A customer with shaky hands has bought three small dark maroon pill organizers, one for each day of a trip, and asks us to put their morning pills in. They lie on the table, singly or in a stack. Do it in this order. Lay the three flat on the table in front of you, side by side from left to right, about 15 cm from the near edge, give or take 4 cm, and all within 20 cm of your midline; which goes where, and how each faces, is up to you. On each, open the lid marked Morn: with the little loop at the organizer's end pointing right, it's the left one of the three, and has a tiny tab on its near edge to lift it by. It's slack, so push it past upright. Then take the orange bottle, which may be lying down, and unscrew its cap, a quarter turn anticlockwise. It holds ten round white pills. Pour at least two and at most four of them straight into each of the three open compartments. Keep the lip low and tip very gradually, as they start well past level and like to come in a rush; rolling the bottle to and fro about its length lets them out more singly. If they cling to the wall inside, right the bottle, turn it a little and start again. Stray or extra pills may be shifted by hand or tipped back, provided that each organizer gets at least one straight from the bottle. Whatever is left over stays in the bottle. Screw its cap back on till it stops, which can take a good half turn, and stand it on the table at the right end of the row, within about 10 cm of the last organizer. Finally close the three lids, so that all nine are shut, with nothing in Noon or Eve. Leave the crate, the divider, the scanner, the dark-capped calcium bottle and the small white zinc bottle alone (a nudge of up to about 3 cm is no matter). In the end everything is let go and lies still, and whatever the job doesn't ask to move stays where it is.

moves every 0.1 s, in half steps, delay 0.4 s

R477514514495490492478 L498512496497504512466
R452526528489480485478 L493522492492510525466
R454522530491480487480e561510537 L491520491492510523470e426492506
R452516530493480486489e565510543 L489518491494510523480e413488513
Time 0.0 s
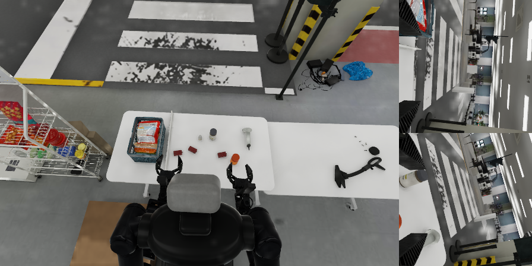C562 R552779349504512599597525493094e559740206 L451771361508503600600496492094e425745215

R442528533489476483500 L499524490492514527493
R450522528491482485500 L497518492494510523500
R454516532493482485500 L495518490494508523500e452488508
R444524534489478485500 L493524488492510527500e447484510
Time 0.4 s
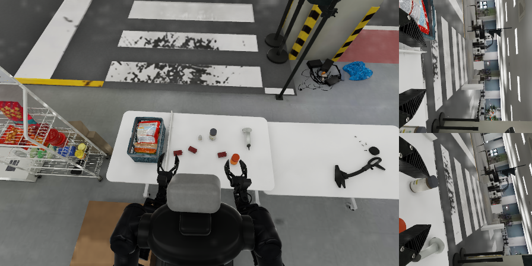C562 R543784354493519598599515504072e565741211 L450775360514511598598511485062e417744216

R452516532493480486500 L497518490494510523500
R452514532493480486500 L497518490494510521500
R446528532489478483500 L495524490492512525500
R454520530493482486500 L493520492494510523500
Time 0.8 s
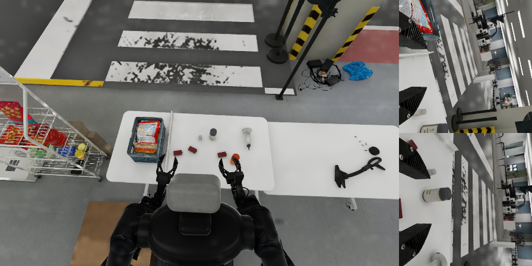C562 R533791359482530594598504518072e571744219 L448780358518519597593528477061e407742217

R452518530493480486500 L491518493494510523500
R446530530489476483500 L493524488492512527500
R454518532491480485500 L493520490494508523500
R452518532491482485500 L497520490494508521500
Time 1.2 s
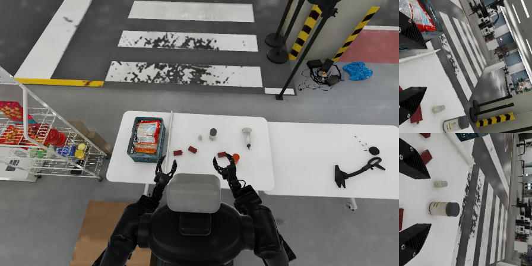C562 R522796365471539588594495533072e574747231 L447785356522527594585542468061e399739219

R446526534491478483500 L497524488492512525500
R452518532493480486500 L495518492494510523500
R452518532491482487500 L496516494494510523500
R444526534489478483500 L497522490492512525500
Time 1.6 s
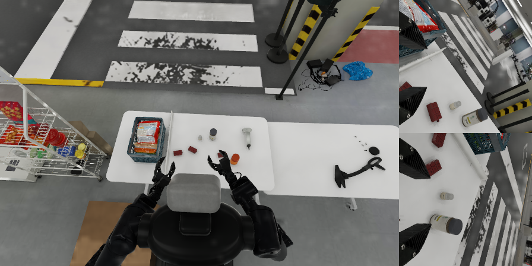C562 R514801370465548581589489545072e574749242 L446789354522535591576553461061e395737221

R450518532493480486500 L497516492494510521500
R454518534493482486500 L497516492494510521500
R448530532489478483500 L495520492494512527500
R450518530491480487500 L496518494494510523500
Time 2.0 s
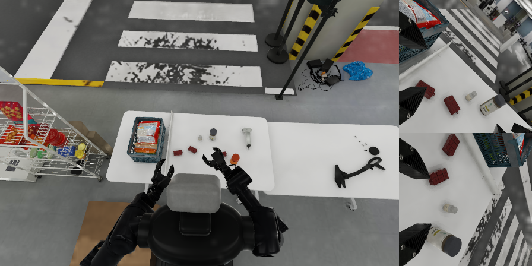C562 R504807375460558571579484559072e572750257 L444794352522544587561563452061e391736223

R454518534491482485500 L499518492494510521500
R448528532489478481500 L495520492494510525500
R452518532493480485500 L498518494494510521500
R458518531493482486500 L500518494494510521500
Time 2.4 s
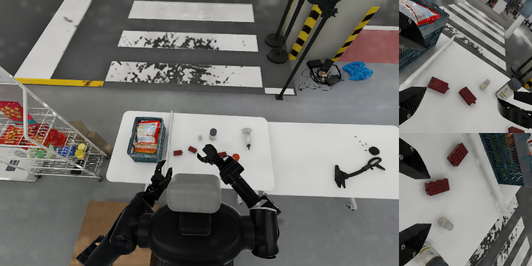C562 R495812381457566561569481570072e567749273 L443798350520552583547569445061e387735227

R462524527491482487500 L498516494494510523500
R460516527493484486500e459460571 L499516492493508519500
R474512522495490488500e470464556 L500510496497506512500
R491504517500494494500 L498516494495508516500
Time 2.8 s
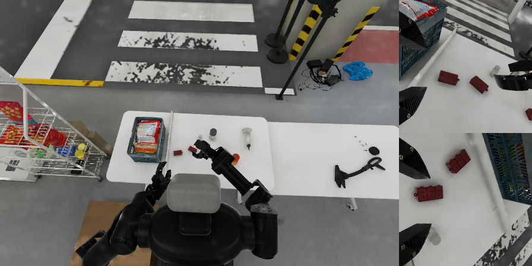C562 R486818386457576549556480580072e560744287 L441802349516559579531573439061e384735232

R498500506 L493522492494510523500
R504502500 L495520492494510521500
L500512496497506512500
L498510498497504510500
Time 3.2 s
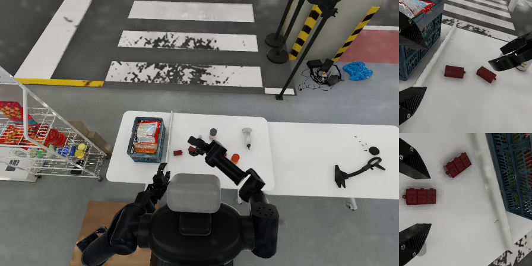C562 R479820390458580543548479585072e554739297 L440806347512565575516574434061e383735236

L496512496495504512500
Re507490512 L496514496495506514500
Re509488513 L498514496497506514500
R504500506 L496514496497506514500
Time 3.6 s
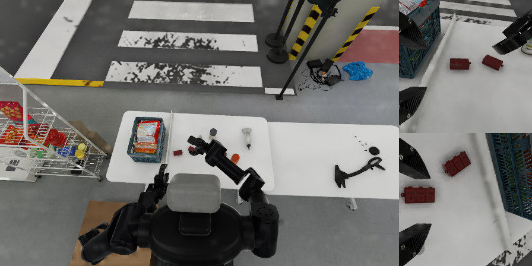C562 R480820390458580543548479585072e554738298 L439809346508568573505572431061e383736240

L498508496497504508500
R496500498
R496500498
hold
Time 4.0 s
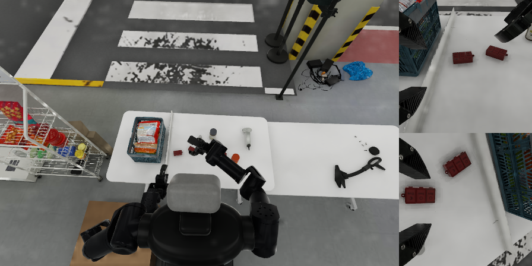C562 R480820390458580543548479585072e555737299 L439811345505571571496571430061e383736242

hold
hold
hold
hold
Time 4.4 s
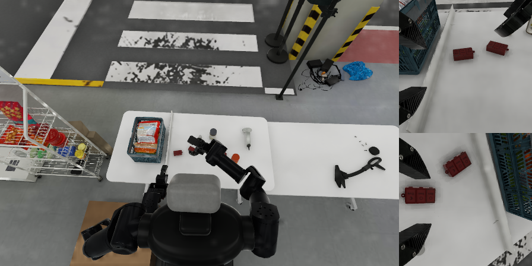C562 R480820390458580543548480585072e554737299 L439811345504571570495570429061e383736243

R500528502500500500490
R498552502500500500490
R498560498498502498491
R498550496
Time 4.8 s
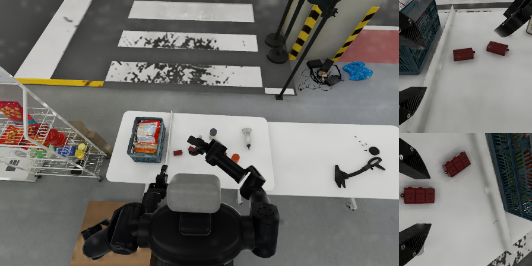C562 R480820390458580543548480585072e553737299 L438811345504571570495570429061e383736243

R498538496
R500532498
R500526498
R498520498e491492509
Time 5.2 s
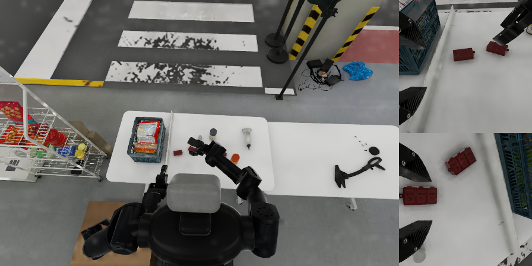C562 R479829391458580543548479585062e549737300 L438811345504571570495570429061e383736243

R498516500e493490511
R500514502
R498514498
R498514498
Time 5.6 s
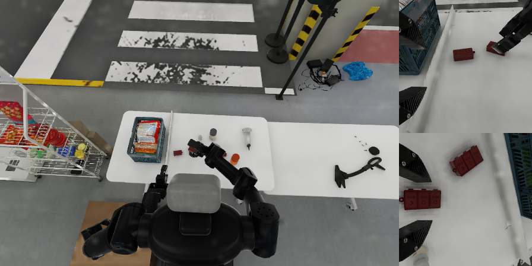C562 R479835391458580543549480585062e545737300 L438811345504571570495570429061e383736243

R498510498
R498504498
R496500498
R494498498
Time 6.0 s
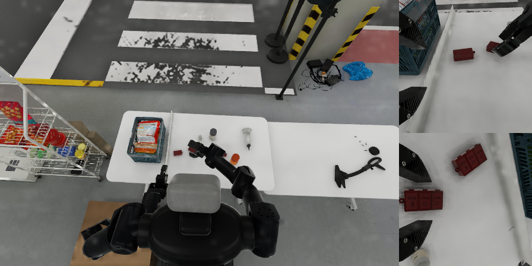C562 R479838391458580543549480585062e543736301 L438811345504571570495570429061e383736243

R496498498
R496498498
hold
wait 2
R498500500500500500462
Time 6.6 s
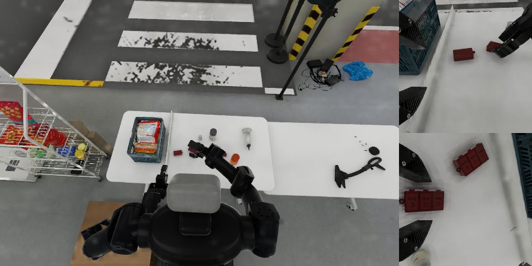C562 R479838391458580543549480585062e542736301 L438811345504571570495570429061e383736243

R500502500500500500462
R500500500500500500469
R500500500500500500486
R500500500500500500488
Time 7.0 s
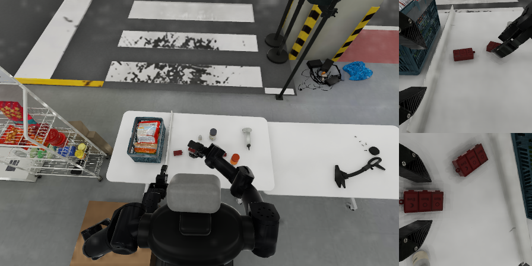C562 R479838391458580543548480585056e542736301 L438811345504571570495570429061e383736243

R502500500500500500488
R502500500500500500488
R512474479500492500490
R523446456500482500490
R531460439502478500490
R525486430500474502490
R528506424498474500490
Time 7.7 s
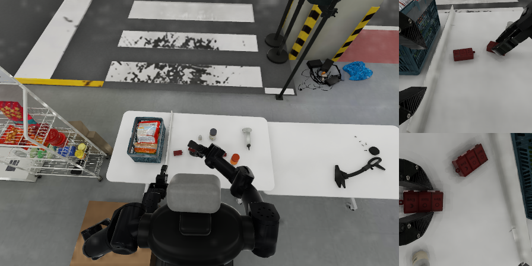C562 R480836389458580542547480586037e547736300 L438811345504571570495570429061e383736243

R525504454500484500490
R520502452500484500490
R523500440500478500490
R533506435500478500490
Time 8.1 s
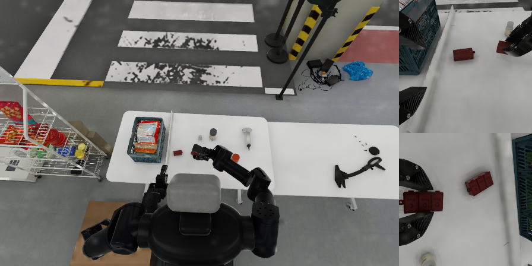C562 R487831377451580535532479593037e565737296 L438811345504571570495570429061e383736243

R524504452500484500490
R515512463500488500490
R512518469500488500490
R514522469498490500490
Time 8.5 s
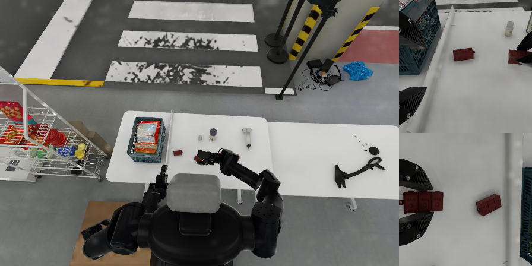C562 R493832366447580527518479596037e575736292 L438811345504571570495570429061e383736243

R514520477498494500490
R511516481500496500490
R509514483500496498490
R509512485500496498490
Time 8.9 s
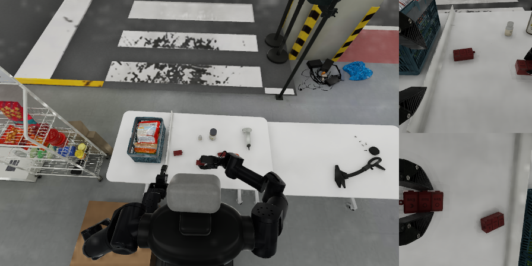C562 R495834361444580523511479597037e579735290 L438811345504571570495570429061e383736243

R507508489
R507512491
R504516496
R502512498
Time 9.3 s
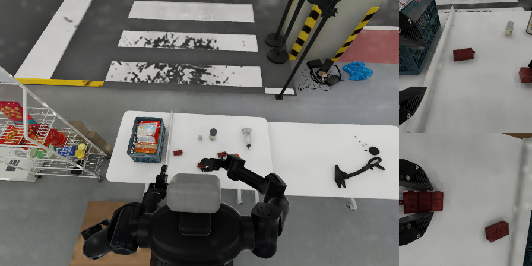C562 R496836358444580522507479597037e580735289 L438811345504571570495570429061e383736243

R498504498
hold
hold
hold
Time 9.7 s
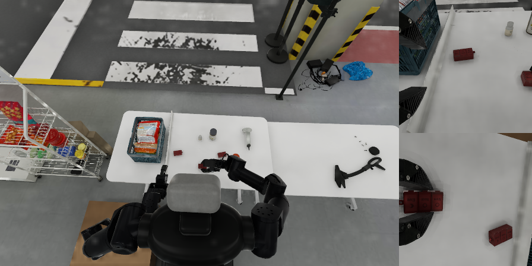C562 R497838357444580521507479598037e580736289 L438811345504571570495570429060e383736243

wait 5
R498502498498498500514
R500502498498498500514
R502500500500500500512
R504500502500500500506
hold
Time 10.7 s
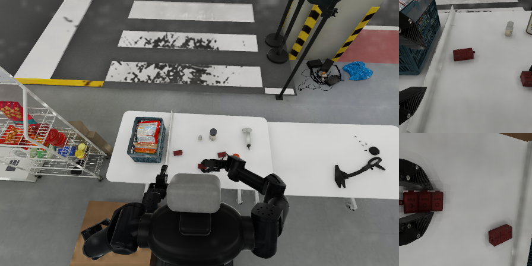C562 R497838357444580521507479598038e580736289 L438811345504571570495570429060e383736243

hold
hold
hold
R509462507500500498512
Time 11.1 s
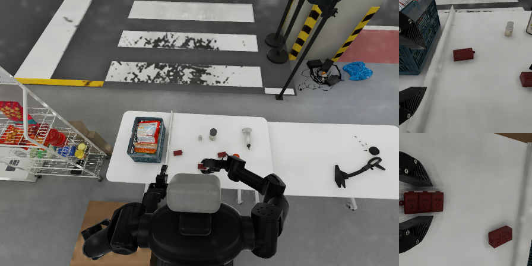C562 R497838357444580521507479598049e579736289 L438811345504571570495570429060e383736243

R517422511500498494512
R534432529501494488510
R547464541501492484505
R557490540498492480500
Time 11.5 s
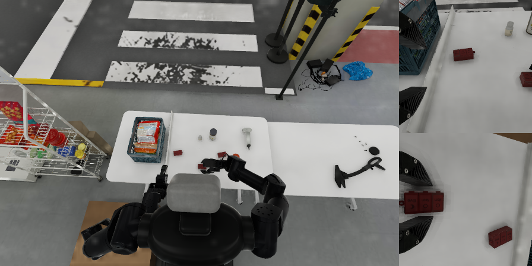C562 R498837356445581520507481598052e581734289 L438811345504571570495570429060e383736243

R563494539498492480500
R561492541498492478500
R557494540498494480500
R555492542498494480500
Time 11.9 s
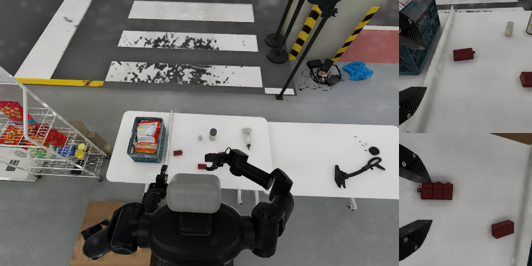C562 R507829362453587516500482598061e585729293 L438811345504571570495570429060e383736243

R559494540498492480500
R553492538499492482500
R532496524499496488500
R526496520499496490500
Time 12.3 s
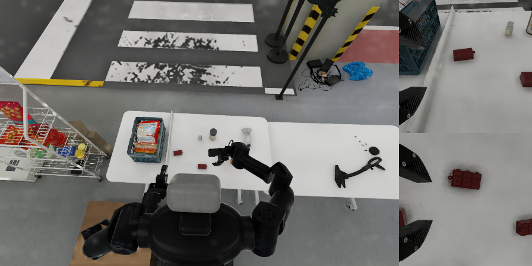C562 R520828369466593512492485599062e584724298 L438811345504571570495570429060e383736243

R525498516499496490500
R528496520499496492500
R519498515500496494500
R515498515500498494500
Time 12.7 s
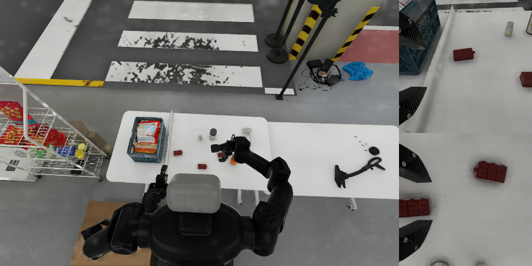C562 R528828374475597509487487598062e582721302 L438811345504571570495570429060e383736243

R511498511500498494500
R509496509
R509498509500498496500
R511498509500496496500
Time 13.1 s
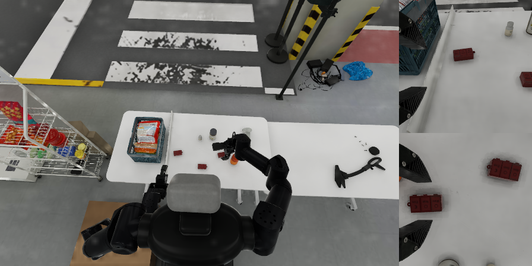C562 R534827377481598508485489598062e580720304 L438811345504571570495570429060e383736243

R509498507
R504498506
hold
hold
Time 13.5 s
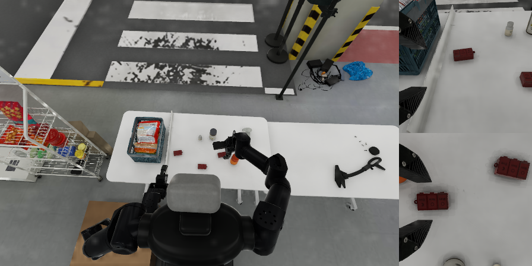C562 R536827378483598507483490598062e579719306 L438811345504571570495570429060e383736243

R496498500
R496498500
hold
hold
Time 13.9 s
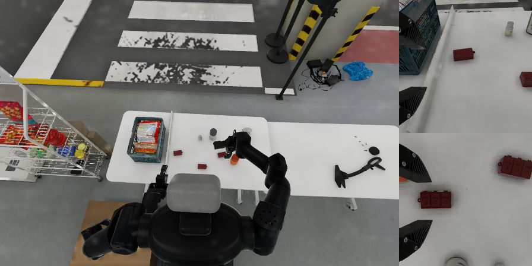C562 R537827379484598507482490598062e577719306 L438811345504571570495570429060e383736243

hold
R496522500501502488500
R494540500504504480500
R486542497502502480500
R500528494501502488500
R504522496
R508524497
R504526496
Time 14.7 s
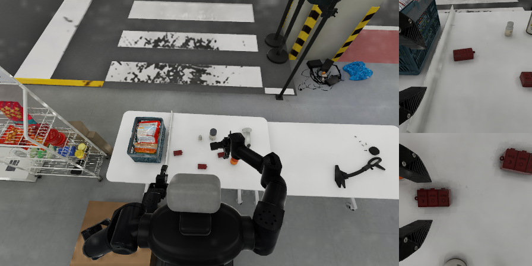C562 R535832380494599510482489598062e573721307 L438811345504571570495570429060e383736243

R502522496500502498500
R502520498
R502520498
R504520498500500498500
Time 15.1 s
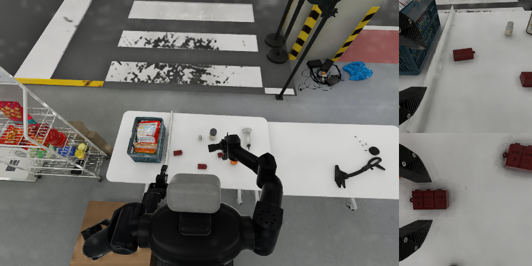C562 R536836380496599510483489598062e569723308 L438811345504571570495570429060e383736243

R504518496
R502510496
R504506498
R504504498
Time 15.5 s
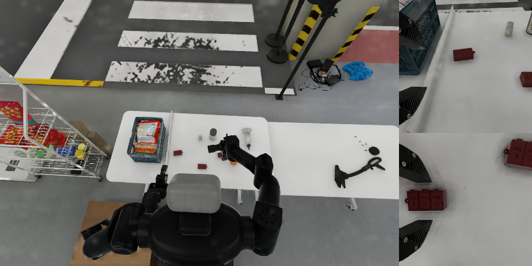C562 R536839380497599510483489598062e566724308 L438811345504571570495570429060e383736243

R502504498
hold
hold
hold
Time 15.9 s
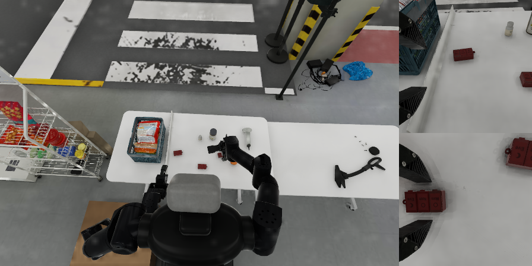C562 R536840379498599510483489598062e565725308 L438811345504571570495570429060e383736243

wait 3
R500500500500500500462
R500500500500500500462
R500500500500500500469
R500500500500500500486
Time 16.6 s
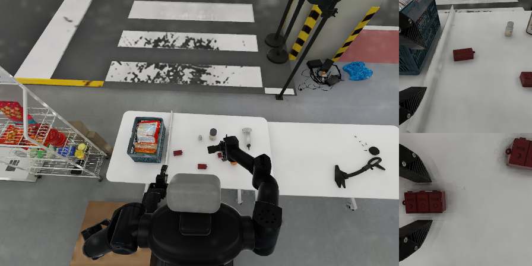C562 R536840379498599510483489598062e565725308 L438811345504571570495570429060e383736243

R502498500500500500489
R502496500500500500489
R500496500500500500489
R493470488500504498490
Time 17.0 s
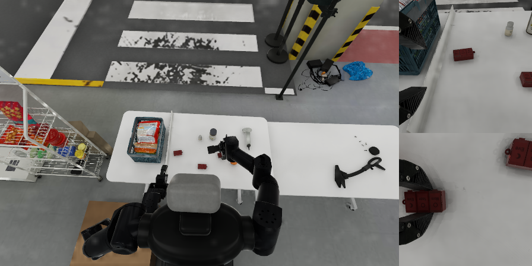C562 R536840379498599510483489598035e565725308 L438811345504571570495570429060e383736243

R482444473500508500490
R461456459500510502490
R454482449500514502490
R454500445498512502490
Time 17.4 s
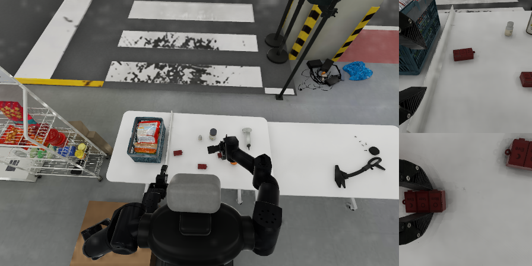C562 R536839378499600510485490598035e567725307 L438811345504571570495570429060e383736243

R458502445498512502490
R460500449500514502490
R458500451500512502490
R471500468500506502490
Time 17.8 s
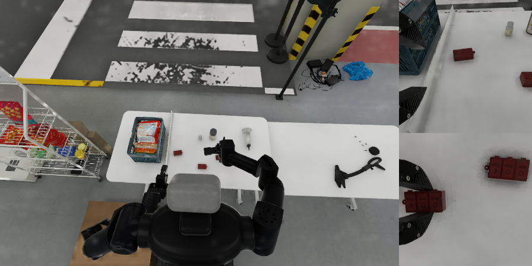C562 R529834369500599510494490599035e572725305 L438811345504571570495570429060e383736243

R478508478500504502490
R487516483500506502490
R482518479
R489516485498504500490
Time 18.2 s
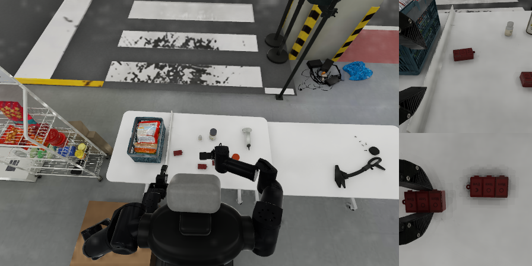C562 R522834360501599511502489599035e571729302 L438811345504571570495570429060e383736243

R491512489
R493510490500504500490
R493510490
R494506494
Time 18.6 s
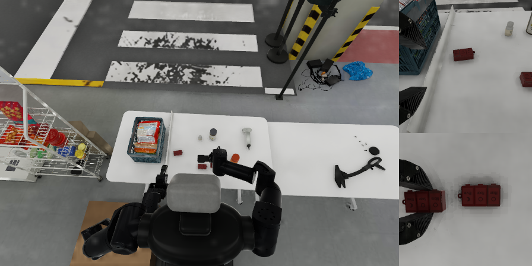C562 R520837357501599510505490599035e569731301 L438811345504571570495570429060e383736243

R498506498
R500510502
R498508500
hold
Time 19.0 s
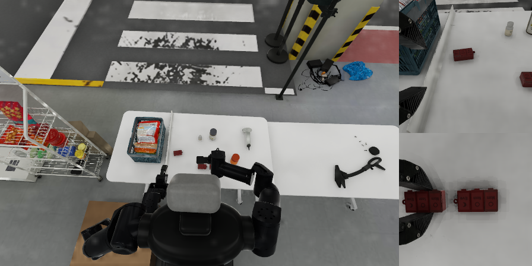C562 R519839355501599510506490599035e567733300 L438811345504571570495570429060e383736243

hold
hold
R498502500
R500504500
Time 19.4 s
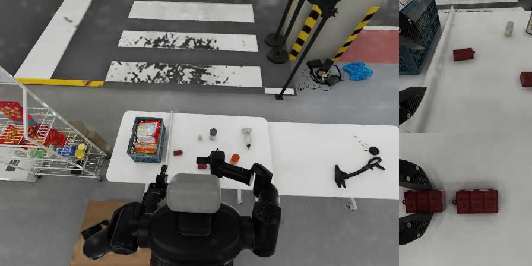C562 R519840355501599510506490599035e567733300 L438811345504571570495570429060e383736243

R500500500
hold
hold
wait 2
R500502500
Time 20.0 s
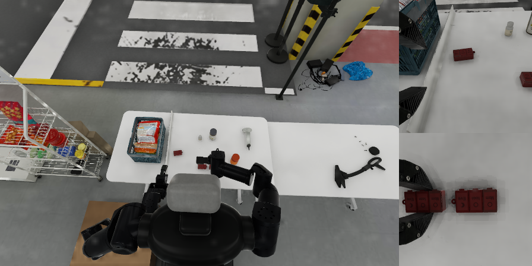C562 R519840355501599511507489599035e567733300 L438811345504571570495570429060e383736243

R500502500500500500515
R500502500500500500515
R500500500500500500513
R500500500500500500506
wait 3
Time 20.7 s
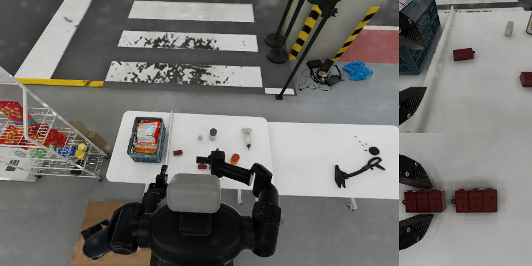C562 R519840355501599510507490599048e567733300 L438811345504571570495570429060e383736243

hold
R504470498504500500511 L508508519490498497500
R510442495506500500511 L515516539480496496500
R510432499506498500509 L516508553482494495500
R527446490518498499500 L516510557477494494500
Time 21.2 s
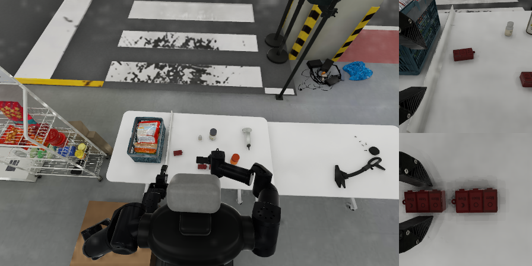C562 R519840355501599510507490599049e568732300 L438811345504571570495570429060e383737245

R544458477530500500500 L521518561471494492500
R535480465518500501500 L514506553484496495500
R533482463518500501500 L512506555482496495500
R546472472530500498500 L518522553469494494500
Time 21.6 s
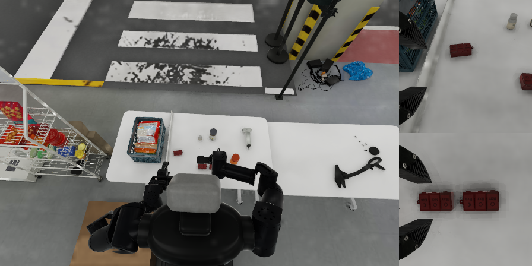C562 R522829355502598519506481598059e575731298 L441816351505583556500556417060e387741253

R540488467518500499500 L514504555484496497500
R531486465516500501500 L514506553484496495500
R546472472528500500500 L520522549471494494500
R540486467518500499500 L514508549482494497500
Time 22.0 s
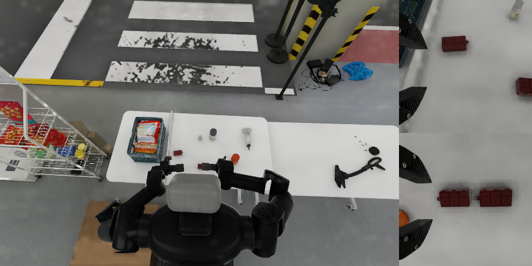C562 R532824350503593537506463593059e586731288 L445820361507591540505540408060e394744267

R533490463516500499500e527504436 L512508547484496497500
R535478479522500498500e527502430 L515518539478496496500
R539490463516502499500 L514510547480496496500
R520494478510502499500 L506504530488498497500
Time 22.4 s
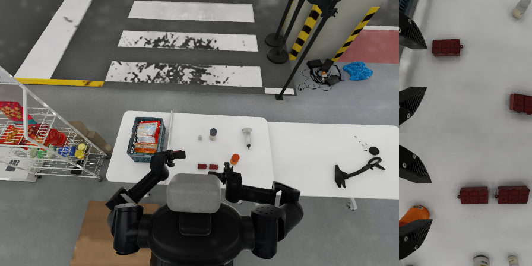C562 R539820344503585552505448585059e596731273 L448822371509596525509524403060e403744283

R519492485508500499500 L504506522490498499500
R519488490512500499500 L509510517488498497500
R523492486510500499500 L512506521490498497500
R515494487508500499500 L505504518492498499500
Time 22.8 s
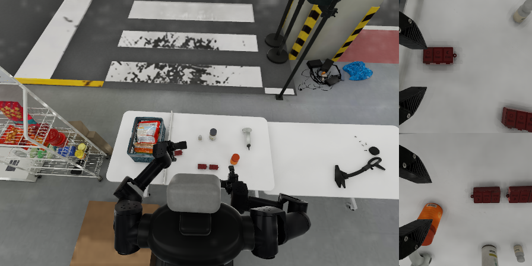C562 R545818340504580560505439579059e600731264 L450824378511598515512513402060e410742292

R515492491506502500500 L505504514494498498500
R513492491506500500500 L507504514494498498500
R514492493508500499500 L507504514492498499500
R513494491506500500500e506496471 L509504513492500499500
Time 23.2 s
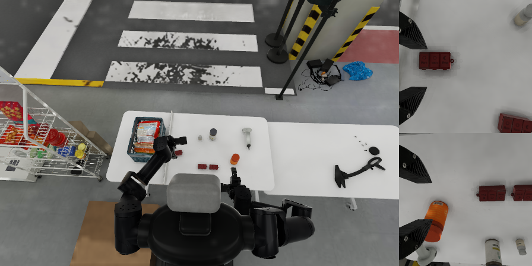C562 R548815338504575566505433574059e602730259 L451826381512599507513506401060e415739299

R510496493 L507502510
R508500495 L502502504
hold
L504500498
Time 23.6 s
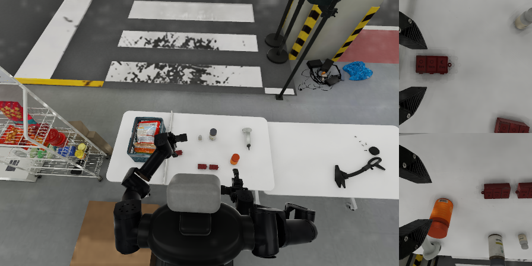C562 R550814337504571570504430571059e603729255 L452827384513599503514501401060e418737303

L506500500
L506500500
L504500498
hold
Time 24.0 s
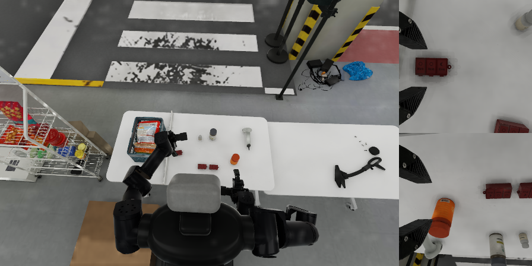C562 R551814336505571570505430571059e604728253 L452827384513599502514500401060e420736305

hold
hold
hold
L502520502
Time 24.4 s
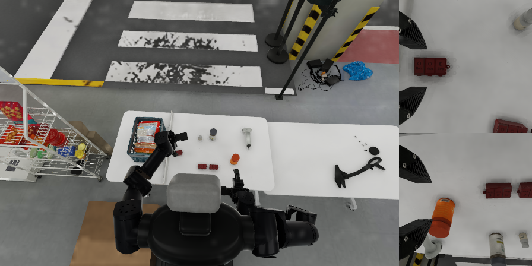C562 R551814336505571570505430571059e604728253 L452827384513599502514500401060e420736305

L506536504
L506536502
L504526504
L500520504500502500500
L500516502
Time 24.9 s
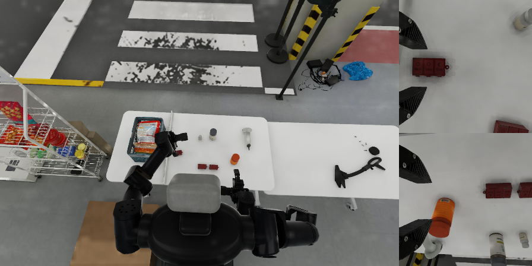C562 R551814336505571570505430571059e604728253 L453831384513599502514500401060e422735305

L498514502
L502514502
L502514502
L500514502
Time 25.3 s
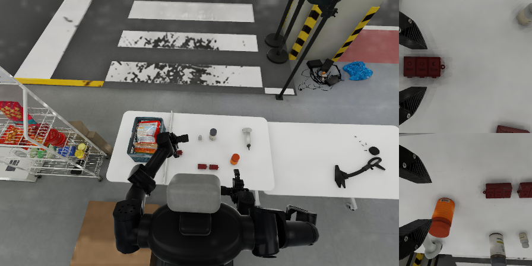C562 R551814336505571570505430571059e604728253 L453835384513599502513500401060e426734307

L500510502e503488512
Le499490510
L490498505
L492498503
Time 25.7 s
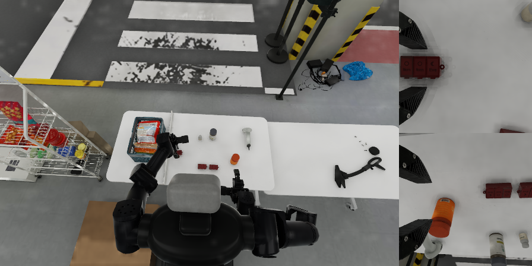C562 R551814336505571570505430571059e604728253 L453838384513599502513500401060e428733308

L496498502
hold
hold
hold
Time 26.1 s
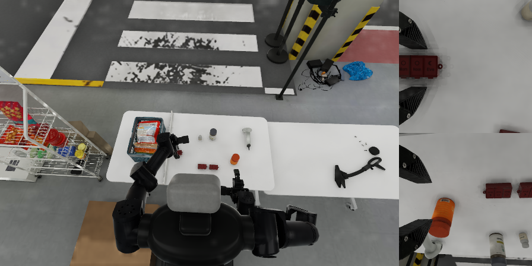C562 R551814337505571570505430571059e604728253 L454838385513599502513500401060e428732309

hold
hold
hold
L500500500500500500464
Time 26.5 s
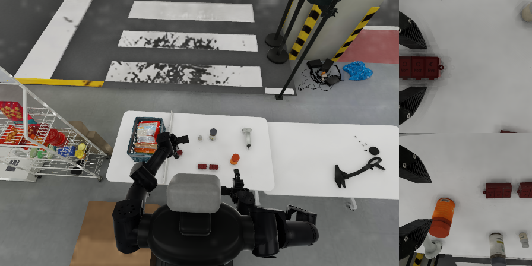C562 R551814337505571570505430571059e604728253 L453839385513599502513500401060e428732309

L500500500500500500464
L500500500500500500471
L500500500500500500487
L500500500500500500489
L500500500500500500489
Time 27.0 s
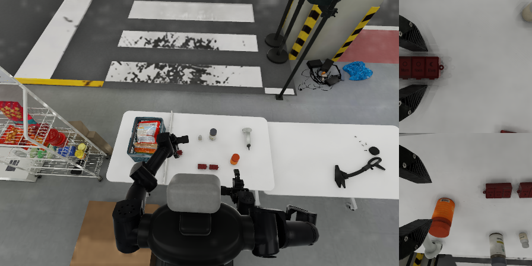C562 R551814337505571570505430571059e604728253 L453839385513599502513500401037e428732309

L500500500500500500489
L515474483500504500490
L530446468500506500490
L551462454502512498490
L562488447502514498490
L558504439498514500490
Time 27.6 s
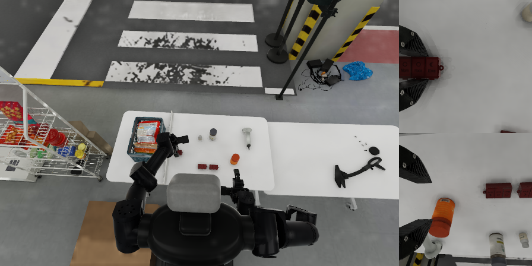C562 R551814337505571570505430571059e604728253 L453837383513599501513499401036e426734308

L554502442498514500490
L550502444500512500490
L546504448500512498490
L533502463500508498490
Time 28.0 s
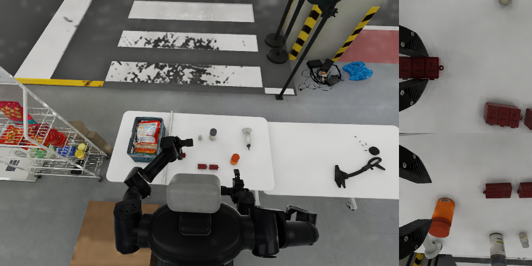C562 R551814337505571570505430571059e604728253 L463832374513599500505500400036e420739301

L522510474500506500490
L518518479e500500500
L520520478500504500490e502500502
L513512487
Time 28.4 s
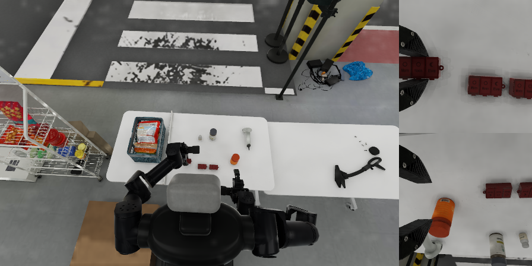C562 R551814337505571570505430571059e604728253 L472832364514599500498500400036e420741297

L509508491500504500490
L511508489
L513510489
L511508491
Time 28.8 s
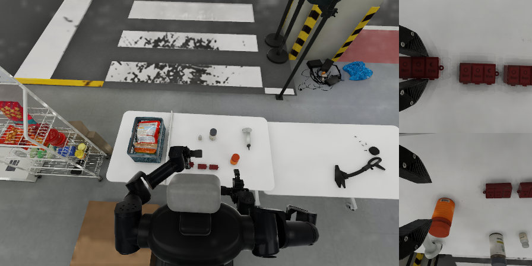C562 R551814337505571570505430571059e604728253 L475836360513599499495500400036e420742297

L508510495
L504514498
L504510498
L504502498
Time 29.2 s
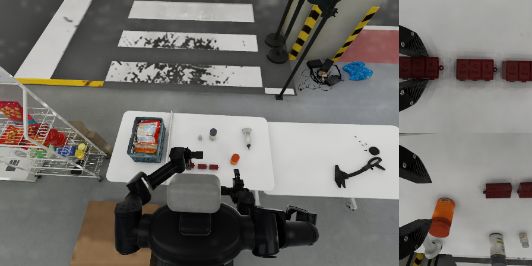C562 R551814337505571570505430571059e604728253 L477837359514599499494500400036e421743296

L504502498
L504502498
L504502498
L504502498
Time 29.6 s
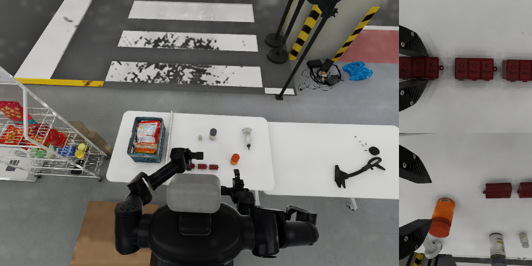C562 R551814337505571570505430571059e604728253 L477839359514599499494500400036e422743296

L504502498
L504502498
L504502498500502500515
L504502498500502500515
L504500498500502500513
L502498500500500500507
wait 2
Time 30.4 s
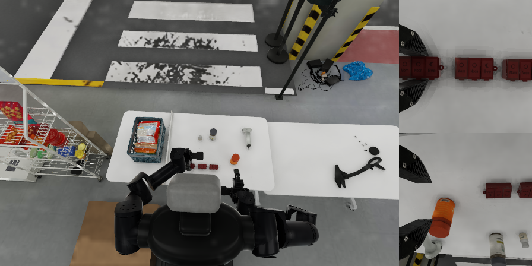C562 R551814337505571570505430571059e604728253 L477839359513599499494500400044e422743296

hold
hold
R475510512 L496474498502500500510
R450522522 L492448497506500500510
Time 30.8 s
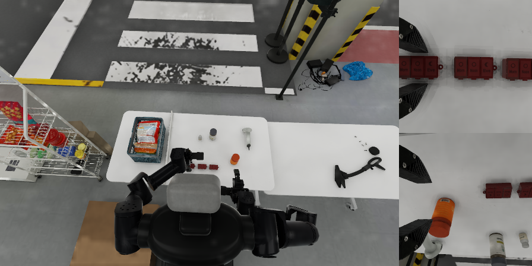C562 R551814337505571570505430571059e602730254 L477839359513599499494500400050e421743296

R430526529 L488436499508500501508
R459516519 L494462496
R459514521 L483480493510500501500
R452522526e447540514 L463484489518500503500
R430524531e435546517 L456484479522500502500
R461520515 L479490482512500499500
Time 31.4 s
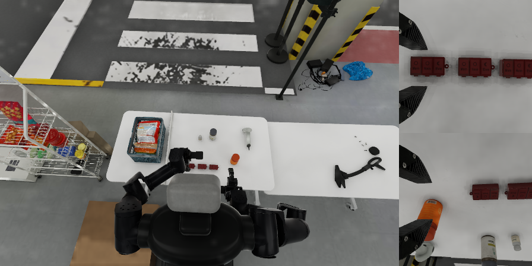C562 R541818340504571570505430571059e595737258 L476829358513599502494503400059e415743293

R461518517 L479492482512500499500
R450522526 L465486489520498502500
R430524531 L454488479520498502500
R461514521 L477494484512500501500
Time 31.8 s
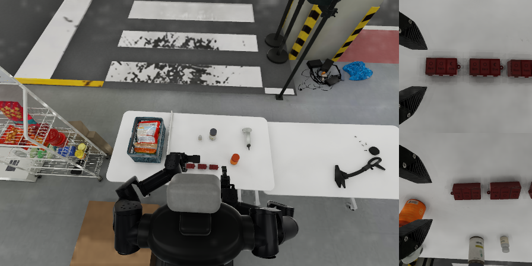C562 R531822344504572570505430571059e585743261 L470826355512598514494515401059e406743287

R463516519e454518504 L473492486512498501500
R450522524e440522505 L467486488520498502500
R432528525 L456488479522498502500
R461518517 L475494482512500501500
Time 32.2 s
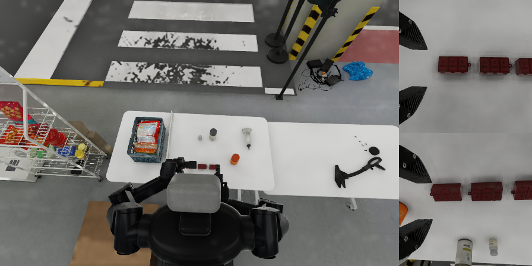C562 R521826350505571570505430571059e574748265 L463823354510595528495529404059e398743279

R489504511 L462490481516498503500
R504500506 L449478484528496504500
R500498504 L441484466528498504500
R500498504 L454488469522500502500
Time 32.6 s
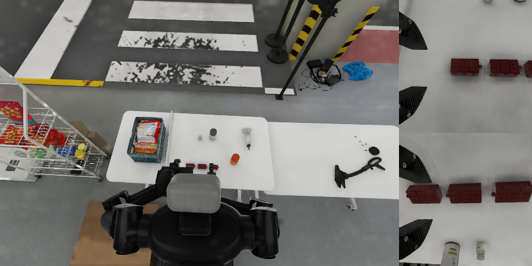C562 R511830353504572570505430571059e567751266 L457820352509590542495542409059e391742270

Re495504488 L458490477518498503500
Re493506485 L475494488510498501500
R499506492 L479496488508498501500
R500502496 L477492494510500501500
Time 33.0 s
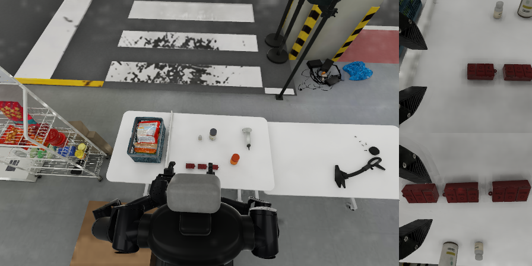C562 R512830353505571570505430571059e565751267 L448817348507582557495557418059e386740262

L477496490508500501500
L481494493508500501500
L485496493508500501500
L483496493506498502500
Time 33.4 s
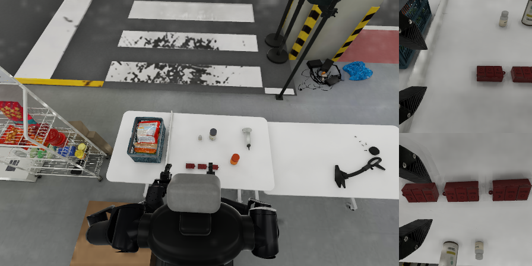C562 R512830353505571570505430571059e565752265 L443815346506577564496564423059e382737256

L483496493506498502500
Re493504486 L484494495508500501500
Re493504488 L490500495
R500504496 L494502496
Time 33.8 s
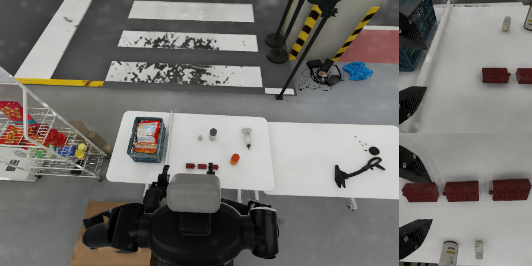C562 R512830353505571570505430571059e565752265 L441814345505573568496568427059e380735252

hold
R500496504
R500496504
hold
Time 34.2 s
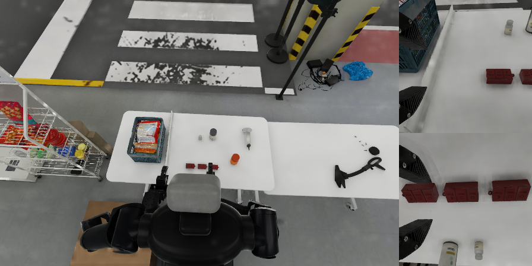C562 R512831353505572570505430572059e564752264 L439813344505571571495571430059e379734251

hold
hold
hold
hold
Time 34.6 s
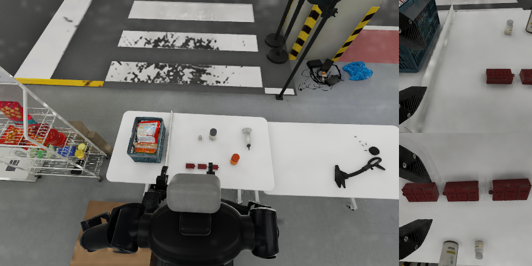C562 R512830354505571570505430571059e564752264 L439813344505571571495571430059e379734251

R500512506
R501520512
R505524516
R503524516
R503518514
R503512512
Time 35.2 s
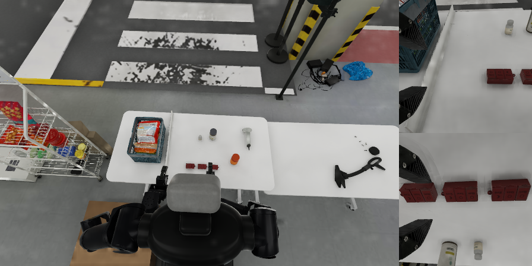C562 R511832355504571570505430571059e563752264 L438813344504571571495571430059e379734251

R503504514
R503498514
R501488514
R501484512
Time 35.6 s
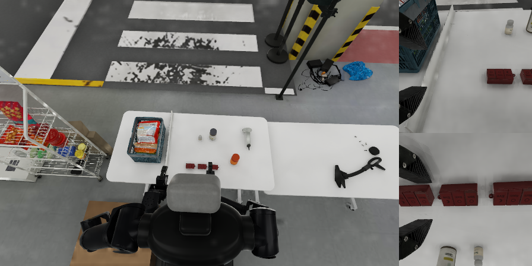C562 R512836357505572570505430572059e561753264 L438813344504571571495571430059e379734251

R501480512
R503480512
R501476514
R501470518
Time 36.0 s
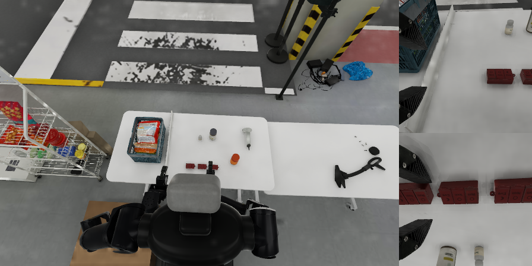C562 R512835359505572570505430572059e561753265 L438813344504571571495571430059e379734251

R502468526
R502470532
R505478536
R505486538
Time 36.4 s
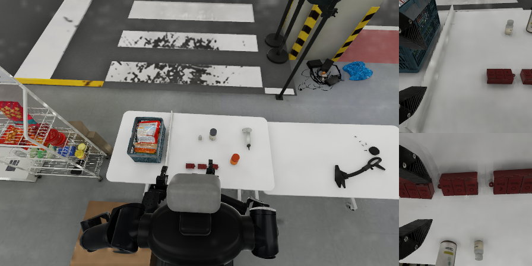C562 R512831361505572569505430572059e562752268 L438813344504571571495571430059e379734251

R505494536
R503496536
R502496522
R503496510
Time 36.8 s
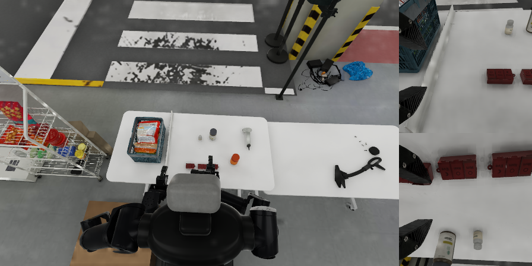C562 R513827367505572570505430571059e563751272 L438813344504571571495571430059e379734251

R507484489 L529508506
R512472475 L557518512
R514466467 L575522514
R526476476492502503515 L571522515
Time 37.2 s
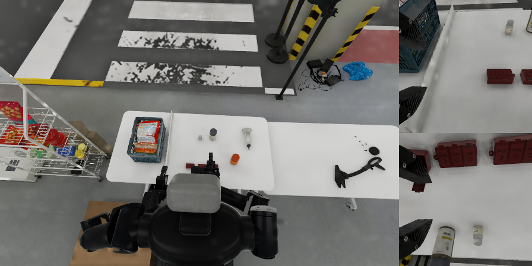C562 R513826370505571570505430571059e563750273 L439813345504571571495571430059e382736251

R540484493482506505515 L571520517
R551480508478508504512 L571520515
R549474514480508504506 L571520517506500498500
R549474514480508504500e530478522 L571520517512500495500
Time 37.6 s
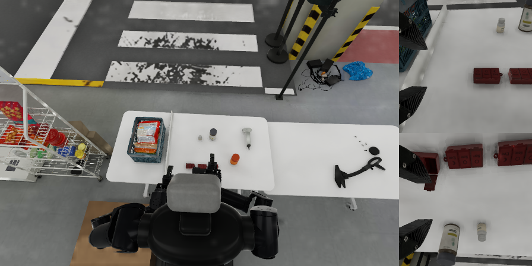C562 R516822365504573568506432573062e568748274 L450817347504571571495571430059e389742253

R551476512480508504500e527480518 L571522515512500495500
R551478512480508506500 L569524511506500498500
R551478510478508506500 L571524513
R551476514480508504500 L571520517
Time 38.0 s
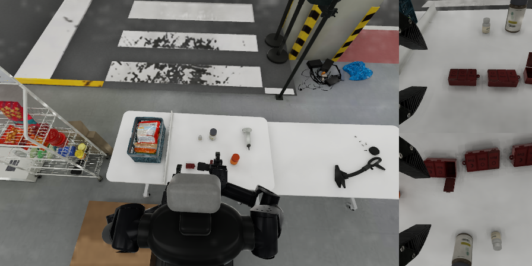C562 R525820364506584553512446584074e575744278 L465821350506567574497574433059e402749256

R549476514480508504500 L572518519494500500500
R551478512480508504500 L569520517488500505500
R553476514480510504500 L570514521488500507500
R557478512478510504500 L543506513494502504500
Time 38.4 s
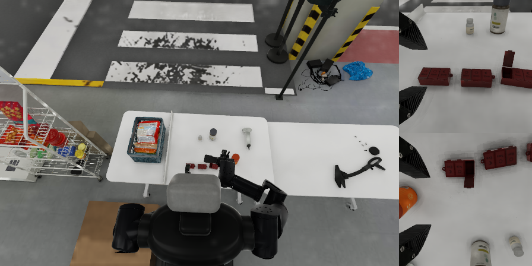C562 R535817365505592538518462591074e580739282 L478826352506565575498576435059e415754259

R557478514478508504500 L517498509
R553480514482508503500
R533484512490506501500
R525488508492504501500 L502498504
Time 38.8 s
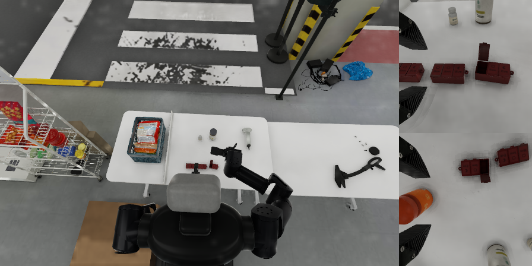C562 R545814365502598519525481595074e584733288 L491829355504571570495570429059e427755264

R522490504490504501500 L502498502
R527490506490504501500
R523490506492504501500 Le497498514
R520492504494504500500 Le495498516
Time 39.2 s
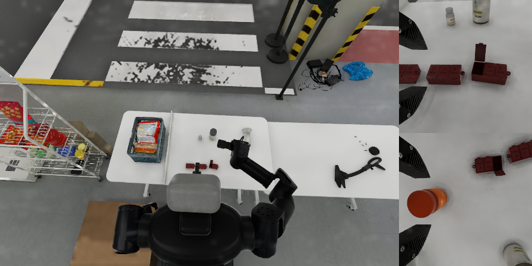C562 R551811366501599511528489595074e586729291 L490829355504571570495570429059e427755265

R518492505494502500500 L500494504
R520492504494502500500
R520492504494504500500
R514496503
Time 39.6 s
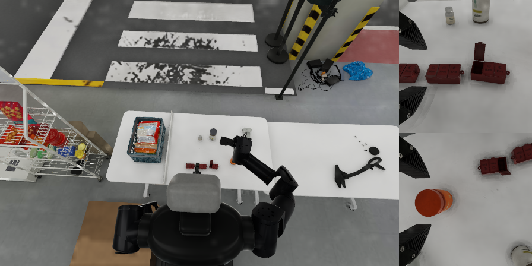C562 R554810366501600504531496595074e587727293 L491829355504571570495570429059e427755266

R506496504
R502496502
R502496502
R502498504
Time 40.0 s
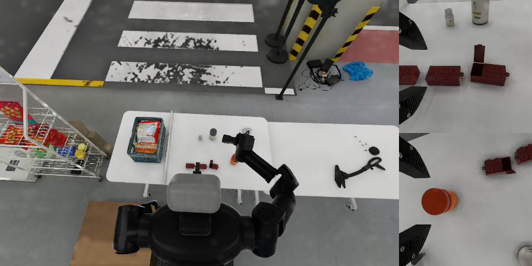C562 R557809366500600500533500595074e587726294 L491829355504571570495570429059e427755267

R502498504
hold
hold
hold
L501510508
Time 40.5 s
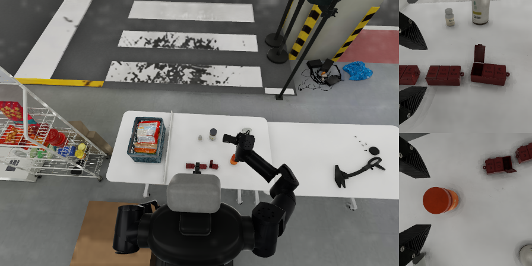C562 R558809366500600500533500595074e587725294 L491829355504571570495570429059e427755267

L501518516
L502522522500498500500
L502520522
L501516516
L499512514
L503504512
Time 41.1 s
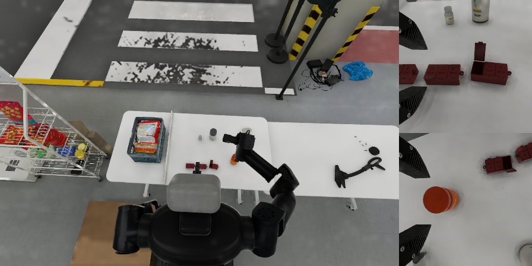C562 R558809366500600500533500595074e587725294 L491832357504571570495571429059e428755268

L503500510
L503492510e498496522
L503488510e494494525
L503478514
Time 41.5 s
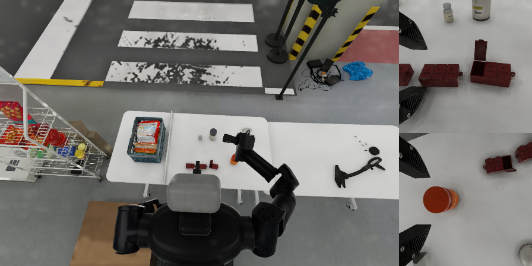C562 R558809367500600500533500595074e587725294 L490835360504571570495571429059e430755270

L505482508
L503478510
L501474514
L502472522
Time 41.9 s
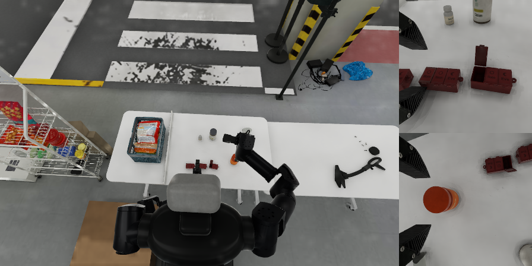C562 R558809367500600500533500595074e587725294 L491833362504571570496570429059e429754273

L502472528
L503480534
L503488536
L502498532
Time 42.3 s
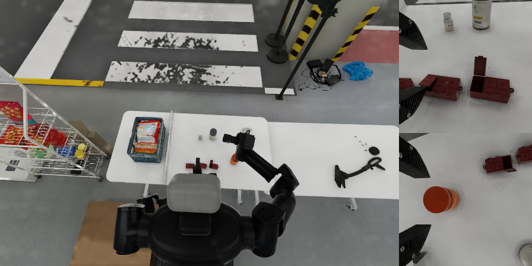C562 R558809367500600500533500595074e587725294 L491828364504571570495570429059e429753275

L504498532e508490529
L504498520e504492522
L503494512
L484496475
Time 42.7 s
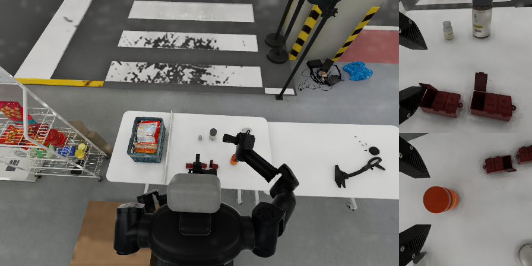C562 R558809367500600500533500595074e587725294 L491826371504571570495570429059e429752280

L468494450
L466500442
L464504447
L456506453
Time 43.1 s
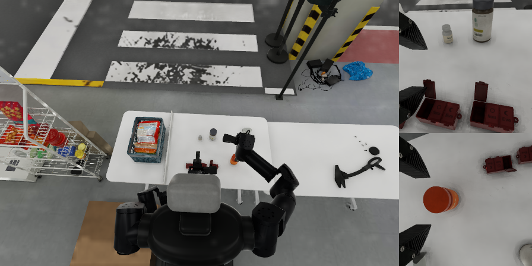C562 R558809367500600500533500595074e587725294 L489824371504570571496571430059e426751280

L451512460
L474506476
L479508486
L477508488
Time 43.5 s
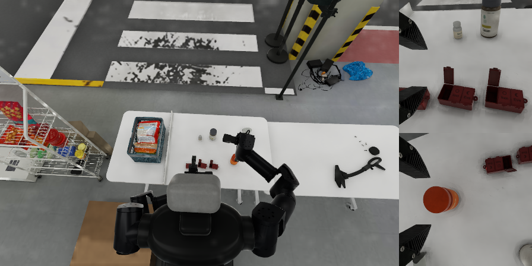C562 R558809367500600500533500595074e587725294 L482824363504571571495571430059e419752276

L471514486
L479510490
L483508491
L485506493
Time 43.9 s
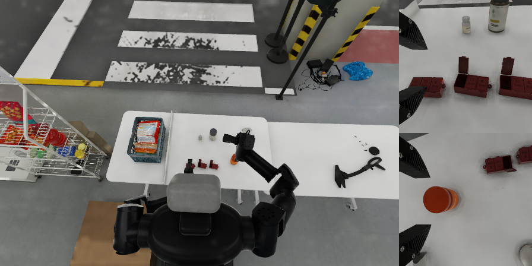C562 R558809367500600500533500595074e587725294 L476826359504571571495571430059e413752272

L487506493
L487506493
L485508493
L490506495
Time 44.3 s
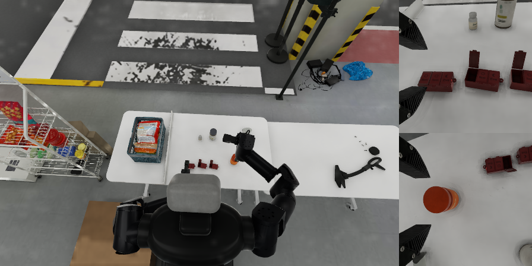C562 R558809367500600500533500595074e587725294 L472827358504571571495571429059e409751270

L496504496
hold
hold
hold
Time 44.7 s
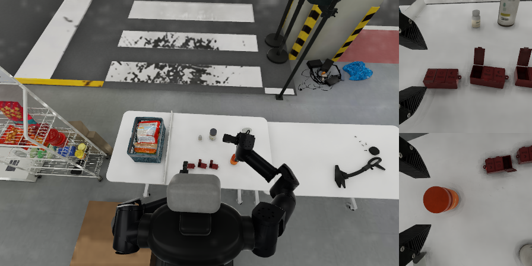C562 R558809367500600500533500595074e587725294 L469828357504571571495571429059e408751269

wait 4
L500510506
L499520514
L495526518
L496526520500498500500
L497518518
L497510516
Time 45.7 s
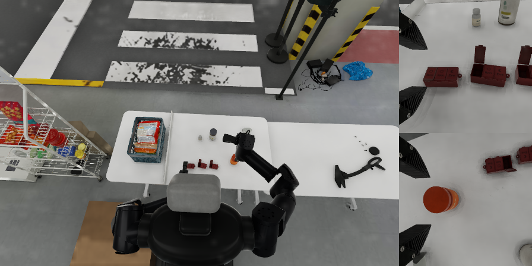C562 R558809367500600500533500595074e587725294 L470831358504571570495570429059e409751269

L497502514
L499498514
L501490512
L501486512
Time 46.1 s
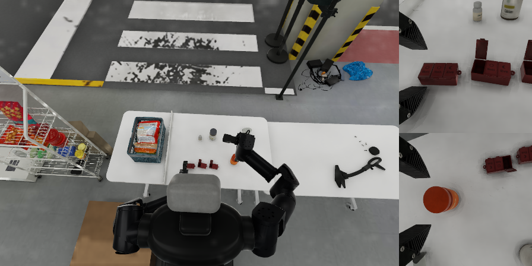C562 R558809367500600500533500595074e587725294 L469835360504571570496570429059e410752269

L501480512
L497480512
L497476514
L499472518
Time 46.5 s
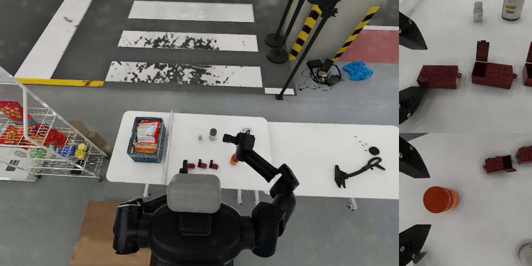C562 R558809367500600500533500595074e587725294 L470833362504571570496570429059e411751271

L500470524
L500472530
L498480532
L498488528
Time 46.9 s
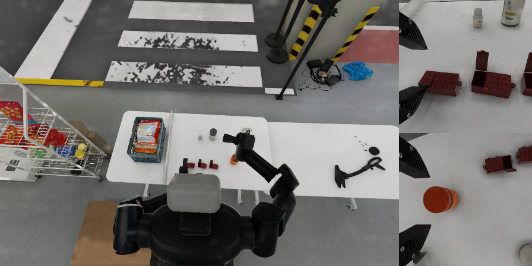C562 R558809367500600500533500595074e587725294 L470830364504571570496570429059e410751272

L500494522
L501496516
L501496516
L499498516
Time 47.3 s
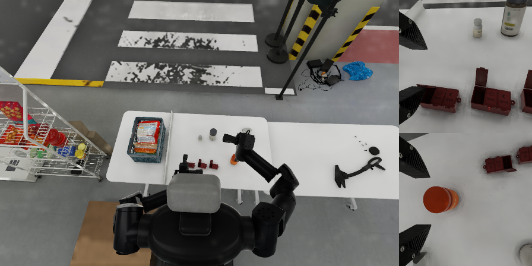C562 R558809367500600500533500595074e587725294 L470826370504571570496570429059e410750276

L499498518
L499498518
L499498512
L501496508
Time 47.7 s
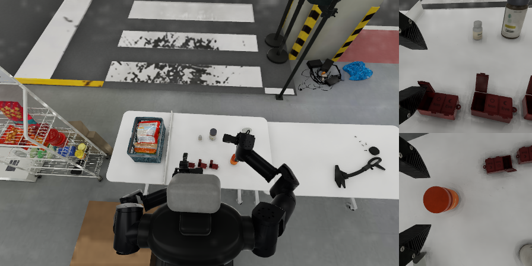C562 R558809367500600500533500595074e587725294 L470826372504571570496570429059e410749277

L500498504
hold
hold
hold
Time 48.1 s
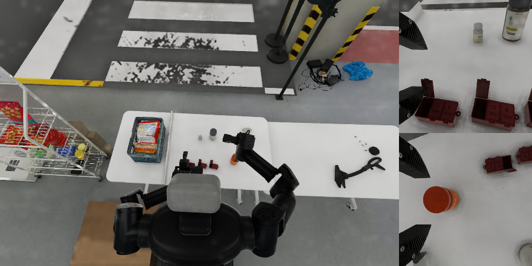C562 R558809367500600500533500595074e587725294 L470826374504571570496570429059e411749278

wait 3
L499486490495508488519
L498470480490516475519
L486460479490518471515
L492458477490518471507
L494458478490518471500
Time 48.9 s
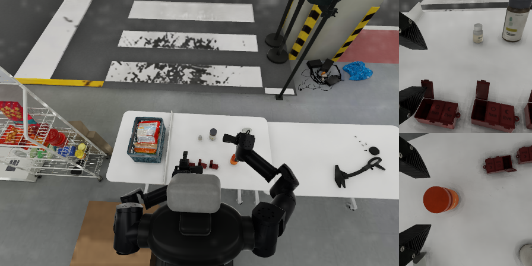C562 R558809367500600500533500595074e587725294 L472825373509572569496569428063e407748278

L492456481490518471500
L489456481490518471500
L489458481490518471500
L489462481490518471500
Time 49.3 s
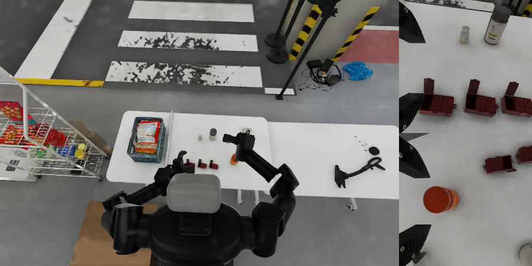C562 R558809367500600500533500595074e587725294 L471816367537573558501562421078e390740273

L486466479490518473500
L484468479488518473500
L484468479488518473500
L485466483490516473500
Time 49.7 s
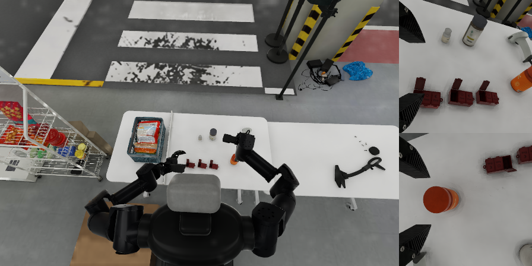C562 R558809367500600500533500595074e587725294 L471808363558567546503555417078e381733271

L485466483490516473500
L487468481488518473500
L489468483488518473500
L493470486490516475500
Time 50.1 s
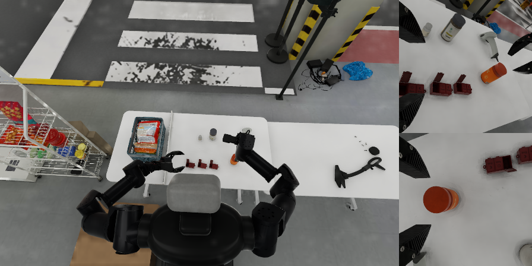C562 R558809367500600500533500595074e587725294 L470800357579554529501546411078e377729272

L493476488492512479500
L495482490493510483500
L496494494495506490500
L498494496497504492500
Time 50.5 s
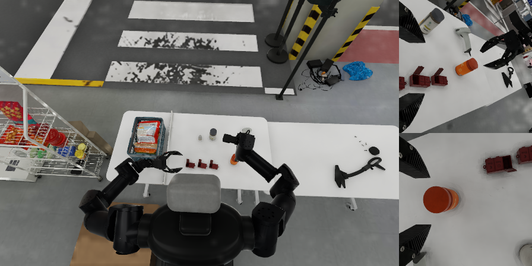C562 R558809367500600500533500595074e587725294 L469792352591539514498539408078e380731275

L499490492495506490500
L499490492495506490500
L499490492495506490500
L499490492495506490500
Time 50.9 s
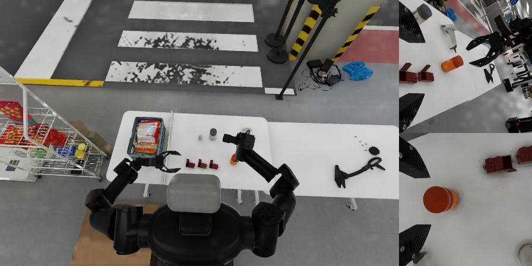C562 R558809367500600500533500595074e587725294 L468789351595531508496536407078e384733277

L502492494497506492500
L502496496
hold
hold
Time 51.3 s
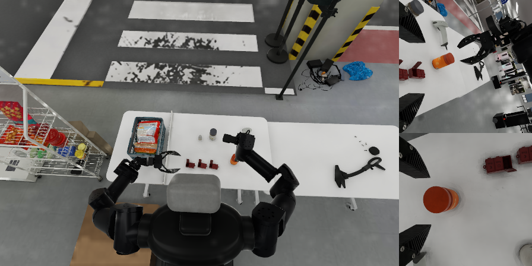C562 R558809367500600500533500595074e587725294 L468787349597525503495533406078e386735279

hold
R498520498
R496538498
R491544493
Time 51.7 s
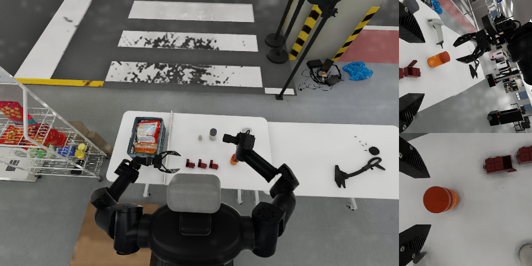C562 R558809367500600500533500595074e586726294 L468787349597524502494533406078e387736280

R491534493
R496526496
R496524496
R498520496
R496518496
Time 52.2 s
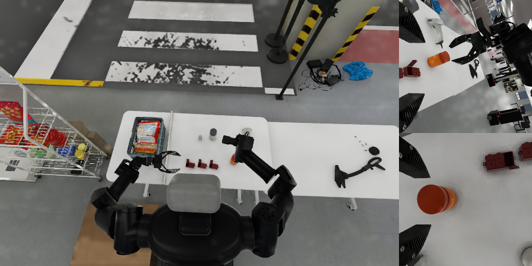C562 R557816367501600500533500595074e585728294 L468786349597524502494533406078e387736280

R496518498
R496518496
R498518496
R498512496
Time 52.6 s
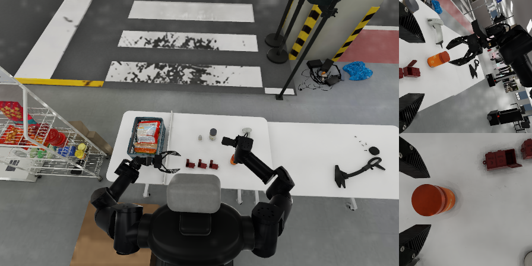C562 R557820367501600500533500595074e583729294 L468786349597524502494533406078e387736280

R496506496
R496502498
R496502498
R496502498
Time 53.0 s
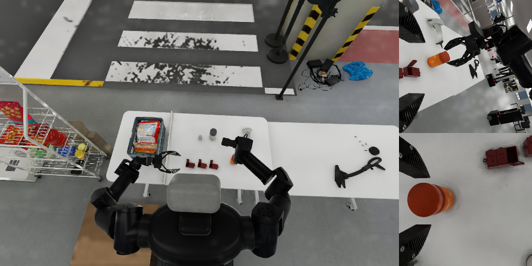C562 R558822366501600500533500594074e582730294 L468786349597524502494533406078e387736280

R496502498
hold
hold
hold
hold
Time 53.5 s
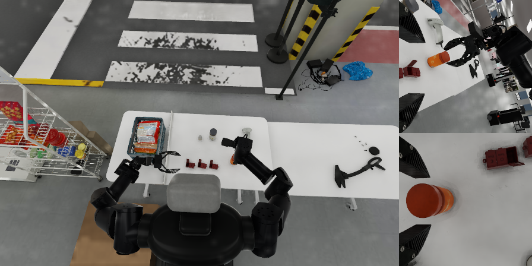C562 R557822366500600500533500595074e582730294 L468786349597524502494533406078e387736280

R500500500500500500460
R500500500500500500460
R500500500500500500461
R500500500500500500478
R500500500500500500477
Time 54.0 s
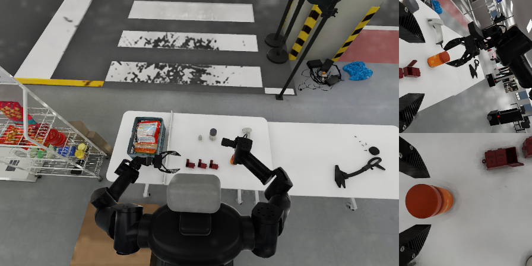C562 R557822366500600500533500595070e582730294 L468786349597524502494533406078e387736280

R500500500500500500477
R494470498500500504490
R490442497499502508490
R490430501501502508490
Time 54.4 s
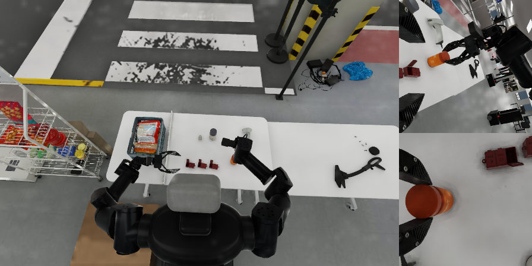C562 R557822366500600500533500594053e583730294 L468786349597524502494533406078e387736280

R472446498501506518490
R453462490498510530490
R451472484497512534490
R453474484499512534490
R449476484499512534490
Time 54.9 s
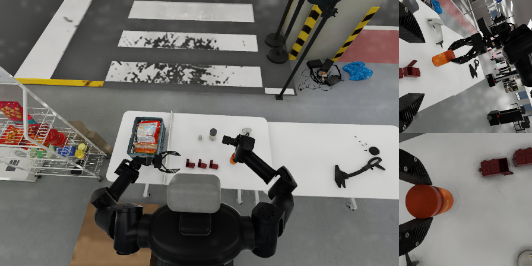C562 R553812365492600499534504594053e586728292 L468786349597524502494533406078e387736280

R449476484499512534490
R449476484499512536490
R446476482497512536490
R448476482497512534490
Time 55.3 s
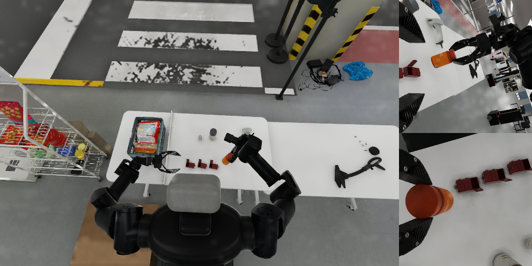C562 R542807361467594498540516590053e588731287 L468786349597524502494533406078e387736280

R447476484499512534490
R449476484499512536490
R448476482497512536490
R450478482497512534490
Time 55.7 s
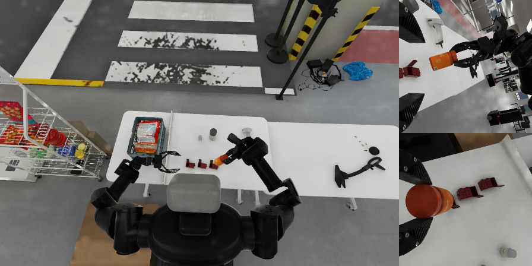C562 R529801357442581500542530586053e587736279 L468786349597524502494533406078e387736280

R448476482497512534490
R448476482497512534490
R449476484499512536490
R455480483498510532490
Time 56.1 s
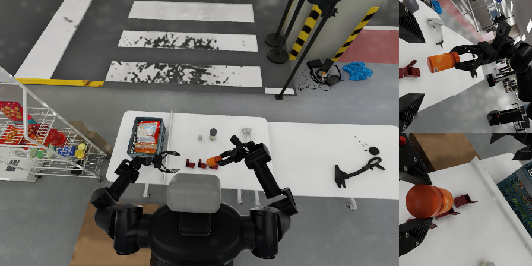C562 R518797353423564504539542582053e583742271 L468786349597524502494533406078e387736280

R463484485496510526490
R471486490498508522490
R484492495499504512490
R488496495499504508490 L508502501
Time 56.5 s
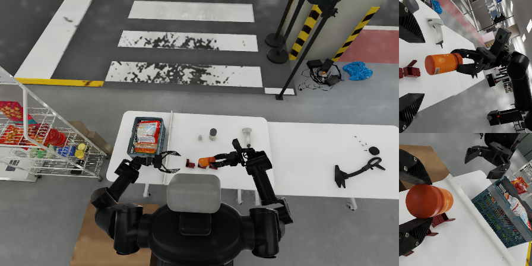C562 R508792350412546509534551579053e578747264 L468786349597524502494533406078e387736280

R486492497499504510490 L516504501
R484492495499504512490 L522504500
R488492497501504510490 L520502500
R490494495501502508490e501500490 L518500501
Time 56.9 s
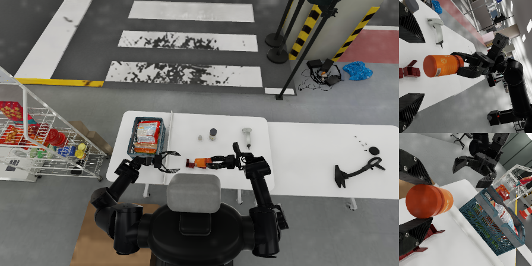C562 R504790349408537512532556576053e574750260 L468787349597524502494533406078e387736280

R490494495499502508490e503500492 L518500503
R490496495499502508490 L520500500
R492498497498502506490 L514500501
L508498501
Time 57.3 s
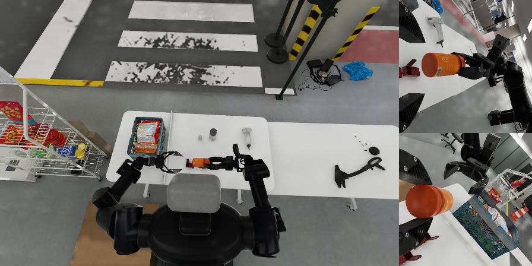C562 R501788348405529514529559575053e572751258 L472788349597524502494533406078e388737280

L504498502
hold
L502498502
L502498502
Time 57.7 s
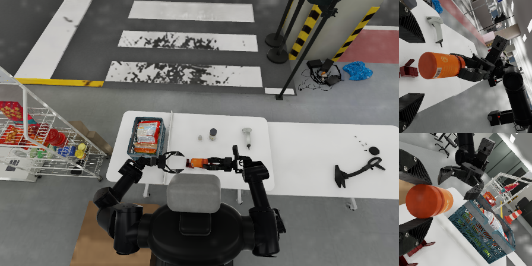C562 R499788347405526515528560575053e571751257 L474788349597524502494533406078e390737280

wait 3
L530502502
L561506505500498498500
L556500502
L544504501
L540508503
L544506501
L524504500
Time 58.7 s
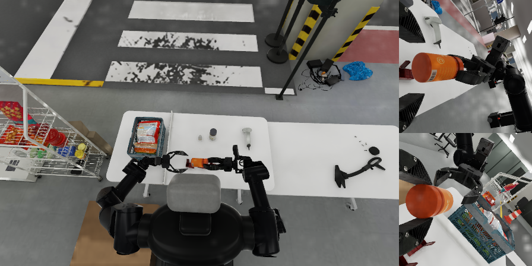C562 R499788347405526515528560575053e571751257 L482789349597523502495533406078e392739281

L520502502
L520504502
L522504500
L516506501
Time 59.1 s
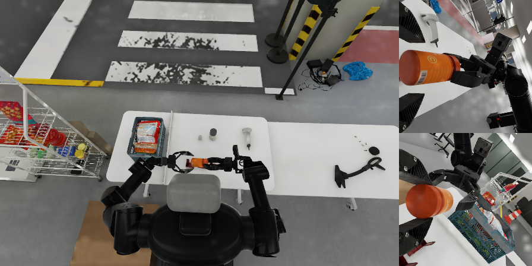C562 R499788347405526515528560575053e571751257 L489790350597523503495533406078e396741282

L514506501
L514504501
L514504501
L512504501
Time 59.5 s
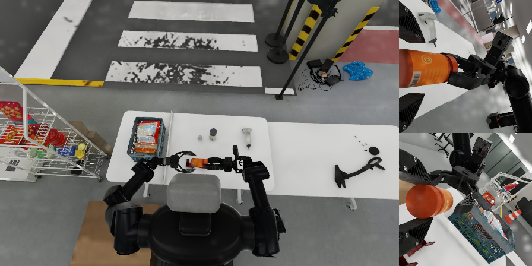C562 R499788347405526515528560575053e571751257 L493791350597523502495533406078e398742283

L508502501
hold
hold
hold
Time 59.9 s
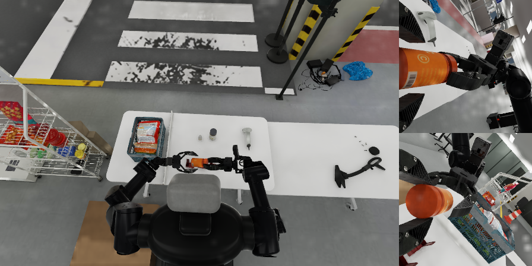C562 R499788347405526515528560575053e571751257 L496792350597523502495533406078e399742283

L500500500500500500460
L500500500500500500460
L500500500500500500460
L500500500500500500474
L500500500500500500476
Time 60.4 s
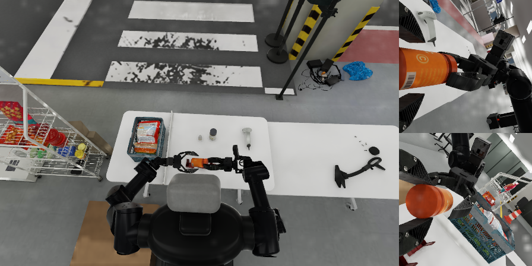C562 R499788347405526515528560575053e571751257 L496792350597523503495533406073e400742283

L500500500500500500476
L500500500500500500476
R500500500542490493490
R500500500581478488490
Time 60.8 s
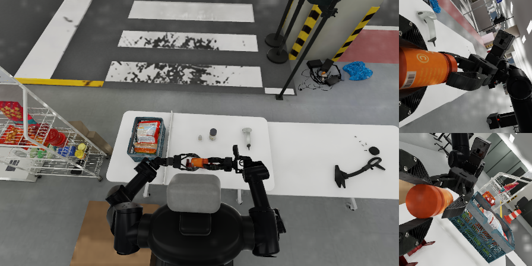C562 R499788347405526515528560575053e572751256 L496792350597523503495533406055e400742283

R499504492593474485490 L500502496
R499504492593472485490 L500504496
R499504492593472485490 L500504498
R500502496595472485490
R498502498597472485490
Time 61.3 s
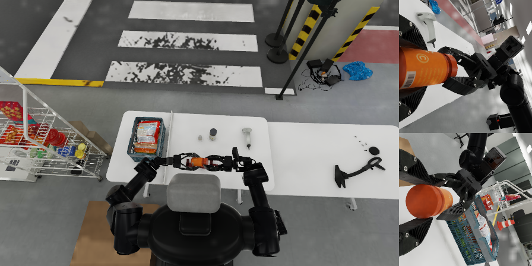C562 R500788348405526516519509598053e572751256 L496791350597523503495533406055e400742283

R496500498599472484490e500486578 L498500504
R498498498573478490490e503484566 L498500504
R502496496546484494490 L498496504
R506496498526490496490 L498496504
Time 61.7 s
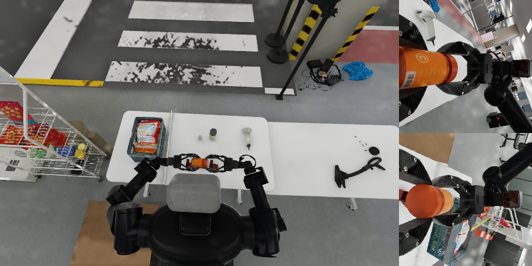C562 R500789347405527516501452588053e572750261 L496792349597523502494533406055e400742283

R508496497518494497490 L498496504
R510496497510496499490 L498496506
R510496497 L498496504
R506498498 L498498504
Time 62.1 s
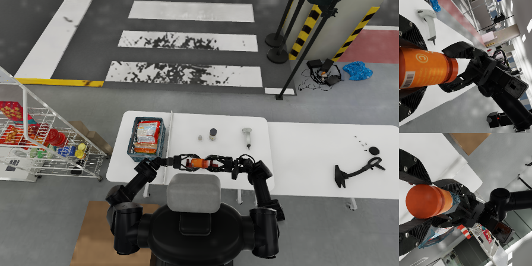C562 R500788347405526515489423563053e573748270 L496792349597523502494533406055e400742283

R502500496e512496497
R500500496e512496497
R500502494
R498502494
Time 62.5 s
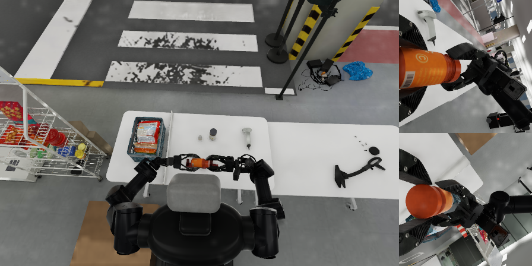C562 R502788347405525515488420559053e573747271 L496792350597523502494533406055e400742283

R498502494
R498500496
hold
R528494494498500498490
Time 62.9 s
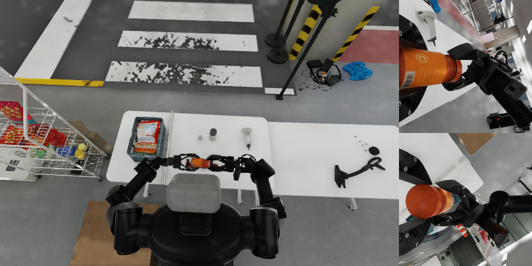C562 R502788347404525515488420559053e576746271 L496792350597523502494533406055e400742283

R557488490
R573488488498502496490
R546496496 L502500494
R539510507491510487490 L506512496492496503490
R545518517482518479490 L508524497484490503490
R552520518482520475490 L508530495480488502490
R541522517482520473490 L508532493480488502490
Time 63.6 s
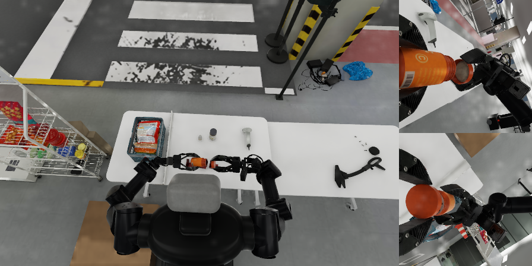C562 R513785345405527515487421560053e581744268 L496792351597523503495533406055e399742283

R539520517480520473490e531486460 L508530495482486503490
R539518517482520475490e528484470 L510530493482486503490
R539522517482520475490 L508530493482488503490
R537522517480520475490 L510530493482488501490
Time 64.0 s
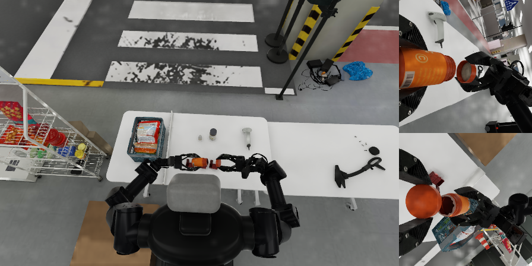C562 R521790349414546522483433572053e587742261 L497797352596525509503521402055e399743281

R540520521480520475490 L510528495482488501490
R540518523482520473490 L510528495480488502490
R540518523482520473490 L512526497482486501490
R536514523484520475490 L512528497482486503490
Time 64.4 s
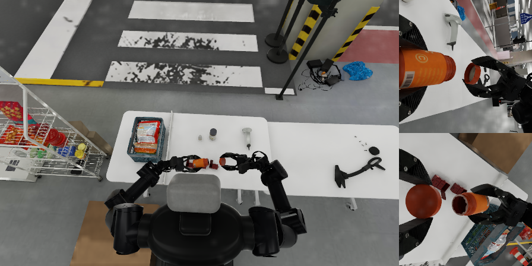C562 R530796353429566525483449585053e591741256 L498804352594530516514508401055e399744277

R534516523482520477490 L512528495482488501490
R534516523482520477490 L512524497482488501490
R534516525482520475490 L510528497482486501490
R534516525482520475490 L510526497482488501490
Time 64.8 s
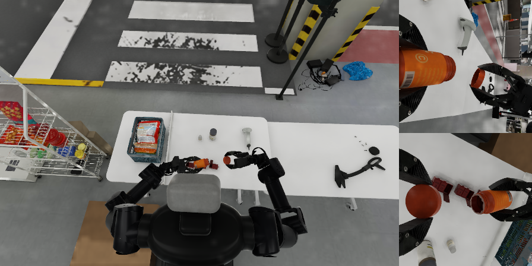C562 R538800356445580524487463592053e590741257 L500809353592534521524496403055e399745275

R532516526482520475490 L510528497482488501490
R536518525482520475490 L510524499482486503490
R534518525482520475490 L512534497482488503490
R536520525482520475490 L512540497482490505490
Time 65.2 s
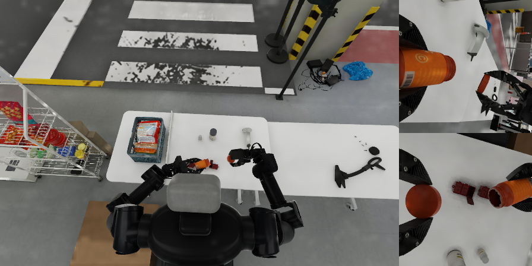C562 R547806360467593517496480598053e587742265 L501815353589539525534483407055e401747274

R530528526482520475490 L506558498487492509490
R528536524482520477490 L504558500493496511490
R513524515489512487490e486484547 L502540498494500506490
R501524510496506494490e496488526 L502514500
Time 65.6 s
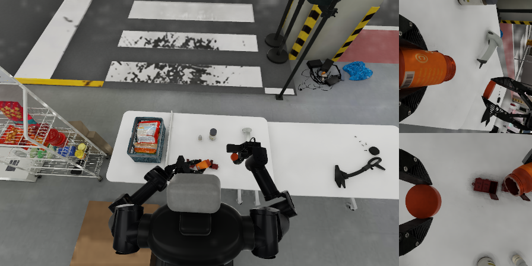C562 R553810363484598509506492600053e582741274 L503822353585544528542474413055e404748274

R501528508
R494532502
R494526502 L504500496
R496520504 L502500496
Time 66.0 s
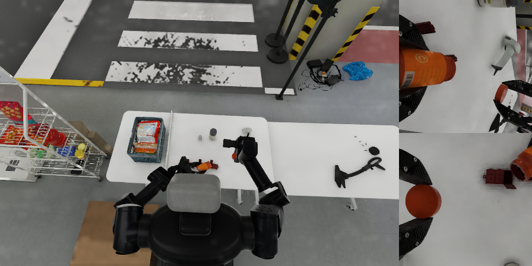C562 R556815366495600501514500599053e577740283 L503830353583549527545473415055e408749275

R496516504500502498490
R496514504
R498512504
R500512504
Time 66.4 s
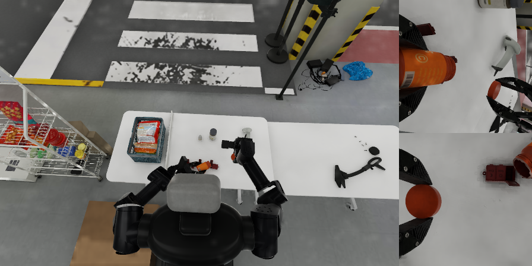C562 R554821366495600501514500599053e576740285 L503830353583549527544473415055e408749275

R498512504
R498508504e501494508
R502502504e505494508
R510498505
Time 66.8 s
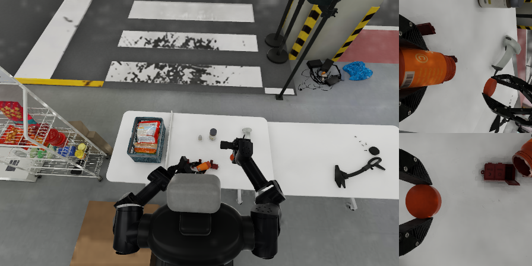C562 R553824366496600500515500599053e574741285 L503830353583549527544472415055e408749275

R508498503
R506498504
R506500504
R504500504
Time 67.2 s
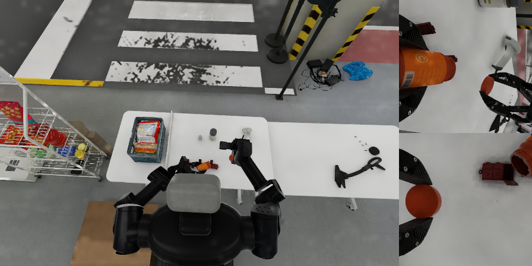C562 R552825366496600500514500599053e574740286 L503830353583549527544472415055e408749275

hold
hold
hold
hold
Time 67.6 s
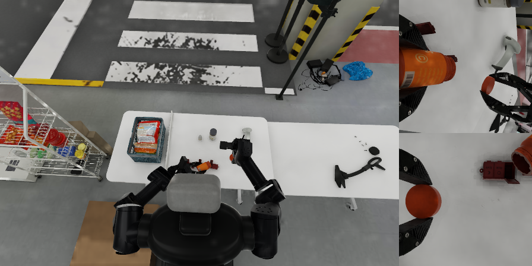C562 R553825367496600501515500599053e574740286 L503830353583549527544472415055e407749275

L500502500511500511490
L500502500522500522490
L504498496524500524490
L504498496522502524490
L502498496522502524490
L500498500524502524490
L502498498524504524490
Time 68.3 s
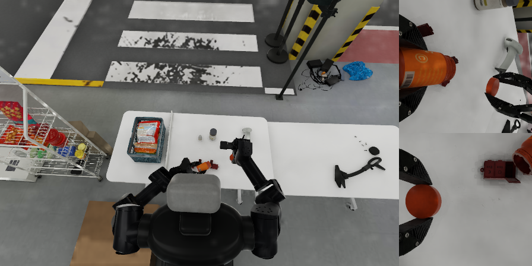C562 R553825367496600501515500599053e574740286 L503830354576556534547489413055e406749273

L502498500524506524490
L502496502524506522490
L500494506524506522490
L500494504524506524490
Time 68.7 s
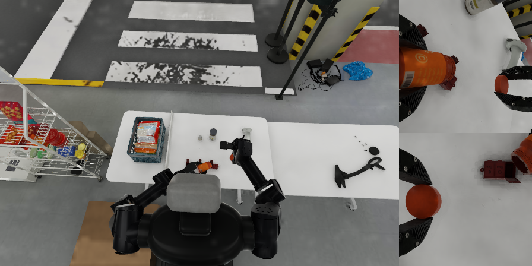C562 R553825367496600501515500599053e574740286 L503830354564563544545516412055e404748272

L502492506526506524490
L504490504524508522490
L506490504524508522490
L506492504515506513490
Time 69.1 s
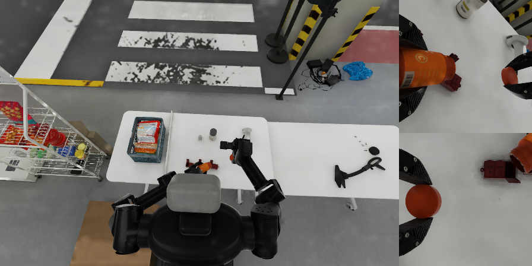C562 R553825367496600501515500599053e574740286 L502830354555565553536539415055e404748273

L508496499
L500498504
L498498506
L498498504
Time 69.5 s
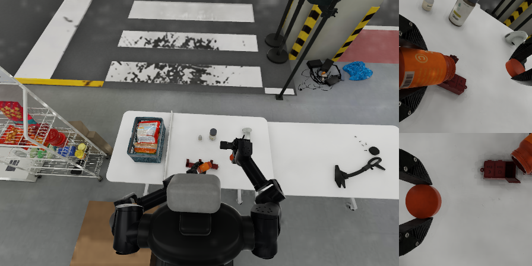C562 R553825367496600501515500599053e574740286 L503829354550564559527553420055e405749273

L498498504
hold
hold
hold
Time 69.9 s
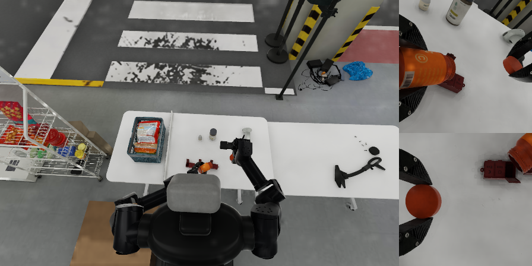C562 R553825367496600501515500599053e574740286 L503828355550564559527553420055e405749274

hold
L500502500485494493490
L502502498471490486490
L504496502467488484490
L504496500467488483490
L504496500469488482490
L500498502469488484490
L502500498467488483490
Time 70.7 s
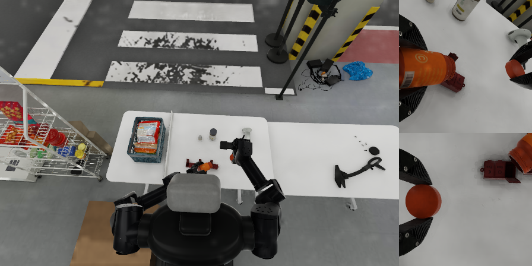C562 R553825367496600501515500599053e574740286 L503829354552570550534537414055e406748274

L502498500467488483490
L500498502467488484490
L502498504467488484490
L502496506469488482490
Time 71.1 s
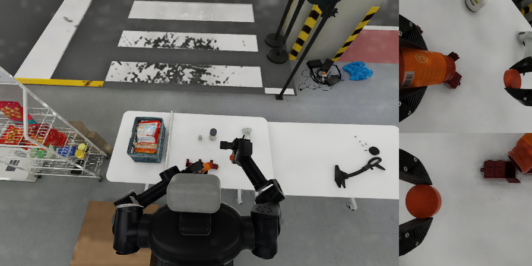C562 R553825367496600501515500599053e574740286 L504829353557573537544510411055e407749276

L500496504467488483490
L498498504481492491490
L499498508
hold
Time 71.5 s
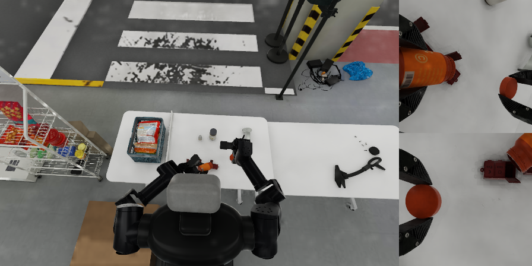C562 R553825367496600501515500599053e574740286 L504829352564573523550483415055e410749278

hold
hold
hold
hold
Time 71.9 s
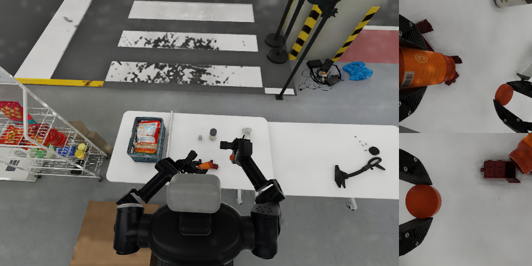C562 R553825367496600501515500599053e574740286 L504829353566573519553474419055e411749279

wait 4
L498500502513504507490
L498500504527510516490
L502500496531514518490
L502502494531514518490
L500502496532512520490
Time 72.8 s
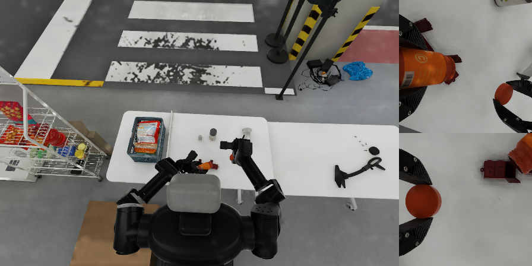C562 R553825367496600501515500599053e574740286 L504829354564573522553478418055e411749279

L502502494530512520490
L504500494529514518490
L500502496531514518490
L498500496531514518490
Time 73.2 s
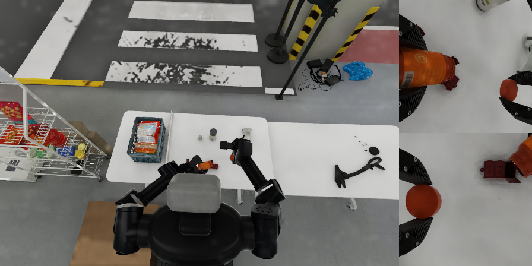C562 R553825367496600501515500599053e574740286 L503828355555575537546510412055e409749277

L500500496530514520490
L500500498532514520490
L502498500531514518490
L500504494517508511490
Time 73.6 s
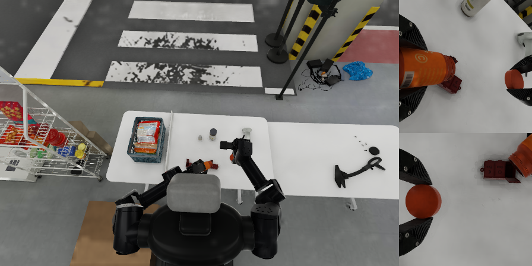C562 R553825367496600501515500599053e574740286 L503828355549572549535535413055e408749276

L498504496504502504490
L496502502
L496502502
L496502500
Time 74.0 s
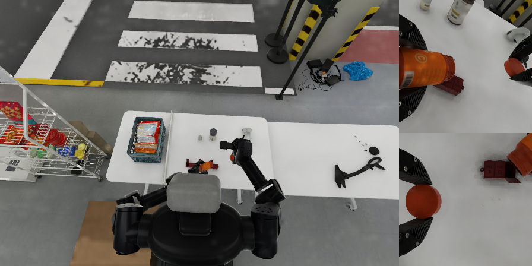C562 R553825367496600501515500599053e574740286 L504828355547567557525552418055e407749275

hold
hold
L498502498486494495490
L500502498471490488490
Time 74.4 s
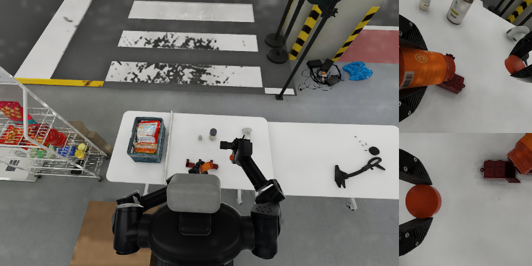C562 R553825367496600501515500599053e574740286 L503829355546568556526550418055e407749276

L502494504469486482490
L504494504469486482490
L504498500467486483490
L502498500469486482490
L500498502469486484490
L500500500467486484490
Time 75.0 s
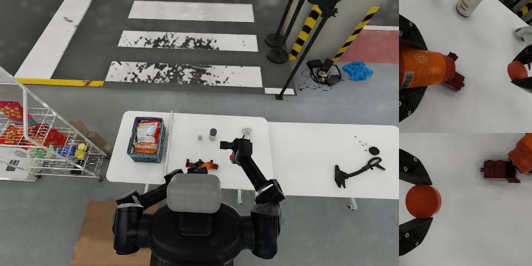C562 R553825367496600501515500599053e574740286 L503829354549574545536530412055e408749276

L504496502467486483490
L500494506469484482490
L500496506469484484490
L502496504467486484490
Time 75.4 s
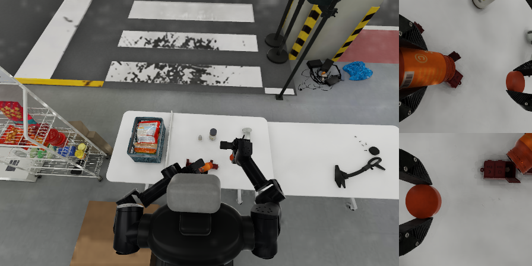C562 R553825367496600501515500599053e574740286 L504829352555578531546503411055e411749277

L502496506481492489490
L499496508496496496490
hold
hold
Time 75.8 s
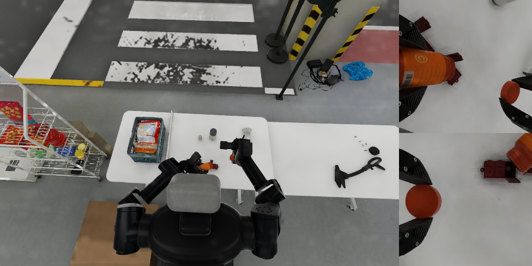C562 R553825367496600501515500599053e574740286 L505829351561577518553477419055e413750279

hold
hold
hold
L500498502513506507490
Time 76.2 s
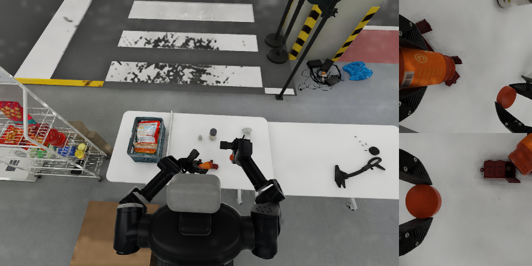C562 R553825367496600501515500599053e574740286 L504829353562576518554474420055e414749280

L498498504527512514490
L500500500531516518490
L500502494531516518490
L502500496531516518490
L500502496531516518490
L502502496531516518490
L500502498531514518490
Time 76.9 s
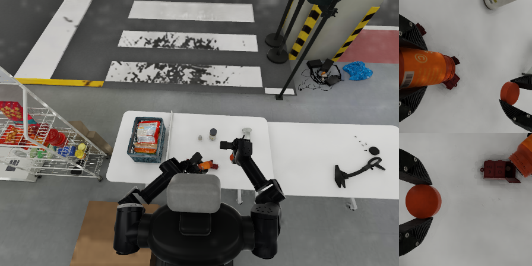C562 R553825367496600501515500599053e574740286 L504828355554578531548502412055e412749278

L500500498531514518490
L500500498531516518490
L500500498531516518490
L500500500531516518490
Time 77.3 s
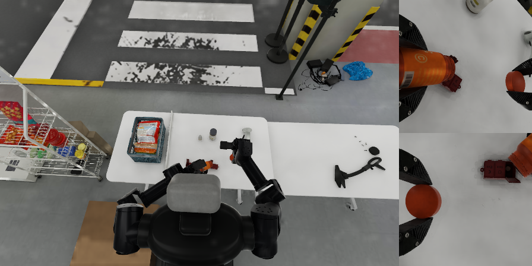C562 R553825367496600501515500599053e574740286 L504828355549576543538525411055e410749277

L502500498519510511490
L500502496504502504490
L494500502
L496500504
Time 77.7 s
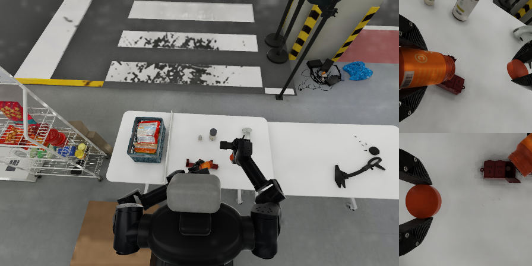C562 R553825367496600501515500599053e574740286 L504827355544570555524550417055e409749277

hold
hold
hold
hold
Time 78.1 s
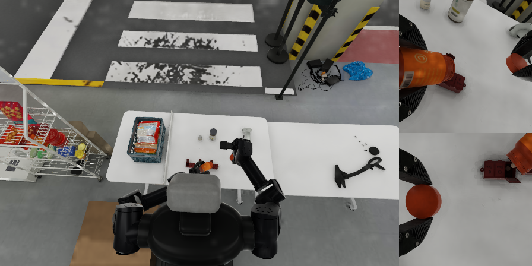C562 R553825367496600501515500599053e574740286 L504827355544570556523551417055e409749277

L496502500509500487490
L494506498516500473490
R472490502 L473506488514500471490
R444482502 L469486490514500471490
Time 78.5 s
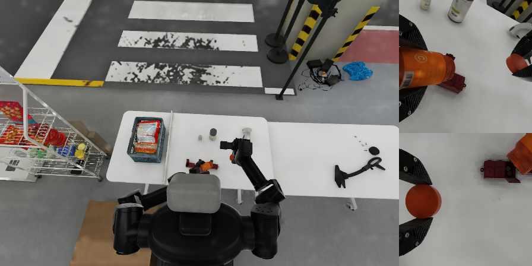C562 R553825367496600501515500599053e574740286 L503828355544570556523551417055e407749275

R428486506 L450484500507500483490
R442496504 L432502503
R458500501 L436500509500502502490
R468500500 L456498503
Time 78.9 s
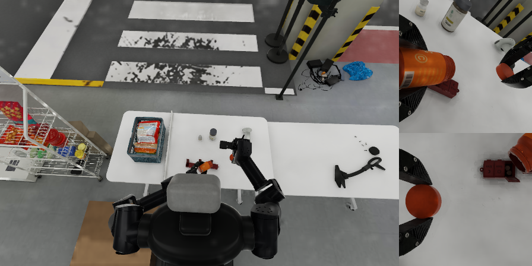C562 R549823367497600501516500599053e572741287 L502824356558551564535555424055e402748271

R472502500e491494515 L466506501
R474504500e491492515 L472512500
R480504502 L474516500
R480504502 L478514500
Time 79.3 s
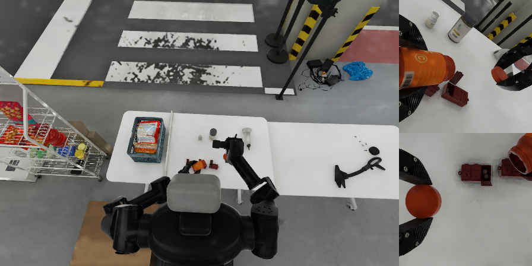C562 R540823368496600501515500599053e568741289 L490824357559550563534555424055e395744269

R482504501 L482510499
R484504501 L484510499
R486504501 L484510499
R484504501e497492512 L484510497
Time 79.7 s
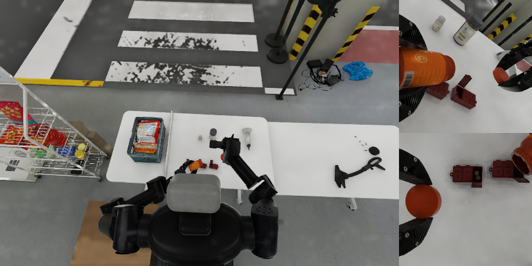C562 R536824368496600501515500599053e566741291 L486825358559550563534555424055e392743269

R486502501e499492512 L486510497
R496500502 L492508497
L496504498
L498502498
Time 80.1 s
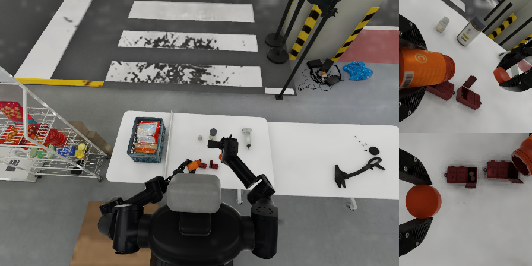C562 R533824368496600500516500599053e564741292 L482826358559550563534555424055e392743269

L498504498
L498504496
L500502496
hold
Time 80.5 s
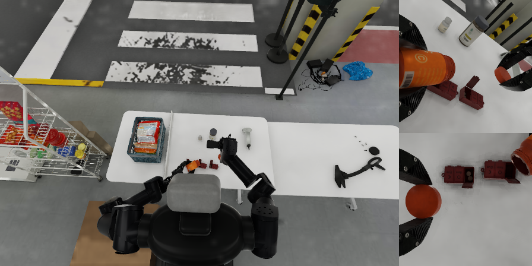C562 R533824368496600501515500599053e564740292 L482827358559550563534555424055e391743269

hold
hold
hold
L500502498486500497490
L502504496471498494490
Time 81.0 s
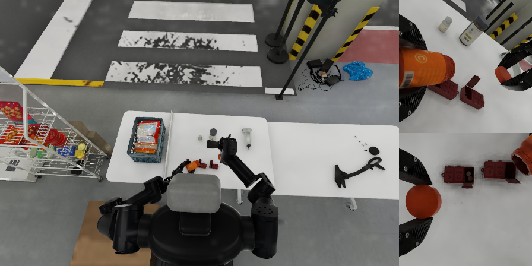C562 R533824368496600501515500599053e564740292 L482827358559551563534555424055e391742269

L500496504469496494490
L504492506469498494490
L504492506469496494490
L503492508469494494490
L505490508469494494490
L507490510469492494490
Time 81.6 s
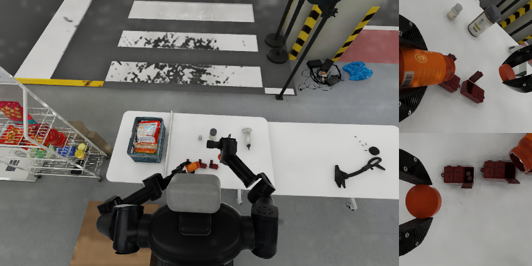C562 R533824368496600501515500599053e564740292 L482829355560563549538531413055e390741271

L509488509469492494490
L509488507469492492490
L509488509471490492490
L505490510469490494490
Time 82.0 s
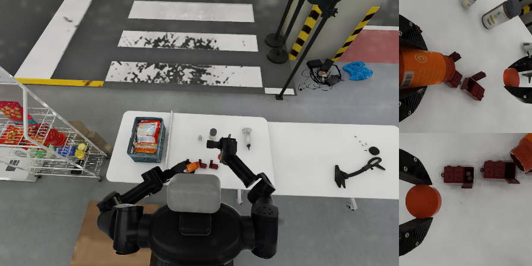C562 R533824368496600501515500599053e564740292 L482830355560571537542511410055e391741274

L507490508470490496490
L505488512470488496490
L505492510484494495490
L501494512
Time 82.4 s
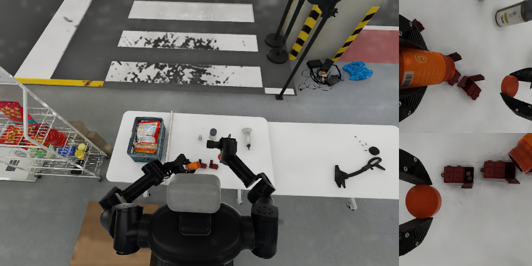C562 R533824368496600501515500599053e564740292 L483829353562575522548487413055e394741279

hold
hold
hold
L500500504513506509490
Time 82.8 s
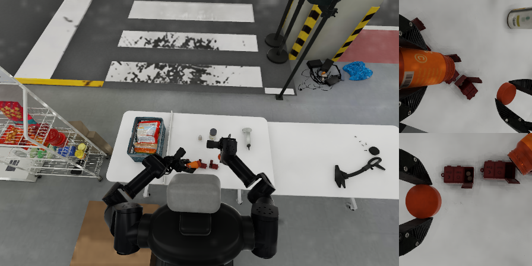C562 R533824368496600501515500599053e564740292 L483827355563576516551475418055e397741283

L500500504527510516490
L504498498533514516490
L503502492531516516490
L501504492529514516490
L504500496531514516490
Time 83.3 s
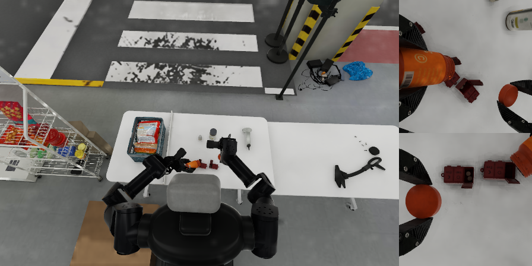C562 R533824368496600501515500599053e564740292 L483827357558578524549490413055e396741282

L502502494531516518490
L504502494529516518490
L506500494529514516490
L504498496531514516490
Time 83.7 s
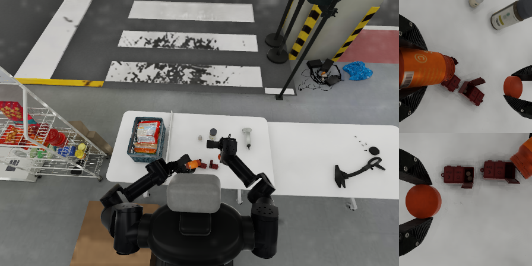C562 R533824368496600501515500599053e564740292 L482827358551578537540517410055e393740279

L502500494531516516490
L503504492529516518490
L503504492517508511490
L506502494
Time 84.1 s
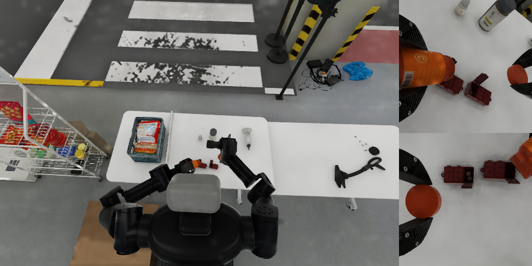C562 R533824368496600501515500599053e564740292 L482826358546574550527542413055e392740278

hold
hold
hold
hold
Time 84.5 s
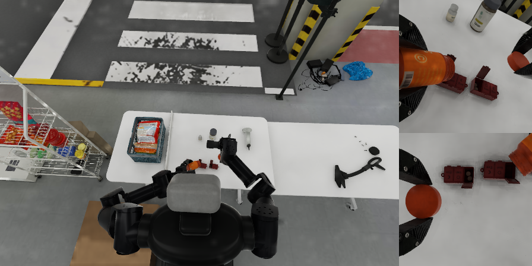C562 R533824368496600501515500599053e564740292 L482827358544571555520552417055e392740277

hold
hold
hold
L500502498485494493490
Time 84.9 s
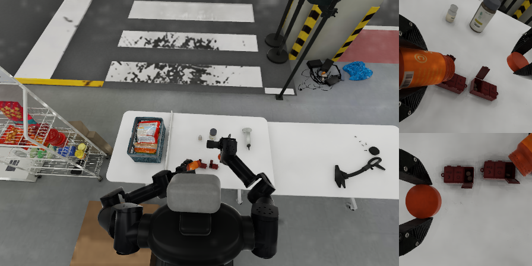C562 R533824368496600501515500599053e564740292 L482827358544571555520552417055e392740277

L500502496471488486490
L498498502469484484490
L498498504471484484490
L498500500469486484490
L496500502469484484490
L496498504469484484490
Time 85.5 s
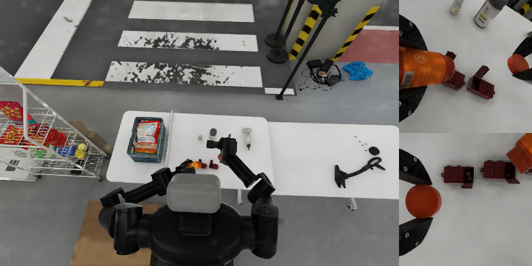C562 R533824368496600501515500599053e564740292 L483827356546576546529536411055e392740278

L498496504469484484490
L496498506469484484490
L499496508469484484490
L497496508469484484490
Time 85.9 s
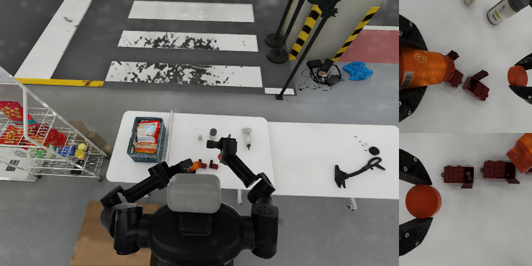C562 R533824368496600501515500599053e564740292 L484828354552579532541510409055e394741279

L499494508469484484490
L497496508481490491490
L497496510
L500498504
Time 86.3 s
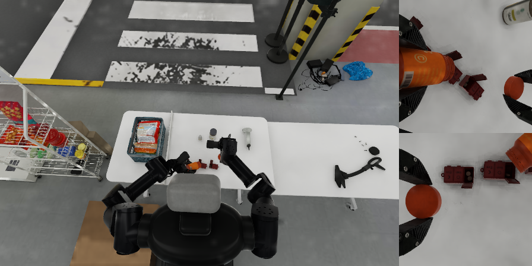C562 R533824368496600501515500599053e564740292 L484828354559579517551480416055e397742282

hold
hold
L498498504515506507490
L498500504527512514490
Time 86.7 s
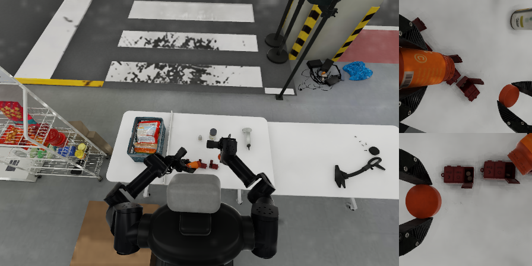C562 R533824368496600501515500599053e564740292 L483828354560579515553475419055e398742283

L502502494531516516490
L501504492531516518490
L499504492529516518490
L501502492529516516490
L500502494529516518490
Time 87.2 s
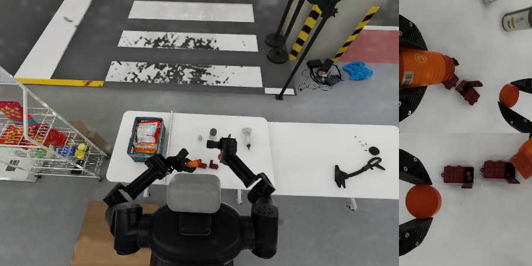C562 R533824368496600501515500599053e564740292 L483827357555580524549493413055e397742282

L501504492529516518490
L503502492531516516490
L500502494531516518490
L499506490529516518490
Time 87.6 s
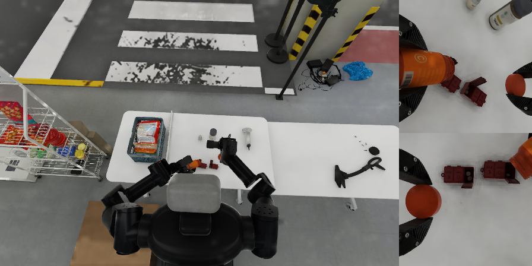C562 R533824368496600501515500599053e564740292 L482827358548580537539519410055e394741279

L501504492529518518490
L500502494515510511490
L502502494
hold
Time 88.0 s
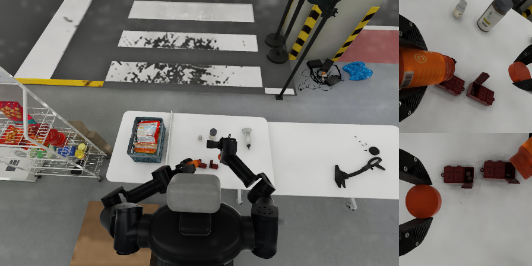C562 R533824368496600501515500599053e564740292 L483826358542574552523547415055e393741278

hold
hold
L502500496487494493490
L502502496473488486490
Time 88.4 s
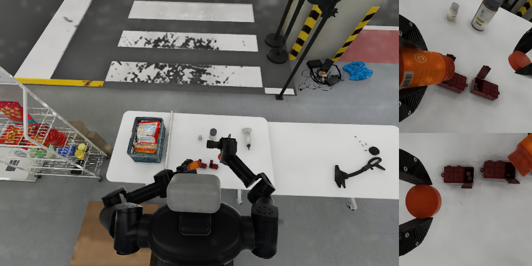C562 R533824368496600501515500599053e564740292 L482827358541573554519551416055e393741278

L500498502469484484490
L498498504469484486490
L498498502471484486490
L498498504471482484490
L496498504469482484490
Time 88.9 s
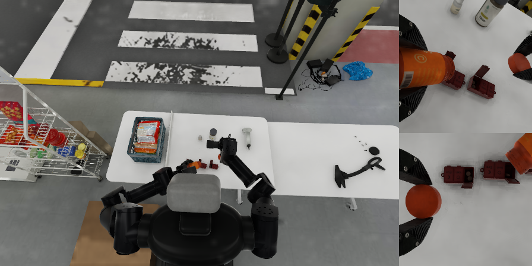C562 R533824368496600501515500599053e564740292 L483827356544578544528535411055e394741279

L496502502469482486490
L498500504469482486490
L500498504469484484490
L496498506469484486490
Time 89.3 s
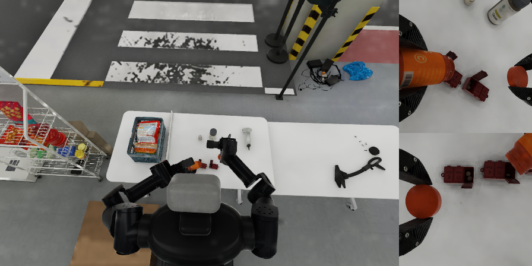C562 R533824368496600501515500599053e564740292 L484827355549582531541510409055e396742280

L494498506469482486490
L499496508483488491490
L494500506496496498490
hold
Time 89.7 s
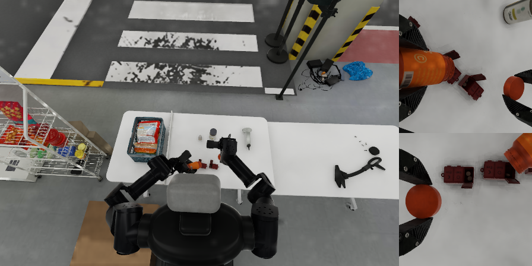C562 R533824368496600501515500599053e564740292 L484827354555582517550484415055e399743282

hold
hold
hold
hold
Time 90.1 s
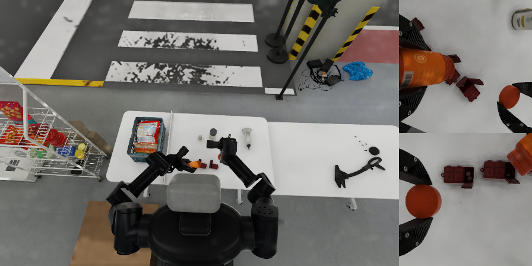C562 R533824368496600501515500599053e564740292 L484827355557581513554476419055e401743284

hold
hold
L498504500507500487490
L496506498512500475490
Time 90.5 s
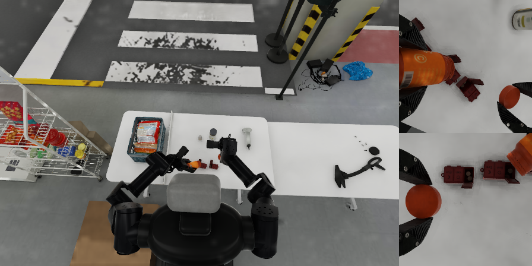C562 R533824368496600501515500599053e564740292 L484827355557581513554476419055e400743283

R478494502 L481516489512498473490
R456488503 L483510491512498471490
R440488505 L469494494512498475490
R442492504 L450486496510496479490
R452500504e470488524 L434490501505494488490
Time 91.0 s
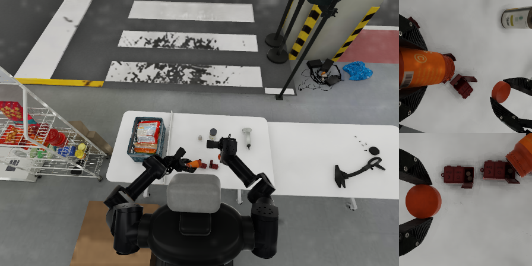C562 R532824368496600501516500599053e563740293 L485826355568570519549474417055e397743278

R462504503e478486522 L430502503500494498490
R476504506 L440502505
R478502504 L456498505
R482504501 L466508503
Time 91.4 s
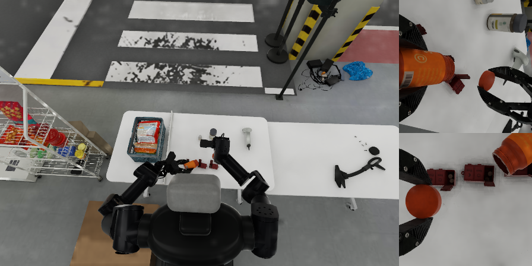C562 R519823369495600500515500599053e557739296 L477824355578557525546473416055e393743271

R484506501 L472512502500498500490
R484506501 L474514502
R486504501e493488515 L480510502
R490502501e497486516 L482510501
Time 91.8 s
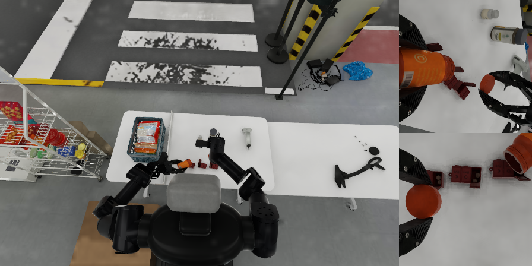C562 R515823370496600501515500599053e553738298 L468824356578557526547473416055e390741270

R498500504 L484508501500498500490
R496504504 L484506501
R492504501 L486506501
R492502501 L488506501
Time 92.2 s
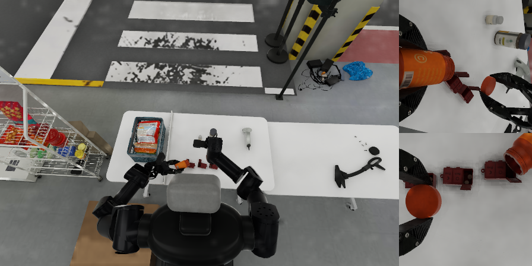C562 R511824370495600500515500599053e551737300 L464827356577558526548473417055e389741270

L492504501
Re501492508
Re503492508
R506498504
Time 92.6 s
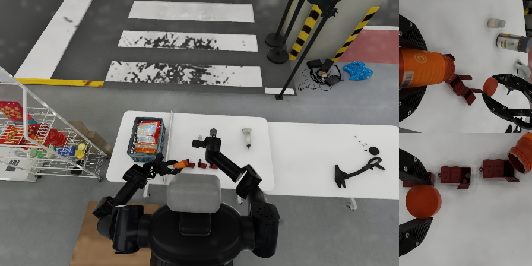C562 R510825370496600501515500599053e550736301 L461828356577558526549473417055e389741270

hold
hold
hold
hold
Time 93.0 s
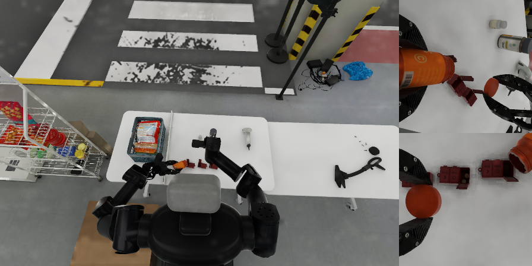C562 R510825370496600501515500599053e550736301 L461828356577558526549473417055e389741270

hold
hold
L500500500511502511490
L500502498520504523490
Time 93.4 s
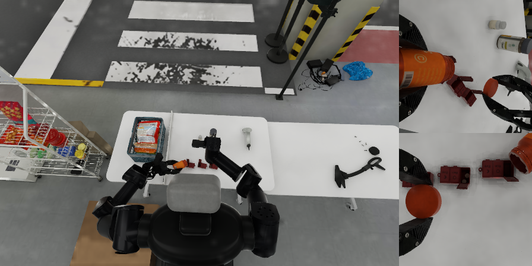C562 R510825370496600501515500599053e550736301 L461828356577558527549473417055e389741270

L504500494522506526490
L503500492522508526490
L503498492524508524490
L504498494522508526490
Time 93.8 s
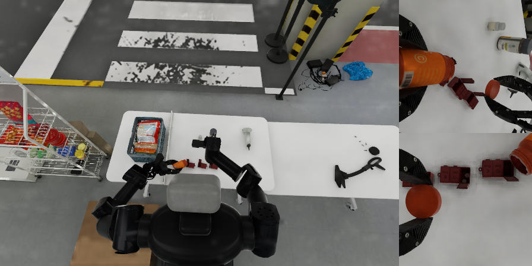C562 R510825370496600501515500599053e550735302 L461828357572562531550484415055e388740268

L506498494520508527490
L506494500522510526490
L504496498522512526490
L506496498522512526490
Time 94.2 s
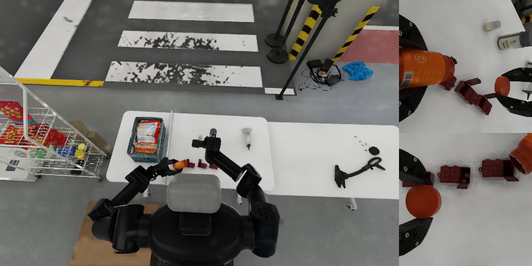C562 R510825370496600501515500599053e550735302 L460829357561569539547508412055e385738266

L506492502522512526490
L506490502520512527490
L504490504520512527490
L506490504522514524490
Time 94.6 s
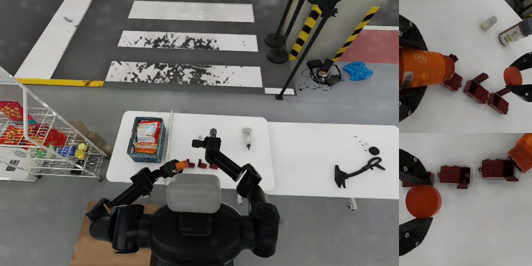C562 R510825370496600501515500599053e550735302 L460828357550573547537531412055e383737265

L506494500513508513490
L504500498
hold
hold
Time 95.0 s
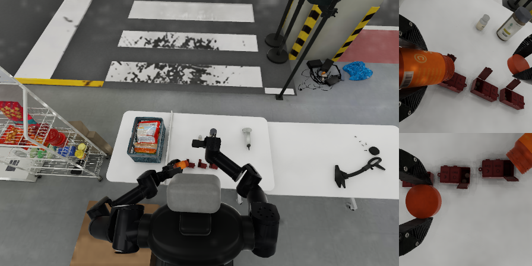C562 R510825370496600501515500599053e550735302 L461826358540574554521550416055e383737266

hold
hold
hold
hold
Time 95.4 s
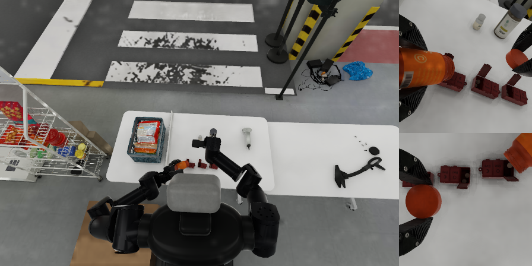C562 R510825370496600501515500599053e550735302 L462826358539574555520551417055e383737266

hold
L498500498485494493490
L500500496473486486490
L501492508473482484490
L504492506471484482490
L502494504471484482490
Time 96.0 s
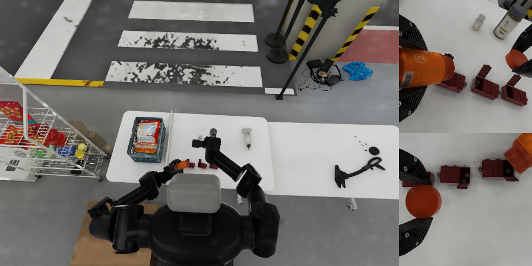C562 R510825370496600501515500599053e550735302 L461827356540576552522547414055e384737267

L497496508471482484490
L500496504471484484490
L500494506471484484490
L500496506471482482490
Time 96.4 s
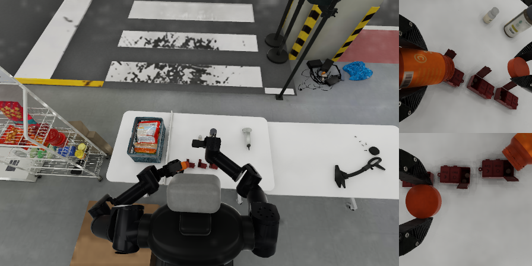C562 R510825370496600501515500599053e550735302 L462827356544582537538520410055e386738269

L500494506471482482490
L498496504471482484490
L500496506471482484490
L500496506483490489490
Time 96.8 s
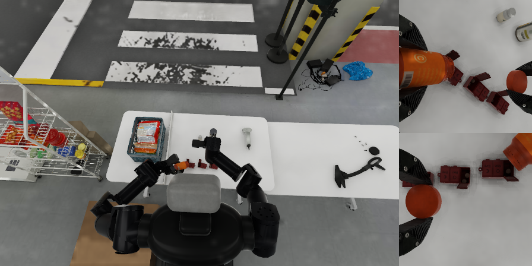C562 R510825370496600501515500599053e550735302 L463827355550583526548498413055e388740272

L497496508496496496490
hold
hold
hold
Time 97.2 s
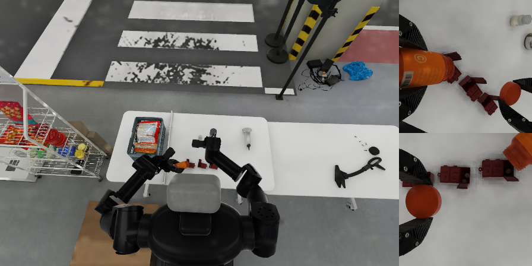C562 R510825370496600501515500599053e550735302 L462827355556581516556477420055e391741275

L500498502513508507490
L500500504525514514490
L502502496529518518490
L503504492529518518490
L503502492529518518490
L503502492529518518490
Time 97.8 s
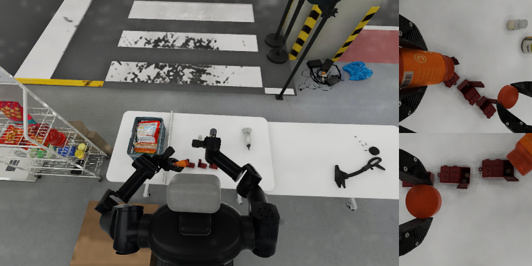C562 R510825370496600501515500599053e550735302 L462826358553582521554487417055e391740275

L503502492527518518490
L503504492527518518490
L503502492529520518490
L503504490527520518490
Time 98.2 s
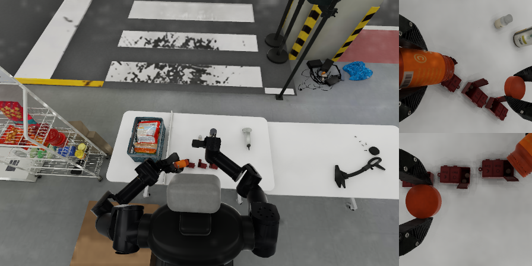C562 R510825370496600501515500599053e550735302 L461826358544583535543514411055e387739271

L503504490527518516490
L503502492529518516490
L501506490515510511490
L503506488
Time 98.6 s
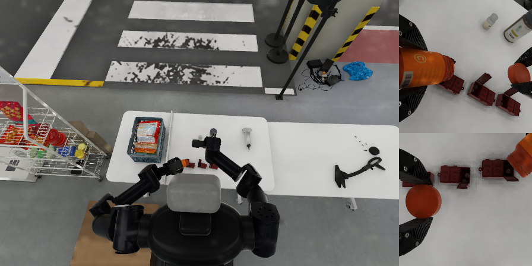C562 R510825370496600501515500599053e550735302 L461826359539579547528539412055e385738269

L502500496
L504500498
hold
hold
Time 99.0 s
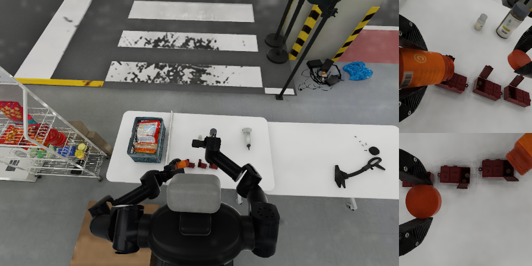C562 R510825370496600501515500599053e550735302 L461826358536576554518551416055e384737268

hold
L502502496487494493490
L502502496473486486490
L498496504471482484490
L499492510473482484490
L497494508471482484490
L497494508471480484490
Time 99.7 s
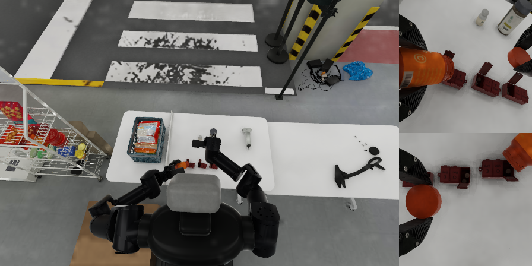C562 R510825370496600501515500599053e550735302 L462827356539580545526538411055e385738269

L497494510473480486490
L499496508471482484490
L499494508471482484490
L495494510471480486490
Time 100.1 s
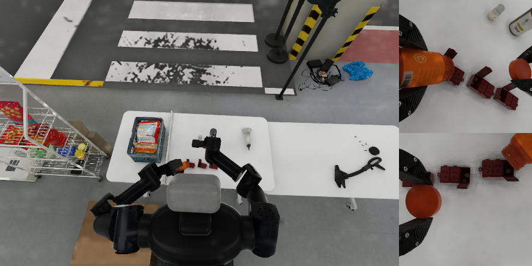C562 R510825370496600501515500599053e550735302 L462827355543584534539516409055e387739271

L499494508471480484490
L499496508471480484490
L495498508483488491490
L495496510
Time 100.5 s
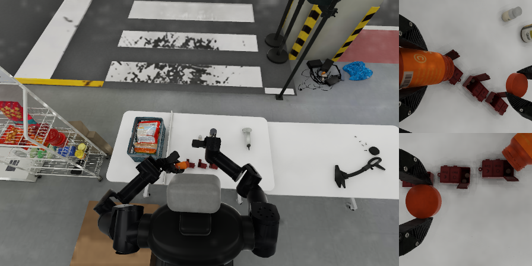C562 R510825370496600501515500599053e550735302 L463827355549585520551491414055e391741275

L498498504
hold
hold
hold
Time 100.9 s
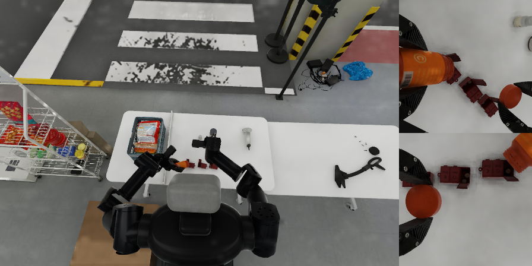C562 R510825370496600501515500599053e550735302 L463826355553584513557477421055e394741277

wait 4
R504500500 L498500502513508509490
R506500502 L498500504525514516490
R508502501 L502502496529520518490
R506502504 L503504490527520518490
R508502503 L501504490527520518490
R508500503 L503504492527520518490
R508500503e509488511 L501504490528520520490
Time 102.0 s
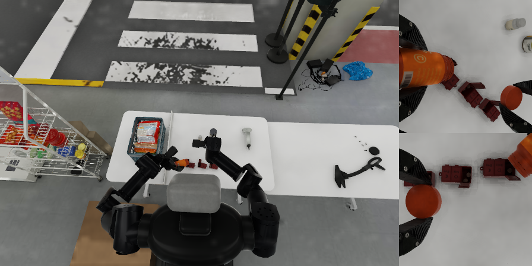C562 R511825370496600501515500599053e551735302 L462825358547585523552494414055e392741276

R508500503e509486513 L503504490527520518490
R513498507 L503504490525522518490
R508500505 L499504490526520520490
R506500504 L502502494527520518490
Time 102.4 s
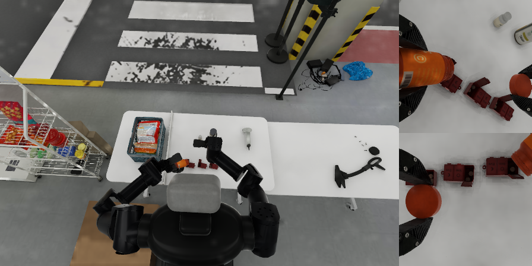C562 R512825371496600500516500599053e552735302 L462825359538585537537523410055e388739273

R508500503 L504502494527522518490
R506500502 L499506490515512511490
L503504490
hold
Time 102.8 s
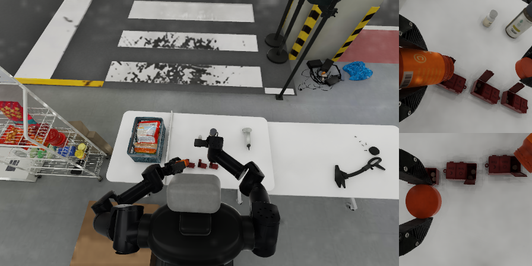C562 R514825372496600501515500599053e554734303 L462825360534581548522543412055e386738271

L498502496
L498502496
L498502496
hold
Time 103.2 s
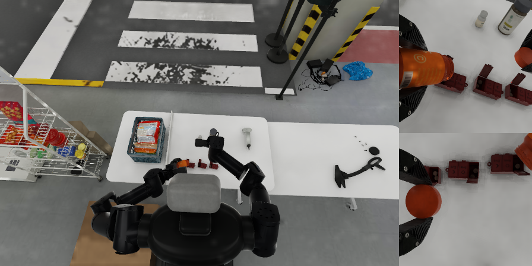C562 R515825372496600501515500599053e554734303 L462825359533579552516550415055e385738271

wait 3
R502500502 L500502498486492495490
R504500504 L502502496473484488490
R506500504 L507492508473480484490
R506500504 L503492510473478486490
R506500504 L501494508473478486490
R506500506 L503492510473480484490
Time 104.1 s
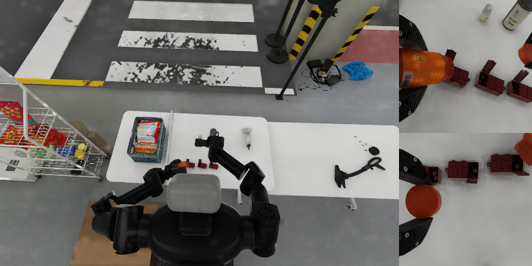C562 R515825372496600501515500599053e554733303 L462827356533583544522539411055e386738271

R508500505 L501494510471478486490
R508500505e505488512 L501492510471478486490
R506500506e505488512 L505492510473478484490
R511498507 L501494510473478486490
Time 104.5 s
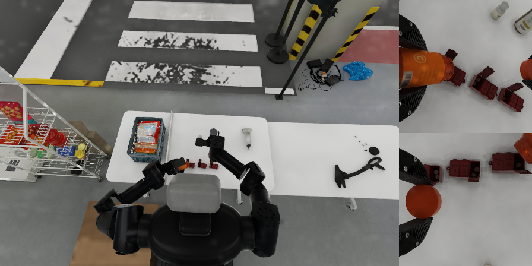C562 R516825373496600500515500599053e555733304 L462826355537588529540513409055e391740275

R506500506 L503494508471478486490
R508502503 L503492508471478484490
R504502504 L501494510485486491490
L499496510498494498490
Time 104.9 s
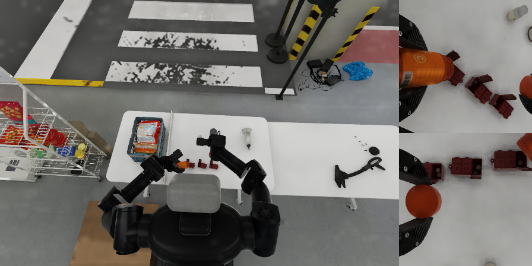C562 R517825373496600501515500599053e556732305 L463826355542589515554489416055e395742279

L504498504
L504498504
L504498502
L504498502
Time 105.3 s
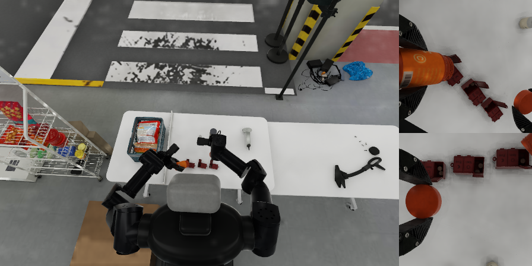C562 R518825374496600500515500599053e556731305 L463826356545588510559479422055e398742281

hold
hold
hold
hold
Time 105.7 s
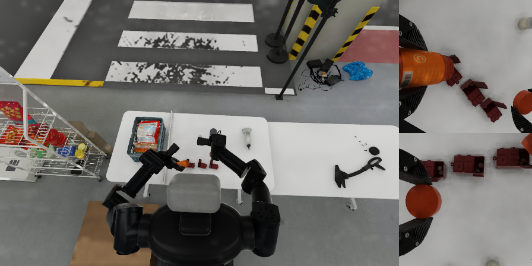C562 R518825374496600501515500599053e556731305 L463825356546588511559479422055e398742281

R520476496 L498502500503500492490
R538452495 L496506498509500483490
R552442500 L485514491509500481490
R535440491509492509490 L485516489510500477490
R525438482515484519490 L487516491514500473490
R512456471518482525490 L481520487514498471490
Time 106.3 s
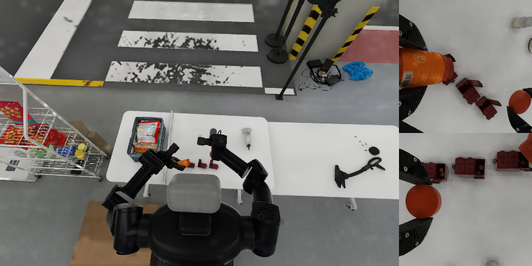C562 R521821373496600500515500599053e561731303 L464825357551585514557478421055e397743278

R498470470520480527490 L481520485514498471490
R491478467518480527490 L475510484521498480490
R496478468518482525490 L473500482527500486490
R496478470518482525490 L474490478529502488490
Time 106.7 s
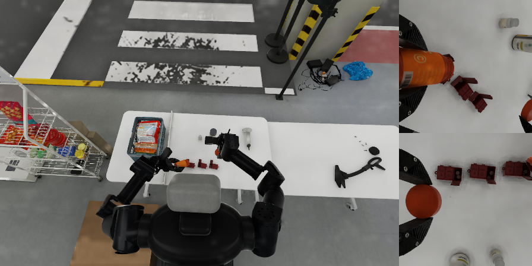C562 R527809371485598509507492599053e578730296 L464826356567571522552476418055e393743269

R496478468518482525490 L470488478529502492490
R500480470518482525490 L487480481527506492490
R500480468518480525490 L501474484527512492490
R500480470518482523490 L525464492523520492490
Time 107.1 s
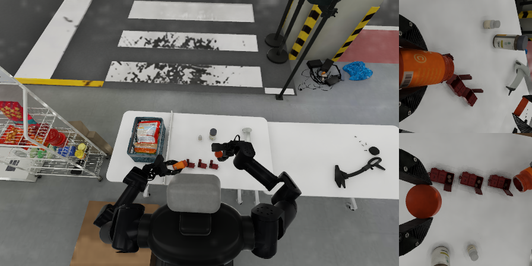C562 R523803366462590520494476597053e593730282 L459824354577554535548487413055e392744260

R502482470518482523490 L542460495519524492490
R500482470518482523490 L552450502521526490490
R504484472518482523490 L554450502519526492490
R502482472518482523490 L554452502519528492490
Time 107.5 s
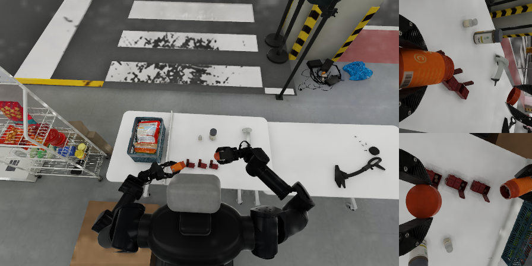C562 R521798360443578525486460591053e601727272 L462818351583543535538501407055e392745258

R504486472516482523490 L554448502521528492490
R502484472516482523490 L554452504520526494490
R500484474518484523490 L554450502520528494490
R498482474518482525490 L556448502521528492490
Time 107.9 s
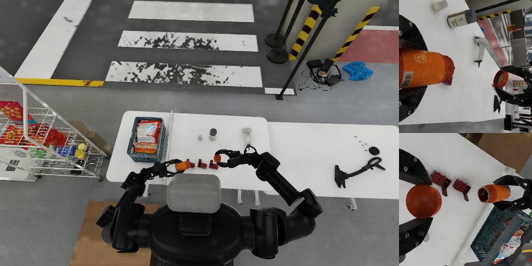C562 R520793356428564526482447583053e604725267 L471809351591534524522512403055e395746263

R498482474518482525490 L554450504519526492490
R499486482516484521490 L560460499514518495490
R495488484513486517490 L562468497508510497490
R493490490511490513490 L560476491506508498490
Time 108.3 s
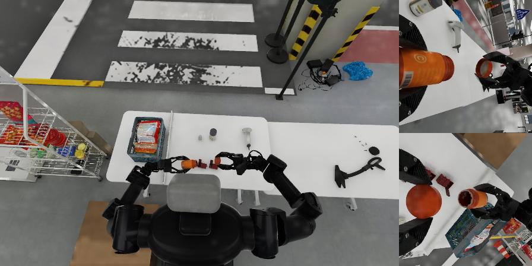C562 R518787349413544522483431570053e602727268 L484797350596526509501527404055e400747272

R498494496507494508490 L536482495504506498490
R486502501 L514492499
R474506504502498502490
R468506500502498504490
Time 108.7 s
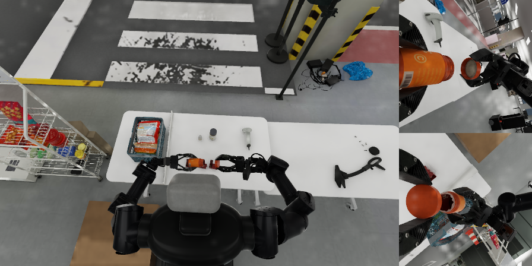C562 R517785345406531516485423562053e598730271 L495792350597524503494533406055e404747276

R476506502
R482504501502498502490
R484504499
R484504501
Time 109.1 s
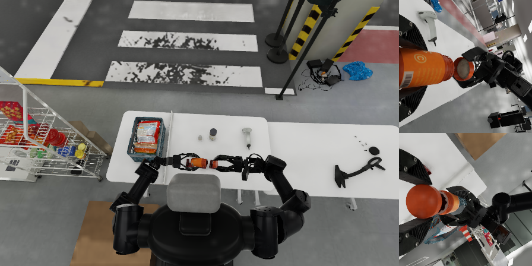C562 R513785346406529516486422561053e595732273 L495791350597524502494533406055e405747277

R486504501
R484502499500498502490
R488504499
R494504500
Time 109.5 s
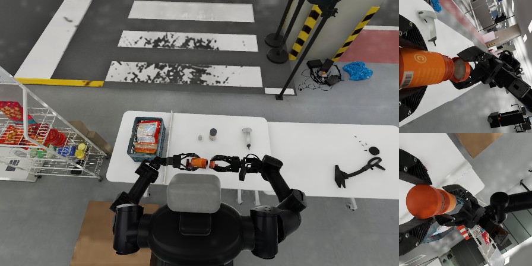C562 R509786346405528515486421560053e593734274 L496791350597524502494533406055e405747277

hold
hold
hold
R488506501500502498490
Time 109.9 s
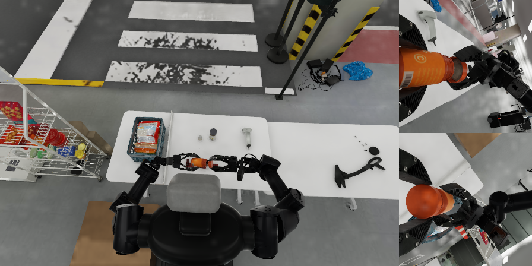C562 R507786346405527515487421560053e592735275 L496791350597524502494533406055e405747277

R478508504500502496490
R476506500
R480506500500500498490
R486506499
R486504497
R484506497
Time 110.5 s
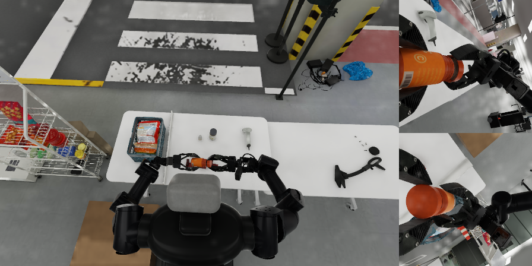C562 R504787347405529516486421560053e591735275 L496791350597524502494533406055e405747277

R484506497
R484506497
R490504497
R494502496
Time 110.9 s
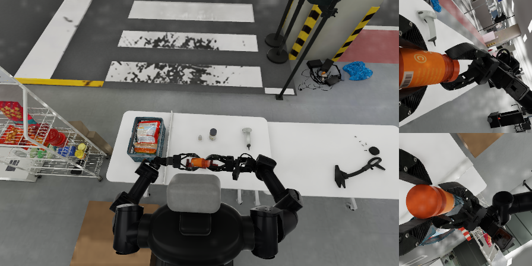C562 R501788348406529516486421560053e590736275 L496791350597524502494533406055e405747277

R496500496
R496500496
R496500496
R496500496
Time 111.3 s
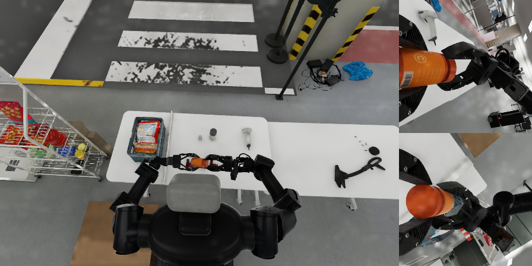C562 R500789348406529516486421560053e590737274 L495792350597524502494533406055e405747277

R496500496
R496500496
R496500496458512505490
R498500496417524512490
R499504488401530518490 L502502494
R497506488403530517490 L502502494
R497504490403528515490 L502502496
R497502492403528515490
R502498494421524512490 L502498498
R504496496435520511490 L502496498
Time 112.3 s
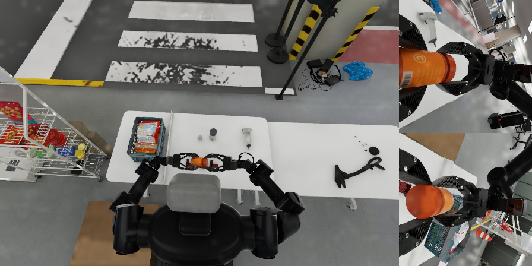C562 R499789348406529517512484598053e594735269 L495792350597524502494533406055e405747277

R502498498448516508490
R502498500458514505490
R502498502466512505490 L500496502
R504498502468510504490
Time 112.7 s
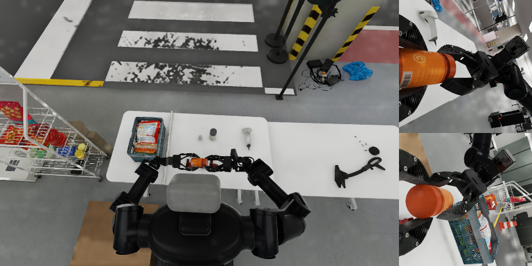C562 R499789347406529516526536589053e597733267 L495792350597524502494533406055e405747277

R504498502470510504490
R504498504470510504490
R500500500500500500490
R500500500500500500490
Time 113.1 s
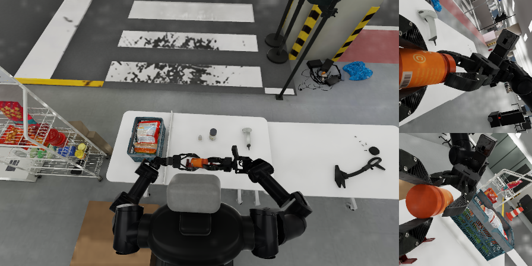C562 R499788347406530516532563571053e597733268 L496792350597524502493533406055e405747277

R500502498492502501490
hold
hold
hold
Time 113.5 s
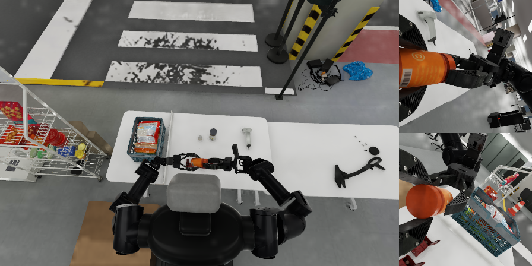C562 R499788347406530516533567567053e597733268 L495791350597524502494533406055e405747277

hold
L500502502500500500524
L500502502500500500524
L500500502500500500521
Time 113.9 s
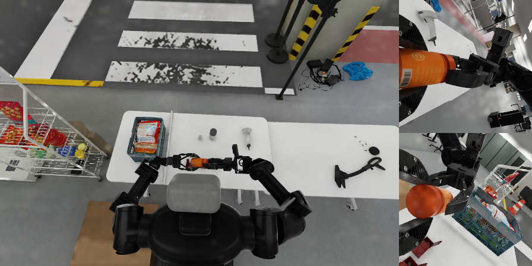C562 R499788347406530516533568565053e597733269 L495791350597524502494533406055e405747277

L498502500500500500511
hold
hold
hold
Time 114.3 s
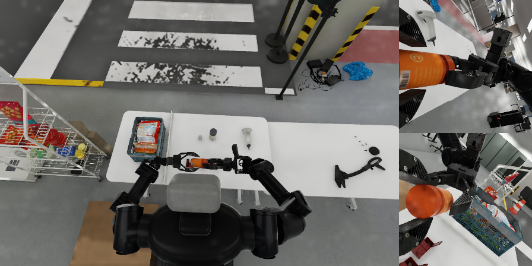C562 R499788347406530516533569565053e597733269 L496791350597524502494533406074e405747277

hold
hold
L470496500498500502500
L442492500498500506500
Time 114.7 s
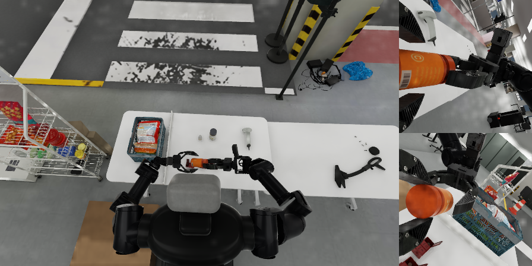C562 R499788347406530516533569565053e597733269 L495791350597524502494533406078e403747277

L424494504499498508500
R528490496 L446510506497498516482
R557480490 L465530511494498527482
R554484492 L481522510496500522485
R532504498505492488490 L487526513494500525493
R522518500508482475490 L487540517492500533500
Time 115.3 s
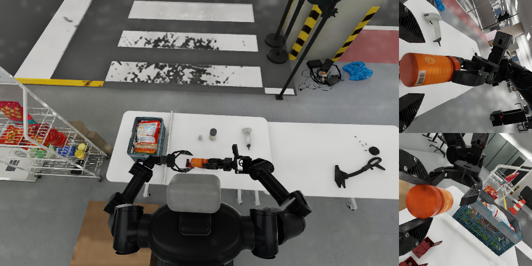C562 R501788347406530516533569565053e598731268 L484791351595530502492531405076e398745276

R525518508510480469490 L487540519493500535500
R527516512510480469490 L487540517491500535500
R525518508510478469490 L487540517491500535500
R525520510510478469490 L487540519493500537500
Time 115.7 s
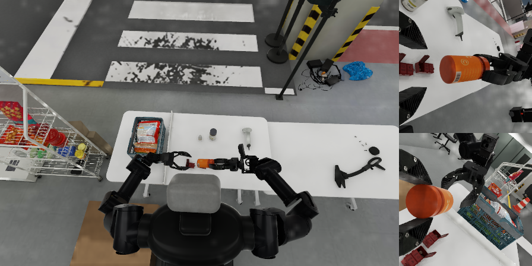C562 R511790346409541511536562570053e602727270 L480800354585552500487522403061e395742278

R525518510510478469490 L489538519493502535500
R523518508510478469490 L493538519491502535500
R521518508510478469490 L490540521491500535500
R521520506510478469490 L489540519491500535500
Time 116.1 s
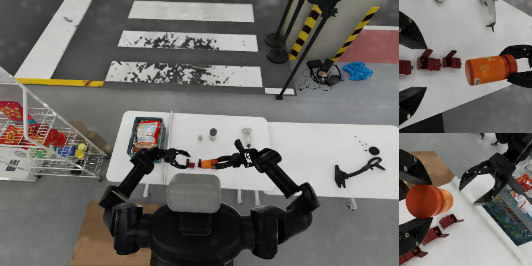C562 R517794348419558503539550578053e602723276 L476809357571570497484512402061e396740283

R521520508510478469490 L493524513496500520500
R521520506510478469490 L502506506
R521520506510478469490 L496502500
R523522506508478469490
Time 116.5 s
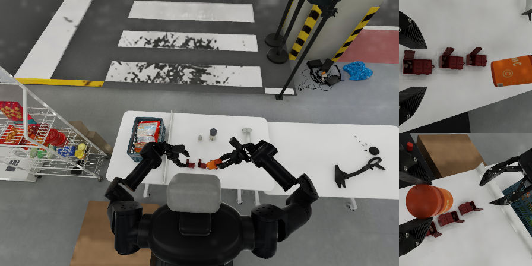C562 R524799350435576497537535586053e601720283 L474817360551586491481501402061e401739291

R523522506508478469490
R523522506510480467490
R523522506510480467490
R520522504508478469490
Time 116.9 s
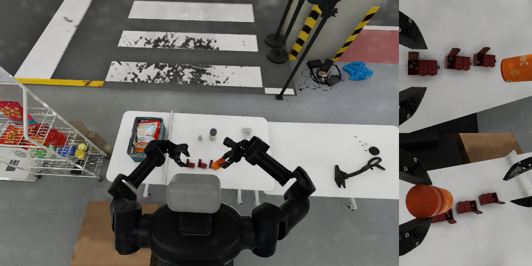C562 R531805352458590494529520594053e598717290 L474818361549587490481500402061e403738293

R525522506508478469490
R527522506508478467490
R516528503504484476490
R506532500503490488490
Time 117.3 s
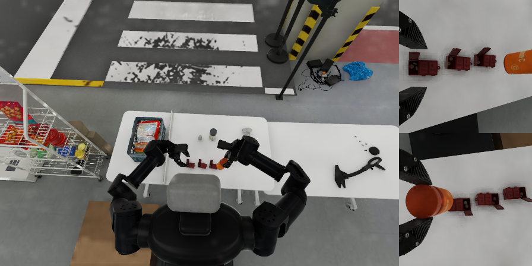C562 R537810354480598496519507598053e594715296 L474818361549587491481500402061e403738293

R508532499501494492490
R506526500502496494490
R502522498500496494490
R502518498
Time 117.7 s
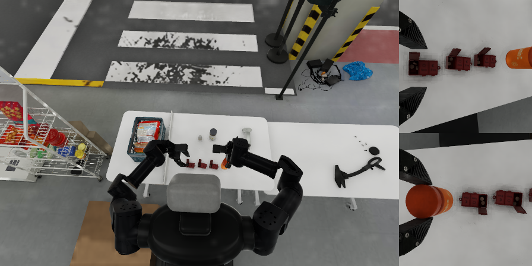C562 R540815356495600499510501600053e590715300 L474818361549587491481500402061e403738293

R500516496500498496490
R500514498
R498516496
R500512498
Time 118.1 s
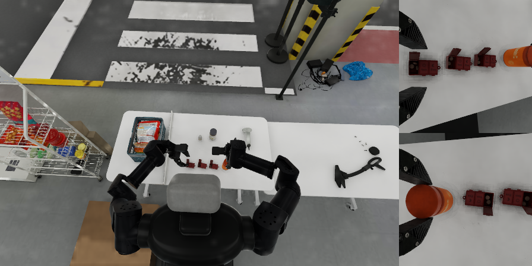C562 R541819356498600499508501600053e588716301 L474818361549587491481500402061e403738293

R498508498
R498506498
R496504498
R498504498
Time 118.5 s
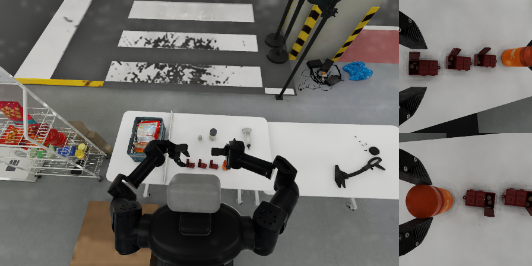C562 R541821356499600500508501600053e587717301 L474818361549587491481500402061e403738293

R498502498
R498502498
hold
hold
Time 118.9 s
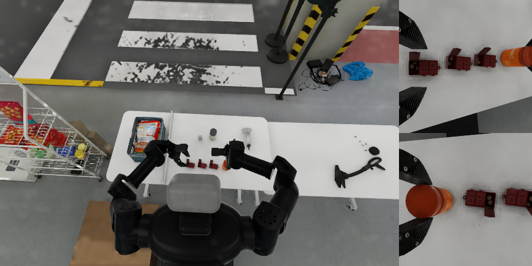C562 R541821356499600500508501600053e587718301 L474818361549587491481500402061e403738293

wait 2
R500500498500500500517
R500500498500500500517
R500500500500500500515
R502500500500500500508
hold
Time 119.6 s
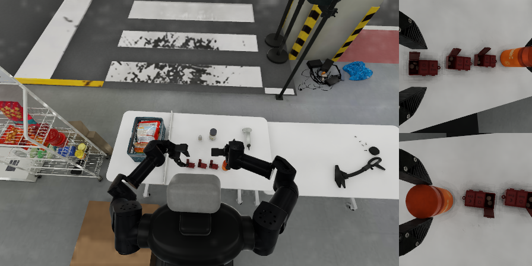C562 R541821356499600499507501600054e587718301 L474818361549587491481500402061e403738293

hold
hold
hold
R480478504502502506490 L503524508
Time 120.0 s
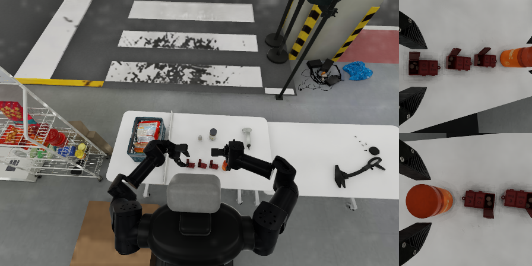C562 R541821355499600499507501600069e587718301 L474818361549587491481500402061e403738293

R460454507503506510490 L507548514
R463456511503504508492 L509544511
R451482514501506512500 L504534506
R433502513501510516500 L500532504
R423510512501510518500 L502536500
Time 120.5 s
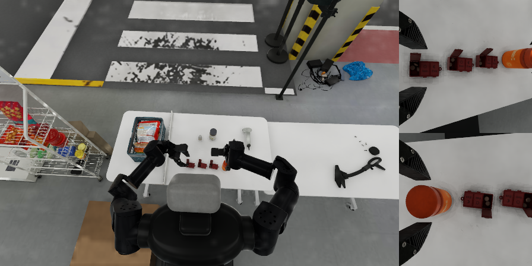C562 R537817356496600501510500600062e587718301 L475824362549587491481500402061e405739294

R450508506501506510500 L504524500
R450508508501508510500 L501510492
R439510513501510514500 L499502486
R423510512501510518500 L498504478
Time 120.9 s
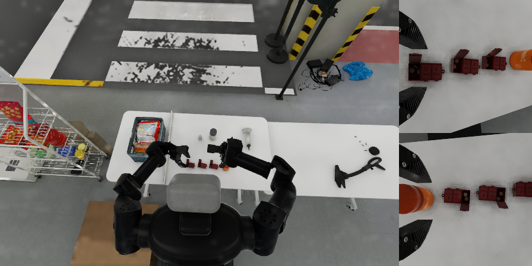C562 R526816358487599502514500599061e584720302 L475830363549587491481500402061e408739295

R450508508501508512500 L499504484
R480534500500504506500 L498502478
R498560500 L494502468
R502548494 L494504474
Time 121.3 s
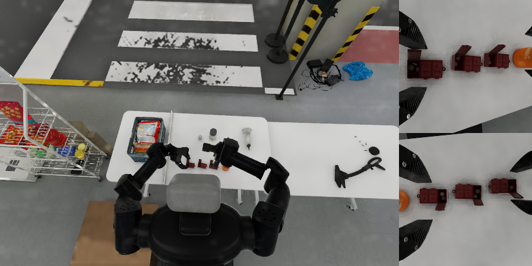C562 R514818361479598505520500598061e578725301 L474831360549587491481500402061e408740294

R497542492 L498510478
R496550496 L498516478
R496542480 L507486483
R496522470 L522450498
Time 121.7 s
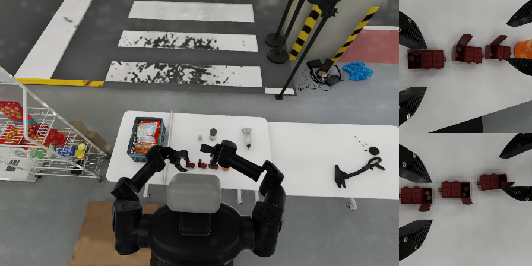C562 R512826361476597505522500598061e575730299 L473832355549587490481500402061e405741290

R494506478 L527446508
R494504474 L513472507
R494502468 L500492504
R491512463 L498498504
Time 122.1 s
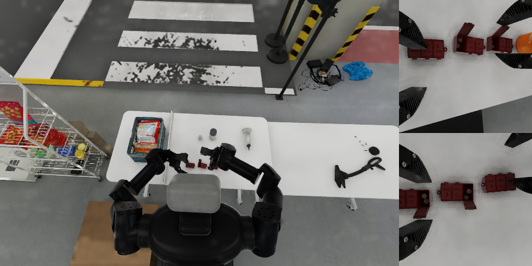C562 R511833358476597505522500598061e573733297 L475828353549587490481499402061e403742288

R491518467 L500498504
R496484478 L500498502
R499444490
R496428502
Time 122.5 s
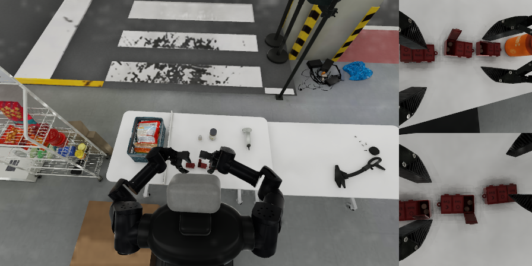C562 R510834352476597506522500598061e575734295 L476827353549587491481500402061e403741288

R504428502 L527498512
R512428497 L552496522500502500500
R516432499 L562494523500504500500
R532444496 L558496524500504500500
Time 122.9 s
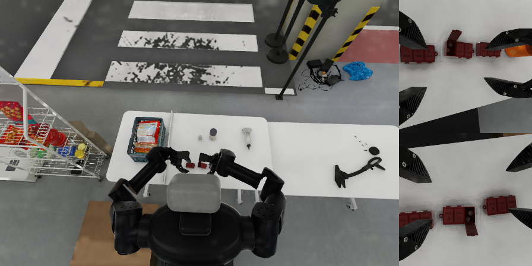C562 R510826349476597505522500598061e578732294 L476826354549587491481500402061e405741290

R551456490 L560498525500504500500
R557466490 L558498524
R555470490 L541516517500504500500
R559472485 L527534510
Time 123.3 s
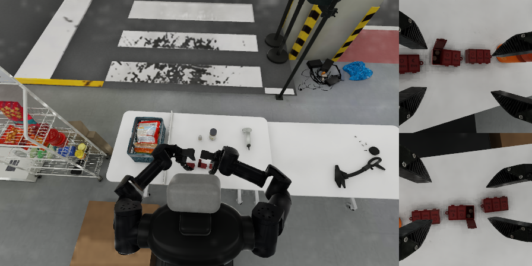C562 R513815347476597505521500598061e585728293 L486826358549587490480500402061e412741294

R563478485 L518540505
R561478485 L507526491
R563476483 L498512480
R561478485 L494508474
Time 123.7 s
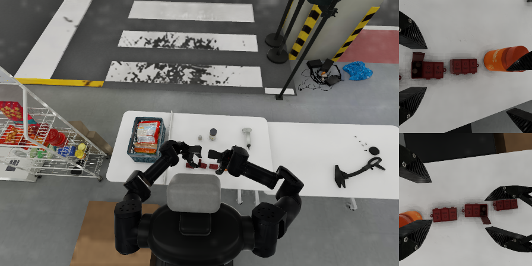C562 R526809345476597506522500598061e594723289 L496828362549586489477501403061e420740299

R561478485 L494508470
R563476483 L494508470
R563478487 L494508470e477502490
R533488491 L494514470e479502490
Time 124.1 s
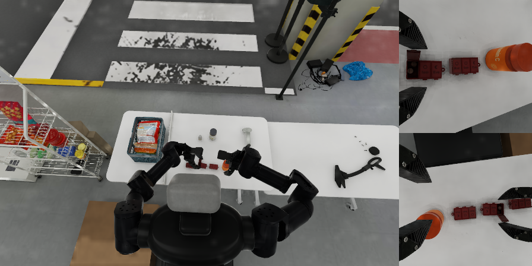C562 R540804342476597506522500598061e605715281 L496831359549587489477500403061e421741298

R510496495 L492522469
R496498496 L488488475
L479452482
L479432494
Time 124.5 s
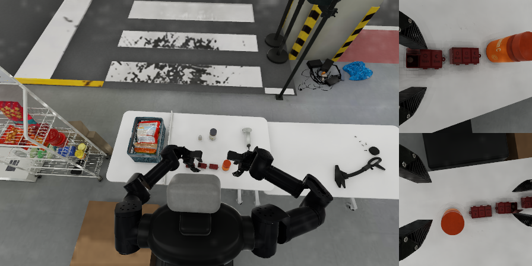C562 R550801340477597506522499597061e610710276 L495832355549587489477501403061e417742295

L469442492
L453454492
L443460492
L443462494
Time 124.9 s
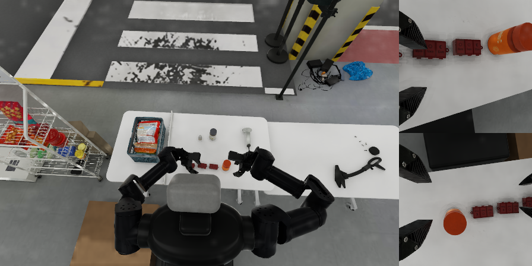C562 R549801340476597506522500598061e611710275 L491826352548587489477500403061e410742293

L441464492
L443470494
L465480495
L473484494
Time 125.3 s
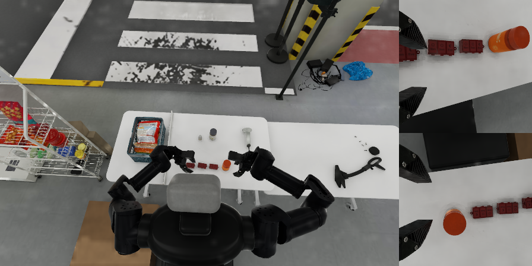C562 R549801340476597505522500598061e611710275 L481817350549587489477500403061e400739290

L473484494
L468486496
L478488496
L482492495
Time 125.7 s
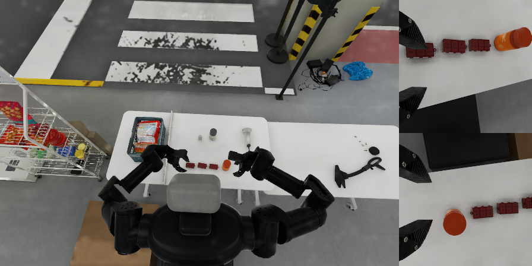C562 R549801340476597505522500598061e611710275 L473812350549587489477500403061e393736287

L486492495
L486494495
L488494495
L488494495
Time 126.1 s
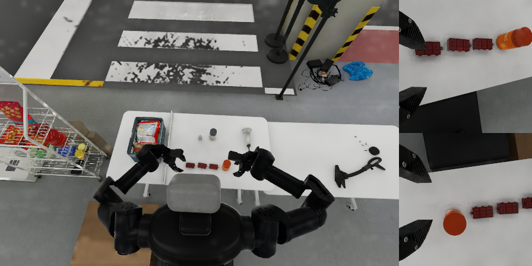C562 R549801340476597505522500598061e611710275 L467809350549587489477500403061e389734286

L490494497
L494498496
L498500496
L500502496
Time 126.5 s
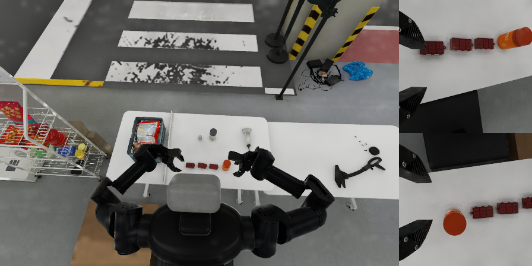C562 R549801340476597505522500598061e611710275 L464807349548587489477500403061e387733285

hold
hold
hold
hold
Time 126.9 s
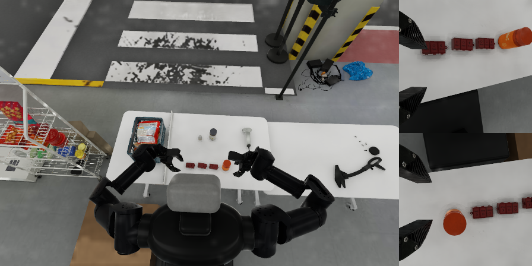C562 R549801340476597505522500598061e611710275 L464807349548587489477501403061e387732285

hold
hold
hold
hold
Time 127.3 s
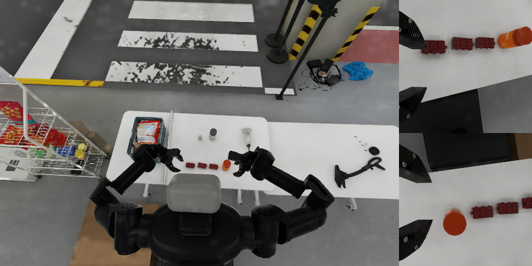C562 R549801340476597505522500598061e611710275 L464807349549587489477500403061e387733285

hold
hold
hold
hold
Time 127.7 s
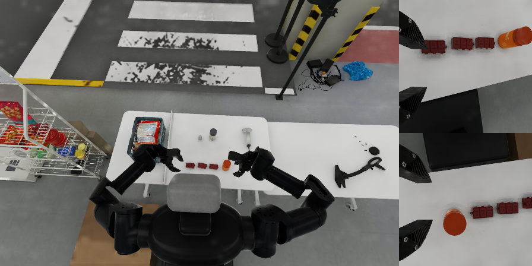C562 R549801340476597505522500598061e611710275 L464807349549587489477500403061e387733285

hold
hold
hold
hold
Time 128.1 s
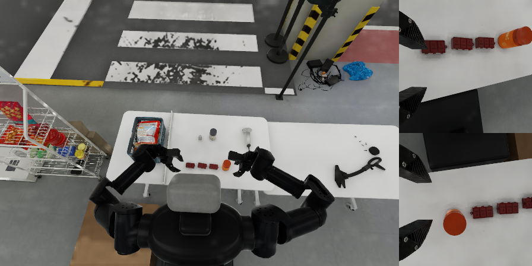C562 R549801340476597505522500598061e611710275 L464807349549587489477500403061e387733285

done
